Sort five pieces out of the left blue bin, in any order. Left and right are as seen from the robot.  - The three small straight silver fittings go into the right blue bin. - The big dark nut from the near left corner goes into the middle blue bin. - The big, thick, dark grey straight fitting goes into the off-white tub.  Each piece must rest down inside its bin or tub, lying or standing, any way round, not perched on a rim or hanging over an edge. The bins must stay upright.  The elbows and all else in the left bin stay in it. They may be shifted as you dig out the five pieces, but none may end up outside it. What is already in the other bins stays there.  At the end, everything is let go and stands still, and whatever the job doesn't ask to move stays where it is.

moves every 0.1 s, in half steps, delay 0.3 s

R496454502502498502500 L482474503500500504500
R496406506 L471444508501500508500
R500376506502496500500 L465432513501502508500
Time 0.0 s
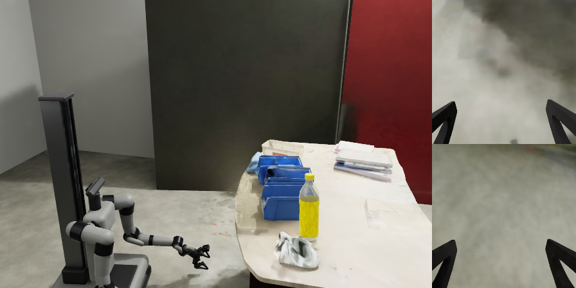C520 R472883620573565479491479403089e356831642 L484885763574567507489521403089e366830762

R498380504502496502500 L461434513499502508500
R494388504502494504500 L457438517501500510500
R496386506502494504500 L459440513501500510500
R498382506502496504500 L461436511499502510500
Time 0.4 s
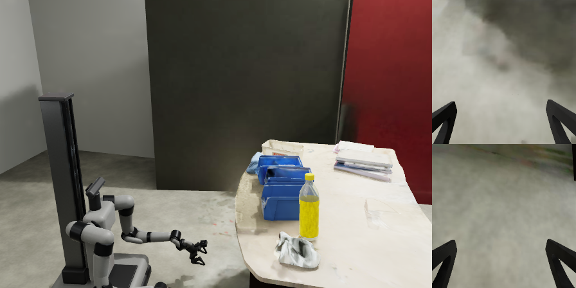C520 R471868621572566480492480402089e355830639 L479876762571570505488520403089e363830765

R498380506504496502500 L461434513499502510500
R498380506504494502500 L463434513501502508500
R498382506 L463436509501502508500
R499380508502496502500 L461436509501500510500
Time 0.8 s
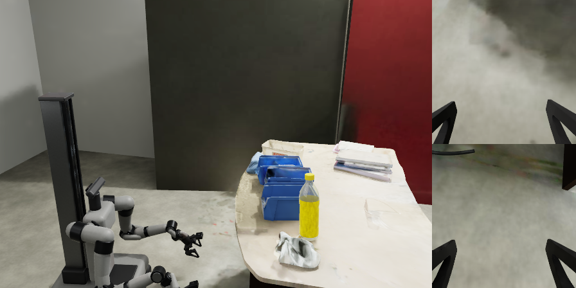C520 R469843622569570484496481402089e359826634 L469862765564576504486518403089e359830770

R499378510504496502500 L461434509499500510500
R498376494500492498500 L465432509499502508500
R497420492498498502500 L481450509
R496420496500496500500 L477446514504500504500
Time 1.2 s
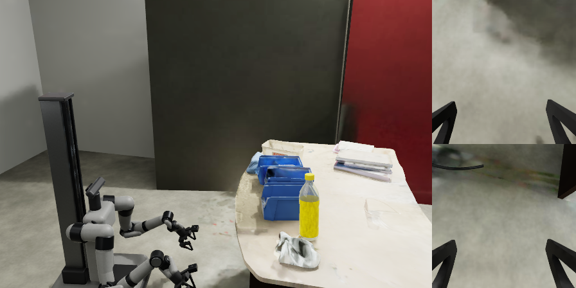C520 R468821625569572489500485401089e367817628 L460851766558581503484516403089e358827774

R495442508502500506500 L483462509
R496426502500494502500 L477446510500500506500
R498440500500498502500 L485456509
R496464500498506506500 L495470512
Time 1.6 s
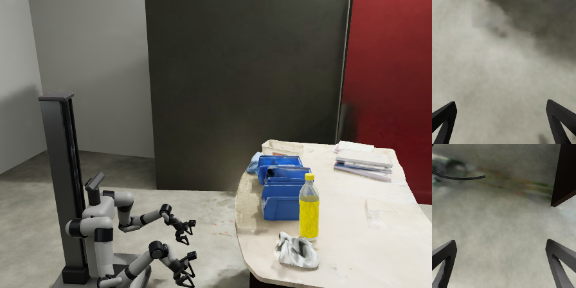C520 R468805624570571492503486401089e369803622 L455843767555584502482514403089e356819776

R496440500500498502500 L485458509502500504500
R496448506502498504500 L481464509
R496468504500504506500 L495470508
R496440500500500502500 L486456507502500502500
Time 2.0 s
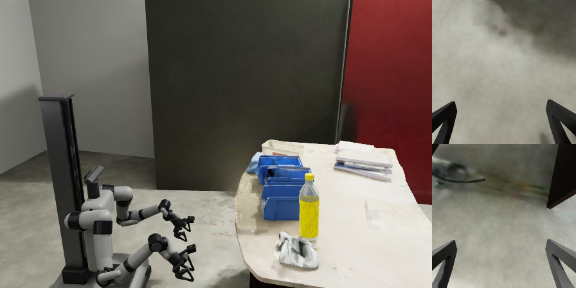C520 R467795624569572492504486401089e368793622 L452838767552585500481512403089e353809778

R495448508502500506500 L483464507
R496426502502494502500 L479446508502500504500
R498442502500498502500 L485456509
R496464500498506506500 L492472507e487430511
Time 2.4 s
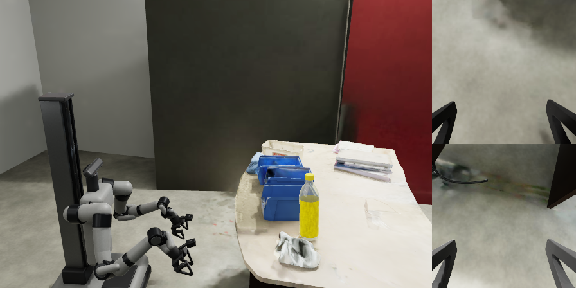C520 R466788625568573494505487401089e368784622 L448833768549587501481512403089e350800778

R496440500500500502500 L484458507500500504500e487428515
R495448508502502506500 L483462509
R496424504502494502500 L479444512502500504500
R498440502500498502500 L487456511
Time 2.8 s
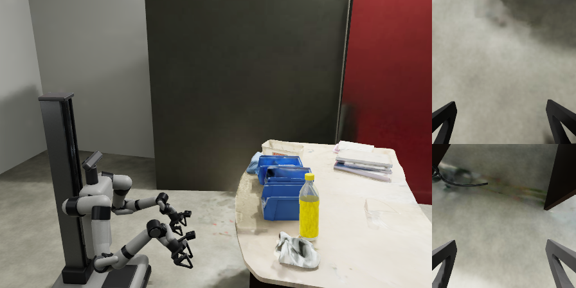C520 R466778625567574494505488401089e367774621 L445828768548588500480511403089e347790779

R498462500498506506500 L492474507
R498440498500500502500 L484458507500500504500
R493450509503502508500 L483462509
R494424502502494502500 L479444510500500506500
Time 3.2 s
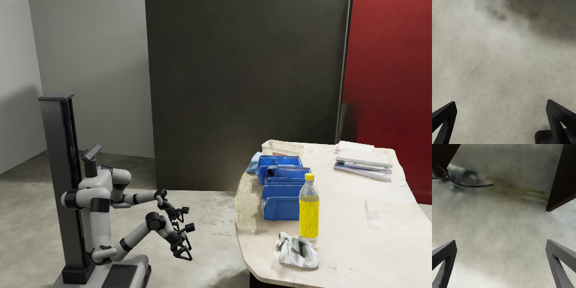C520 R465768625567574496507489401089e367763620 L442822769545589500480510403089e344779780

R496440502500498502500 L486458505
R498464498496506506500 L492474505
R498438500500500502500 L484458507500502502500
R495448510502502506500 L483462507
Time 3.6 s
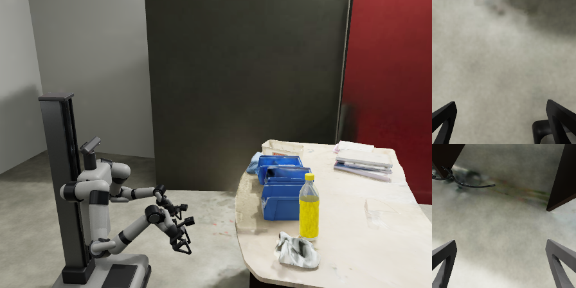C520 R464759626566576499510491401089e366753620 L438817770541591500480509402089e342769781

R496424502502496502500 L479446510502502504500
R496440500500498504500 L486458505
R496464500498506506500 L494472504
R498440498500500502500 L484458507500500504500
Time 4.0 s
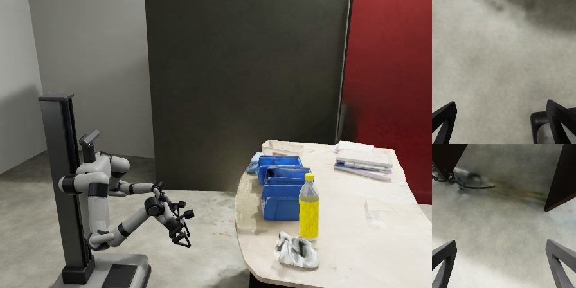C520 R464751627565576500510491401089e366743619 L434813770539592499479508403089e339759782

R495448508502502506500 L484460507
R496426502502496502500 L481446509500500506500
R498440502500500502500 L486458505
R496464500498506506500 L496472506
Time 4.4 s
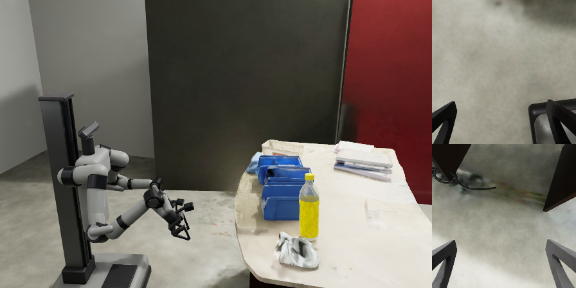C520 R463743627564577500510492401089e365735619 L431809770537593499479507403089e338750782

R496438500500498504500 L486458507500502504500
R494446506501502508500 L486458507
R498424500500496502500 L483442511502502504500
R498442502500500502500 L484458505
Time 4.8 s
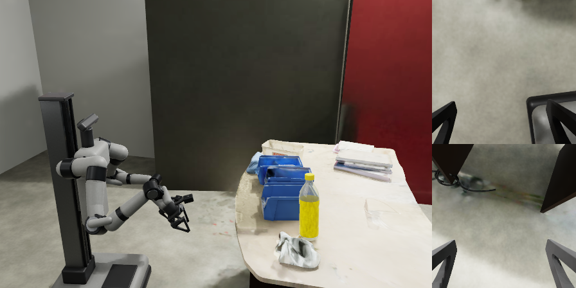C520 R463732627563577501511493401089e365723619 L428803771533594498478506403089e336739782

R496464504498506506500 L494472504
R496438502500498502500 L484460507500500504500
R495448510502502506500 L488458507
R496422502502496502500 L485442509500500504500
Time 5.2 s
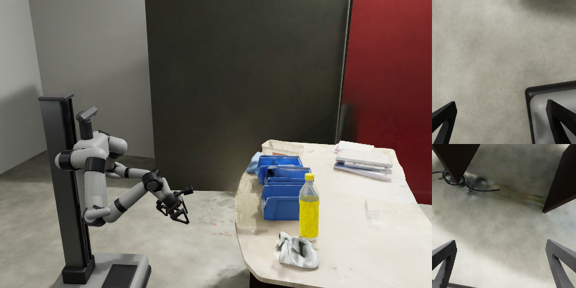C520 R462722627562578503512493401089e365712617 L424797772531595498477505403089e335728783

R498438502500498502500 L486458505
R498462500496506506500 L496472506
R498440498500500502500 L484460507500502502500
R493450509502502506500 L488456507
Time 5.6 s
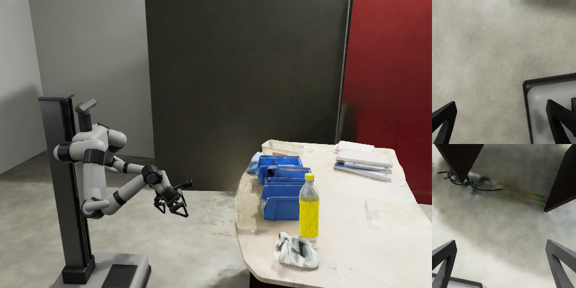C520 R461713629561579506515496401089e364703617 L421792772527596498478504403089e334718783

R496426502502496502500 L485442511502502504500
R498440502500500502500 L486458507
R496464500498506506500 L498472504
R496440500500498504500 L486460507500500504500
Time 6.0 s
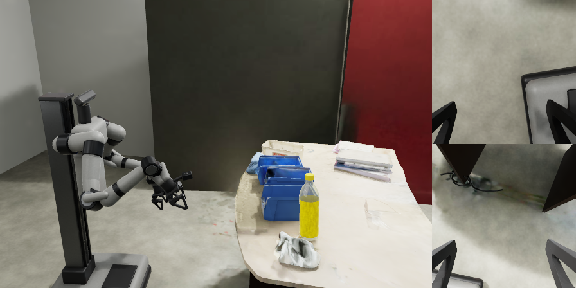C520 R461706629560580506515496401089e364694617 L417788772526597497477503403089e333709783

R494446506500502506500 L490456507
R496424500500496502500 L489440509500502502500
R498440502500500502500 L490456507
R498464504498506506500 L498472504
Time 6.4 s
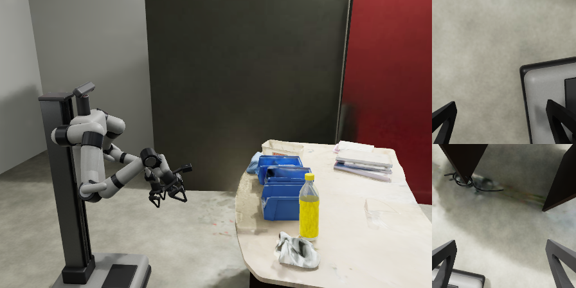C520 R460696629559581507515497401089e364682617 L413783773521598497477502403089e332698783

R496440502500498502500 L486460507500500504500
R493450511502502506500 L492456505
R496424502502496502500 L489442509500500504500
R498440502500498504500 L491456509
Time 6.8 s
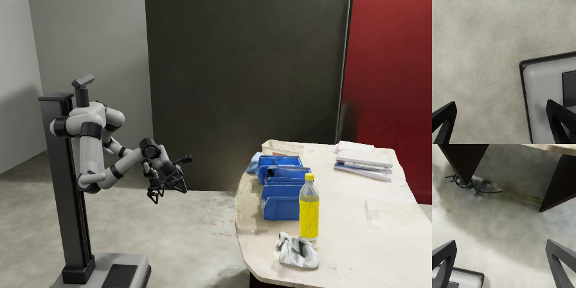C520 R460686629558581507516497401089e364672616 L409778774519598497476502403089e332687783

R498464500498504506500 L498472502
R498440498500500502500 L486460507500502504500
R495448508500502506500 L494456502
R494424504502496502500 L490442507500502502500
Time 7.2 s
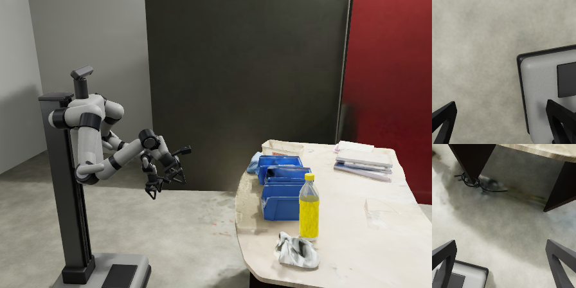C520 R459676630557582509518499402089e363661615 L406772775516599497476501403089e332678783

R494440504500502504500 L491456509
R496466502498504504500 L498472502
R500484500496506504500 L502486506
R498492506 L512482499e500496498
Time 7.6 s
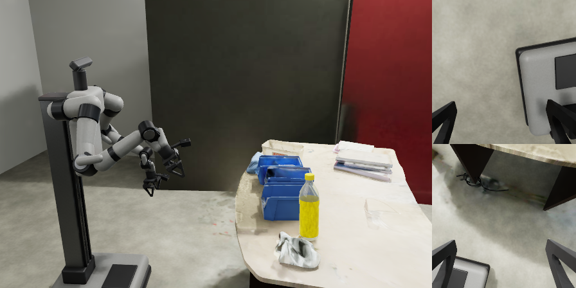C520 R458667631555583511519501402089e363651615 L403766775513599496476499403089e333668783

R498496506e504502494 L520480502e494508502
Re503510490 L514488501e490518507
Re503512490 L510492505e491518511
Re503512490 L510492503e491518511
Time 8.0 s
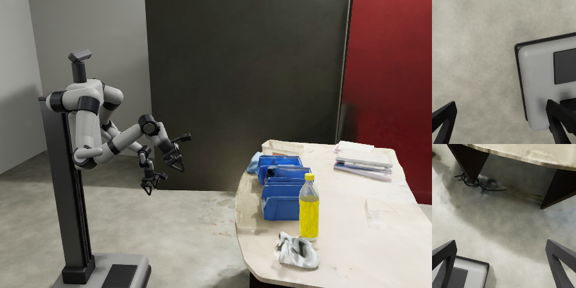C520 R458663630555583509517499401089e363645617 L401765775511599496475499403089e334661781

Re503510488 L510492503e491518511
Re503510488 L510492503e493518513
Re503510488 L510492503e493518513
Re503510488 L510492505e491518511
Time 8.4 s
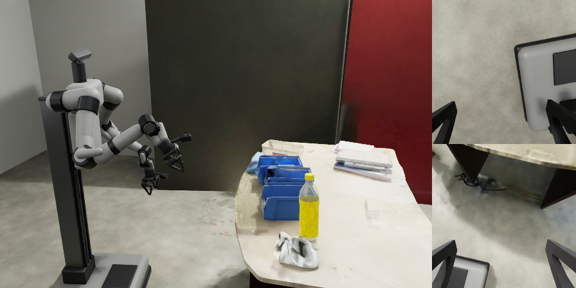C520 R458663630555583508516499401089e363645617 L401765775512599496475499403089e335661781

Re503510488 L510492505e491518511
Re503510488 L510492503e493518511
Re503510488 L510492503e491518511
Re503510488 L510492503e491518511
L510492503 B504503499
R500496500 L510492505 B508506498
R502496500 L510492505 B512509498
R502496500 L506494504 B514511498
L506494504 B515511498
L506494504 B515511498
L506494504 B516511498
L508494503 B516512498
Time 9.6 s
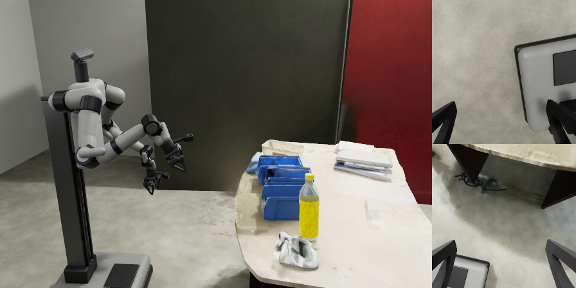C520 R460664632554584508516499401089e365645618 L404765776512599496475499403089e337661782

L504496502 B516512498
L504496502 B515512498
L504496502 B515512498
L504496502 B515512498
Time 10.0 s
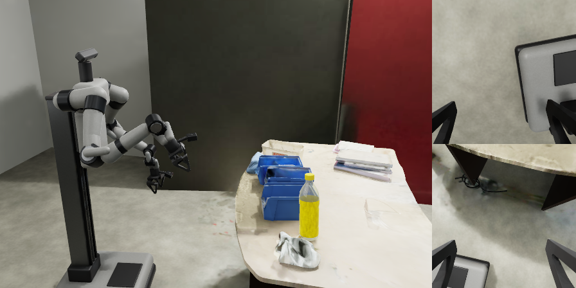C520 R465664634554584508516499401089e369645621 L409765779512599496475499403089e342661785

L504496502 B515512498
L504496502 B516512498
L502496502 B516511498
B516511498
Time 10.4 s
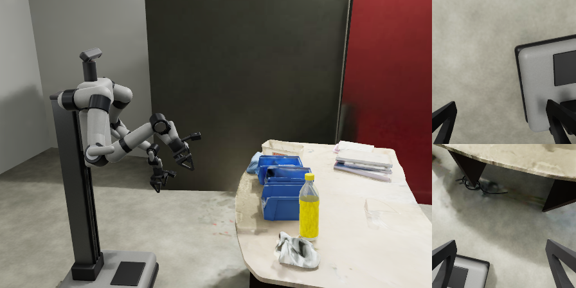C520 R468664636554584508516499401089e373645624 L414764781512599496474499403089e346661788

B515511498
B515512498
B515512498
B515512498
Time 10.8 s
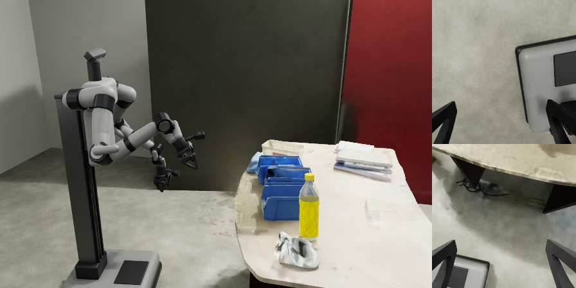C520 R472664638554584508515499401089e377645626 L419764784513599496474499403089e351661790

B516512498
B516512498
B516512498
B515512498
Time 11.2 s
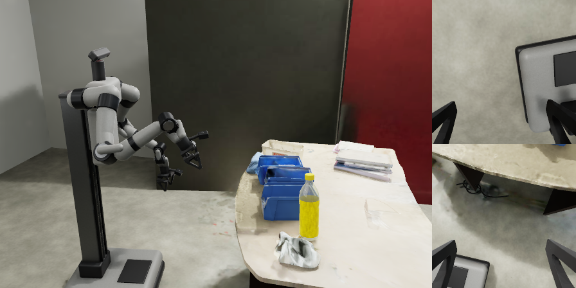C520 R476664640554584508515499401089e381645629 L423764786513599496474499404089e355661793

B515511498
B515511498
B515511498
B516512498
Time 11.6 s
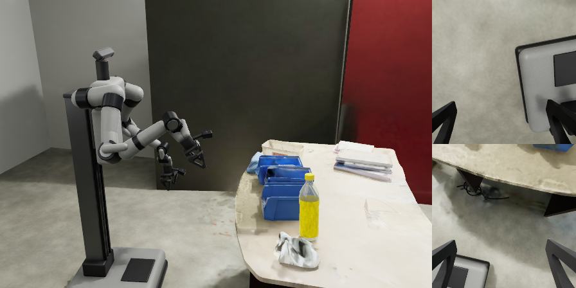C520 R480664642554584507514499401089e385645631 L428764788513599496473499404089e360661795

B516512498
B516512498
B515512498
B515512498
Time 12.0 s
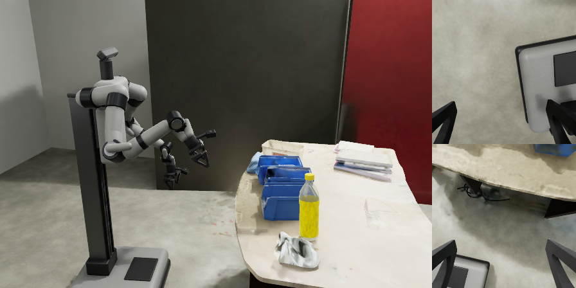C520 R484664644554584507514499401089e388645633 L432764791513599496473499404089e364661798

B515511498
B515511498
B515511498
B515512498
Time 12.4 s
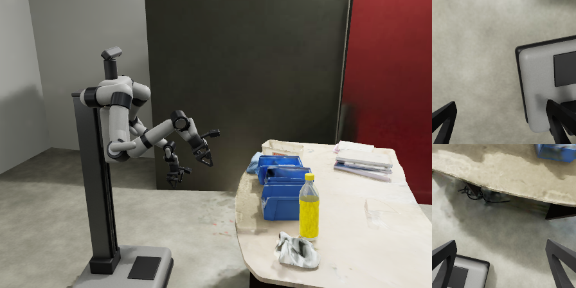C520 R488664646554584507514499401089e392645636 L437764793513599496472499404089e369661800

B516512498
B516512498
B516512498
B516512498
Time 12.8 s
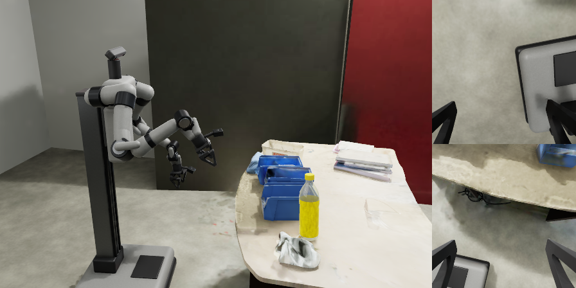C520 R492664648554584507513499401089e396645638 L441764795513599496472499404089e373661803

B515512498
B515511498
B515511498
B515511498
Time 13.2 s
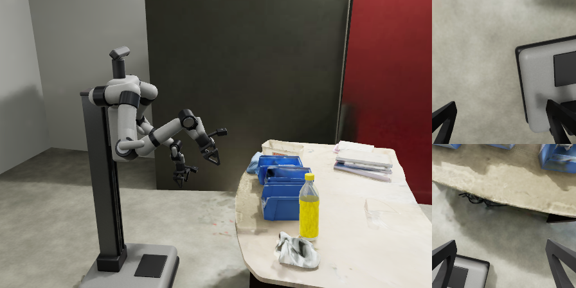C520 R496664650554584507513499401089e400645641 L446764797513599496472499404089e378661805

B515512498
B515512498
B516512498
B516512498
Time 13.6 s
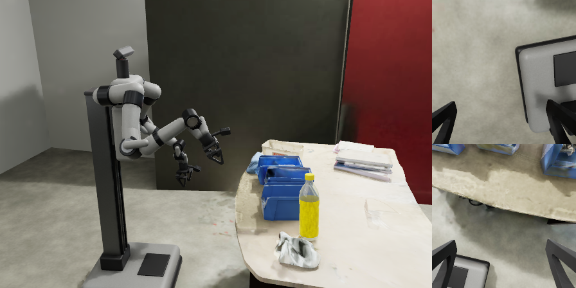C520 R500664652554584506513499401089e404645643 L450764799513599496471499404089e382661807

B516512498
B515512498
B515511497
B515511497
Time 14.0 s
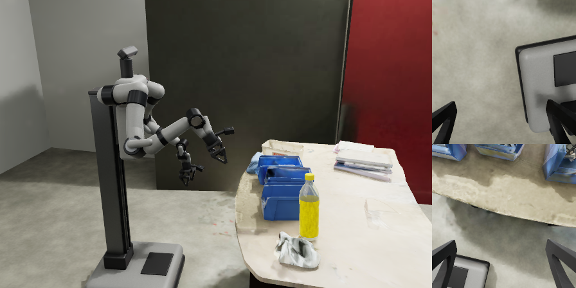C520 R504664654554584506512499401089e408645645 L455764802513599496471499404089e387661810

B515511498
B516512498
B516512498
B516512498
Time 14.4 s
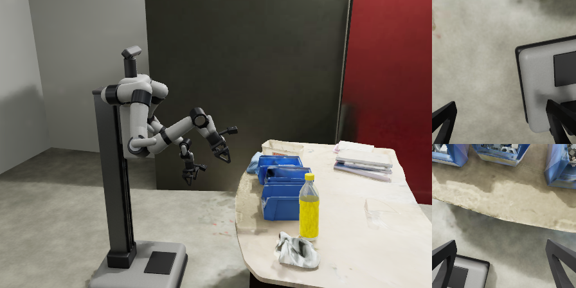C520 R508664656554584506512499401089e412645648 L459764804513599496470499404089e392661812

B515512498
B515512498
B515512498
B515511498
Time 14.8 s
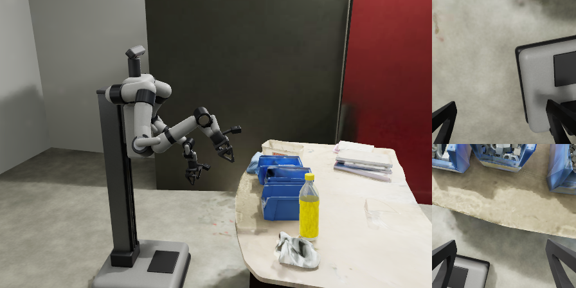C520 R512664658554584506511499401089e416645650 L464764806513599495470499405089e396661815

B515511498
B515511498
B515512498
B516512498
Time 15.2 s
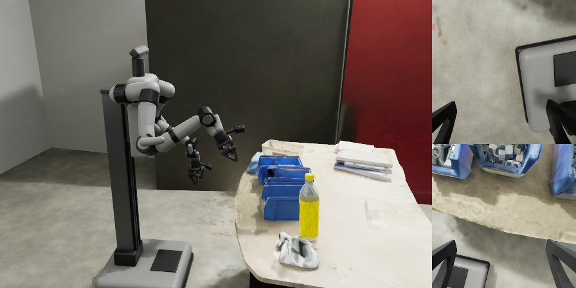C520 R516664660554584505511499401089e420645652 L468764808512599495470499405089e401661817

B516512498
B516512498
B516512498
B515512498
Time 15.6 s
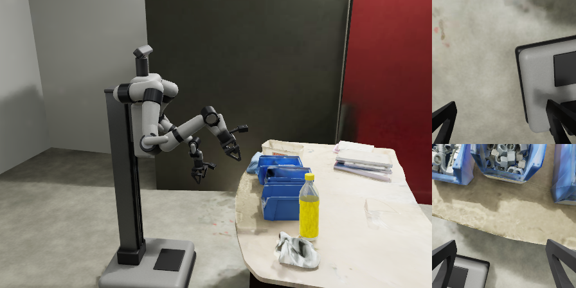C520 R520664662555584505510499401089e424645654 L473764810512599495469499405089e405661819

B515512498
B515511497
B515511497
B515511498
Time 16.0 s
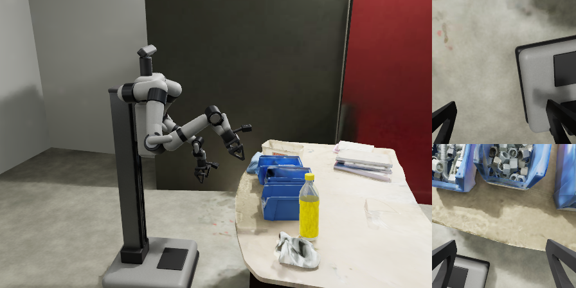C520 R524664664555584505510499401089e428645657 L477764812512599495469499405089e410661822

B515512498
B515512498
B516512498
B516512498
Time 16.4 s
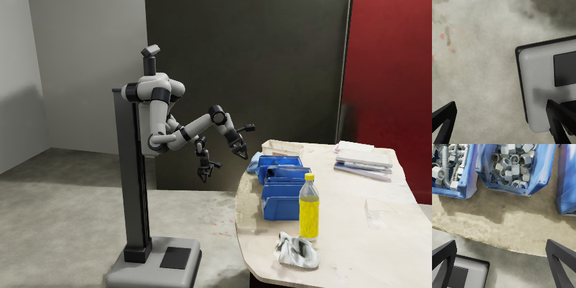C520 R528664665555584505510499400089e432645659 L482764814512599495468499405089e415661824

B516512498
B515512498
B515512498
B515511498
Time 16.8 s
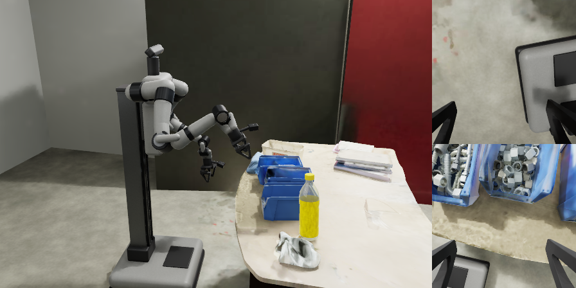C520 R532664667555584505509499400089e436645661 L487764816512599495468499405089e419661826

B515511498
B516511498
B515512498
B516512498
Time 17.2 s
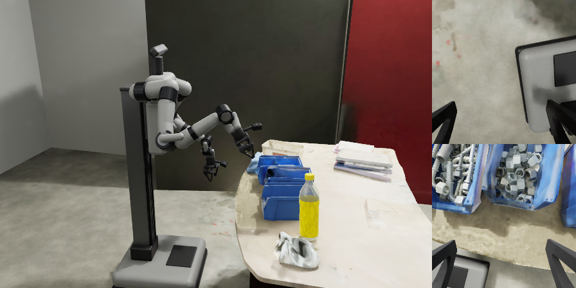C520 R536664669555584504509499400089e440645663 L491764818512599495468499405089e424661829

B515512498
B515512498
B515512498
B515512498
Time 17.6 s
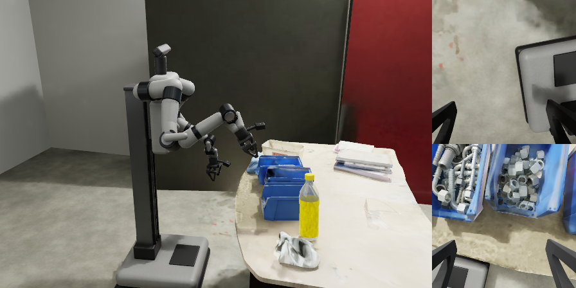C520 R540664671555584504508499400089e444645665 L496764820512599495467499405089e429661831

B516511498
B516511498
B516511498
B515512498
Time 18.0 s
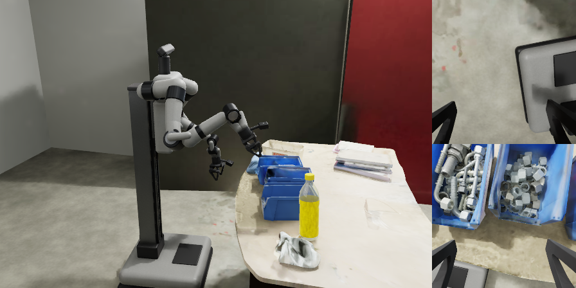C520 R544664673555584504508499400089e448645668 L500764822512599495467499406089e433661833

B515512498
B515512497
B515512498
B515512498
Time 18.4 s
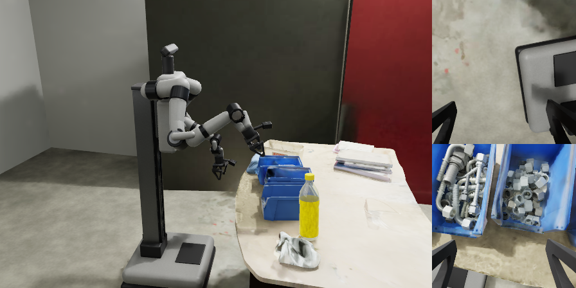C520 R548664674555584504508499400089e452645670 L505764824512599495467499406089e438661835

B515512498
B516512498
B516511498
B516511498
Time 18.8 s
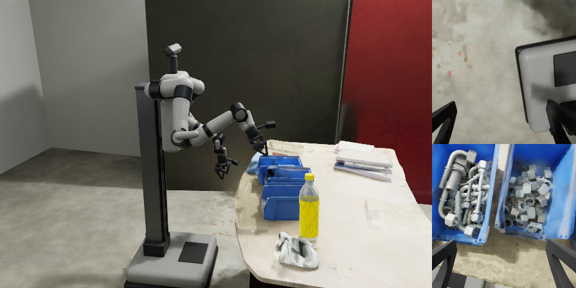C520 R552664676555584503507499400089e456645672 L510764826512599495466499406089e443661837

B515511498
B515512498
B515512498
B515512497
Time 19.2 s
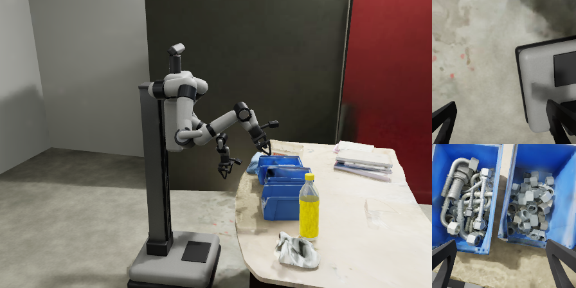C520 R556664678555584503507499400089e460645674 L514764828512599495466499406089e447661840

B515512497
B515512498
B515512498
B516512498
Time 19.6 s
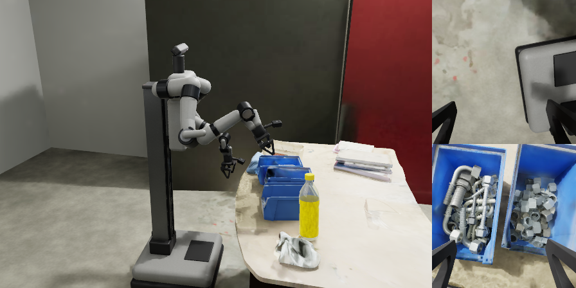C520 R560664680555584503506499400089e464645676 L519764829512599495465499406089e452661842

B516511498
B516511498
B515511498
B515512498
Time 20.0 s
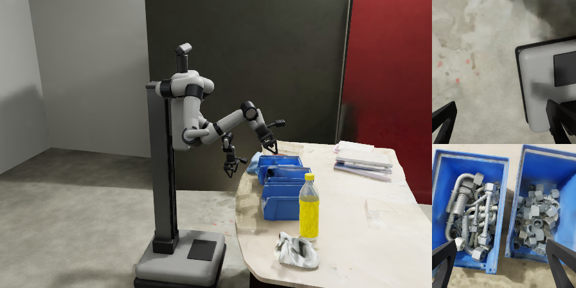C520 R564664681555584503506499400089e468645678 L524764831512599495465499406089e457661844

B511509498
B507506499
B504503500
hold
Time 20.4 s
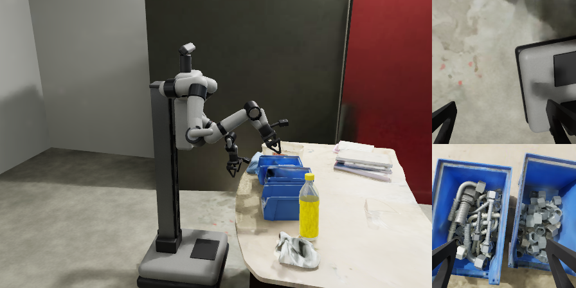C520 R568664683555584503506499400089e471645680 L528764833512599495465499406089e461661846

hold
hold
hold
R492518522499498494460
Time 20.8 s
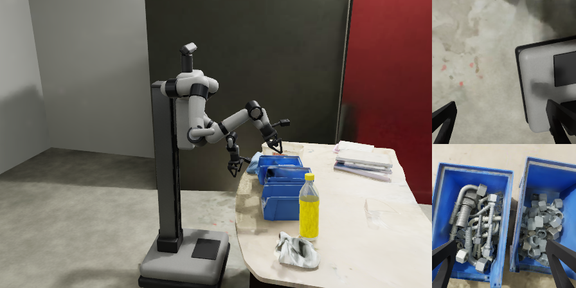C520 R569664683555584503506499400089e473645681 L530764834512599495465499406089e463661846

R485538541498498490460
R476556555496496491460
R482542536499498494470
R489542530498502498485e483538540
R496546521494508501500e495540550
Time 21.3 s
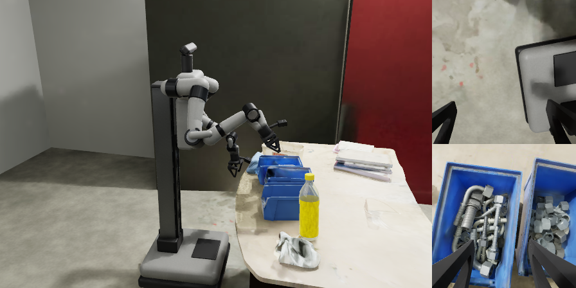C520 R568668688559581501506497400046e469649683 L530764834512599495465499406089e463661846

R497544537500506502500
R492538524
R501526504499508504500
R504528499498510509500e519520545
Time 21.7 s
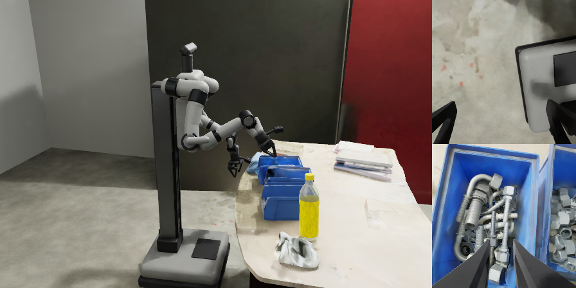C520 R566677694560580498504494400023e465657690 L530764834512599495465499406089e463661846

R503524506500508510500
R504518511503506507500
R503516504499506506500
R504512501499506504500
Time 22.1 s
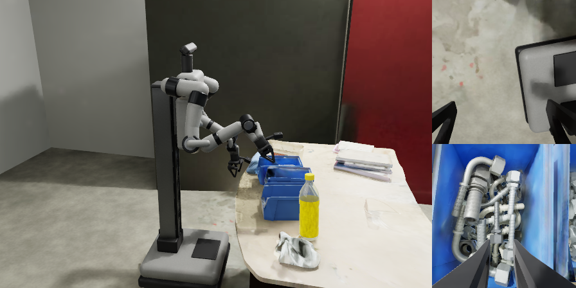C520 R565684694557582493499492400023e465661695 L530764834512599495465499406089e463661846

R502510502499504504500e513508528
R502512502499504506500e514508530
R502508510
R501504508
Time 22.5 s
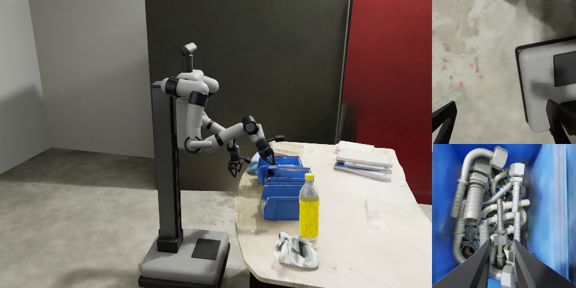C520 R566688696553585492495494400023e468662700 L530764834512599495465499406089e463661846

hold
hold
hold
hold
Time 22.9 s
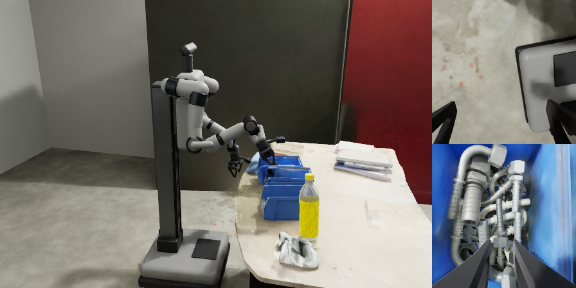C520 R566689695551586491493493400023e469664703 L530764834512599495465499406089e463661846

R500514500498502502500
R500524500
R502524500
R502510498
R498512500
R498514498e494506513
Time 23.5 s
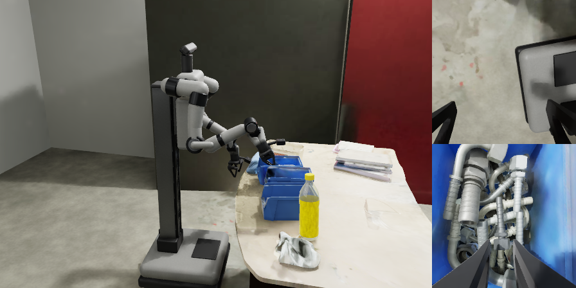C520 R567692696550586490493492401023e469664704 L530764834512599495465499406089e463661846

R497516496e493506516
R499516504
R501512508
R501510504
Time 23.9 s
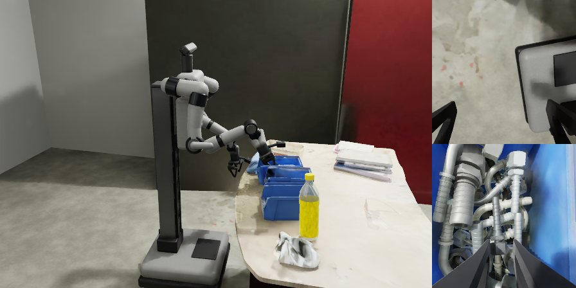C520 R567695694550586488492491401023e469664704 L530764834512599495465499406089e463661846

R498508502
hold
hold
hold
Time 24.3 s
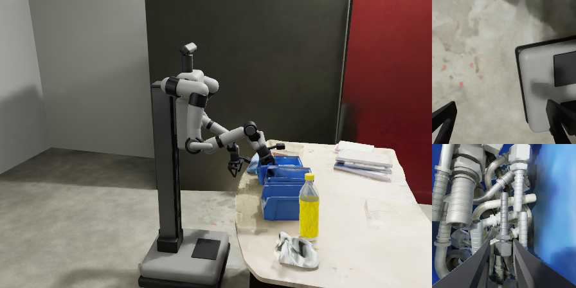C520 R567697695550586489492491401023e468665706 L530764834512599495465499406089e463661846

R500498502500500500478
R500498502500500500478
R500498500500500500483
R500498502500500500483
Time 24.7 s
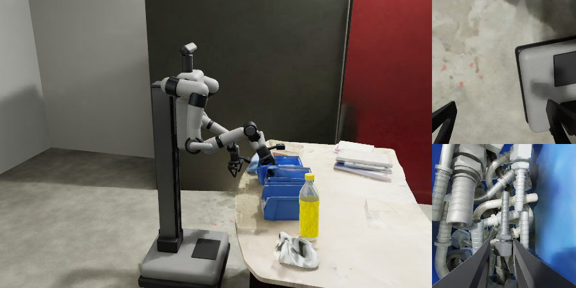C520 R567698695550586489492492401020e468665706 L530764834512599495465499406089e463661846

R500498502500500500483
R501462504501500496490
R501426506500500492490
R503392506496492480490
R504380497493488473490
R496416466495490483490
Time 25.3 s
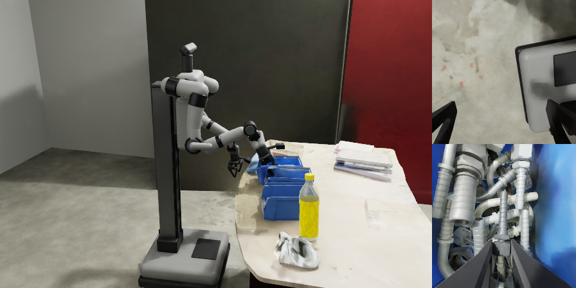C520 R566695696550586489493492401018e467665705 L530764834512599495465499406089e463661846

R491460439497496494490
R492478424498498498490
R497484431
R498490425498500500490
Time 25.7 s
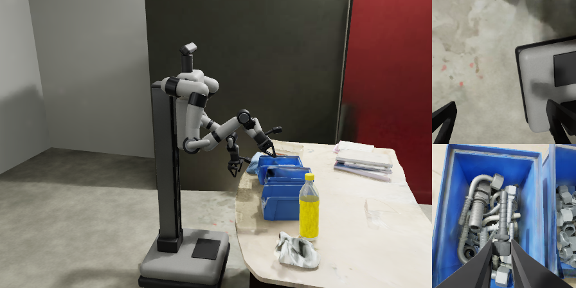C520 R567677695562578491498491400018e466664701 L530764834512599495465499406089e463661846

R496498425
R499494451
R499492451500500502490e490464457
R499492441e486456450
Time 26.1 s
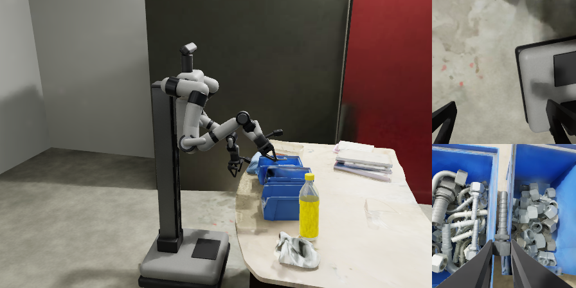C520 R565676678562578491498490401018e462658690 L530764834512599495465499406089e463661846

R495490409496504501490
R498490445
R499492453
R499492441500500500490
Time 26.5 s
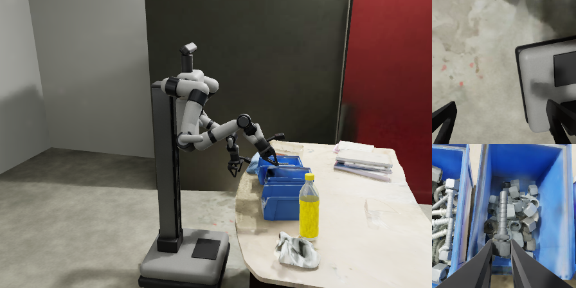C520 R565677669561579492498491400018e460653683 L530764834512599495465499406089e463661846

R495492418
R499490449e496462470
R501488449500500500490e499460472
R500488435
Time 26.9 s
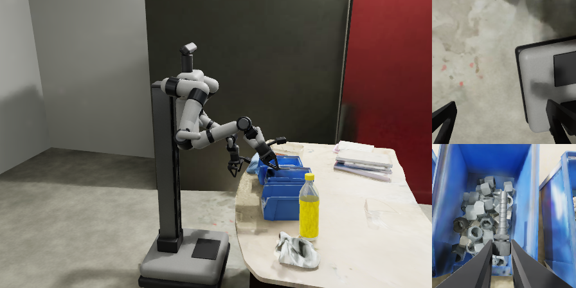C520 R564677655560580491498491400018e458647677 L530764834512599495465499406089e463661846

R498490421498502502490
R499490449
R502486447
R501492441500498500490
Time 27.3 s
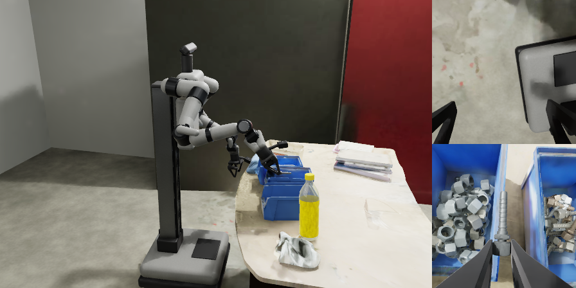C520 R563678643559580492497492400018e457640672 L530764834512599495465499406089e463661846

R494492422
R498486445
R503486461498500500490
R504490465
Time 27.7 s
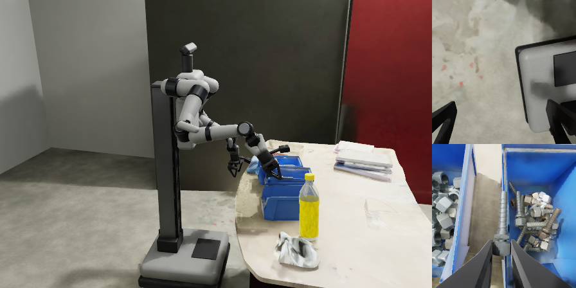C520 R562678631558581492497492400018e459634669 L530764834512599495465499406089e463661846

R501490459
R502486465
R503488475500500500490
R502490479
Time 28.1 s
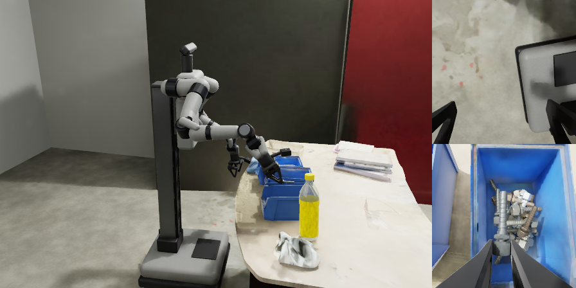C520 R562678624558581492497492400018e460630667 L530764834512599495465499406089e463661846

R503488483
R503488483
R501490484
R501490482
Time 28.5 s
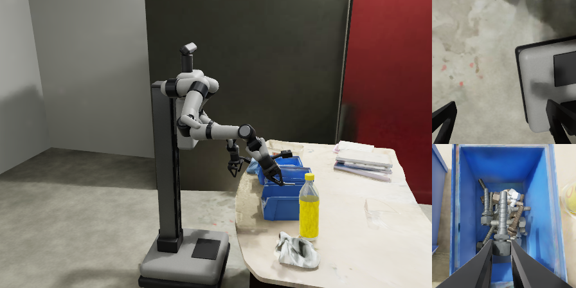C520 R562678618557581491496492400018e462628666 L530764834512599495465499406089e463661846

R502490487
R503488493
R504490497
R504490497
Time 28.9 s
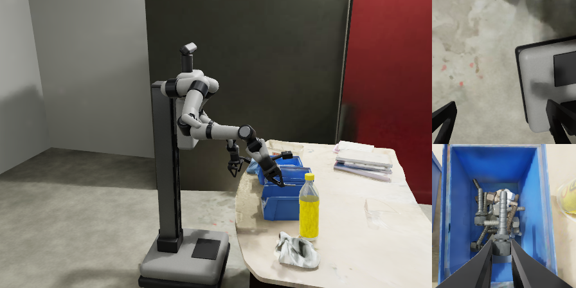C520 R562678615557581491496492400018e463627666 L530764834512599495465499406089e463661846

R502490498
R502490500
R502492498
R502492498
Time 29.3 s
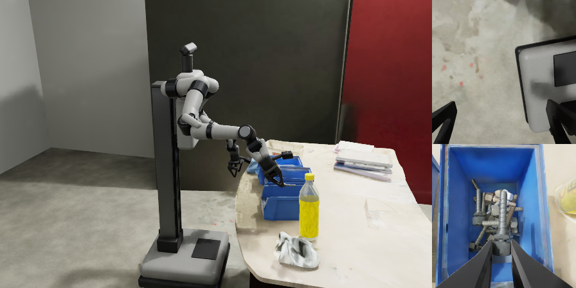C520 R562677615557581491496492400018e464626666 L530764834512599495465499406089e463661846

R502490498
R502492498
R502492500
R502492500
R502492498
R502490498
R504520501505498505490
R507546503508496509490
R509548504510498508490
R514520508507498503490
R517508505504496501490
R514512501502496502490
R511516502505498503490
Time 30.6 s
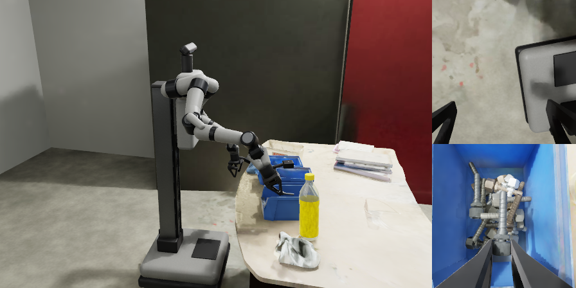C520 R561688615551586496498497400018e469625667 L530764834512599495465499406089e463661846

R510516508504498501490
R507514507504498501490
R509506504
R511504502502498502490
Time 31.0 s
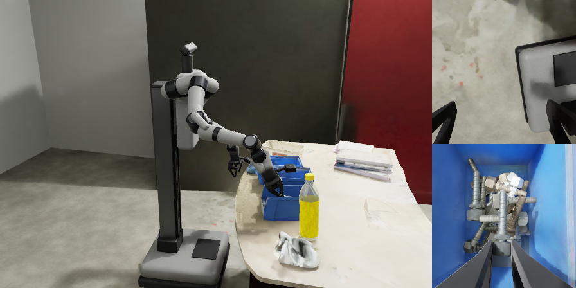C520 R562692615549587499499499400018e474625669 L530764834512599495465499406089e463661846

R511506504
R509506504504498501490
R509500504
R509494502
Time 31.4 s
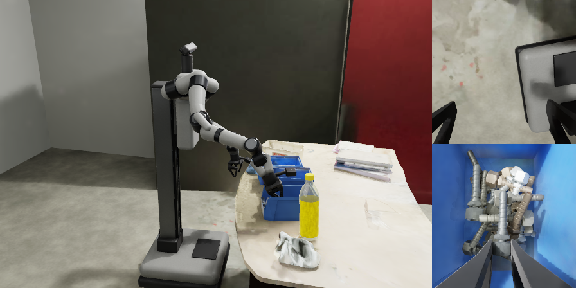C520 R562695615548588501500501400018e477625670 L530764834512599495465499406089e463661846

R509492502
R509492504
R507492503
R507492503
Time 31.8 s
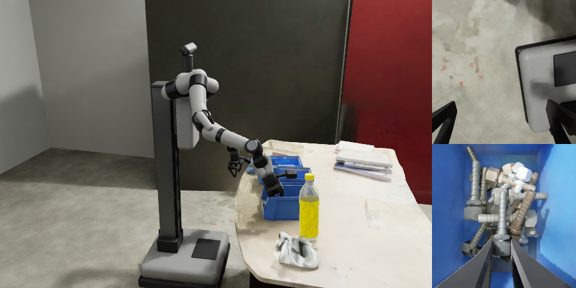C520 R562696615547588503501503400018e479624671 L530764834512599495465499406089e463661846

R504494501
R504494501
R504494501
R505494503
R507494503
R504494501
R504494501
R504494501
R504494501
R504494501
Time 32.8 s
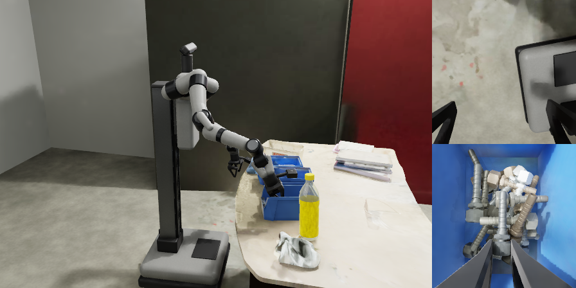C520 R563696615547588503501503400018e480624671 L530764834512599495465499406089e463661846

R504494501500500498514
R504494501500500498512
R502494500500500500510
R502494500
R502496500
hold
R496452501492504491500
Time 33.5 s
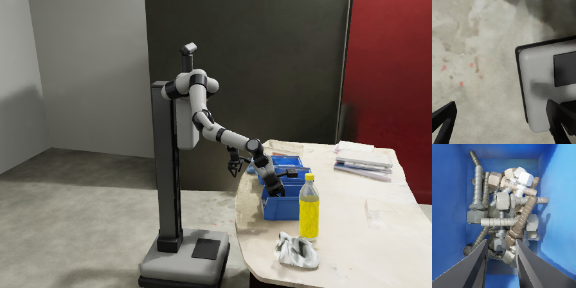C520 R563696615547588503501503400028e479624671 L530764834512599495465499406089e463661846

R494406499487508484500
R483390509481510483500
R468408516481514487500
R478460559489504496500
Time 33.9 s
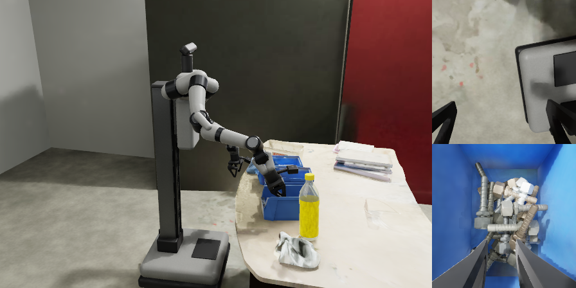C520 R566690618552586501501500400028e475625669 L530764834512599495465499406089e463661846

R481508575
R484520576502502502500
R494504544
R497502547
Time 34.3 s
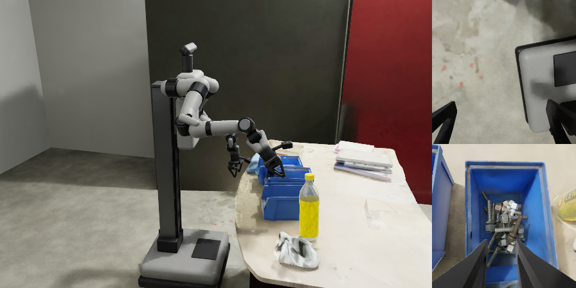C520 R563671624559580487495488401028e460628666 L530764833512599495464499407089e463661846

R495500558498502500500
R503496581
R498506551
R494504546502502498500
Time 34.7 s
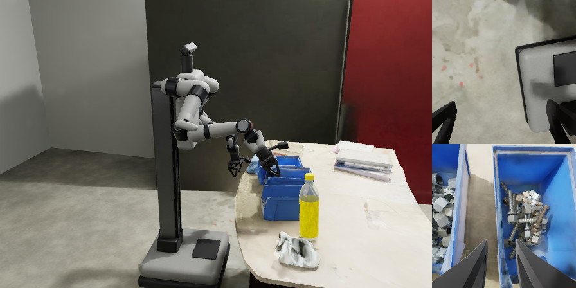C520 R561673634559580486493488401028e457634669 L530764833512599495464499407089e463661846

R494498556
R497502582500498498500
R497504549
R496506552
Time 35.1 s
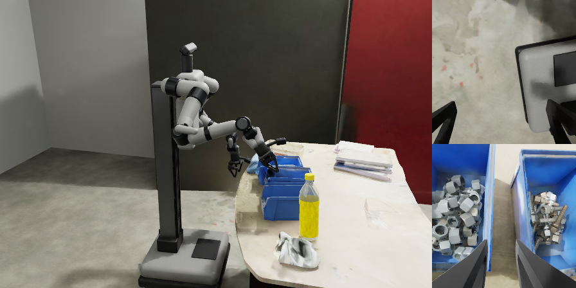C520 R561673645560579485493486401028e456641672 L530764833512599495464499407089e463661846

R495502560500502498500
R499500582
R496506552
R494504546500500500500
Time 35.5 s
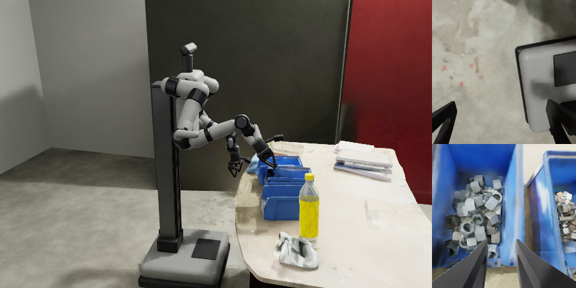C520 R561674657561578484493485401028e456647677 L530764833512599495464499407089e463661846

R495500560
R497502582500500498500
R496500545
R496502544498502498500
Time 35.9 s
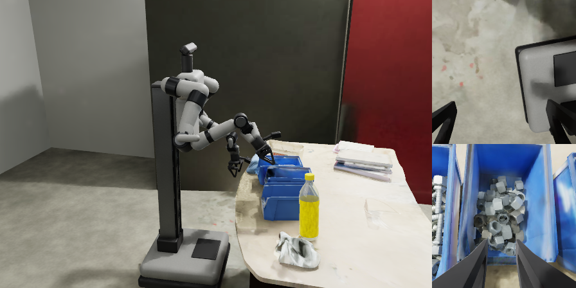C520 R561674669562577484493485401028e457653683 L530764833512599495464499407089e463661846

R496502556
R497504582500498498500
R496500544
R497518527497510507500e517524556
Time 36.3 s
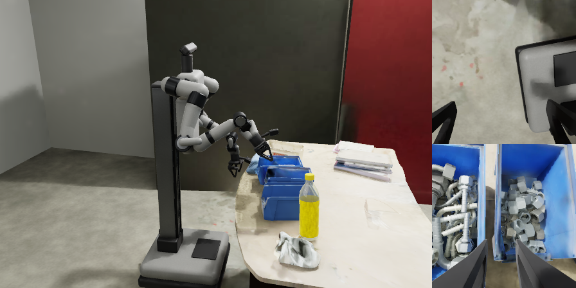C520 R560675680563576483492484402028e458659691 L530764833512599495464499407089e463661846

R500534522492516512500e528528574
R506538542500512510500
R501524518500510508500
R498522502498510509500
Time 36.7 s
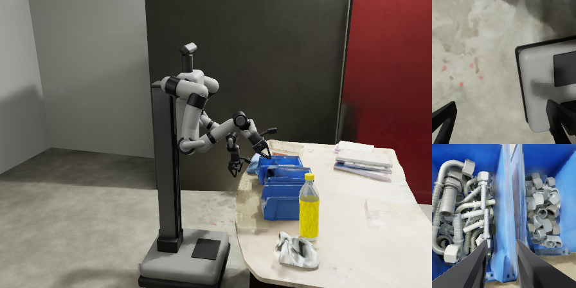C520 R560678689560576477489480403028e460664700 L530764833512599495464499407089e463661846

R500522498496510509500
R499524496498510511500
R500516498498508509500 L502496500
R497512496497506507500 L503496495
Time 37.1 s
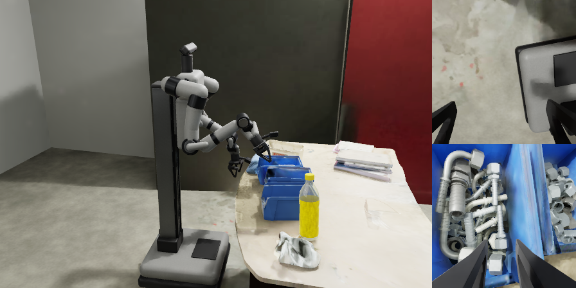C520 R561684693555579473483478404028e464667709 L530764833512599495464499407089e463661846

R498514498499506506500 L503498495
R499514496497506507500 L504498497
R500514498497506507500
R498510500499504504500
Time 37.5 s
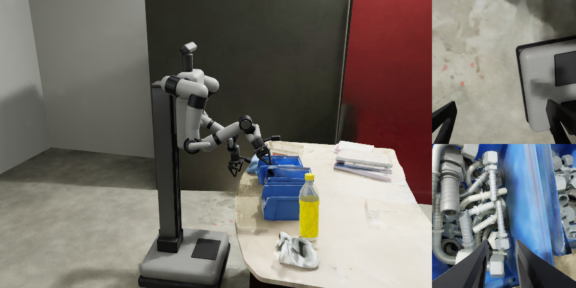C520 R561688692550581469480476405028e466667713 L530764834512599495464500407089e464661846

hold
hold
hold
hold
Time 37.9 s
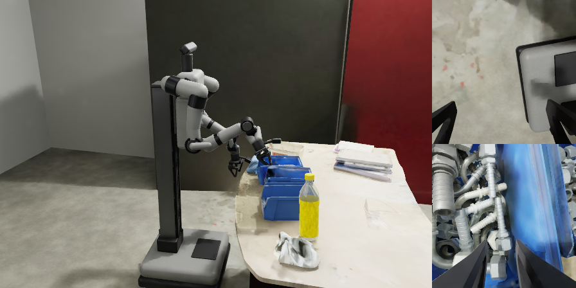C520 R561691692547582467477475406028e467667715 L530764834512599495464500407089e464661846

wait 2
R499512494
R498524490
R500524488500502500500
R498516492e498500509
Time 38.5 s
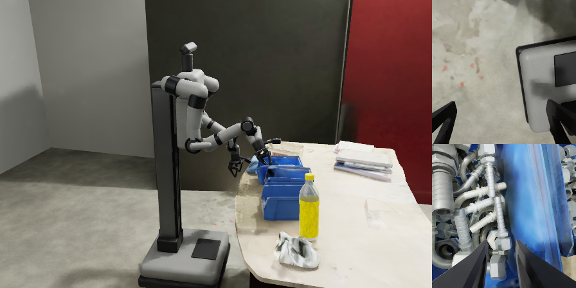C520 R561691692546582467477475406028e467667715 L531764833512599495464500407089e464661846

R498512492
R502510498
R502512498
R501514496
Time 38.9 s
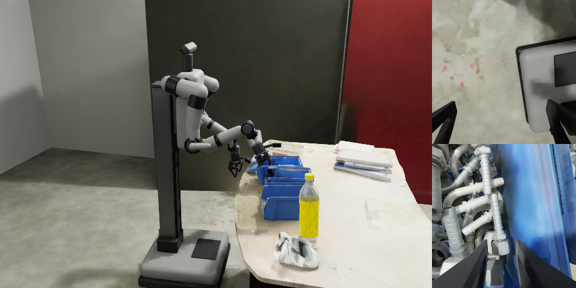C520 R561695690545582465476473407028e466668715 L531764833512599495464500407089e464661846

R499514496e497502515
R499514496e499502518
R500508498
R498506500
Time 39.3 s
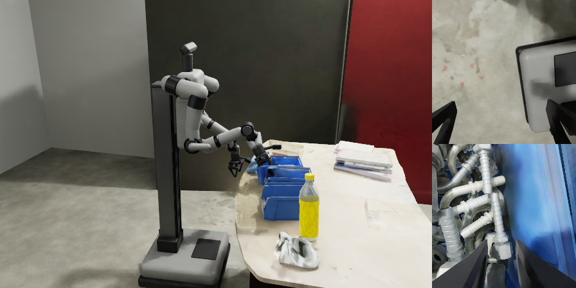C520 R561697690546582465476474406028e466668716 L531764833512599495464500407089e464661846

hold
hold
hold
hold
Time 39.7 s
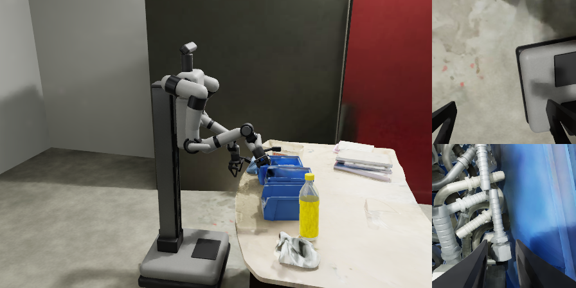C520 R561699689545582466476474406028e465668718 L531764833512599495464500407089e464661846

hold
hold
R500498502500500502472
R500498502500500502472
R502496498500500500480
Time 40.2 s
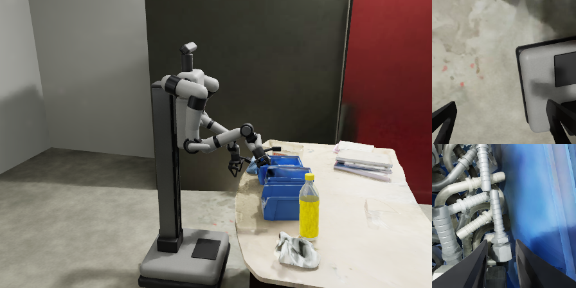C520 R561699689546582466477474406028e465668718 L531764833512599495464500407089e464661846

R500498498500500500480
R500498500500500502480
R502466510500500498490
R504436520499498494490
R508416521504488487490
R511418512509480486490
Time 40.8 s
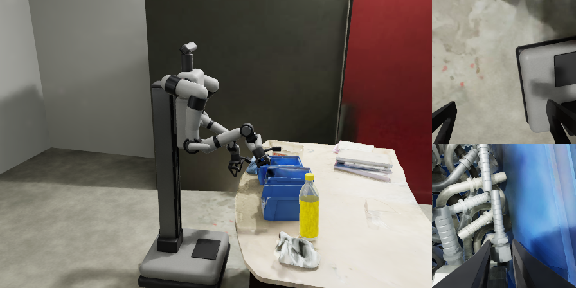C520 R561699689545583466477475406021e465668717 L531764833512599495464500407089e464661846

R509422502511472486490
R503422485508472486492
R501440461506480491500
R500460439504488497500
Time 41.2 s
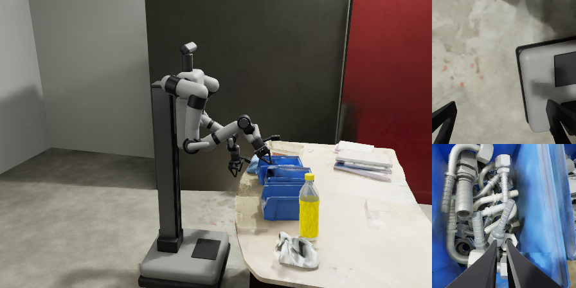C520 R562686695555580478485483403005e464667712 L531764833512599495464500407089e464661846

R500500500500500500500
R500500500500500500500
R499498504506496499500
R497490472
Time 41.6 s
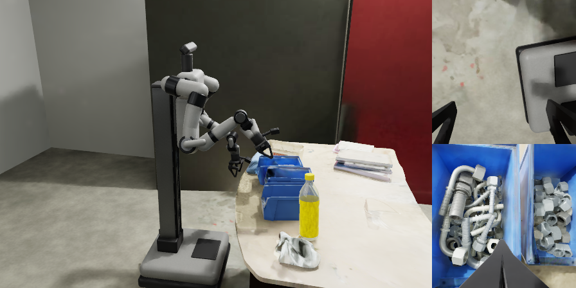C520 R562677688561578489496489401000e462662698 L531764833512599495464500407089e464661846

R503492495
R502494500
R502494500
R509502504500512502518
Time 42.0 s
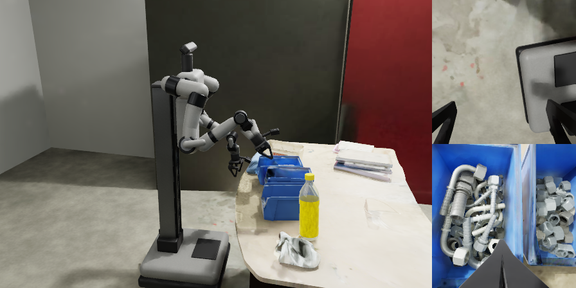C520 R562677688562578490496490401000e462663699 L531764834512599495465500407089e464661846

R516512511505524505518
R522516518507530505514
R524512518507528505500
R515504515507516503500
R512502512505516503500
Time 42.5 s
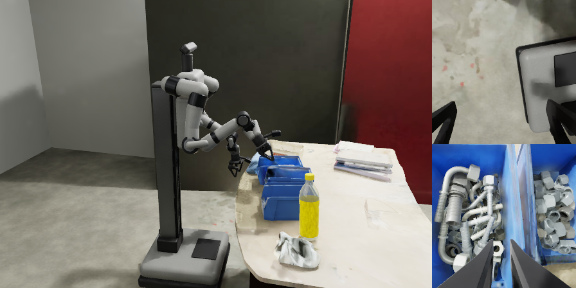C520 R564680688559579483485490402017e465664705 L531764834512599495464500407089e464661846

R511502504501520504500 L500496498
R513508516505516503500 L504494497
R508502509505510503500 L502496498
R505502505503510504500 L502496498
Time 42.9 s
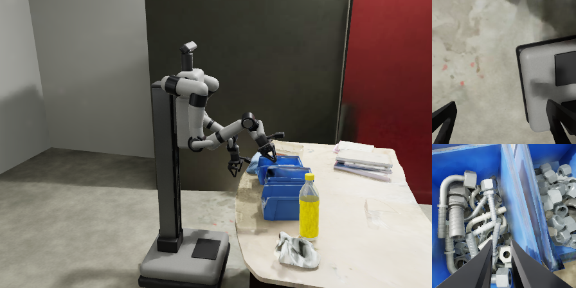C520 R567682691555581478471494405018e472665716 L530764834512599495464500407089e464660846

R507504503501512504500
R508506509503512504500
R510504510503514504500
R507502507502510502500
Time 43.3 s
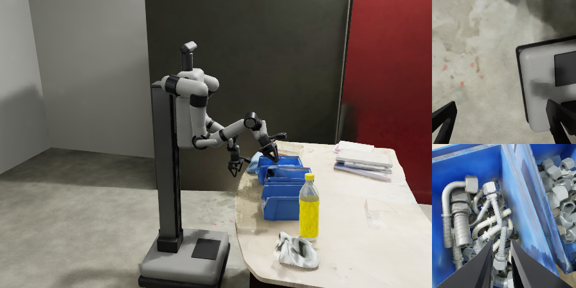C520 R569683692552582475462496407018e477665725 L530764834512599495464500407089e464660846

R505498507
hold
hold
R502496498
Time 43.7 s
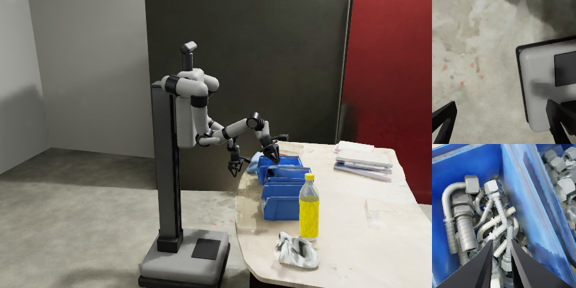C520 R571685694549583474456498410018e480664731 L530764834512599495464500407089e464660846

R502496498
R502496498
R500494498
R500494498
R500496500
R500496498
R500494500
R502494500
R502494498
R499514494
R498534490
R497528493
R492528491e494500509
R496526489e496500513
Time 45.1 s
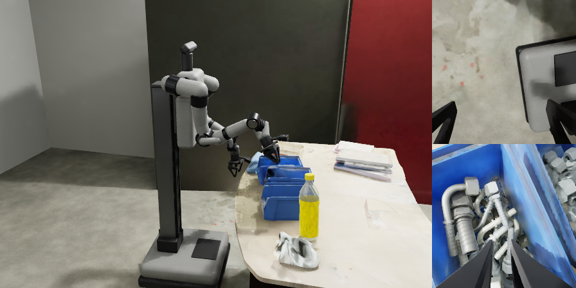C520 R571686693549583474456498410018e480664732 L530764834512599495465500407089e464660846

R497526494
R498516500
R499512496
R501510494
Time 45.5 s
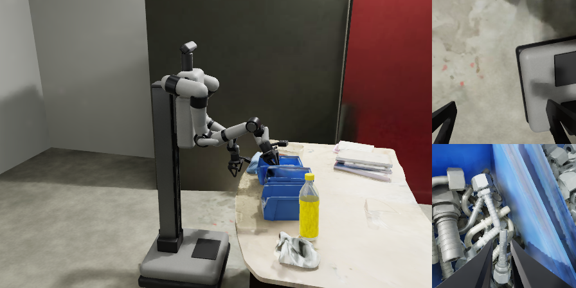C520 R570692691548583473456497410018e478665732 L530764834512599495465500407089e464660846

R497514494e503496514
R497514493e503496518
R498514500
R500512500
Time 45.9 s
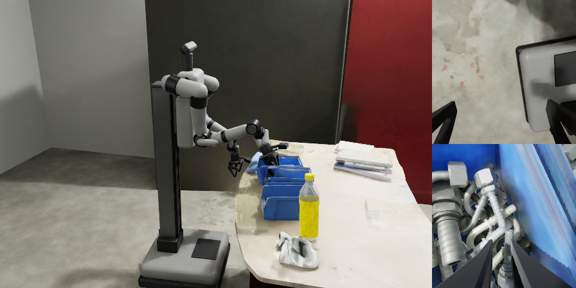C520 R571695691549583473456497410018e477665733 L530764834512599495465500407089e464660846

R500508498
R498504498
R497500496
R497498496
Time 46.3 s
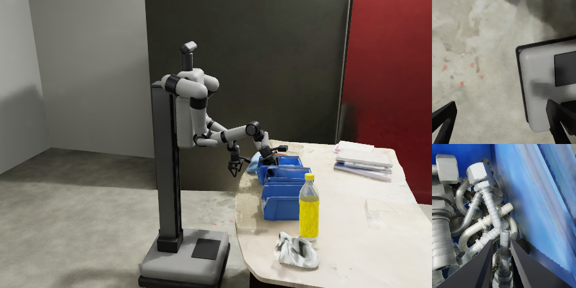C520 R571698691549583473456497410018e477665735 L530764834512599495465500407089e464660846

R499498496
R499498496
R499498496
R499498496
R499498496
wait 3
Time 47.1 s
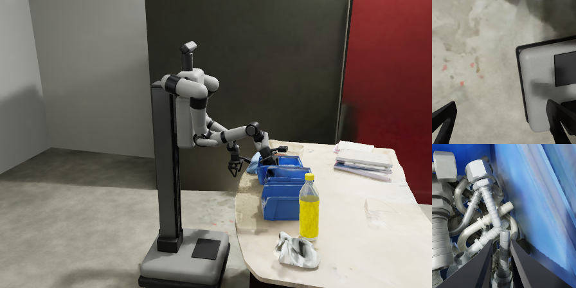C520 R570699691549583474456497410018e477665735 L530764834512599495465500407089e464660846

R500498500500502500483
R500498500500502500483
R500498502500500500493
R500496502500500500493
R500496502500500500493
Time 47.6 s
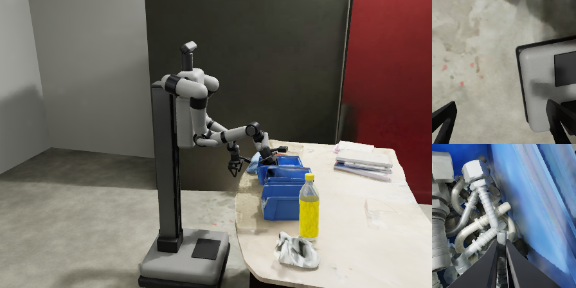C520 R570699690548583473455497411008e477665735 L530764834512599495465500407089e464660846

R500462510500500498493
R499430518497500494493
R501420518494486491493
R503434514493472493493
R494444503489464496493
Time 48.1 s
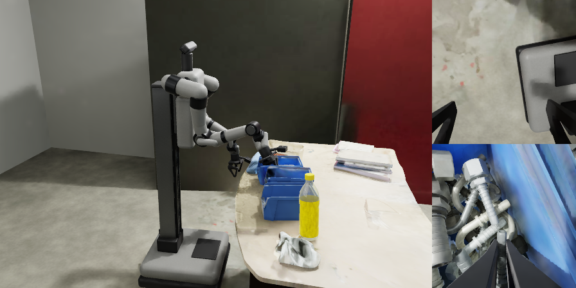C520 R569696691548583473455497411008e477665734 L530764834512599495465500407089e464660846

R493440503489462496493
R494436499491460496493
R491440485487462498493e470460384 Le507488495
R488452447486474501493e474456407 Le507488495
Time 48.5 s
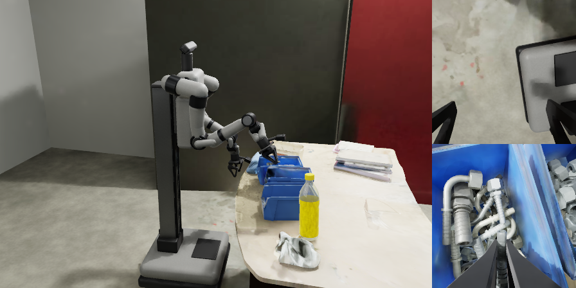C520 R569685693555580477469495405008e473666726 L530764834512599495465500406089e464660846

R488464439494482501493e478458429 L502498502e507488493
R490476445496490501493e481464451 L503496506e505488493
R492482445496496501493 L502492502
R493492440 L502494498
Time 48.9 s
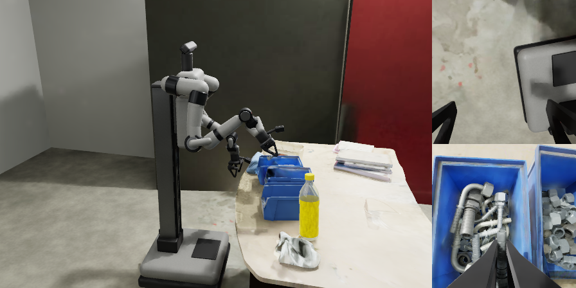C520 R568674689562578490495491401008e468661701 L530764833512599495465499407089e464660846

R492498428501502504493 L502496498
R496498456 L504496497
R499494462 L504498497
R497494450 L502498498
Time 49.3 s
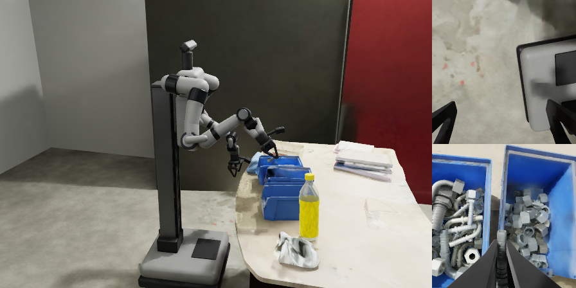C520 R566672676561578489497489401008e464656693 L530764834512599496465500406089e465659845

R492496424e485460452 L502496498
R496496456e491468463
R495494452499502504493
R497492442
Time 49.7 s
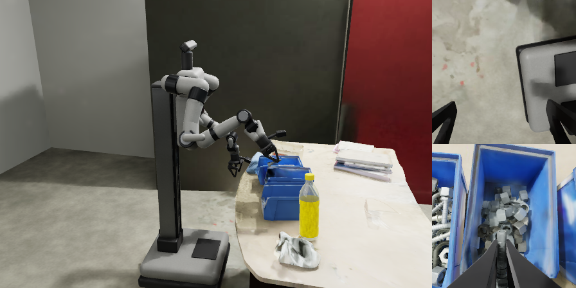C520 R566673665561579490496490401008e462652687 L530764834512599495465500406089e465659845

R494492424
R496494456
R497496460
R496496448502500502493
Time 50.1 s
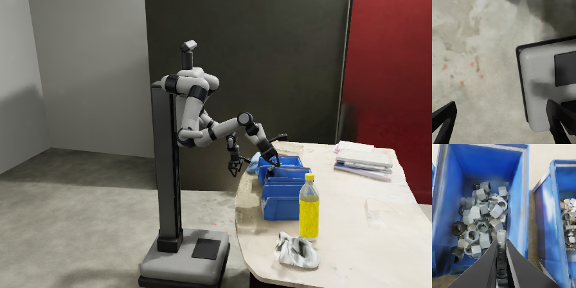C520 R565673653560580489495490401008e461646681 L530764834512599495465500406089e465659845

R491494422
R497490454
R498488458
R498492445500498502493e503460475
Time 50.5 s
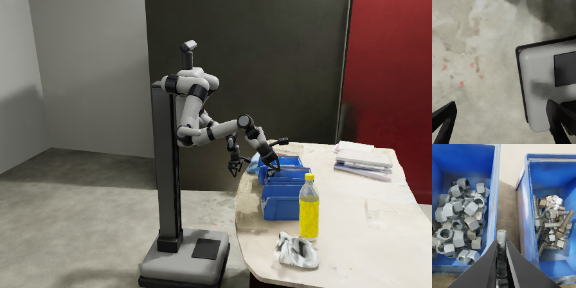C520 R563674642559580489495491401008e460642676 L530764834512599495465500406089e465659845

R493496428e507454472
R498490456
R501494473
R501498473502500502493
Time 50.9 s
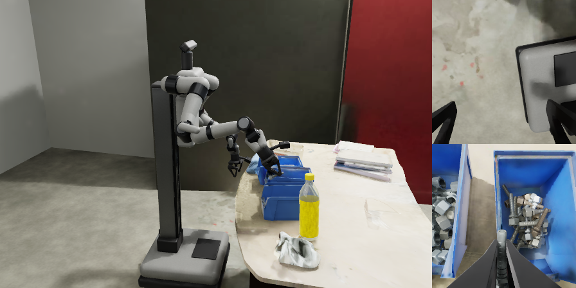C520 R562673629558581489494490401008e460636673 L530764834512599495465500406089e465659845

R496498466
R501494475
R503494481
R499494482
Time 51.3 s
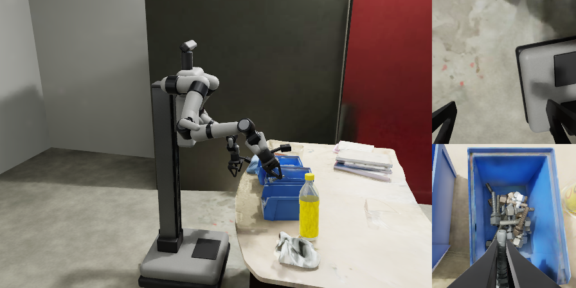C520 R562673622558581489493491401008e462632670 L530764834512599495465500406089e465659845

R499494486
R499496486
R499496486
R499496486
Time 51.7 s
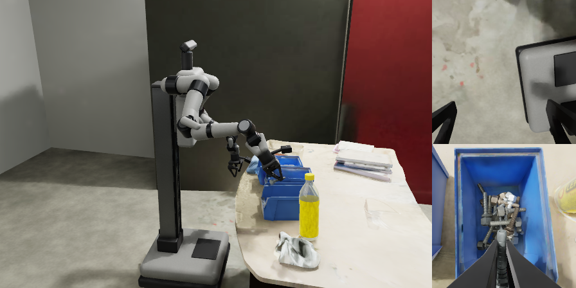C520 R562673618558581489493492401008e463630669 L530764834512599495465500406089e465659845

R500494492
R502494498
R502496502
hold
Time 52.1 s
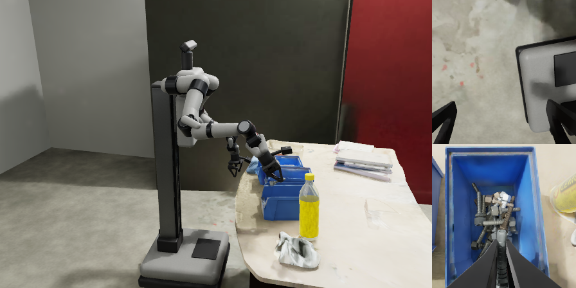C520 R561673615558581489493492401008e464629669 L530764834512599495465500406089e465659845

hold
hold
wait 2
R500496498
hold
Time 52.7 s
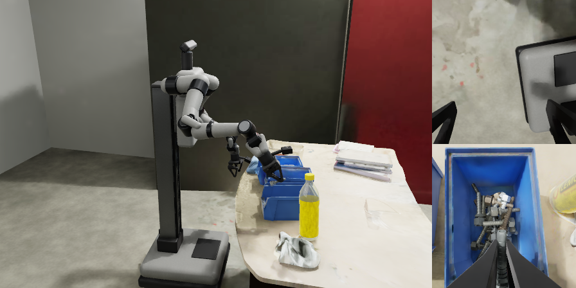C520 R561673615558581489494492401008e464628669 L530764834512599495465500406089e465659845

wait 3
R505526495497502505493
R510556490494504509493
R509546494497504507493
R512540500499504504493
R515538493494504503493
R517538493494504503493
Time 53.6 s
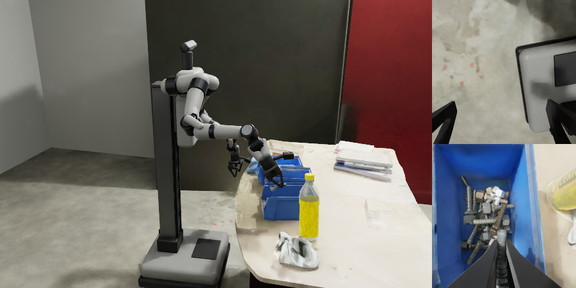C520 R562680613553583486493488401008e467628669 L530764834512599495465500406089e465659845

R511526504
R511518502498502500493
R512516498
R510520498498502502493
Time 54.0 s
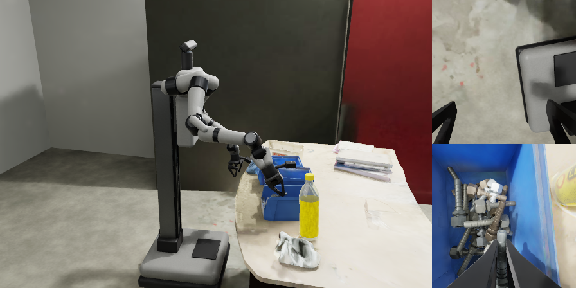C520 R563688611550585482491485402008e473629672 L530764834512599495465500406089e465659845

R507522505
R511514504
R510508500498500500493
R506512501
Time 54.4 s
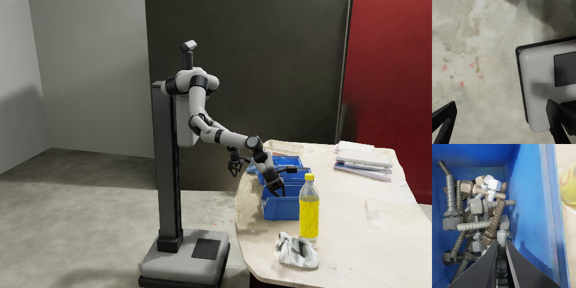C520 R564692610548585480490483402008e476629673 L530764834512599495465500406089e465659845

R509512502498502500493
R507510505
R507504507
R507500505
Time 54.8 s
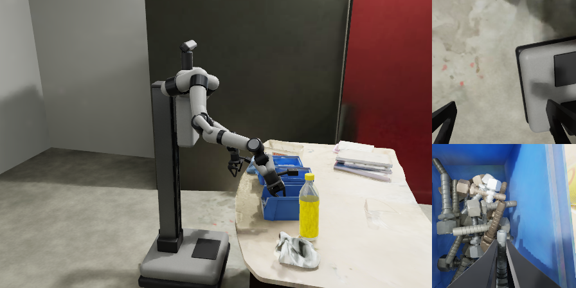C520 R564695609547585479490482402008e479628674 L530764834512599495465500406089e465659845

R503500504
R505500505
R503500506
R503500506
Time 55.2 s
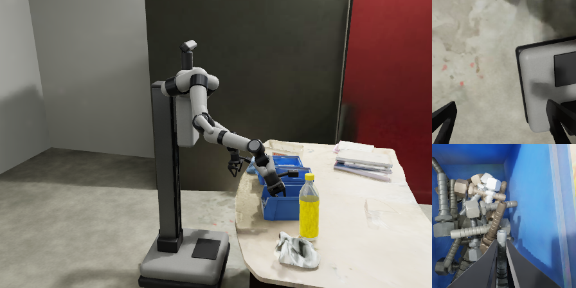C520 R565696609547585478489481402008e480628675 L530764834512599495465500406089e465659845

R503500506
R503500506
R503502506
R501502506
R503500506
R503500506
R503500504
R501502506
R503500506
R501500504
R503500506500500502514
R503502506500500502513
R503500506502500500510
R501502506
R501502506
R501500506
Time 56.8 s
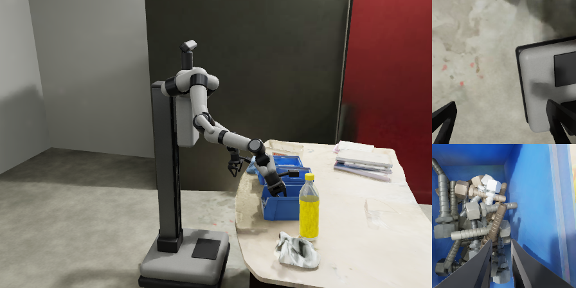C520 R565695609547585478489481402019e480628675 L530764834512599495465500406089e465659845

R493458518507498493500
R487412529512494488500
R483396538512492486500
R476412545512494490500
R495456570509494494500
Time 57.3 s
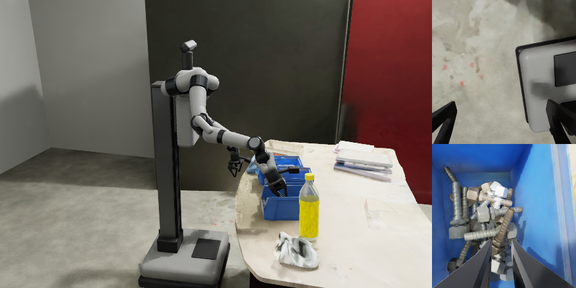C520 R566690613551584482491484402019e476629673 L530764834512599495465500406089e465659845

R502498577504498499500
R509512580
R506508556
R510502551502502498500
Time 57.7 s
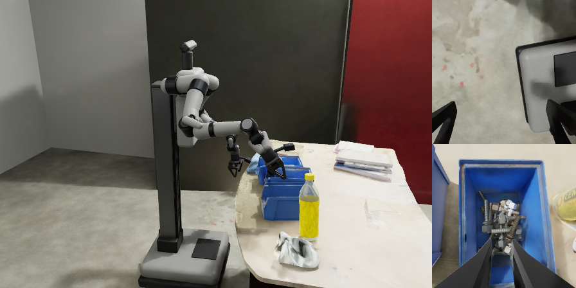C520 R565672621558580487494488401019e464630670 L530764834512599495465500406089e465659845

R513500561
R522498581503500495500
R510506553
R509510557504500499500
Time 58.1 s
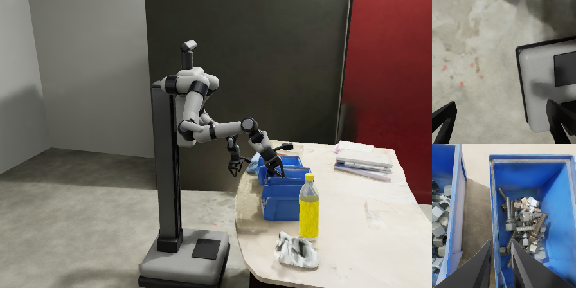C520 R566674633557581486493488401019e464635673 L530764834512599495465500406089e465659845

R510506565
R518506586502498498500
R511506555
R508506551
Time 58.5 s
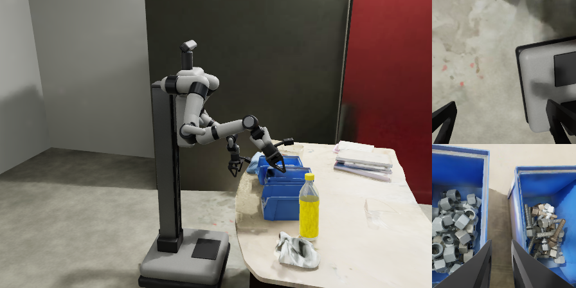C520 R569673643559579485492488401019e465640677 L530764834512599495464500407089e465659845

R510504561500502500500
R518502582
R511502555
R509502547500502498500
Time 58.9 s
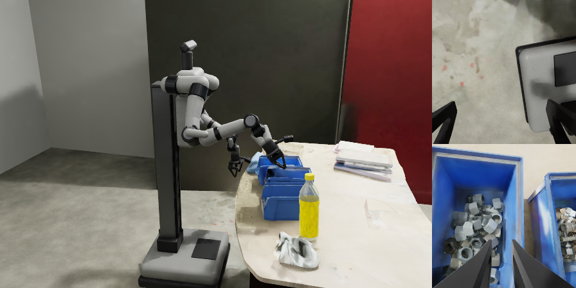C520 R572674655560579485492488401019e467645681 L530764834512599495464500407089e465659845

R512502561
R516504584e515520538
R508502553e508510521
R510500549502500498500
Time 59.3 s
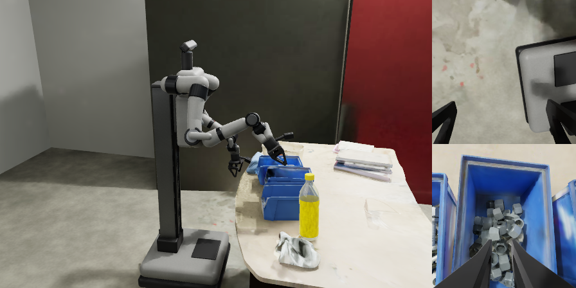C520 R575675666561578484492486401019e470649687 L530764833512599495464500407089e465659845

R513500565
R518500584
R510502551
R509518535499510504500
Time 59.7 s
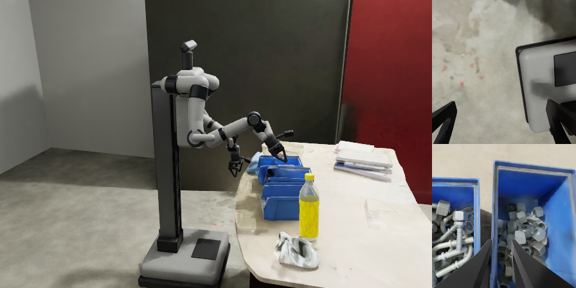C520 R577675677561577484491486401019e472653693 L531764833512599495464500407089e465659845

R510532533496516509500
R513538548500512512500
R508520529499508506500
R502520510499508506500e517506548
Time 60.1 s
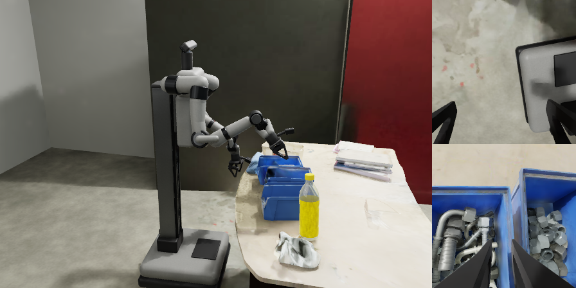C520 R580678687560577480488484402019e477656701 L531764833512599495464500407089e465659845

R502522500500510508500e519504547
R502524512504508509500
R499522506502506508500
R500514500499508506500
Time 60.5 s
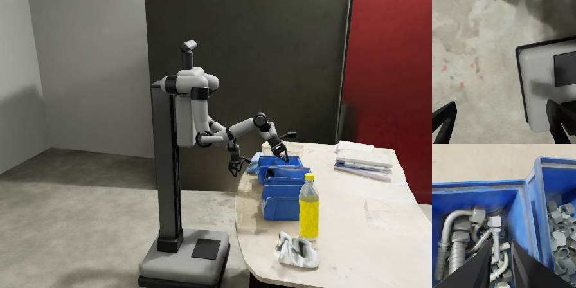C520 R582683690554580474482481404019e481657710 L531764833512599495464500407089e465659845

R500514500499508506500e514498530
R500514502499506506500
R502512508503504506500
R499512504503504504500
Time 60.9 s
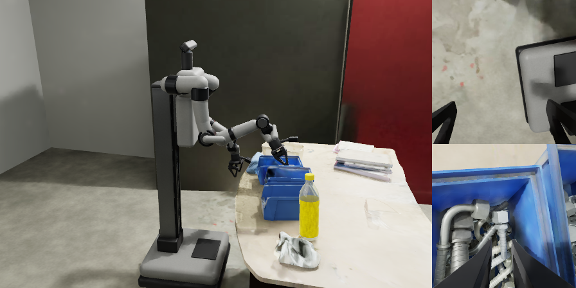C520 R582688691548583471479479404019e484658715 L531764833512599495464500407089e465659845

hold
Re505498513
Re503498514
R499498504
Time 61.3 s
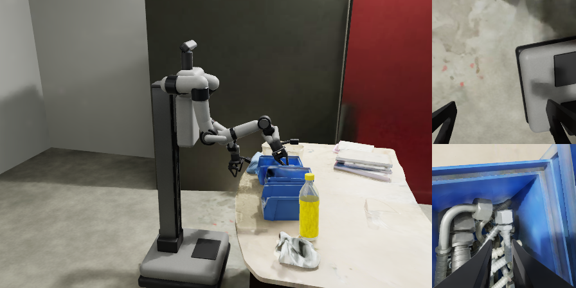C520 R582691692546584471478479405019e486657718 L531764833512599495464500407089e465659845

hold
hold
hold
R498514498
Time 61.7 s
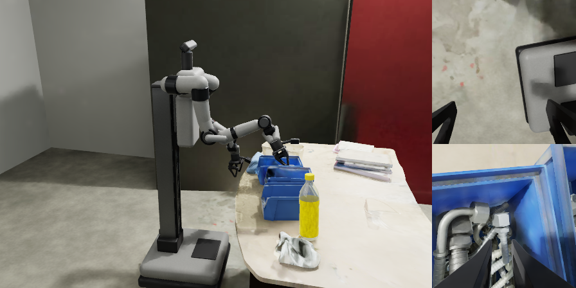C520 R583690691546584470477478405019e486657719 L531764833512599495464500407089e465659845

R497524493
R494530491
R493522495
R495516495
R499514494
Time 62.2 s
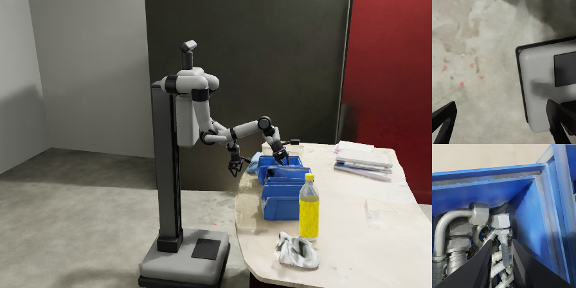C520 R583692691546583470477479405019e486658720 L531764833512599495464500407089e465659845

R497518493
R495518493e498500511
R495518493e498500513
R495518497
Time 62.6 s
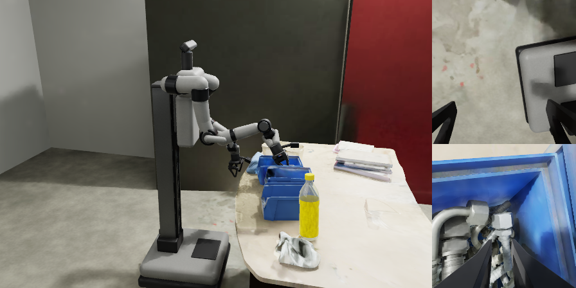C520 R583695690546584471477480405019e485658720 L531764833512599495464500407089e465659845

R498512502
R498504498
hold
hold
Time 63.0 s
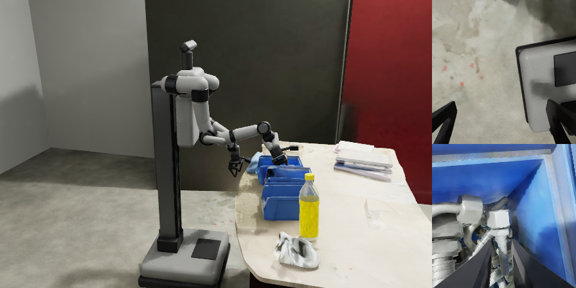C520 R582698689546584470477479405019e485659721 L531764833512599495464500407089e465659845

hold
R498502500500502502481
R498502500500502502481
R500500500500500500491
R500500500500500500492
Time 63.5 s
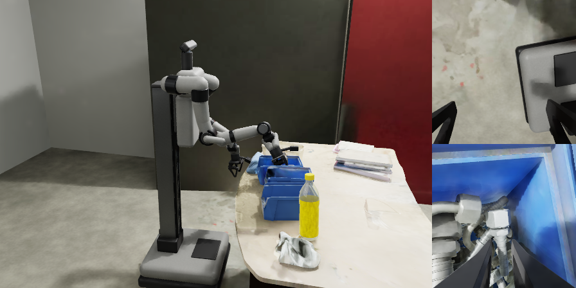C520 R582698688546584470477479405019e485659721 L531764833512599495464500407089e465659845

R498500500500500500492
R498466509499500496492
R496430519499500494492
R488414521504486487492
R483416516509472482492
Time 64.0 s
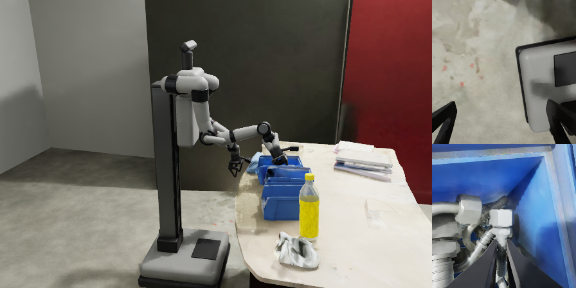C520 R582698688546584470476479405010e484659721 L531764833512599495464500407089e465659845

R468426492509468484492
R457438480508466488492
R464462450503480495492
R475484433
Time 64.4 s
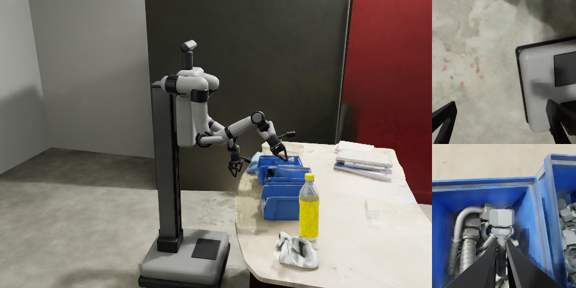C520 R580681693558579481486486402010e479660714 L530764834512599495464500407089e465659845

R481498432
R488496458500500502492
R489498455
R490502447
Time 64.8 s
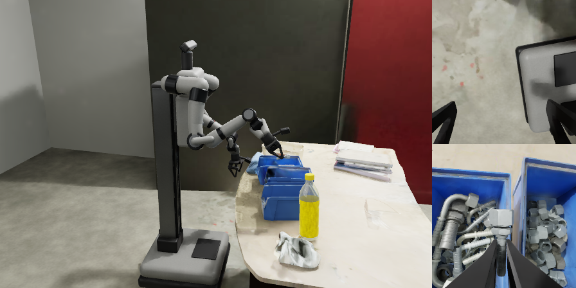C520 R574675683562578490497489401010e471658700 L530764834512599495464500407089e465659845

R485500423500502502492
R489500451
R492500459e489476465
R492498447502498502492e488472459
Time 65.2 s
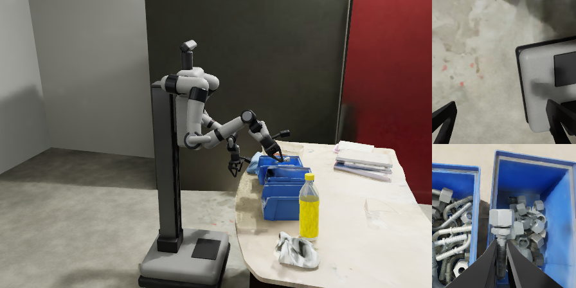C520 R571675671562578489496490401010e468655694 L530764834512599495464500407089e465659845

R484498416497504505492
R492494447
R493492452
R491494441
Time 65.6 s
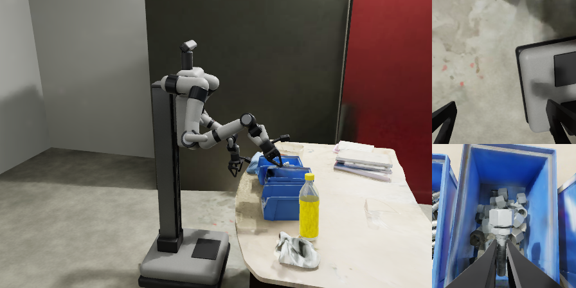C520 R569677661560579491496492400010e465652688 L530764834512599495465500406089e465659845

R485496421500502502492
R493496452
R495492454500500502492
R494492444
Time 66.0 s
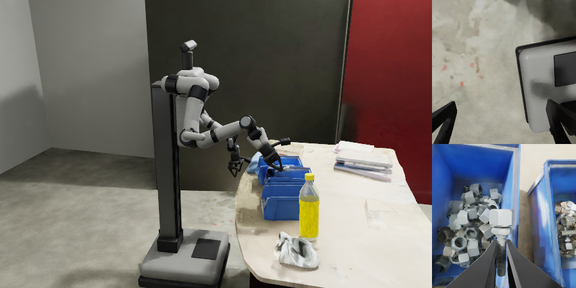C520 R567677648559580490495491401010e464648683 L530764834512599495465500406089e465659845

R487492421
R492492449
R495492454500502502492
R496494444
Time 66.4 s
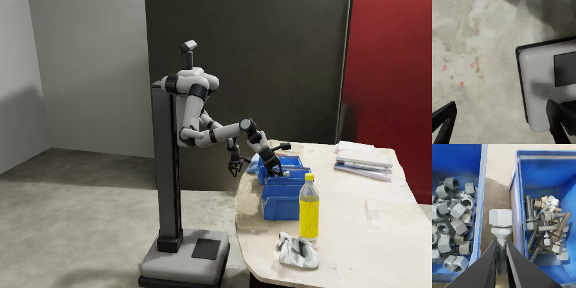C520 R565677637558581490495491401010e464644679 L530764834512599495465500406089e465659845

R490494427
R493494452500500502492
R501514461501502506492
R511534461501500508492
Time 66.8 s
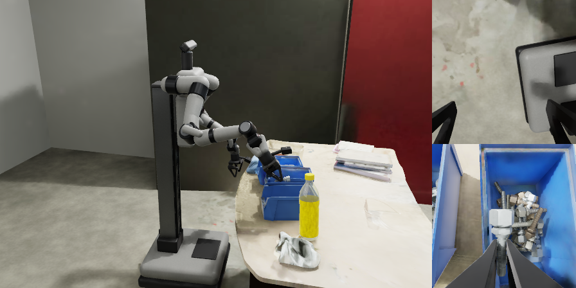C520 R563678625557581489494491401010e465639676 L530764834512599495465500406089e465659845

R508546458502500510492
R508524476
R515516495500498502492
R520518500498496502492
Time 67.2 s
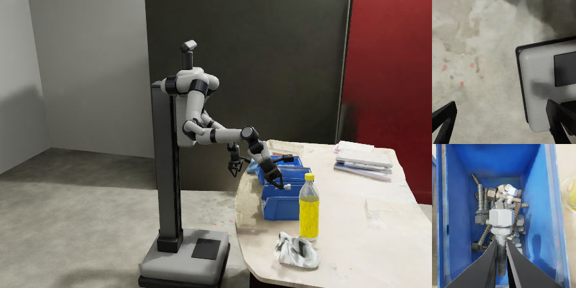C520 R562683615553584490493492401010e469634674 L530764834512599495465500406089e465659845

R515528501501498506492
R511524502
R513514502500500502492
R512508500
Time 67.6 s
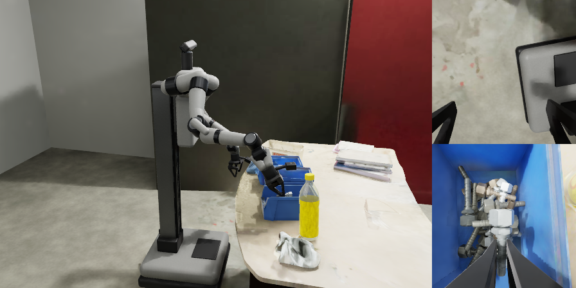C520 R563690613550586490494492400010e475631674 L530764834512599495465500406089e465659845

R513506502500498502492
R508510500
R510508500
R511508502498498502492
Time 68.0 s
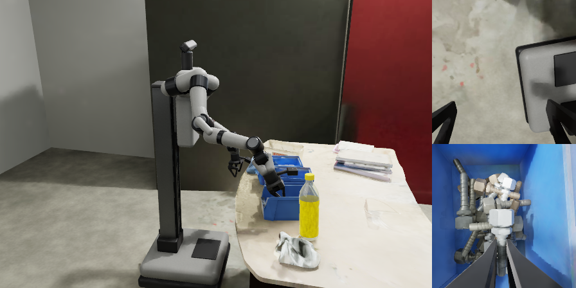C520 R564694613548587491494493400010e480630676 L530764834512599495465500406089e465659845

R509504504
R509496504
R506494501
R506492499
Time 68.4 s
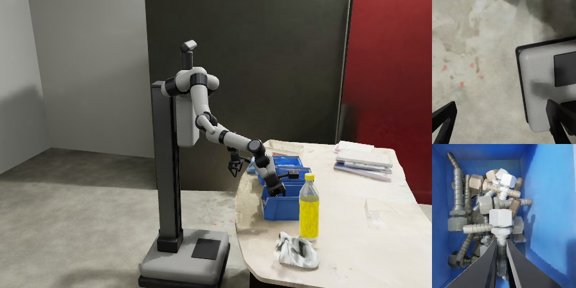C520 R564697612546588491494493400010e483628677 L530764834512599495465500406089e465659845

R504494501
R504496501
hold
R502496502
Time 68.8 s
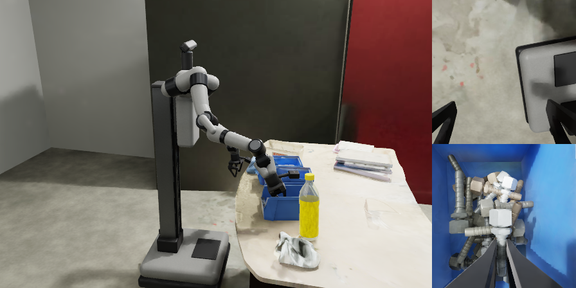C520 R565697612547588491495493400010e484627677 L530764834512599495465500406089e465659845

R504496501
R502496502
R502496502
hold
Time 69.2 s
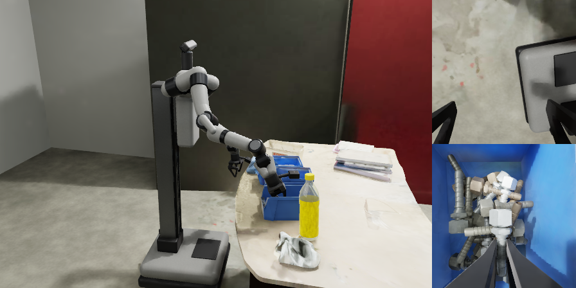C520 R565697612547588491495493400010e484627677 L530764834512599495465500406089e465659845

R502496502
R502496502
R504496501500500500518
R504494501500500500518
R502498502500500500514
R502496502
R502496502
hold
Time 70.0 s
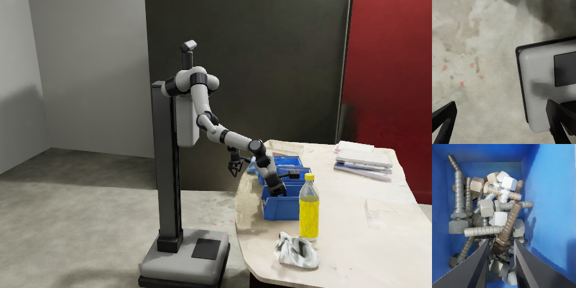C520 R565697612546588491494493400025e484627677 L530764834512599495465500406089e465659845

R502496502
R495450507499500492500
R486404511497500484500
R477388517495502483500
R468412522496504489500
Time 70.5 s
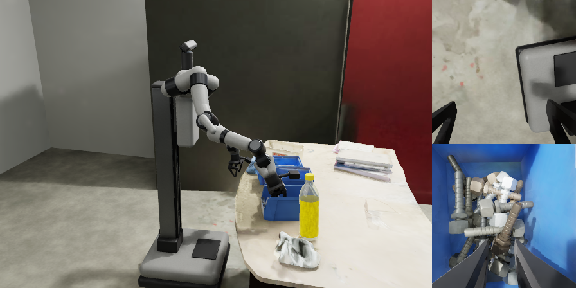C520 R566695613548588492495493400026e482628676 L530764834512599495465500406089e465659845

R490460557503502495500
R509494570506502501500
R518504574510502500500
R514504550508500498500
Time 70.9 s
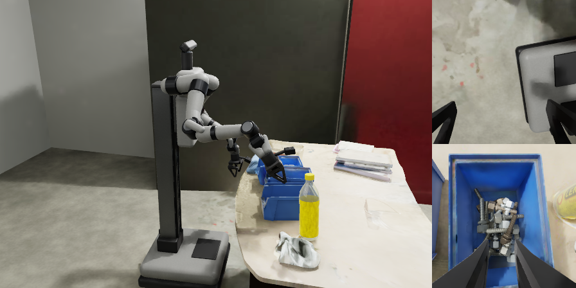C520 R565673618558581489494490401026e468634673 L530764834512599495465500406089e465659845

R516502550506500499500
R517504558506502501500
R525504579508500499500
R518502553506500499500
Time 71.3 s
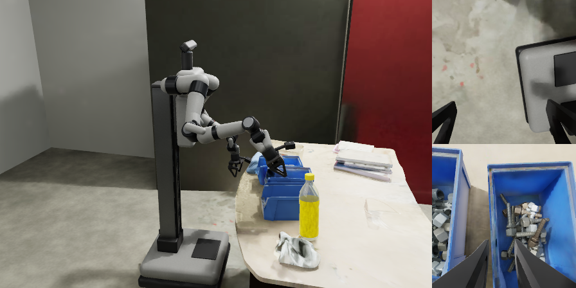C520 R567673630558581491492495400026e468638676 L530764834512599495464500407089e465659845

R518502552506500499500
R518502560506502501500
R525502579508500498500
R518500552
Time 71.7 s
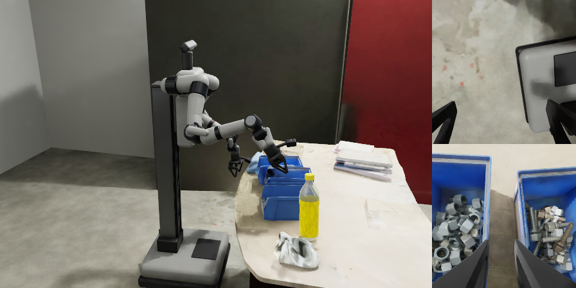C520 R571673641558581494492498400026e470642679 L530764834512599495464500407089e465659845

R517500548506500499500
R520500559
R525500579506500501500
R518496550
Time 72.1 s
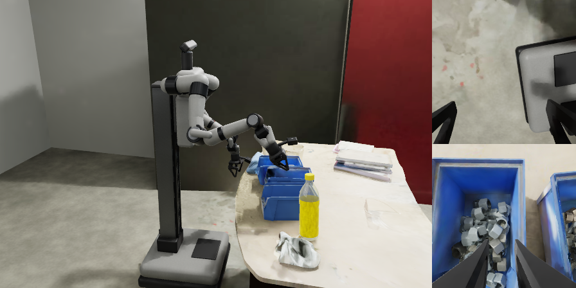C520 R574675652559581497492503400026e473645684 L530764834512599495464500407089e465659845

R518494541504502499500
R521498555504502499500
R527498578508500498500e523510534
R518496551e514504518
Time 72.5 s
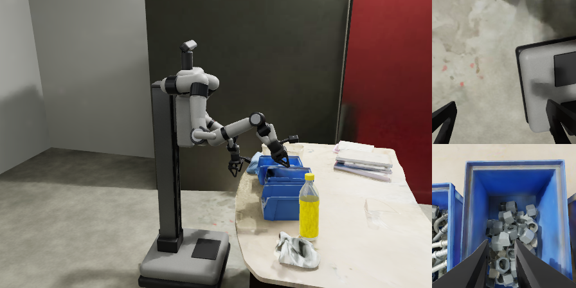C520 R577676664558581501491507401026e476648689 L530764833512599495464500407089e465659845

R517496546504500499500
R519498557504500499500
R523502579508500498500
R516498550
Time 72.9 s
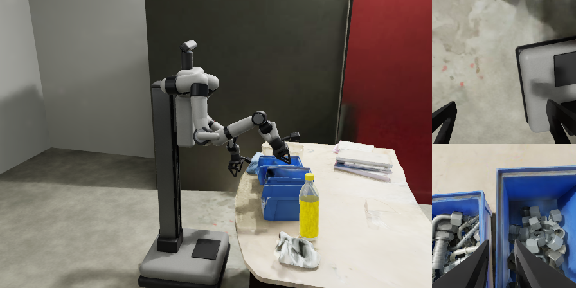C520 R581676674559581502490510401026e480650695 L531764833512599495464500407089e465659845

R517506546509504502500
R517518548509506506500
R521520555511504506500
R517514544509502504500
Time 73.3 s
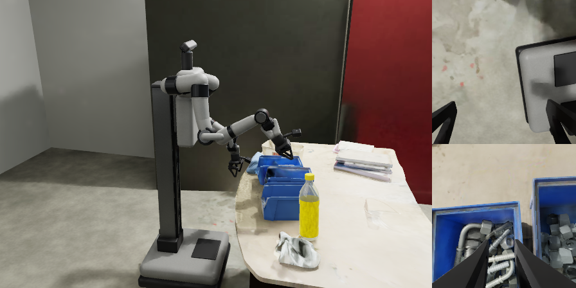C520 R586675686560580505490514402026e485652703 L531764833512599495464500407089e465659845

R511518524508506509500
R509522513508506511500
R508520509508506509500e517486505
R504514499505506507500
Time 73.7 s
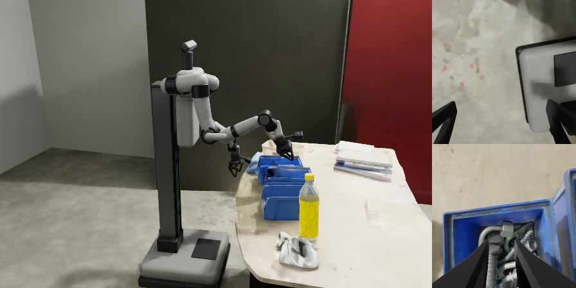C520 R588680694557582509486520403026e489653710 L531764833512599495464500407089e465659845

R504510501505504505500
R506508501505504503500
R507510505505504503500
R507510503503504506500
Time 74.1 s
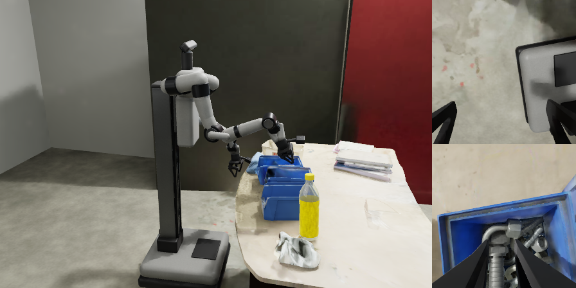C520 R589685696552585511481524405026e492651712 L531764833512599495464500407089e465659845

R506506499
R504500497
R501498496
R501498496
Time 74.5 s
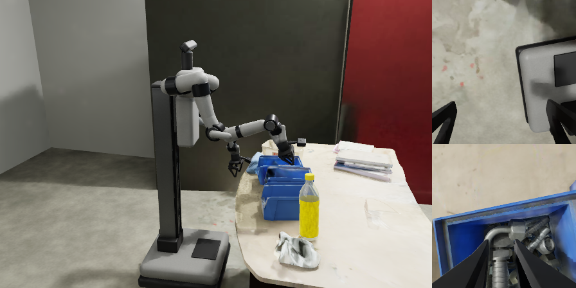C520 R590688697549586513479526406026e494650713 L531764833512599495464500407089e465659845

R501498496
R501498496
R499498496
R501498496
hold
hold
R499498496
R499498496
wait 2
R500498498500502500535
R500498498500502500535
R500498500500500500521
hold
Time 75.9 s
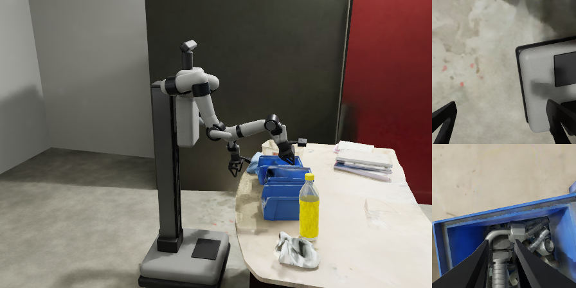C520 R591688697549586512478526406032e494650713 L531764833512599495464500407089e465659845

hold
hold
hold
R501512504
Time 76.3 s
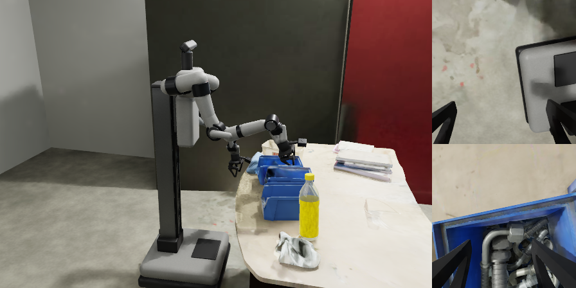C520 R591688697549586512478526406060e495650714 L531764833512599495464500407089e465659845

R501522506
R499526506
R500516508
R497516507
R499514506
R500518508
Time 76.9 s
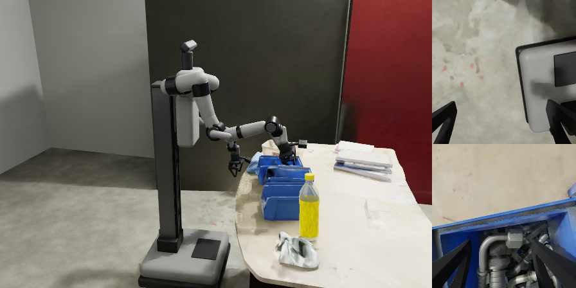C520 R592690697550586511477526406060e494650714 L531764833512599495464500407089e465659845

R498518509
R497518507
R499514506
R499510504
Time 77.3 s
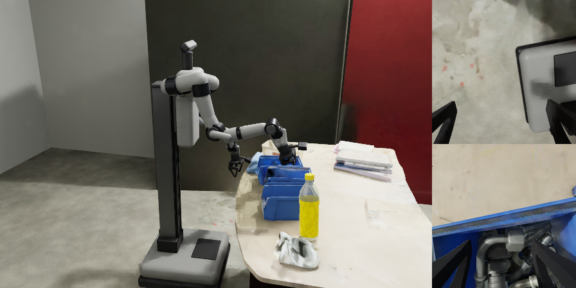C520 R592693697551586511477526406060e494650714 L531764833512599495464500407089e465659845

R499504504
R499502504
R499500504
R499500504
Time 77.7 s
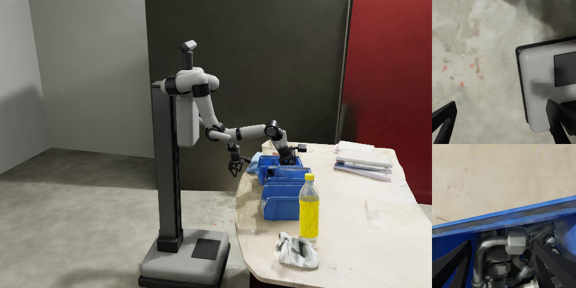C520 R592695698550586512477526406060e494651714 L531764833512599495464500407089e465659845

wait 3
R498500502502500500460
R498500500502500500460
R498500498500500500460
R498498500500500500460
R498498500500502500460
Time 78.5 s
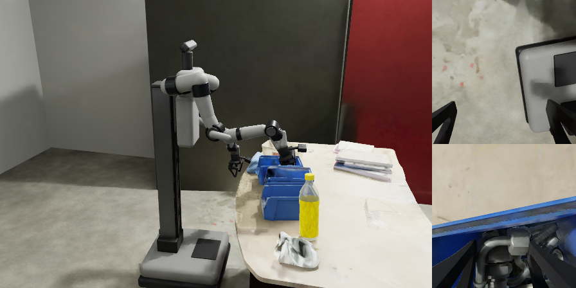C520 R592695698550585512478526406050e494651714 L531764833512599495464500407089e465659845

R491478496498500500490
R482458489494498503490
R488460488482490503490
R494476489470484504490
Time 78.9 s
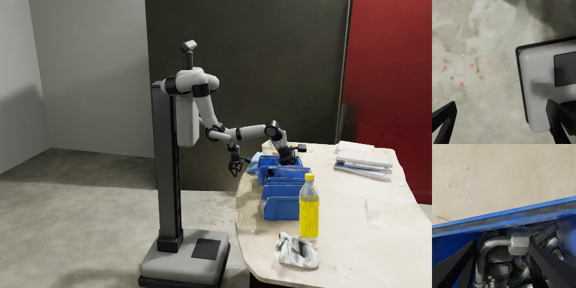C520 R592695698550586512478526406049e493651714 L531764833512599495464500407089e465659845

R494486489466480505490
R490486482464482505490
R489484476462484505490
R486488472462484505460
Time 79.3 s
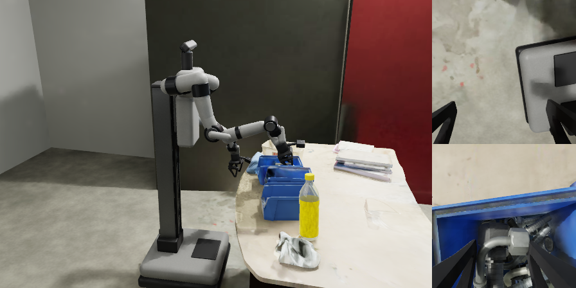C520 R589692698547588507484516403049e492651712 L531764833512599495464500407089e465659845

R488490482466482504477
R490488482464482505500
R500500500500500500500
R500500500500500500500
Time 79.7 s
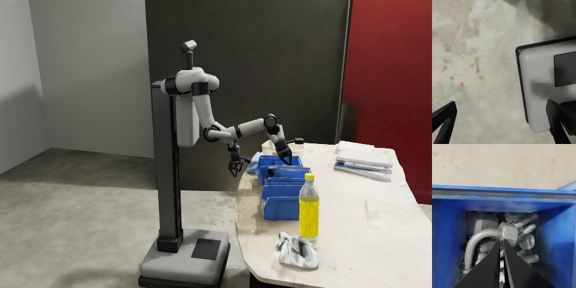C520 R586691697543590490500489401002e490649705 L531764833512599495464500407089e465659845

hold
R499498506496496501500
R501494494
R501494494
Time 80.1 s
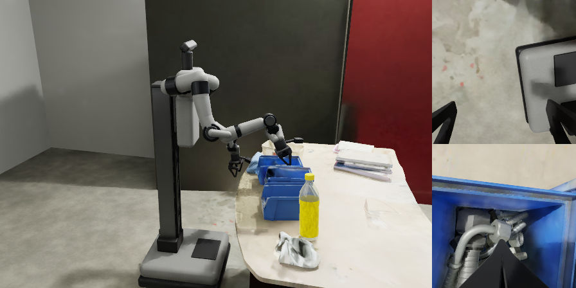C520 R586690696543589485504481402000e489648702 L531764833512599495464500407089e465659845

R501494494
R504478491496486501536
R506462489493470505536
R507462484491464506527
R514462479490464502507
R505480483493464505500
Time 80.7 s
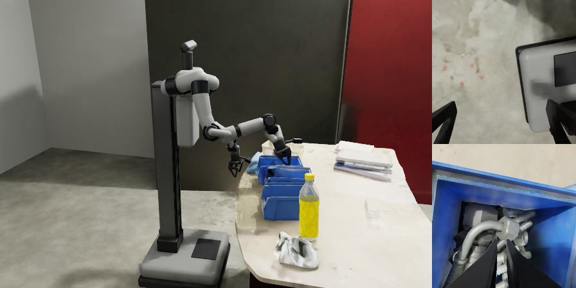C520 R585691697541590486513479403019e489645698 L531764833512599495464500407089e465659845

R503486485493466507500
R503486485493466505500
R506486487491464506500e506422468
R511478482491464504500e508424476
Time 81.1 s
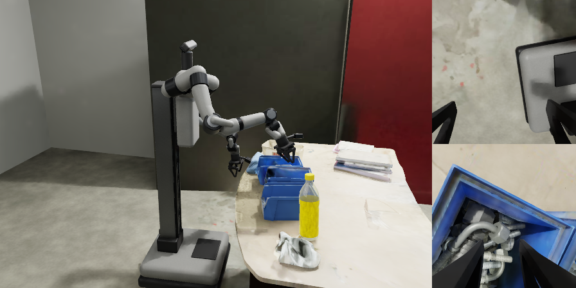C520 R587686696541591493540475412035e490630685 L531764833512599495464500407089e465659845

R511476482491466504500
R509480484491466504500
R508486488493464505500
R508486488493464505500
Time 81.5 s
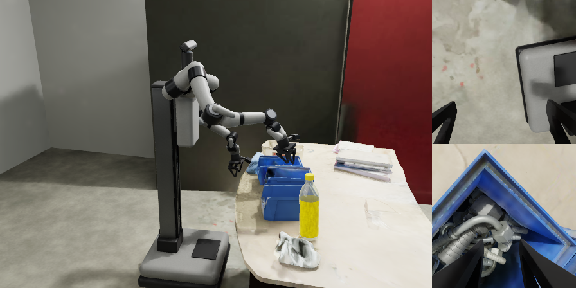C520 R587686695537593500563475426035e491618680 L531764833512599495464500407089e465659845

R508484486491466504500
R508484490493466503500
R506488491493464505500
R504490489494480503500
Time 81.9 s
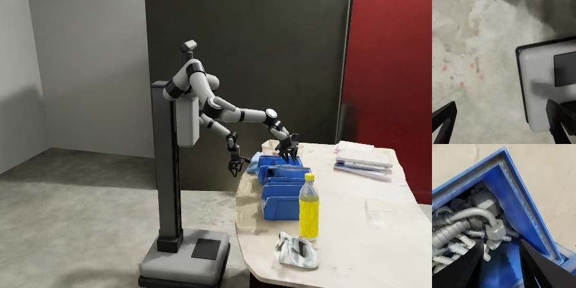C520 R588685694532595505581475447035e491610678 L531764833512599495464500407089e465659845

R503492493
R502494500
R500494502
R502494502
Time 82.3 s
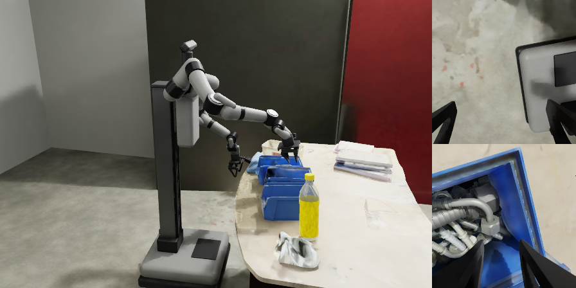C520 R589684693529596507590476464035e492606678 L531764833512599495464500407089e465659845

R502494500
R502494500
R502494500
R502494500
R502494500
R502494502
R502494502
R500496500
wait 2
R500514500
R500532502
R502524500
R500526510502498502500
R504524511
R504524509
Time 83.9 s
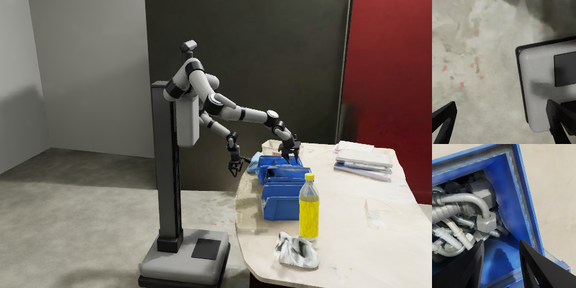C520 R589686691529596505590475464035e492607678 L531764833512599495464500407089e465659845

R502516510
R503512506502498498500
R505510505
R505512505
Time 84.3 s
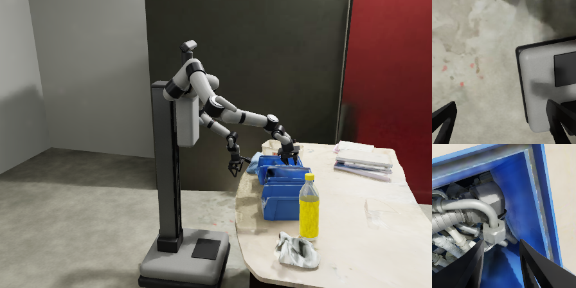C520 R588691692528596506591476465035e493610680 L531764833512599495464500407089e465659845

R503512507
R505512507502498500500
R505510507
R505504505
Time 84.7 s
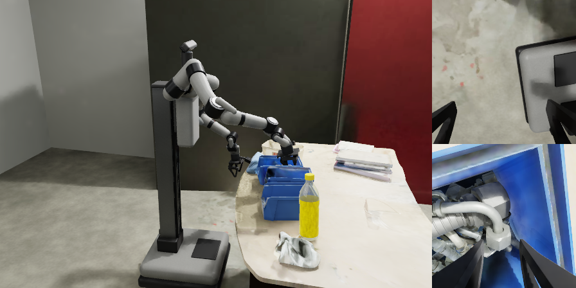C520 R588694692528596506591476465035e493611680 L531764833512599495464500407089e465659845

R503498507
R505496505
R505496505
R505496505
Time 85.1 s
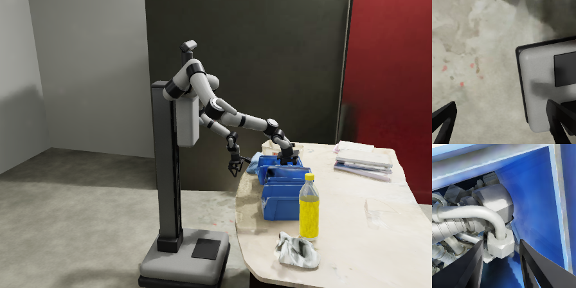C520 R588696693528596506591476466035e494612681 L531764833512599495464500407089e465659845

R505496505
R505496505
R503498504
hold
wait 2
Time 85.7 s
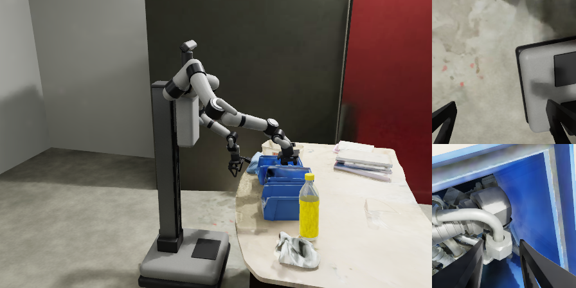C520 R589696693528596507591476466035e494613681 L531764833512599495464500407089e465659845

hold
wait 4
R500498500500500500465
R500496500500500500465
R500496500500500500478
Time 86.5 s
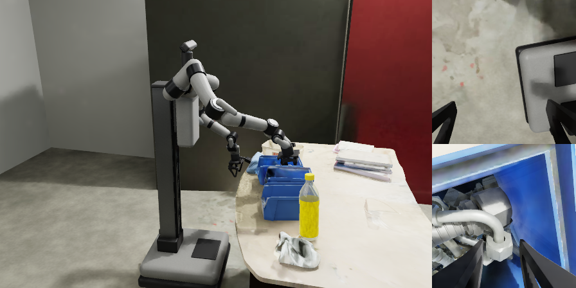C520 R589696693528596507591476466035e494613681 L531764833512599495464500407089e465659845

R500496500500500498479
R500496500500500498479
R495476493496494501490
R490452492492488502490
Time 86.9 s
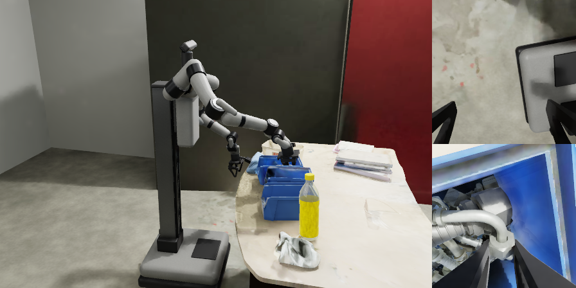C520 R589696693528596507591476466023e494613681 L531764833512599495464500407089e465659845

R488460488487478505490
R493470485480472504490
R487488486478470504490
R482494483477470507490
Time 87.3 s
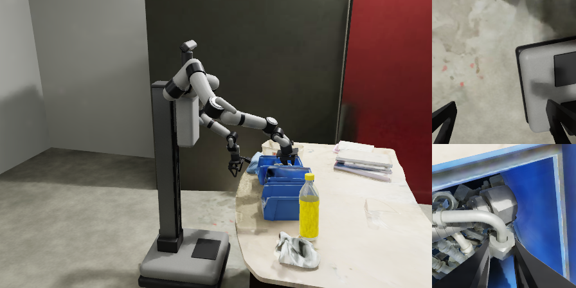C520 R587693693527596506593476472023e493610680 L531764833512599495464500407089e465659845

R482496481477470507490
R489496484478472504490
R493502483482484503490
R491512485488494502490
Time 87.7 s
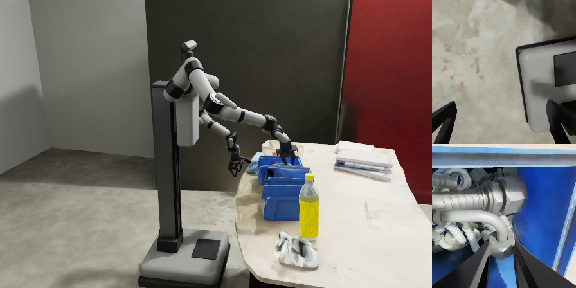C520 R585691692523597497597477498023e493606679 L531764833512599495464500407089e465659845

R492514489490496502490
R496512499492496500490
R496512499494498499490
R497512496494498499490
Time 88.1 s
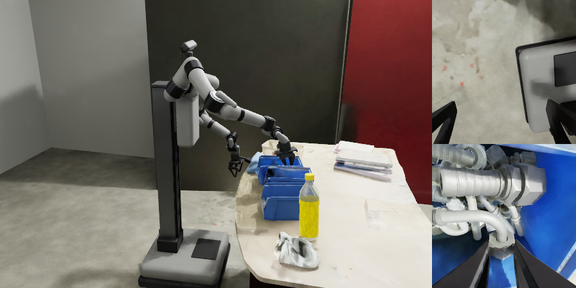C520 R584692689522597489597479510023e493604679 L531764833512599495464500407089e465659845

R497512494494498499490
R497506496
hold
hold
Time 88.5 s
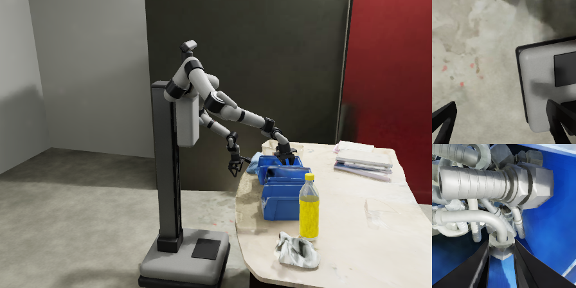C520 R584694688523596485597479514023e493605680 L531764833512599495464500407089e465659845

hold
hold
hold
hold
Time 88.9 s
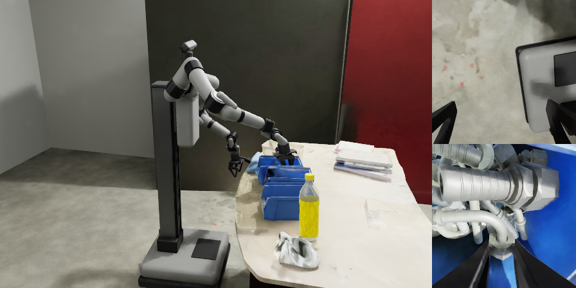C520 R583695688523596485597479514023e493605680 L531764833512599495464500407089e465659845

R500498500500500500514
R500498500500500500507
R500498500500500500506
hold
hold
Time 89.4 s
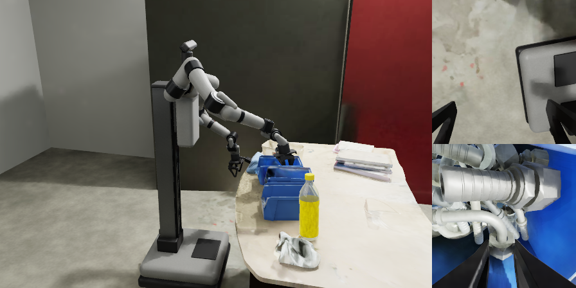C520 R583695688523596484597479514026e493605680 L531764833512599495464500407089e465659845

hold
R497482505508514500500
R494464511517528503500
R490458522522534506500
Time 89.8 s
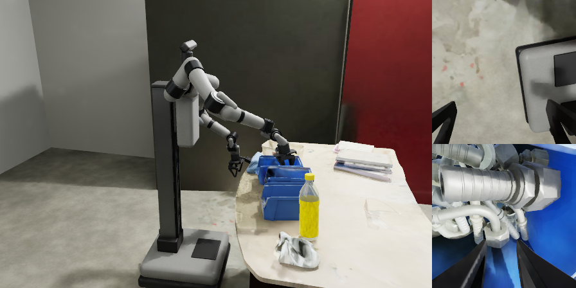C520 R583695688523596484597479514030e493605680 L531764833512599495464500407089e465659845

R490456514521534504500
R492468510518534501500
R491480508518536499500
R493488505518536497500
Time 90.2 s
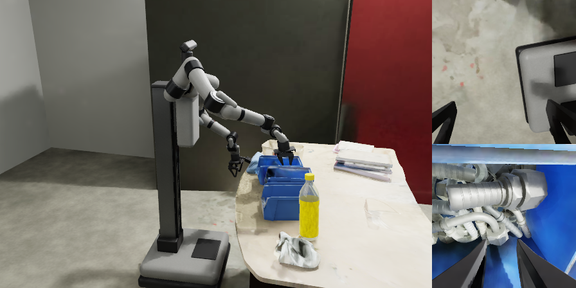C520 R582691691519598491598481494030e493604679 L531764833512599495464500407089e465659845

R493492505518536497500
R489500504518536497500
R491496506520536496500
R491496508520536496500
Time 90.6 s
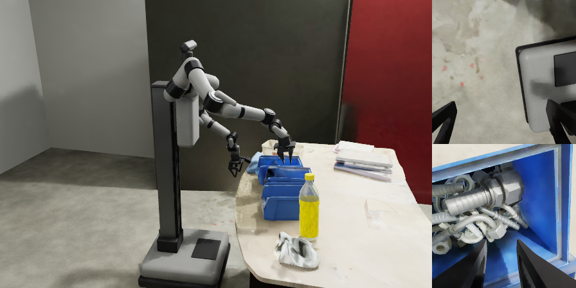C520 R582686693520598497592480468030e492604678 L531764833512599495464500407089e465659845

R491496506518536497500
R489498508518534497500
R491498508518534497500
R491498506518536497500
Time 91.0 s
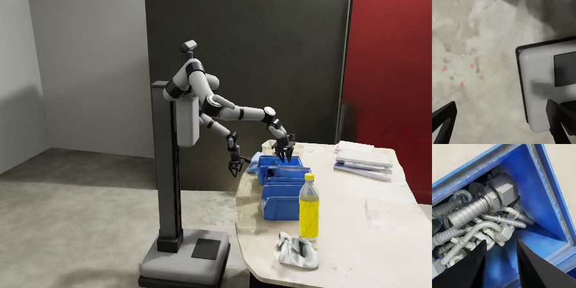C520 R581685694524597503580482442030e490609677 L531764833512599495464500407089e465659845

R490500510518536497500
R489502514520534496500
R490502520520532496500
R490502520520534496500
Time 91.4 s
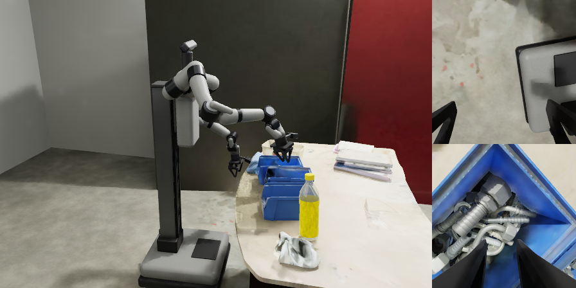C520 R580684694530595507561487422030e488616676 L531764833512599495464500407089e465659845

R492500522520534496500
R490502522520532496500
R490502522522532496500
R492502522522534496500
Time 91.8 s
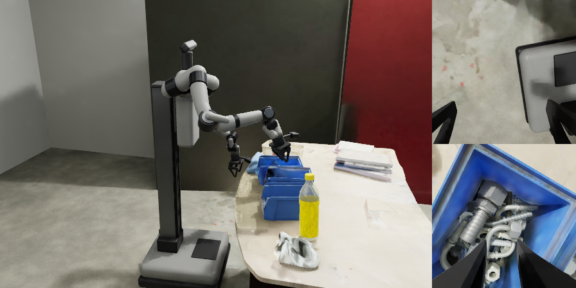C520 R579683695536593509538494408030e484628679 L531764833512599495464500407089e465659845

R494500523521534494500
R495498527521532494500e496564574
R494498523521534494500e497548570
R495496517521534494500
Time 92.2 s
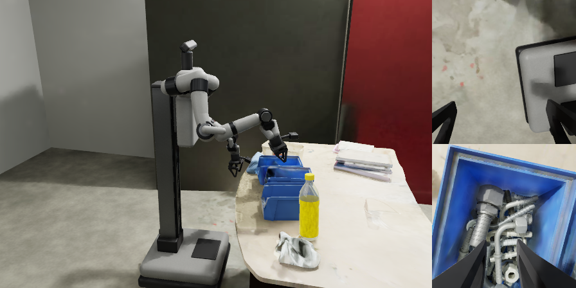C520 R578683695541591509517502401030e482642687 L531764833512599495464500407089e465659845

R495496517521534494500
R497496517514520497500
R498492513506506499500 L501492496
R500490500 L507492495
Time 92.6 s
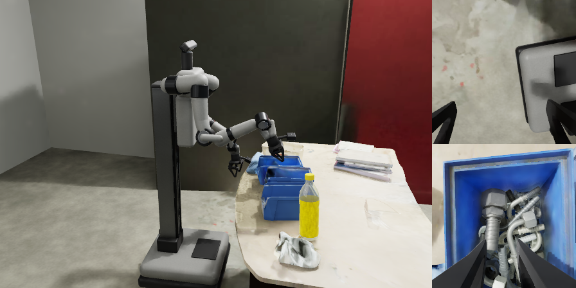C520 R577683698547588509492514401030e482653702 L531764833512599495464500407089e465659845

R502492498 L505496495
R502492498 L503498495
R502494498 L503496495
R502494498 L503496495
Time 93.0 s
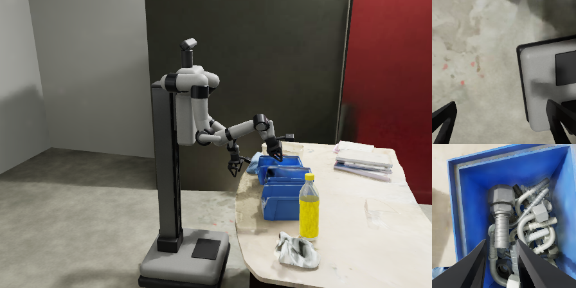C520 R576684701549587511484521404030e481655710 L530764834512599496465500406089e466657844

R502494498 L503498495
R502494498 L501498496
R502494498 L503496495
R500494498 L503496495
R500494498 L501498496
R500496500 L501498496
L502498498
L501498496
L503498495
L503498495
L503496495
L503496495
R500496498 L501498496
R500496500
L501498496
R503514504 L501496496
R503534507 L501498496
R502544508
R498540509
R495534505e492506514 L501498496
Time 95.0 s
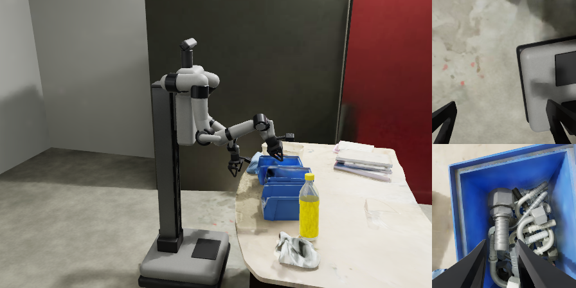C520 R577684701550586511484521404030e481655709 L530764834512599496465500406089e466657844

R497518505e498506519 L501496496
R500514512 L502496498
R502510512
R502514508
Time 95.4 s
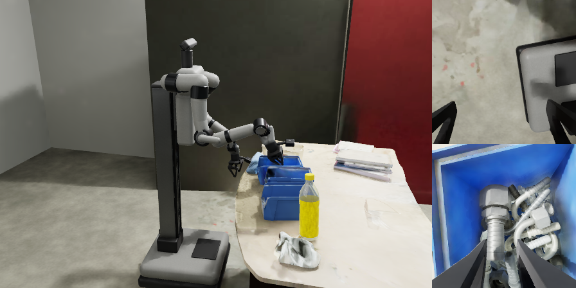C520 R577691700549586509483520403030e479656709 L530764834512599495464500407089e466657844

R502516508
R502516508
R501516506e499502515
R499512506e499502515
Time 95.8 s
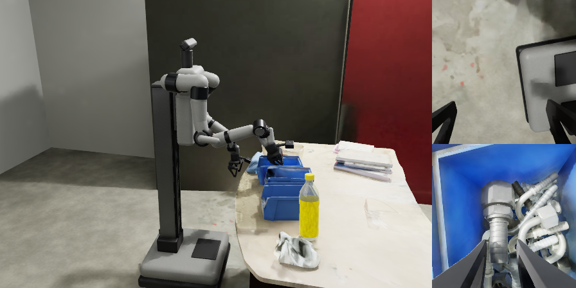C520 R577693702550586510483521404030e479657711 L530764834512599495464500407089e466657844

R498506509
R497500505
R499500504
R499500504
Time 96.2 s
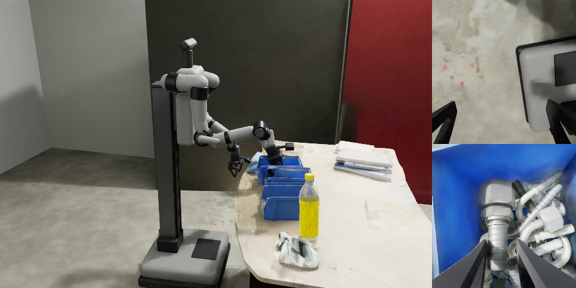C520 R578696702550586510484521403030e479657712 L530764834512599495464500407089e466657844

hold
R499500504
R499500504
hold
R499504504502498500500
R500508508504496499500
R502504508
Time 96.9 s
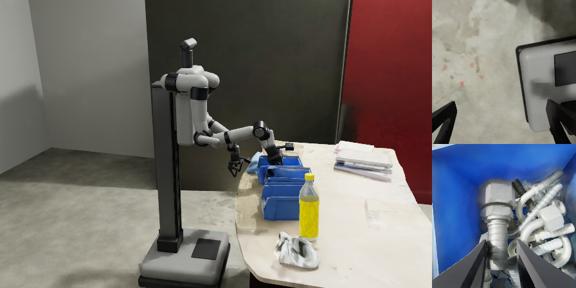C520 R578696702550586510484521404030e479657712 L530764834512599495464500407089e466657844

R501502504
hold
hold
R498502502502500502471
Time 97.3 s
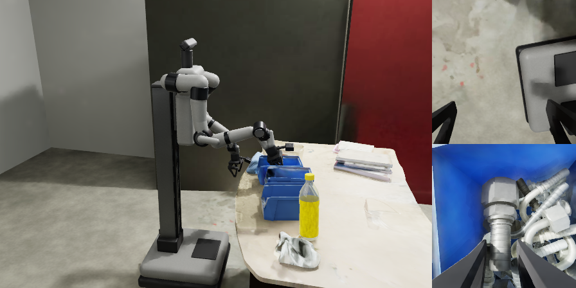C520 R578696703550586511485522404030e478657712 L530764834512599495464500407089e466657844

R498500502502500502471
R500500500500500500480
R500500498500500500481
R498500498500500502481
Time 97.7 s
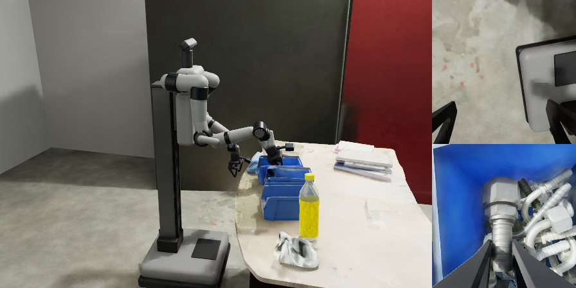C520 R578697703550586512485523404021e479657712 L530764834512599495464500407089e466657844

R492472491
R489444484
R491428483496492499490
R494428481489482498490
R496422478485472499490
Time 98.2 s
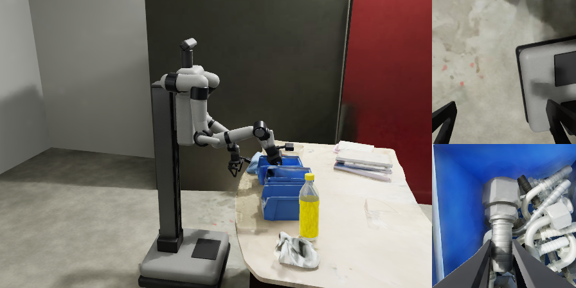C520 R576695703548587513485523404021e479656710 L530764834512599495464500407089e466657844

R493424475480468502490
R490428471478468502490
R490430469478468502490
R491434483478468504490
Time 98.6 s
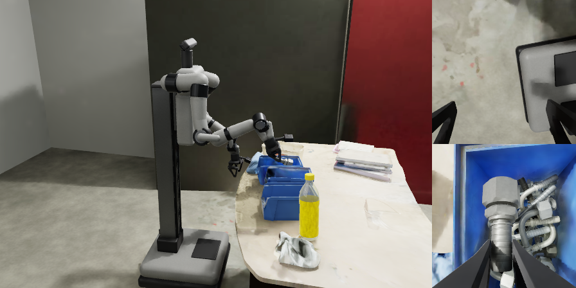C520 R573683701545588516499518402021e479651699 L530764834512599495464500407089e466657844

R498432498480468502490
R507444515485466499490
R510460522489464498490
R515472526489464498490e519384464
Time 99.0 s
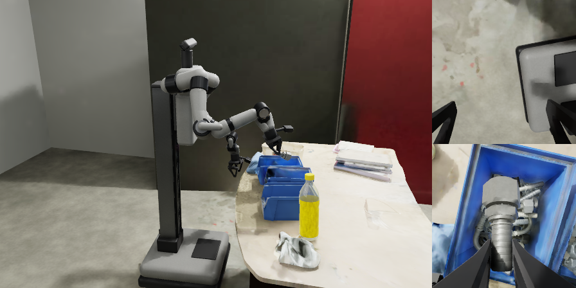C520 R570673698537592513522505402021e479635682 L530764834512599495464500407089e466657844

R522476528487466498490e527394483
R528476539489466498490
R532476551491464496490
R533480563493462495490
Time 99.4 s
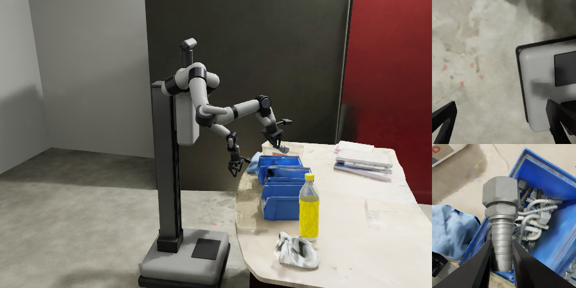C520 R570670707530594518547501412021e483616674 L530764834512599495464500407089e466657844

R528484572495462497490
R530484570495462497490
R529482568493462497490
R530482570494462499490
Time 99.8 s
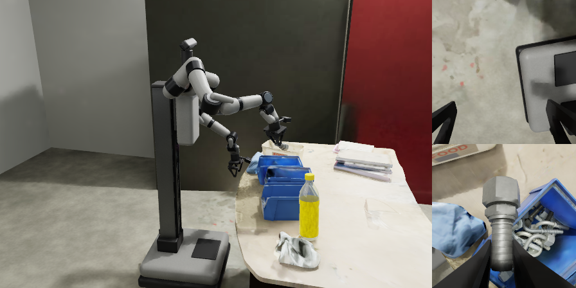C520 R573670716524595519568498427021e490604676 L530764834512599495464500407089e466657844

R529484574496460499490
R529484574495460497490
R526486572493462497490
R525488575494462499490
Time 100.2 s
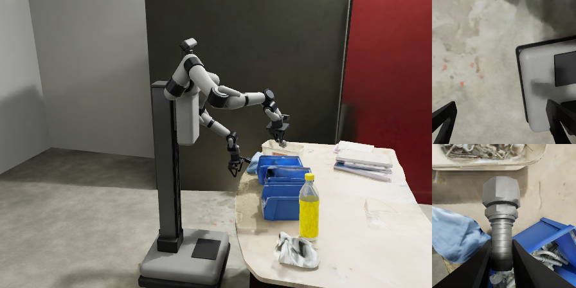C520 R577670729517596522585497447021e497599683 L530764834512599495464500407089e466657844

R525488575494460499490
R522488571496462499490
R520488559496470499490
R515490548496476499490
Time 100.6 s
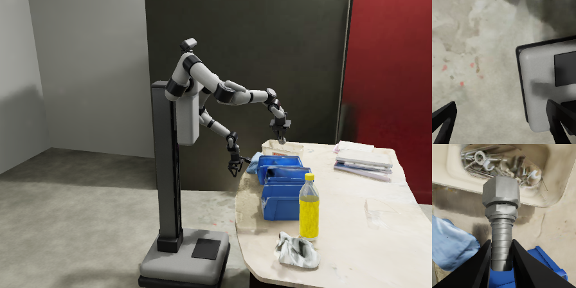C520 R581671742510597521596496471021e504595691 L530764834512599495464500407089e466657844

R510490531498484498490
R509490527500486498490
R509490525498486498490
R509492527498488498490
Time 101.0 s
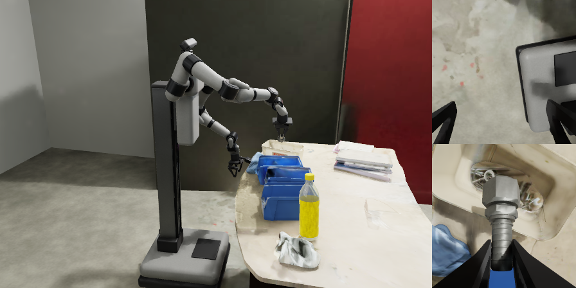C520 R584671751505598520599497490021e509594699 L530764834512599495464500407089e466657844

R508490529498488498490
R507490525498488498490
R508490521498488498490
R508490521500490498490
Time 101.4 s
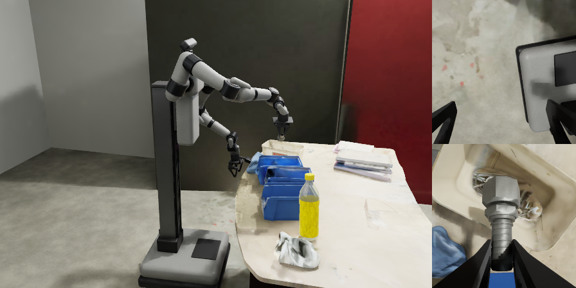C520 R585671755503598520600497497021e511594702 L530764834512599495464500407089e466657844

R506490519500492498490
R505490515500494498490
R504490509
R503490506
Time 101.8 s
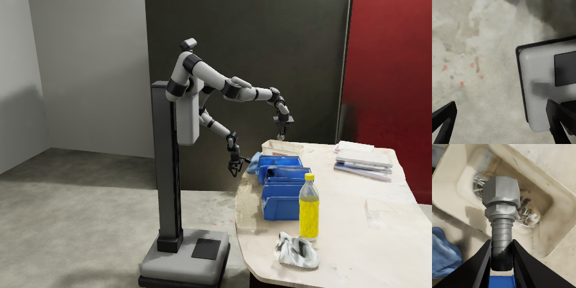C520 R585671758502598519600497503021e512594704 L530764834512599495464500407089e466657844

R503490506
R503490506
R503490506
R503492504
R503494504
R501496504
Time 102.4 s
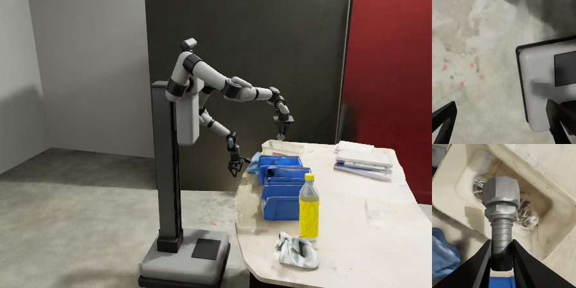C520 R586671758502598519600497504021e512594705 L530764834512599495464500407089e466657844

R499496504
R501496504
R500496502
R501496504
R501496504
R501496504
R500496502
R500496502
R500496502
R501526504
R503556506
R502572508
R495558507
R498542509
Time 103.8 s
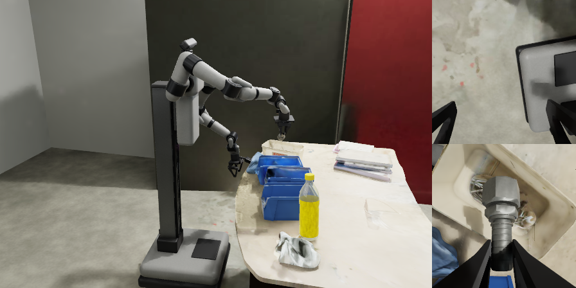C520 R587672759504598518600495505021e512595706 L530764834512599495464500407089e466657844

R503534507
R504530509
R503526506
R503522507
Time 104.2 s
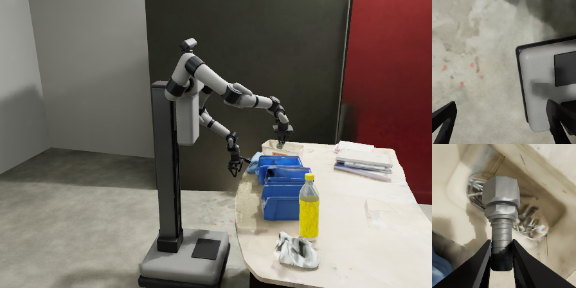C520 R586685759502598518600497505021e513602709 L530764834512599495464500407089e466657844

R503516507
R503512507
R503510506
R505510505
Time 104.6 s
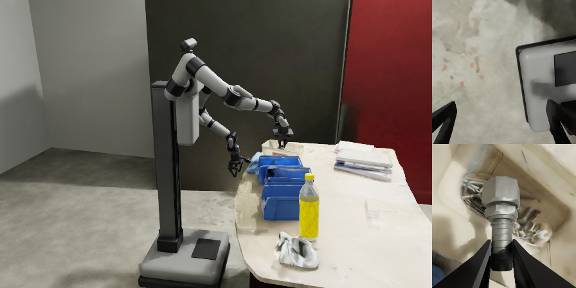C520 R586690759502598518600497505021e513605711 L530764834512599495464500407089e466657844

R505510505
R503506507
R503500506
R505498505
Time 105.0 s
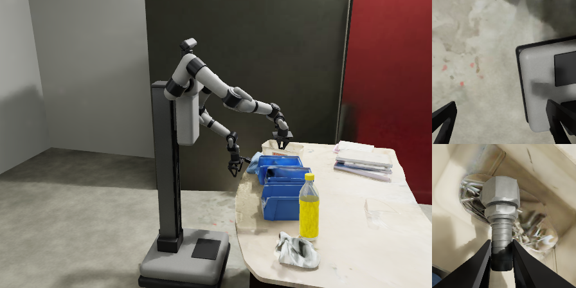C520 R586694759501598518600498505021e513607712 L530764834512599495464500407089e466657844

R505496503
R505496503
R503496504
R503496504
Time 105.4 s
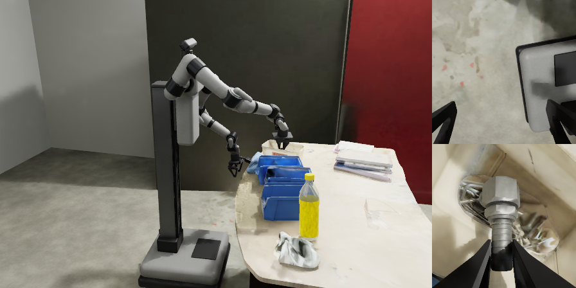C520 R586695760501598518600498505021e513607712 L530764834512599495464500407089e466657844

R503496504
R504498501
R504498501
R503496504
R503496504
R501496504
R501496504
hold
R502498502500500500517
R502498502500500500517
R501498504500500500514
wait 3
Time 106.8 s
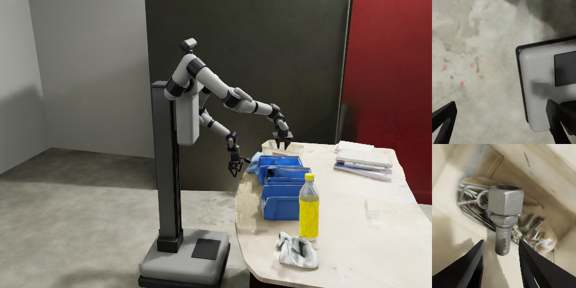C520 R586694760502598518600497505035e514607713 L530764834512599495464500407089e466657844

hold
R495454497
R491410494
R483392475
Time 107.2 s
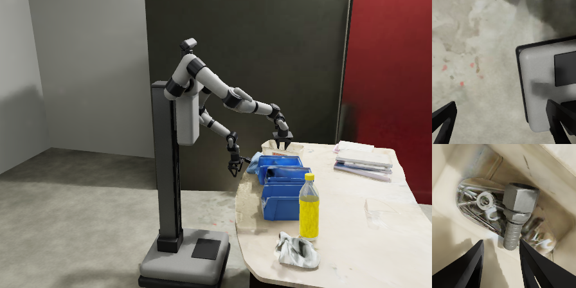C520 R586694760502598518600497505035e514606712 L530764834512599495464500407089e466657844

R475408446500504500500
R466456421501508504500
R463492415501510506500
R460508420503510506500
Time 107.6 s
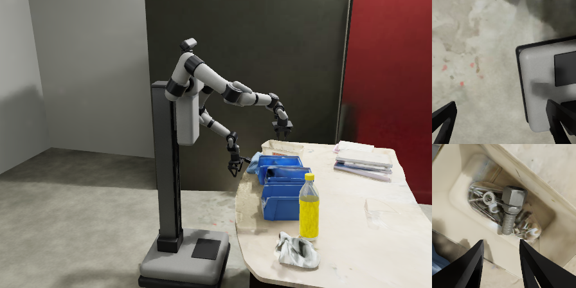C520 R585677760504598520600494507035e512599705 L530764834512599495464500407089e466657844

R463504426505508505500
R464504429505508505500
R464508429505508503500
R462510430505508503500
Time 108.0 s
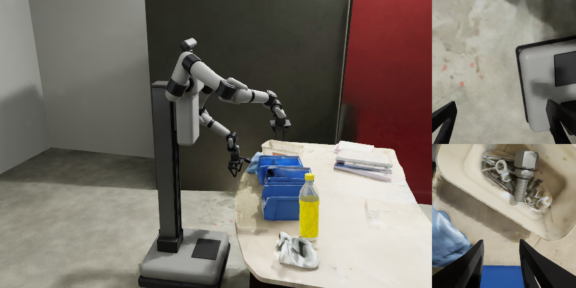C520 R579673745503598521600496501035e505593693 L530764834512599495464500407089e466657844

R460510430505508505500
R462508430505508505500
R463506432505506503500
R461506432505506503500
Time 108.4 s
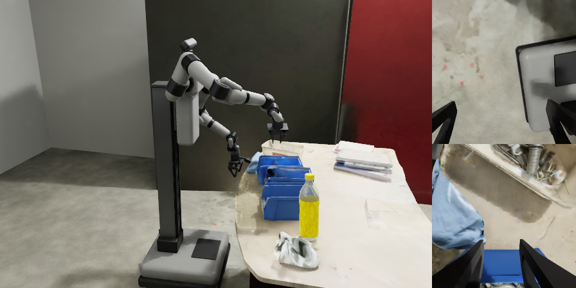C520 R573674732503597524600498496035e497591684 L530764834512599495464500407089e466657844

R461506432505508505500
R461508432505508505500
R461508436507508503500e454496470
R465506444507506503500e458498473
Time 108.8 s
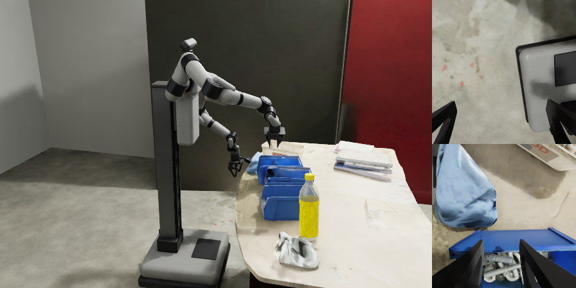C520 R568674720503597526600499493035e490589677 L530764834512599495464500407089e466657844

R474504458505506503500
R483512473501504504500
R487520484499502504500
R487524486
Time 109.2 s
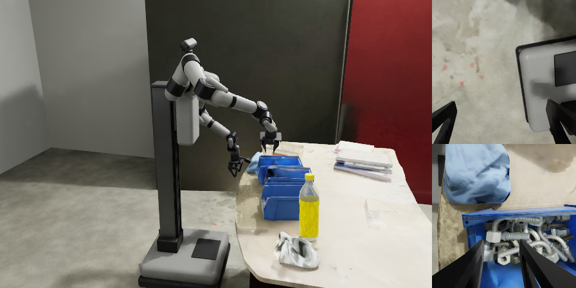C520 R561677706502596529599501488035e482588672 L530764834512599495464500407089e466657844

R489522486
R490516492498500502500
R492514491
R494512491496500501500
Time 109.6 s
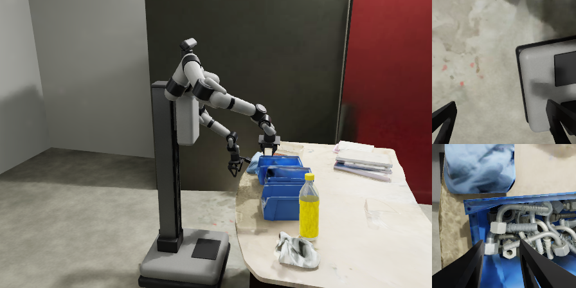C520 R559680703501596529599503486035e480589671 L530764834512599495464500407089e466657844

R492516491
R491516494
R493512495498500502500
R493508497
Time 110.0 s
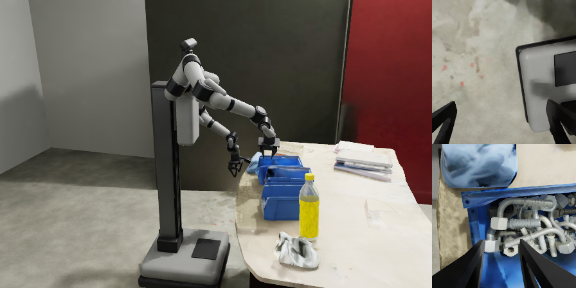C520 R558682701501596527599503486035e480590671 L530764834512599495464500407089e466657844

R496504501
R494502501
R494502501
R494502501
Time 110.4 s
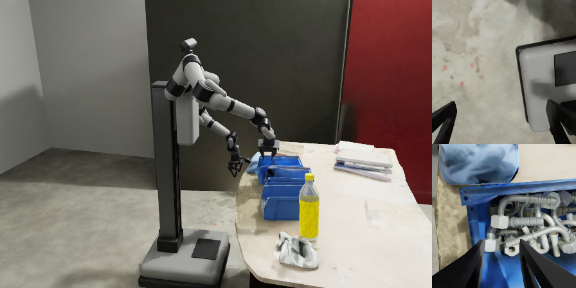C520 R558684700500597526599503486035e481590671 L530764834512599495464500407089e466657844

R494502501
R494502501
R496500501
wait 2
R498514502
R499528506
R500538508
R500538510502500502500
R502534508
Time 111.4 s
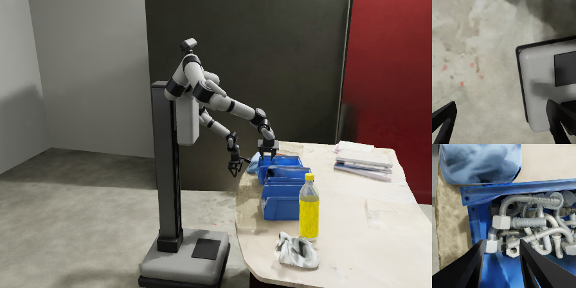C520 R557686700500597526599504486035e481591671 L530764834512599495464500407089e466657844

R502526508
R503518507
R505508505
R505508503
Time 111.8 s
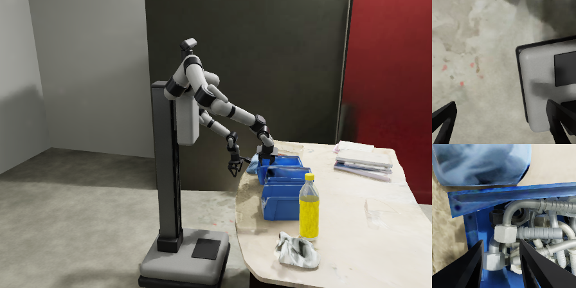C520 R556694701498596526599506486035e483596672 L530764834512599495464500407089e466657844

R507508503
R505512505
R505510505
R505510505
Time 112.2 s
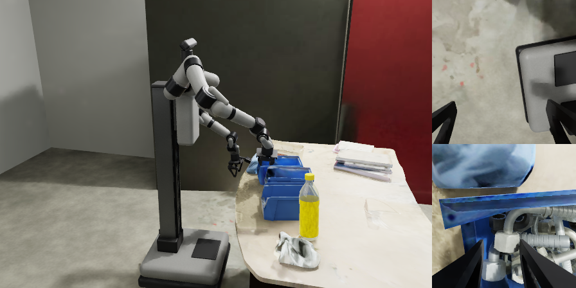C520 R556697702498596526599506486035e484598673 L530764834512599495464500407089e466657844

R507506503
R505504503
hold
R504498501
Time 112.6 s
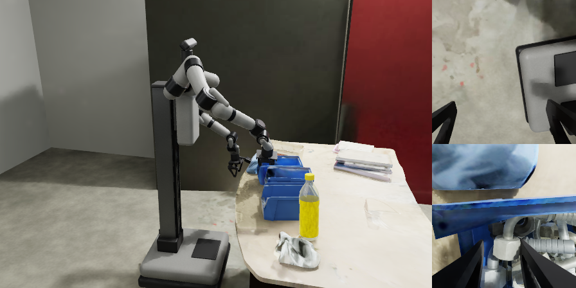C520 R556699702498596526599506486035e484599673 L530764834512599495464500407089e466657844

R504498501
R504498501
R504498501
R504498501
R504498499
R504498499
R502498500
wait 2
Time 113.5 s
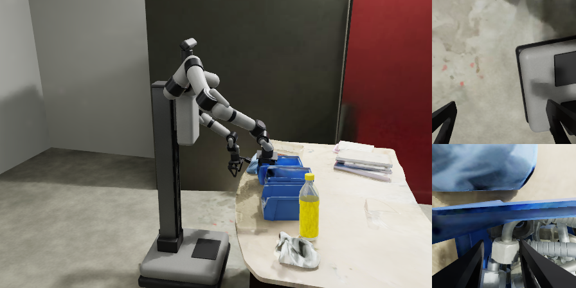C520 R556700703498596527599505486035e484600673 L530764834512599495464500407089e466657844

hold
R500496500500502500465
R500496500500502500465
R500496500500500500476
R500496500500500500476
R498496500500500500476
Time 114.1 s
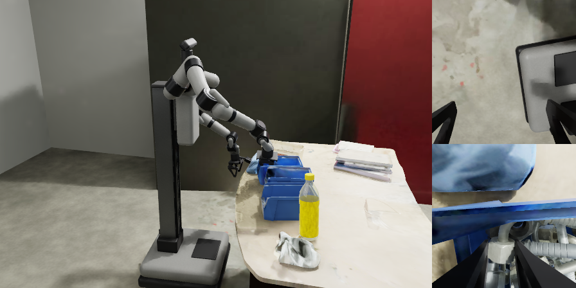C520 R557700703499596527599505486026e484600673 L530764834512599495464500407089e466657844

R502474498
R505450493
R526452487496502499490
R547460479489502496490
R547474481489502496490
R529482494494500499490
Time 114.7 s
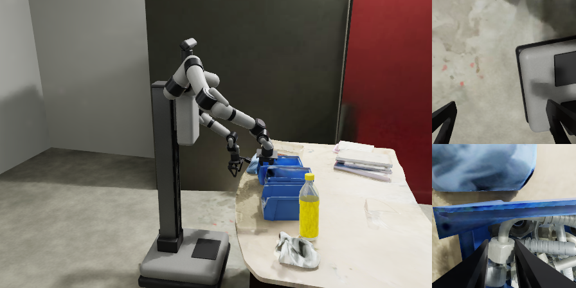C520 R557697702499596526599505487026e484599673 L530764834512599495464500407089e466657844

R525492493496500499490
R524500489496502499490
R521502492496502499490
R516500499
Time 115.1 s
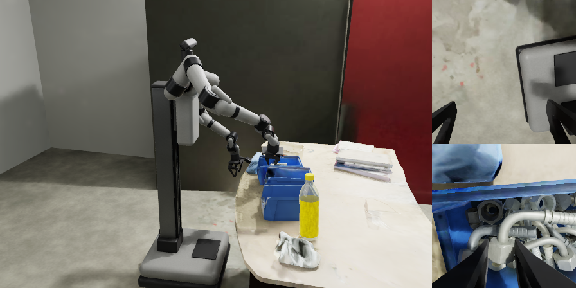C520 R564693699501598521599502485026e487598675 L530764834512599495464500407089e466657844

R516500499498500500490
R513500493
R513500495498500500490
R512500498498498500490
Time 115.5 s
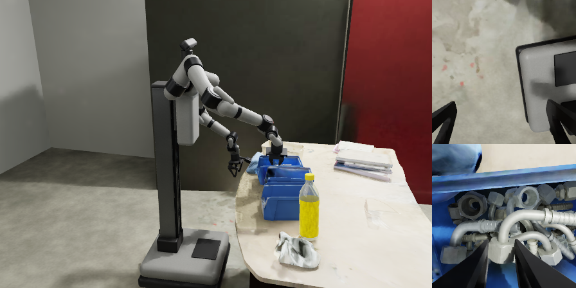C520 R569694697503598518599500484026e490599677 L530764834512599495464500407089e466657844

R508500498
hold
R496502499
R496500499
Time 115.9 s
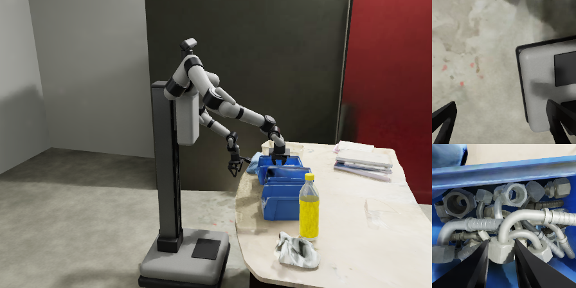C520 R572694696504599516599499484026e492600678 L530764834512599495464500407089e466657844

R495500497
R495500497
R495502497
R496500499
R495500497
R495500497
R496500499
R495500497
R495500497
R495500497
R495500497498502502516
R495500497498502502516
R498500498498500500514
hold
R500496500
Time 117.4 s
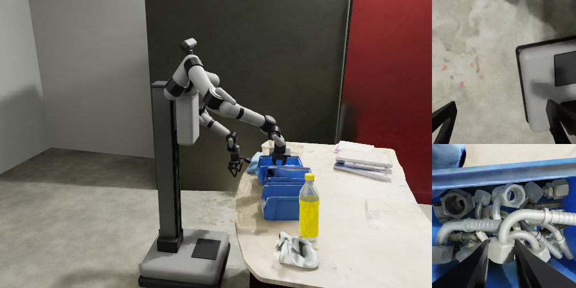C520 R572694696504599516599499485032e492600678 L530764834512599495464500407089e466657844

R500494502
R500494502
R485470507502498502500
R470446516504496501500
R465456517513490504500
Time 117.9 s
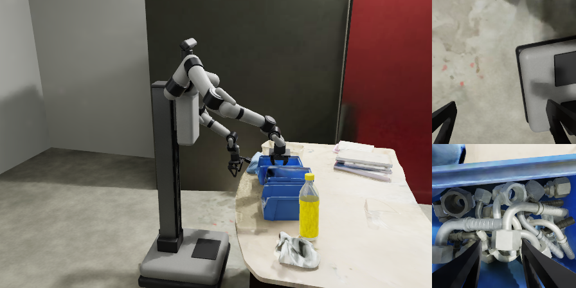C520 R572695696504599516599499485040e492600678 L530764834512599495464500407089e466657844

R471476506517486503500
R475492499513490504500
R476500503511494504500
R483496509511492502500
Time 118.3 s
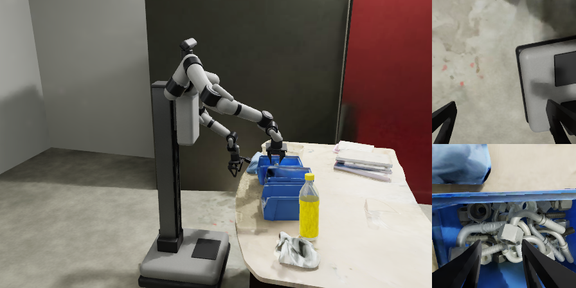C520 R567688700502598521600500492040e488596676 L530764834512599495464500407089e466657844

R485496509511494502500
R485496507509494502500
R485496505509494502500
R485496505509494502500
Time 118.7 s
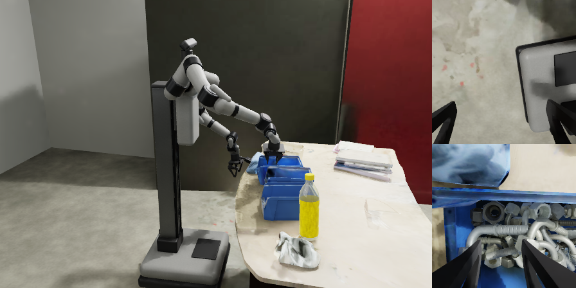C520 R563689701499596528600502498040e486596674 L530764834512599495464500407089e466657844

R491494504506498501500
R494494501
R498492500
R500492502
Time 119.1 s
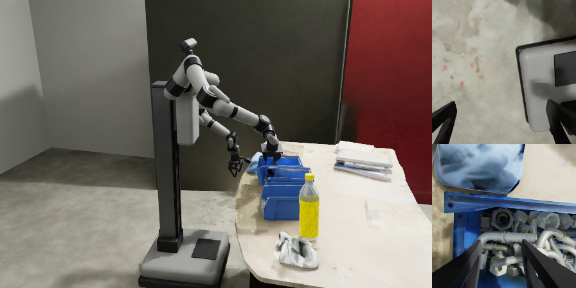C520 R561690702497595532600503503040e485597673 L530764834512599495464500407089e466657844

R501492504
R500492502
R500492502
R500492502
R500492502
R501492504
R500494502
R500494500
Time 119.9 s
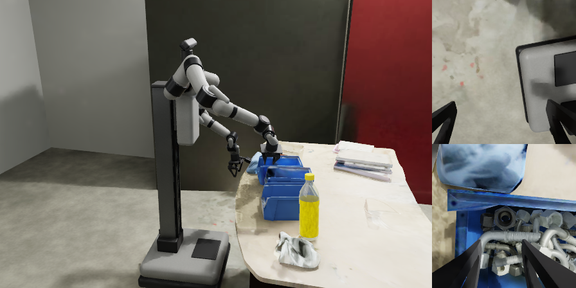C520 R560690702496594533600503503040e484597673 L530764834512599495464500407089e466657844

R502494500
R502494502
R500494502
R500494502
R500494500
R500496500
R502496500
R500496500
R502512508
R503530514
R503540516
R503536516
R504522511
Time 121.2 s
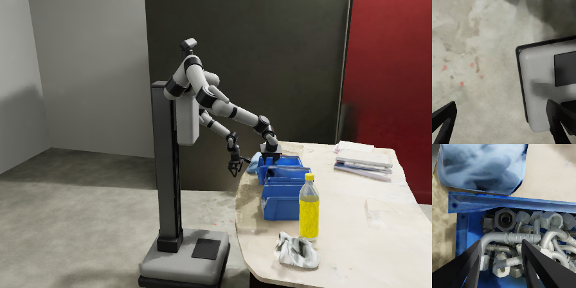C520 R560691703497594534600503502040e485597673 L530764834512599495464500407089e466657844

R506516509
R505516507
R505516507
R503514507
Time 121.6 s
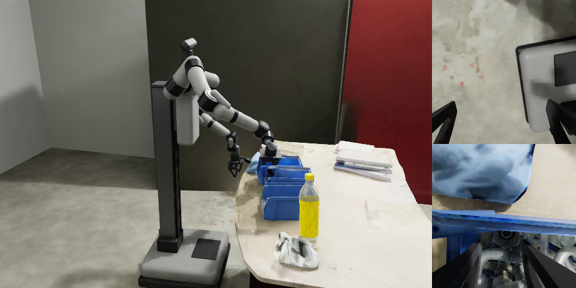C520 R560698706496594534600504502040e486602675 L530764834512599495464500407089e466657844

R503512506
R503514504
R503514504
R502512500
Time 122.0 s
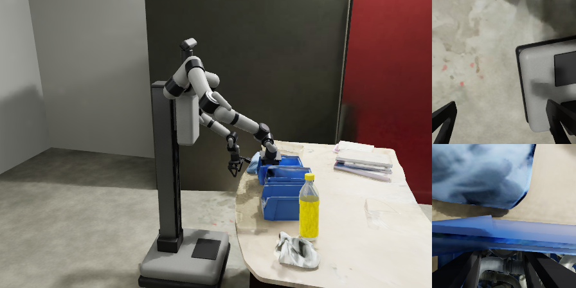C520 R560701707496594534600503502040e487604676 L530764834512599495464500407089e466657844

R498510498
R497510496
R498508498
R498508498
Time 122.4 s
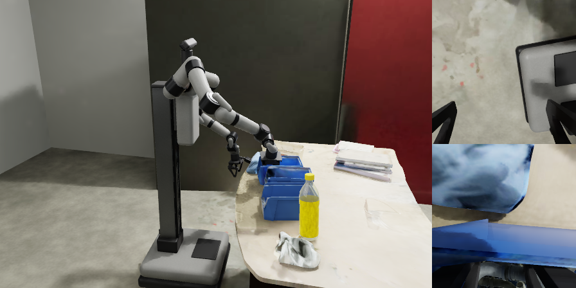C520 R561701708497594535600503503040e488605676 L530764834512599495464500407089e466657844

R498508498
R498508498
R498508498
R497508496
R498508498
R497508496
R497508496
R496508499
R496508501
R498506502
R498506502
R499504504
R499504504
R501504504
R498504502
R499504504
R498504502
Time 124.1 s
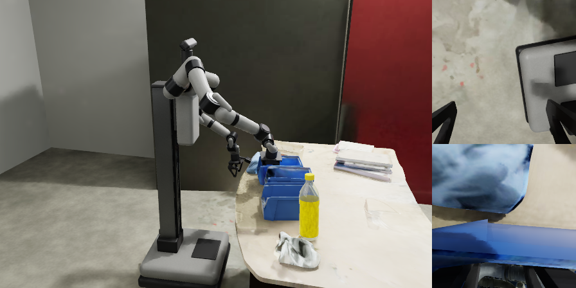C520 R561701708497594535600502502040e488605676 L530764834512599495464500407089e466657844

R498504502
R498504502
R500506500
R500506500
R499504504
R498504502
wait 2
R498504500500498500461
R498502502500498500461
R498502500500500502471
R498502498500500502471
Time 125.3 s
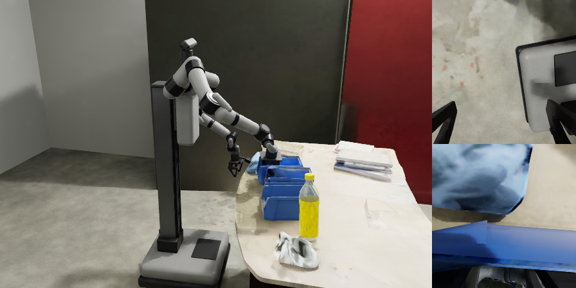C520 R561702708497594535600502502035e488605676 L530764834512599495464500407089e466657844

R498502498500500500471
R498472492
R499444484
R501416475500510500490
R512400465502522498490
R518392456503528495490
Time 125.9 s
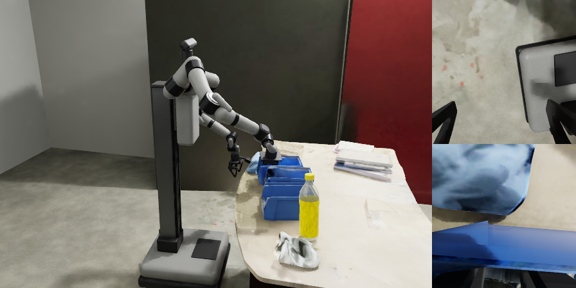C520 R561700708497594535600502503030e487604676 L530764834512599495464500407089e466657844

R519394451503532495490
R524416444498534492490
R534436443496536491490
R530464445496536491490
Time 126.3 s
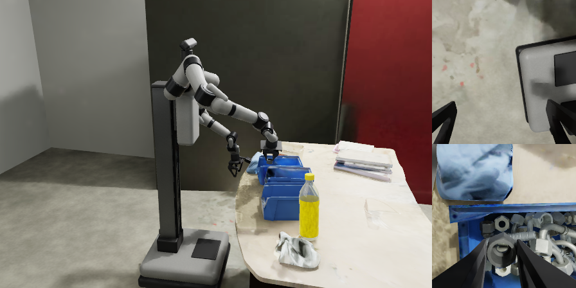C520 R561684703502593537599503488030e482594672 L530764834512599495464500407089e466657844

R527478450494534489490
R528488446494534491490
R532490443494536491490
R535492438494536489490
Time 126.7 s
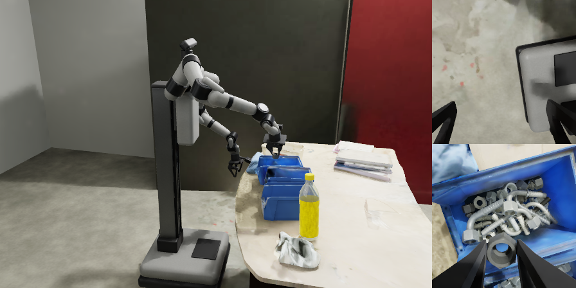C520 R567674693515593533594496467030e479588670 L530764834512599495464500407089e466657844

R531496439494536491490
R532496445496536491490
R534494446496534491490e510522500
R521494470497520494490
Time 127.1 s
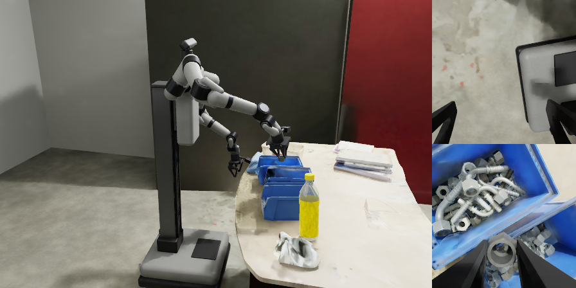C520 R573673679530593520580486442030e478589669 L530764834512599495464500407089e466657844

R515498475497518496490
R521498470497520494490
R522498467499522494490
R515492481499512496490
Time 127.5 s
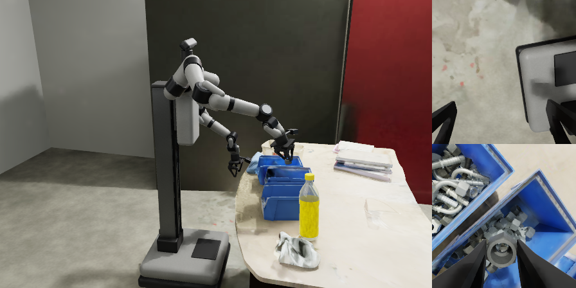C520 R578672670538592511567481429030e480592669 L530764834512599495464500407089e466657844

R512492488499510496490
R513492485499512496490
R513492481499512496490
R511492486499510496490
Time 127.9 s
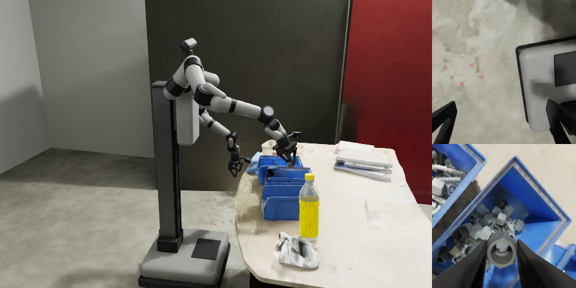C520 R581673664541591503557477422030e482594670 L530764834512599495464500407089e466657844

R512492489502508498490
R512494489502508498490
R512492488502508498490
R508492490499508496490
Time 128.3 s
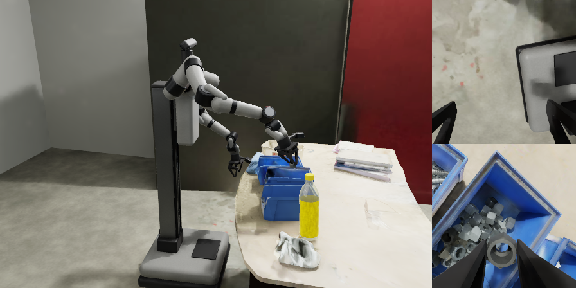C520 R583673660543590498551474418030e483595671 L530764834512599495464500407089e466657844

R505492495
R504492501
R504490501
R504490501
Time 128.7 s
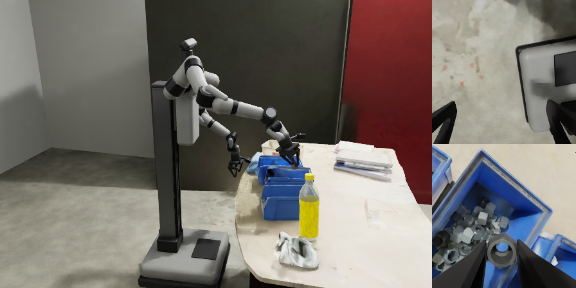C520 R584673658544590495547473416030e484596671 L530764834512599495464500407089e466657844

R505490503
R506490501
R506490501
R507490503
R505488503
R505488503
R502492500
R502492500
R502492500
R502492500
R502494500
R502494500
R502494498
R502494500
R502494500
R502494500
R508522500
R513552504
R514568508502502502490
R506550509
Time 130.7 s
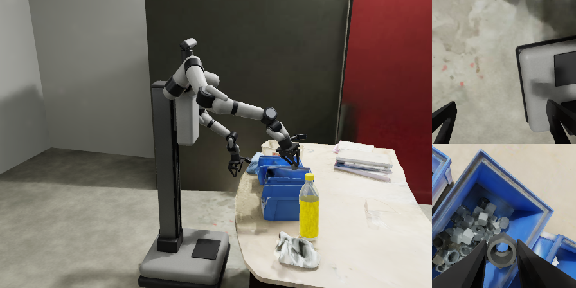C520 R584674658544590496546473415030e484598672 L530764834512599495464500407089e466657844

R512530508
R515522503
R513524504
R509522504
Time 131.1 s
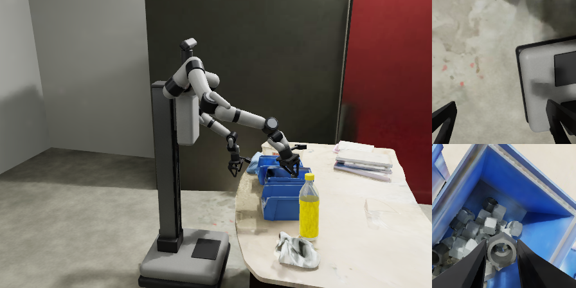C520 R585687659542591496545476414030e488604675 L530764834512599495464500407089e466657844

R505520503
R505514503
R507510503
R509510502
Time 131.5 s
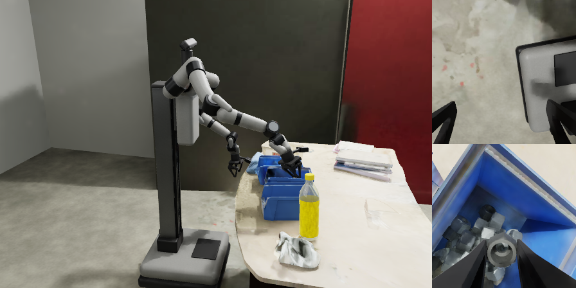C520 R587690659543590496544474414030e490607677 L530764834512599495464500407089e466657844

R507510503
R505510503
R503506504
hold
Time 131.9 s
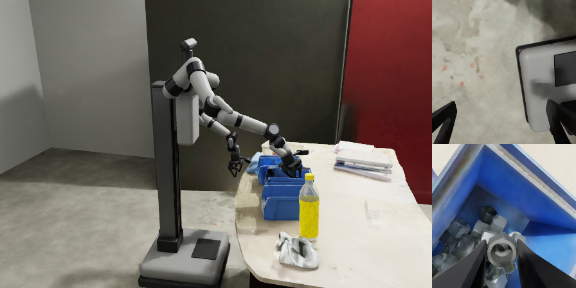C520 R588693659544590495544474414030e492609678 L530764834512599495464500407089e466657844

R504494501
R504494499
R502496500
R502496500
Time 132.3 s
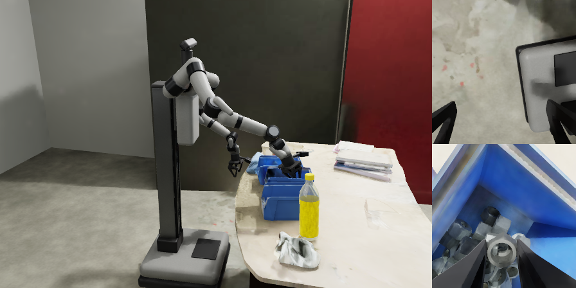C520 R588695659543590496544475414030e492610679 L530764834512599495464500407089e466657844

R502496500
R502496500
R502496500
hold
R502498500500502500514
R500498500500502500512
R500498500500500500511
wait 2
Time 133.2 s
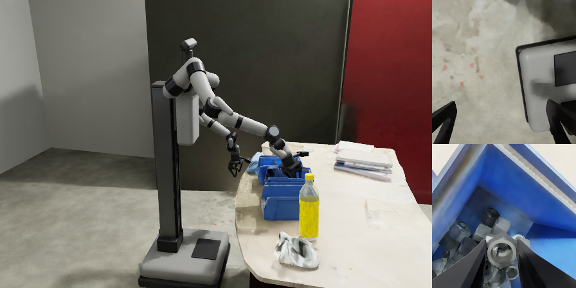C520 R588695659544590496544475414034e492610679 L530764834512599495464500407089e466657844

hold
hold
R490452500
R480404502
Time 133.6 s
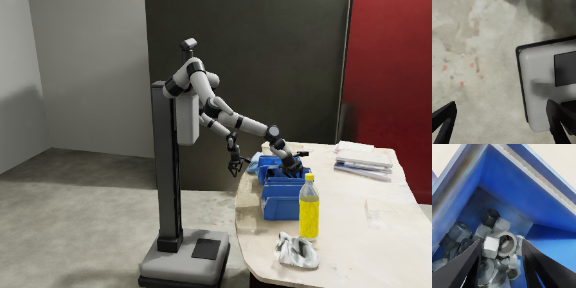C520 R588695660544590496544475414040e492609679 L530764834512599495464500407089e466657844

R481372496
R480368483495504497500
R483426485
R490478492
R487512496
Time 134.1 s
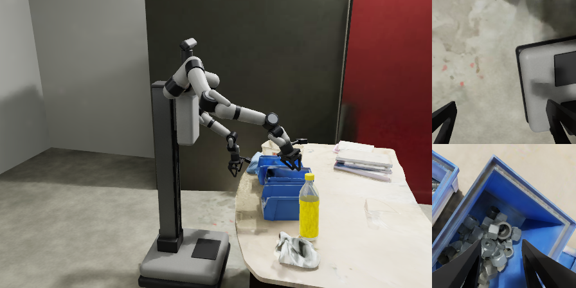C520 R586677662544590497545475414040e487601673 L530764834512599495464500407089e466657844

R490512500
R492506500
R494506499
R494506499
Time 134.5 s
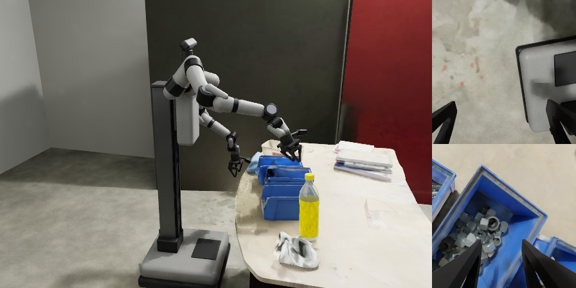C520 R586669660546589496544473415040e484596671 L530764834512599495464500407089e466657844

R494506499
R494504499
R494504499
R494504499
R494504499
R494504499
R494504501
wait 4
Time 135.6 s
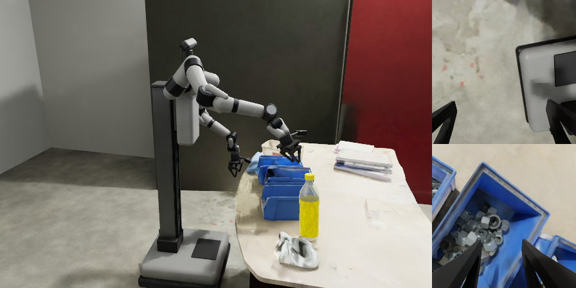C520 R585670660545589496544473414040e484596671 L530764834512599495464500407089e466657844

hold
hold
hold
hold
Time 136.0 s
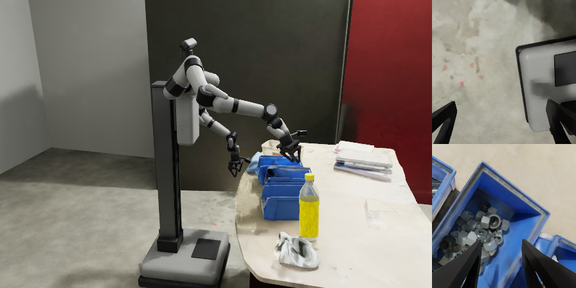C520 R585670660545589495544473414040e484596671 L530764834512599495464500407089e466657844

hold
hold
hold
hold
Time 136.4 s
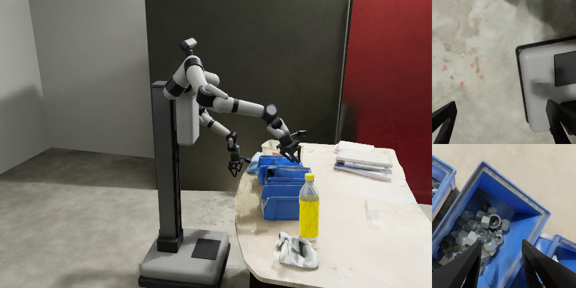C520 R585670660545589495544473414040e484596671 L530764834512599495464500407089e466657844

hold
hold
hold
hold
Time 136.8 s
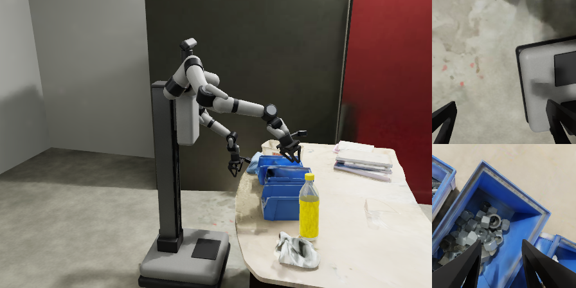C520 R585670660545589495544474414040e484596671 L530764834512599495464500407089e466657844

done
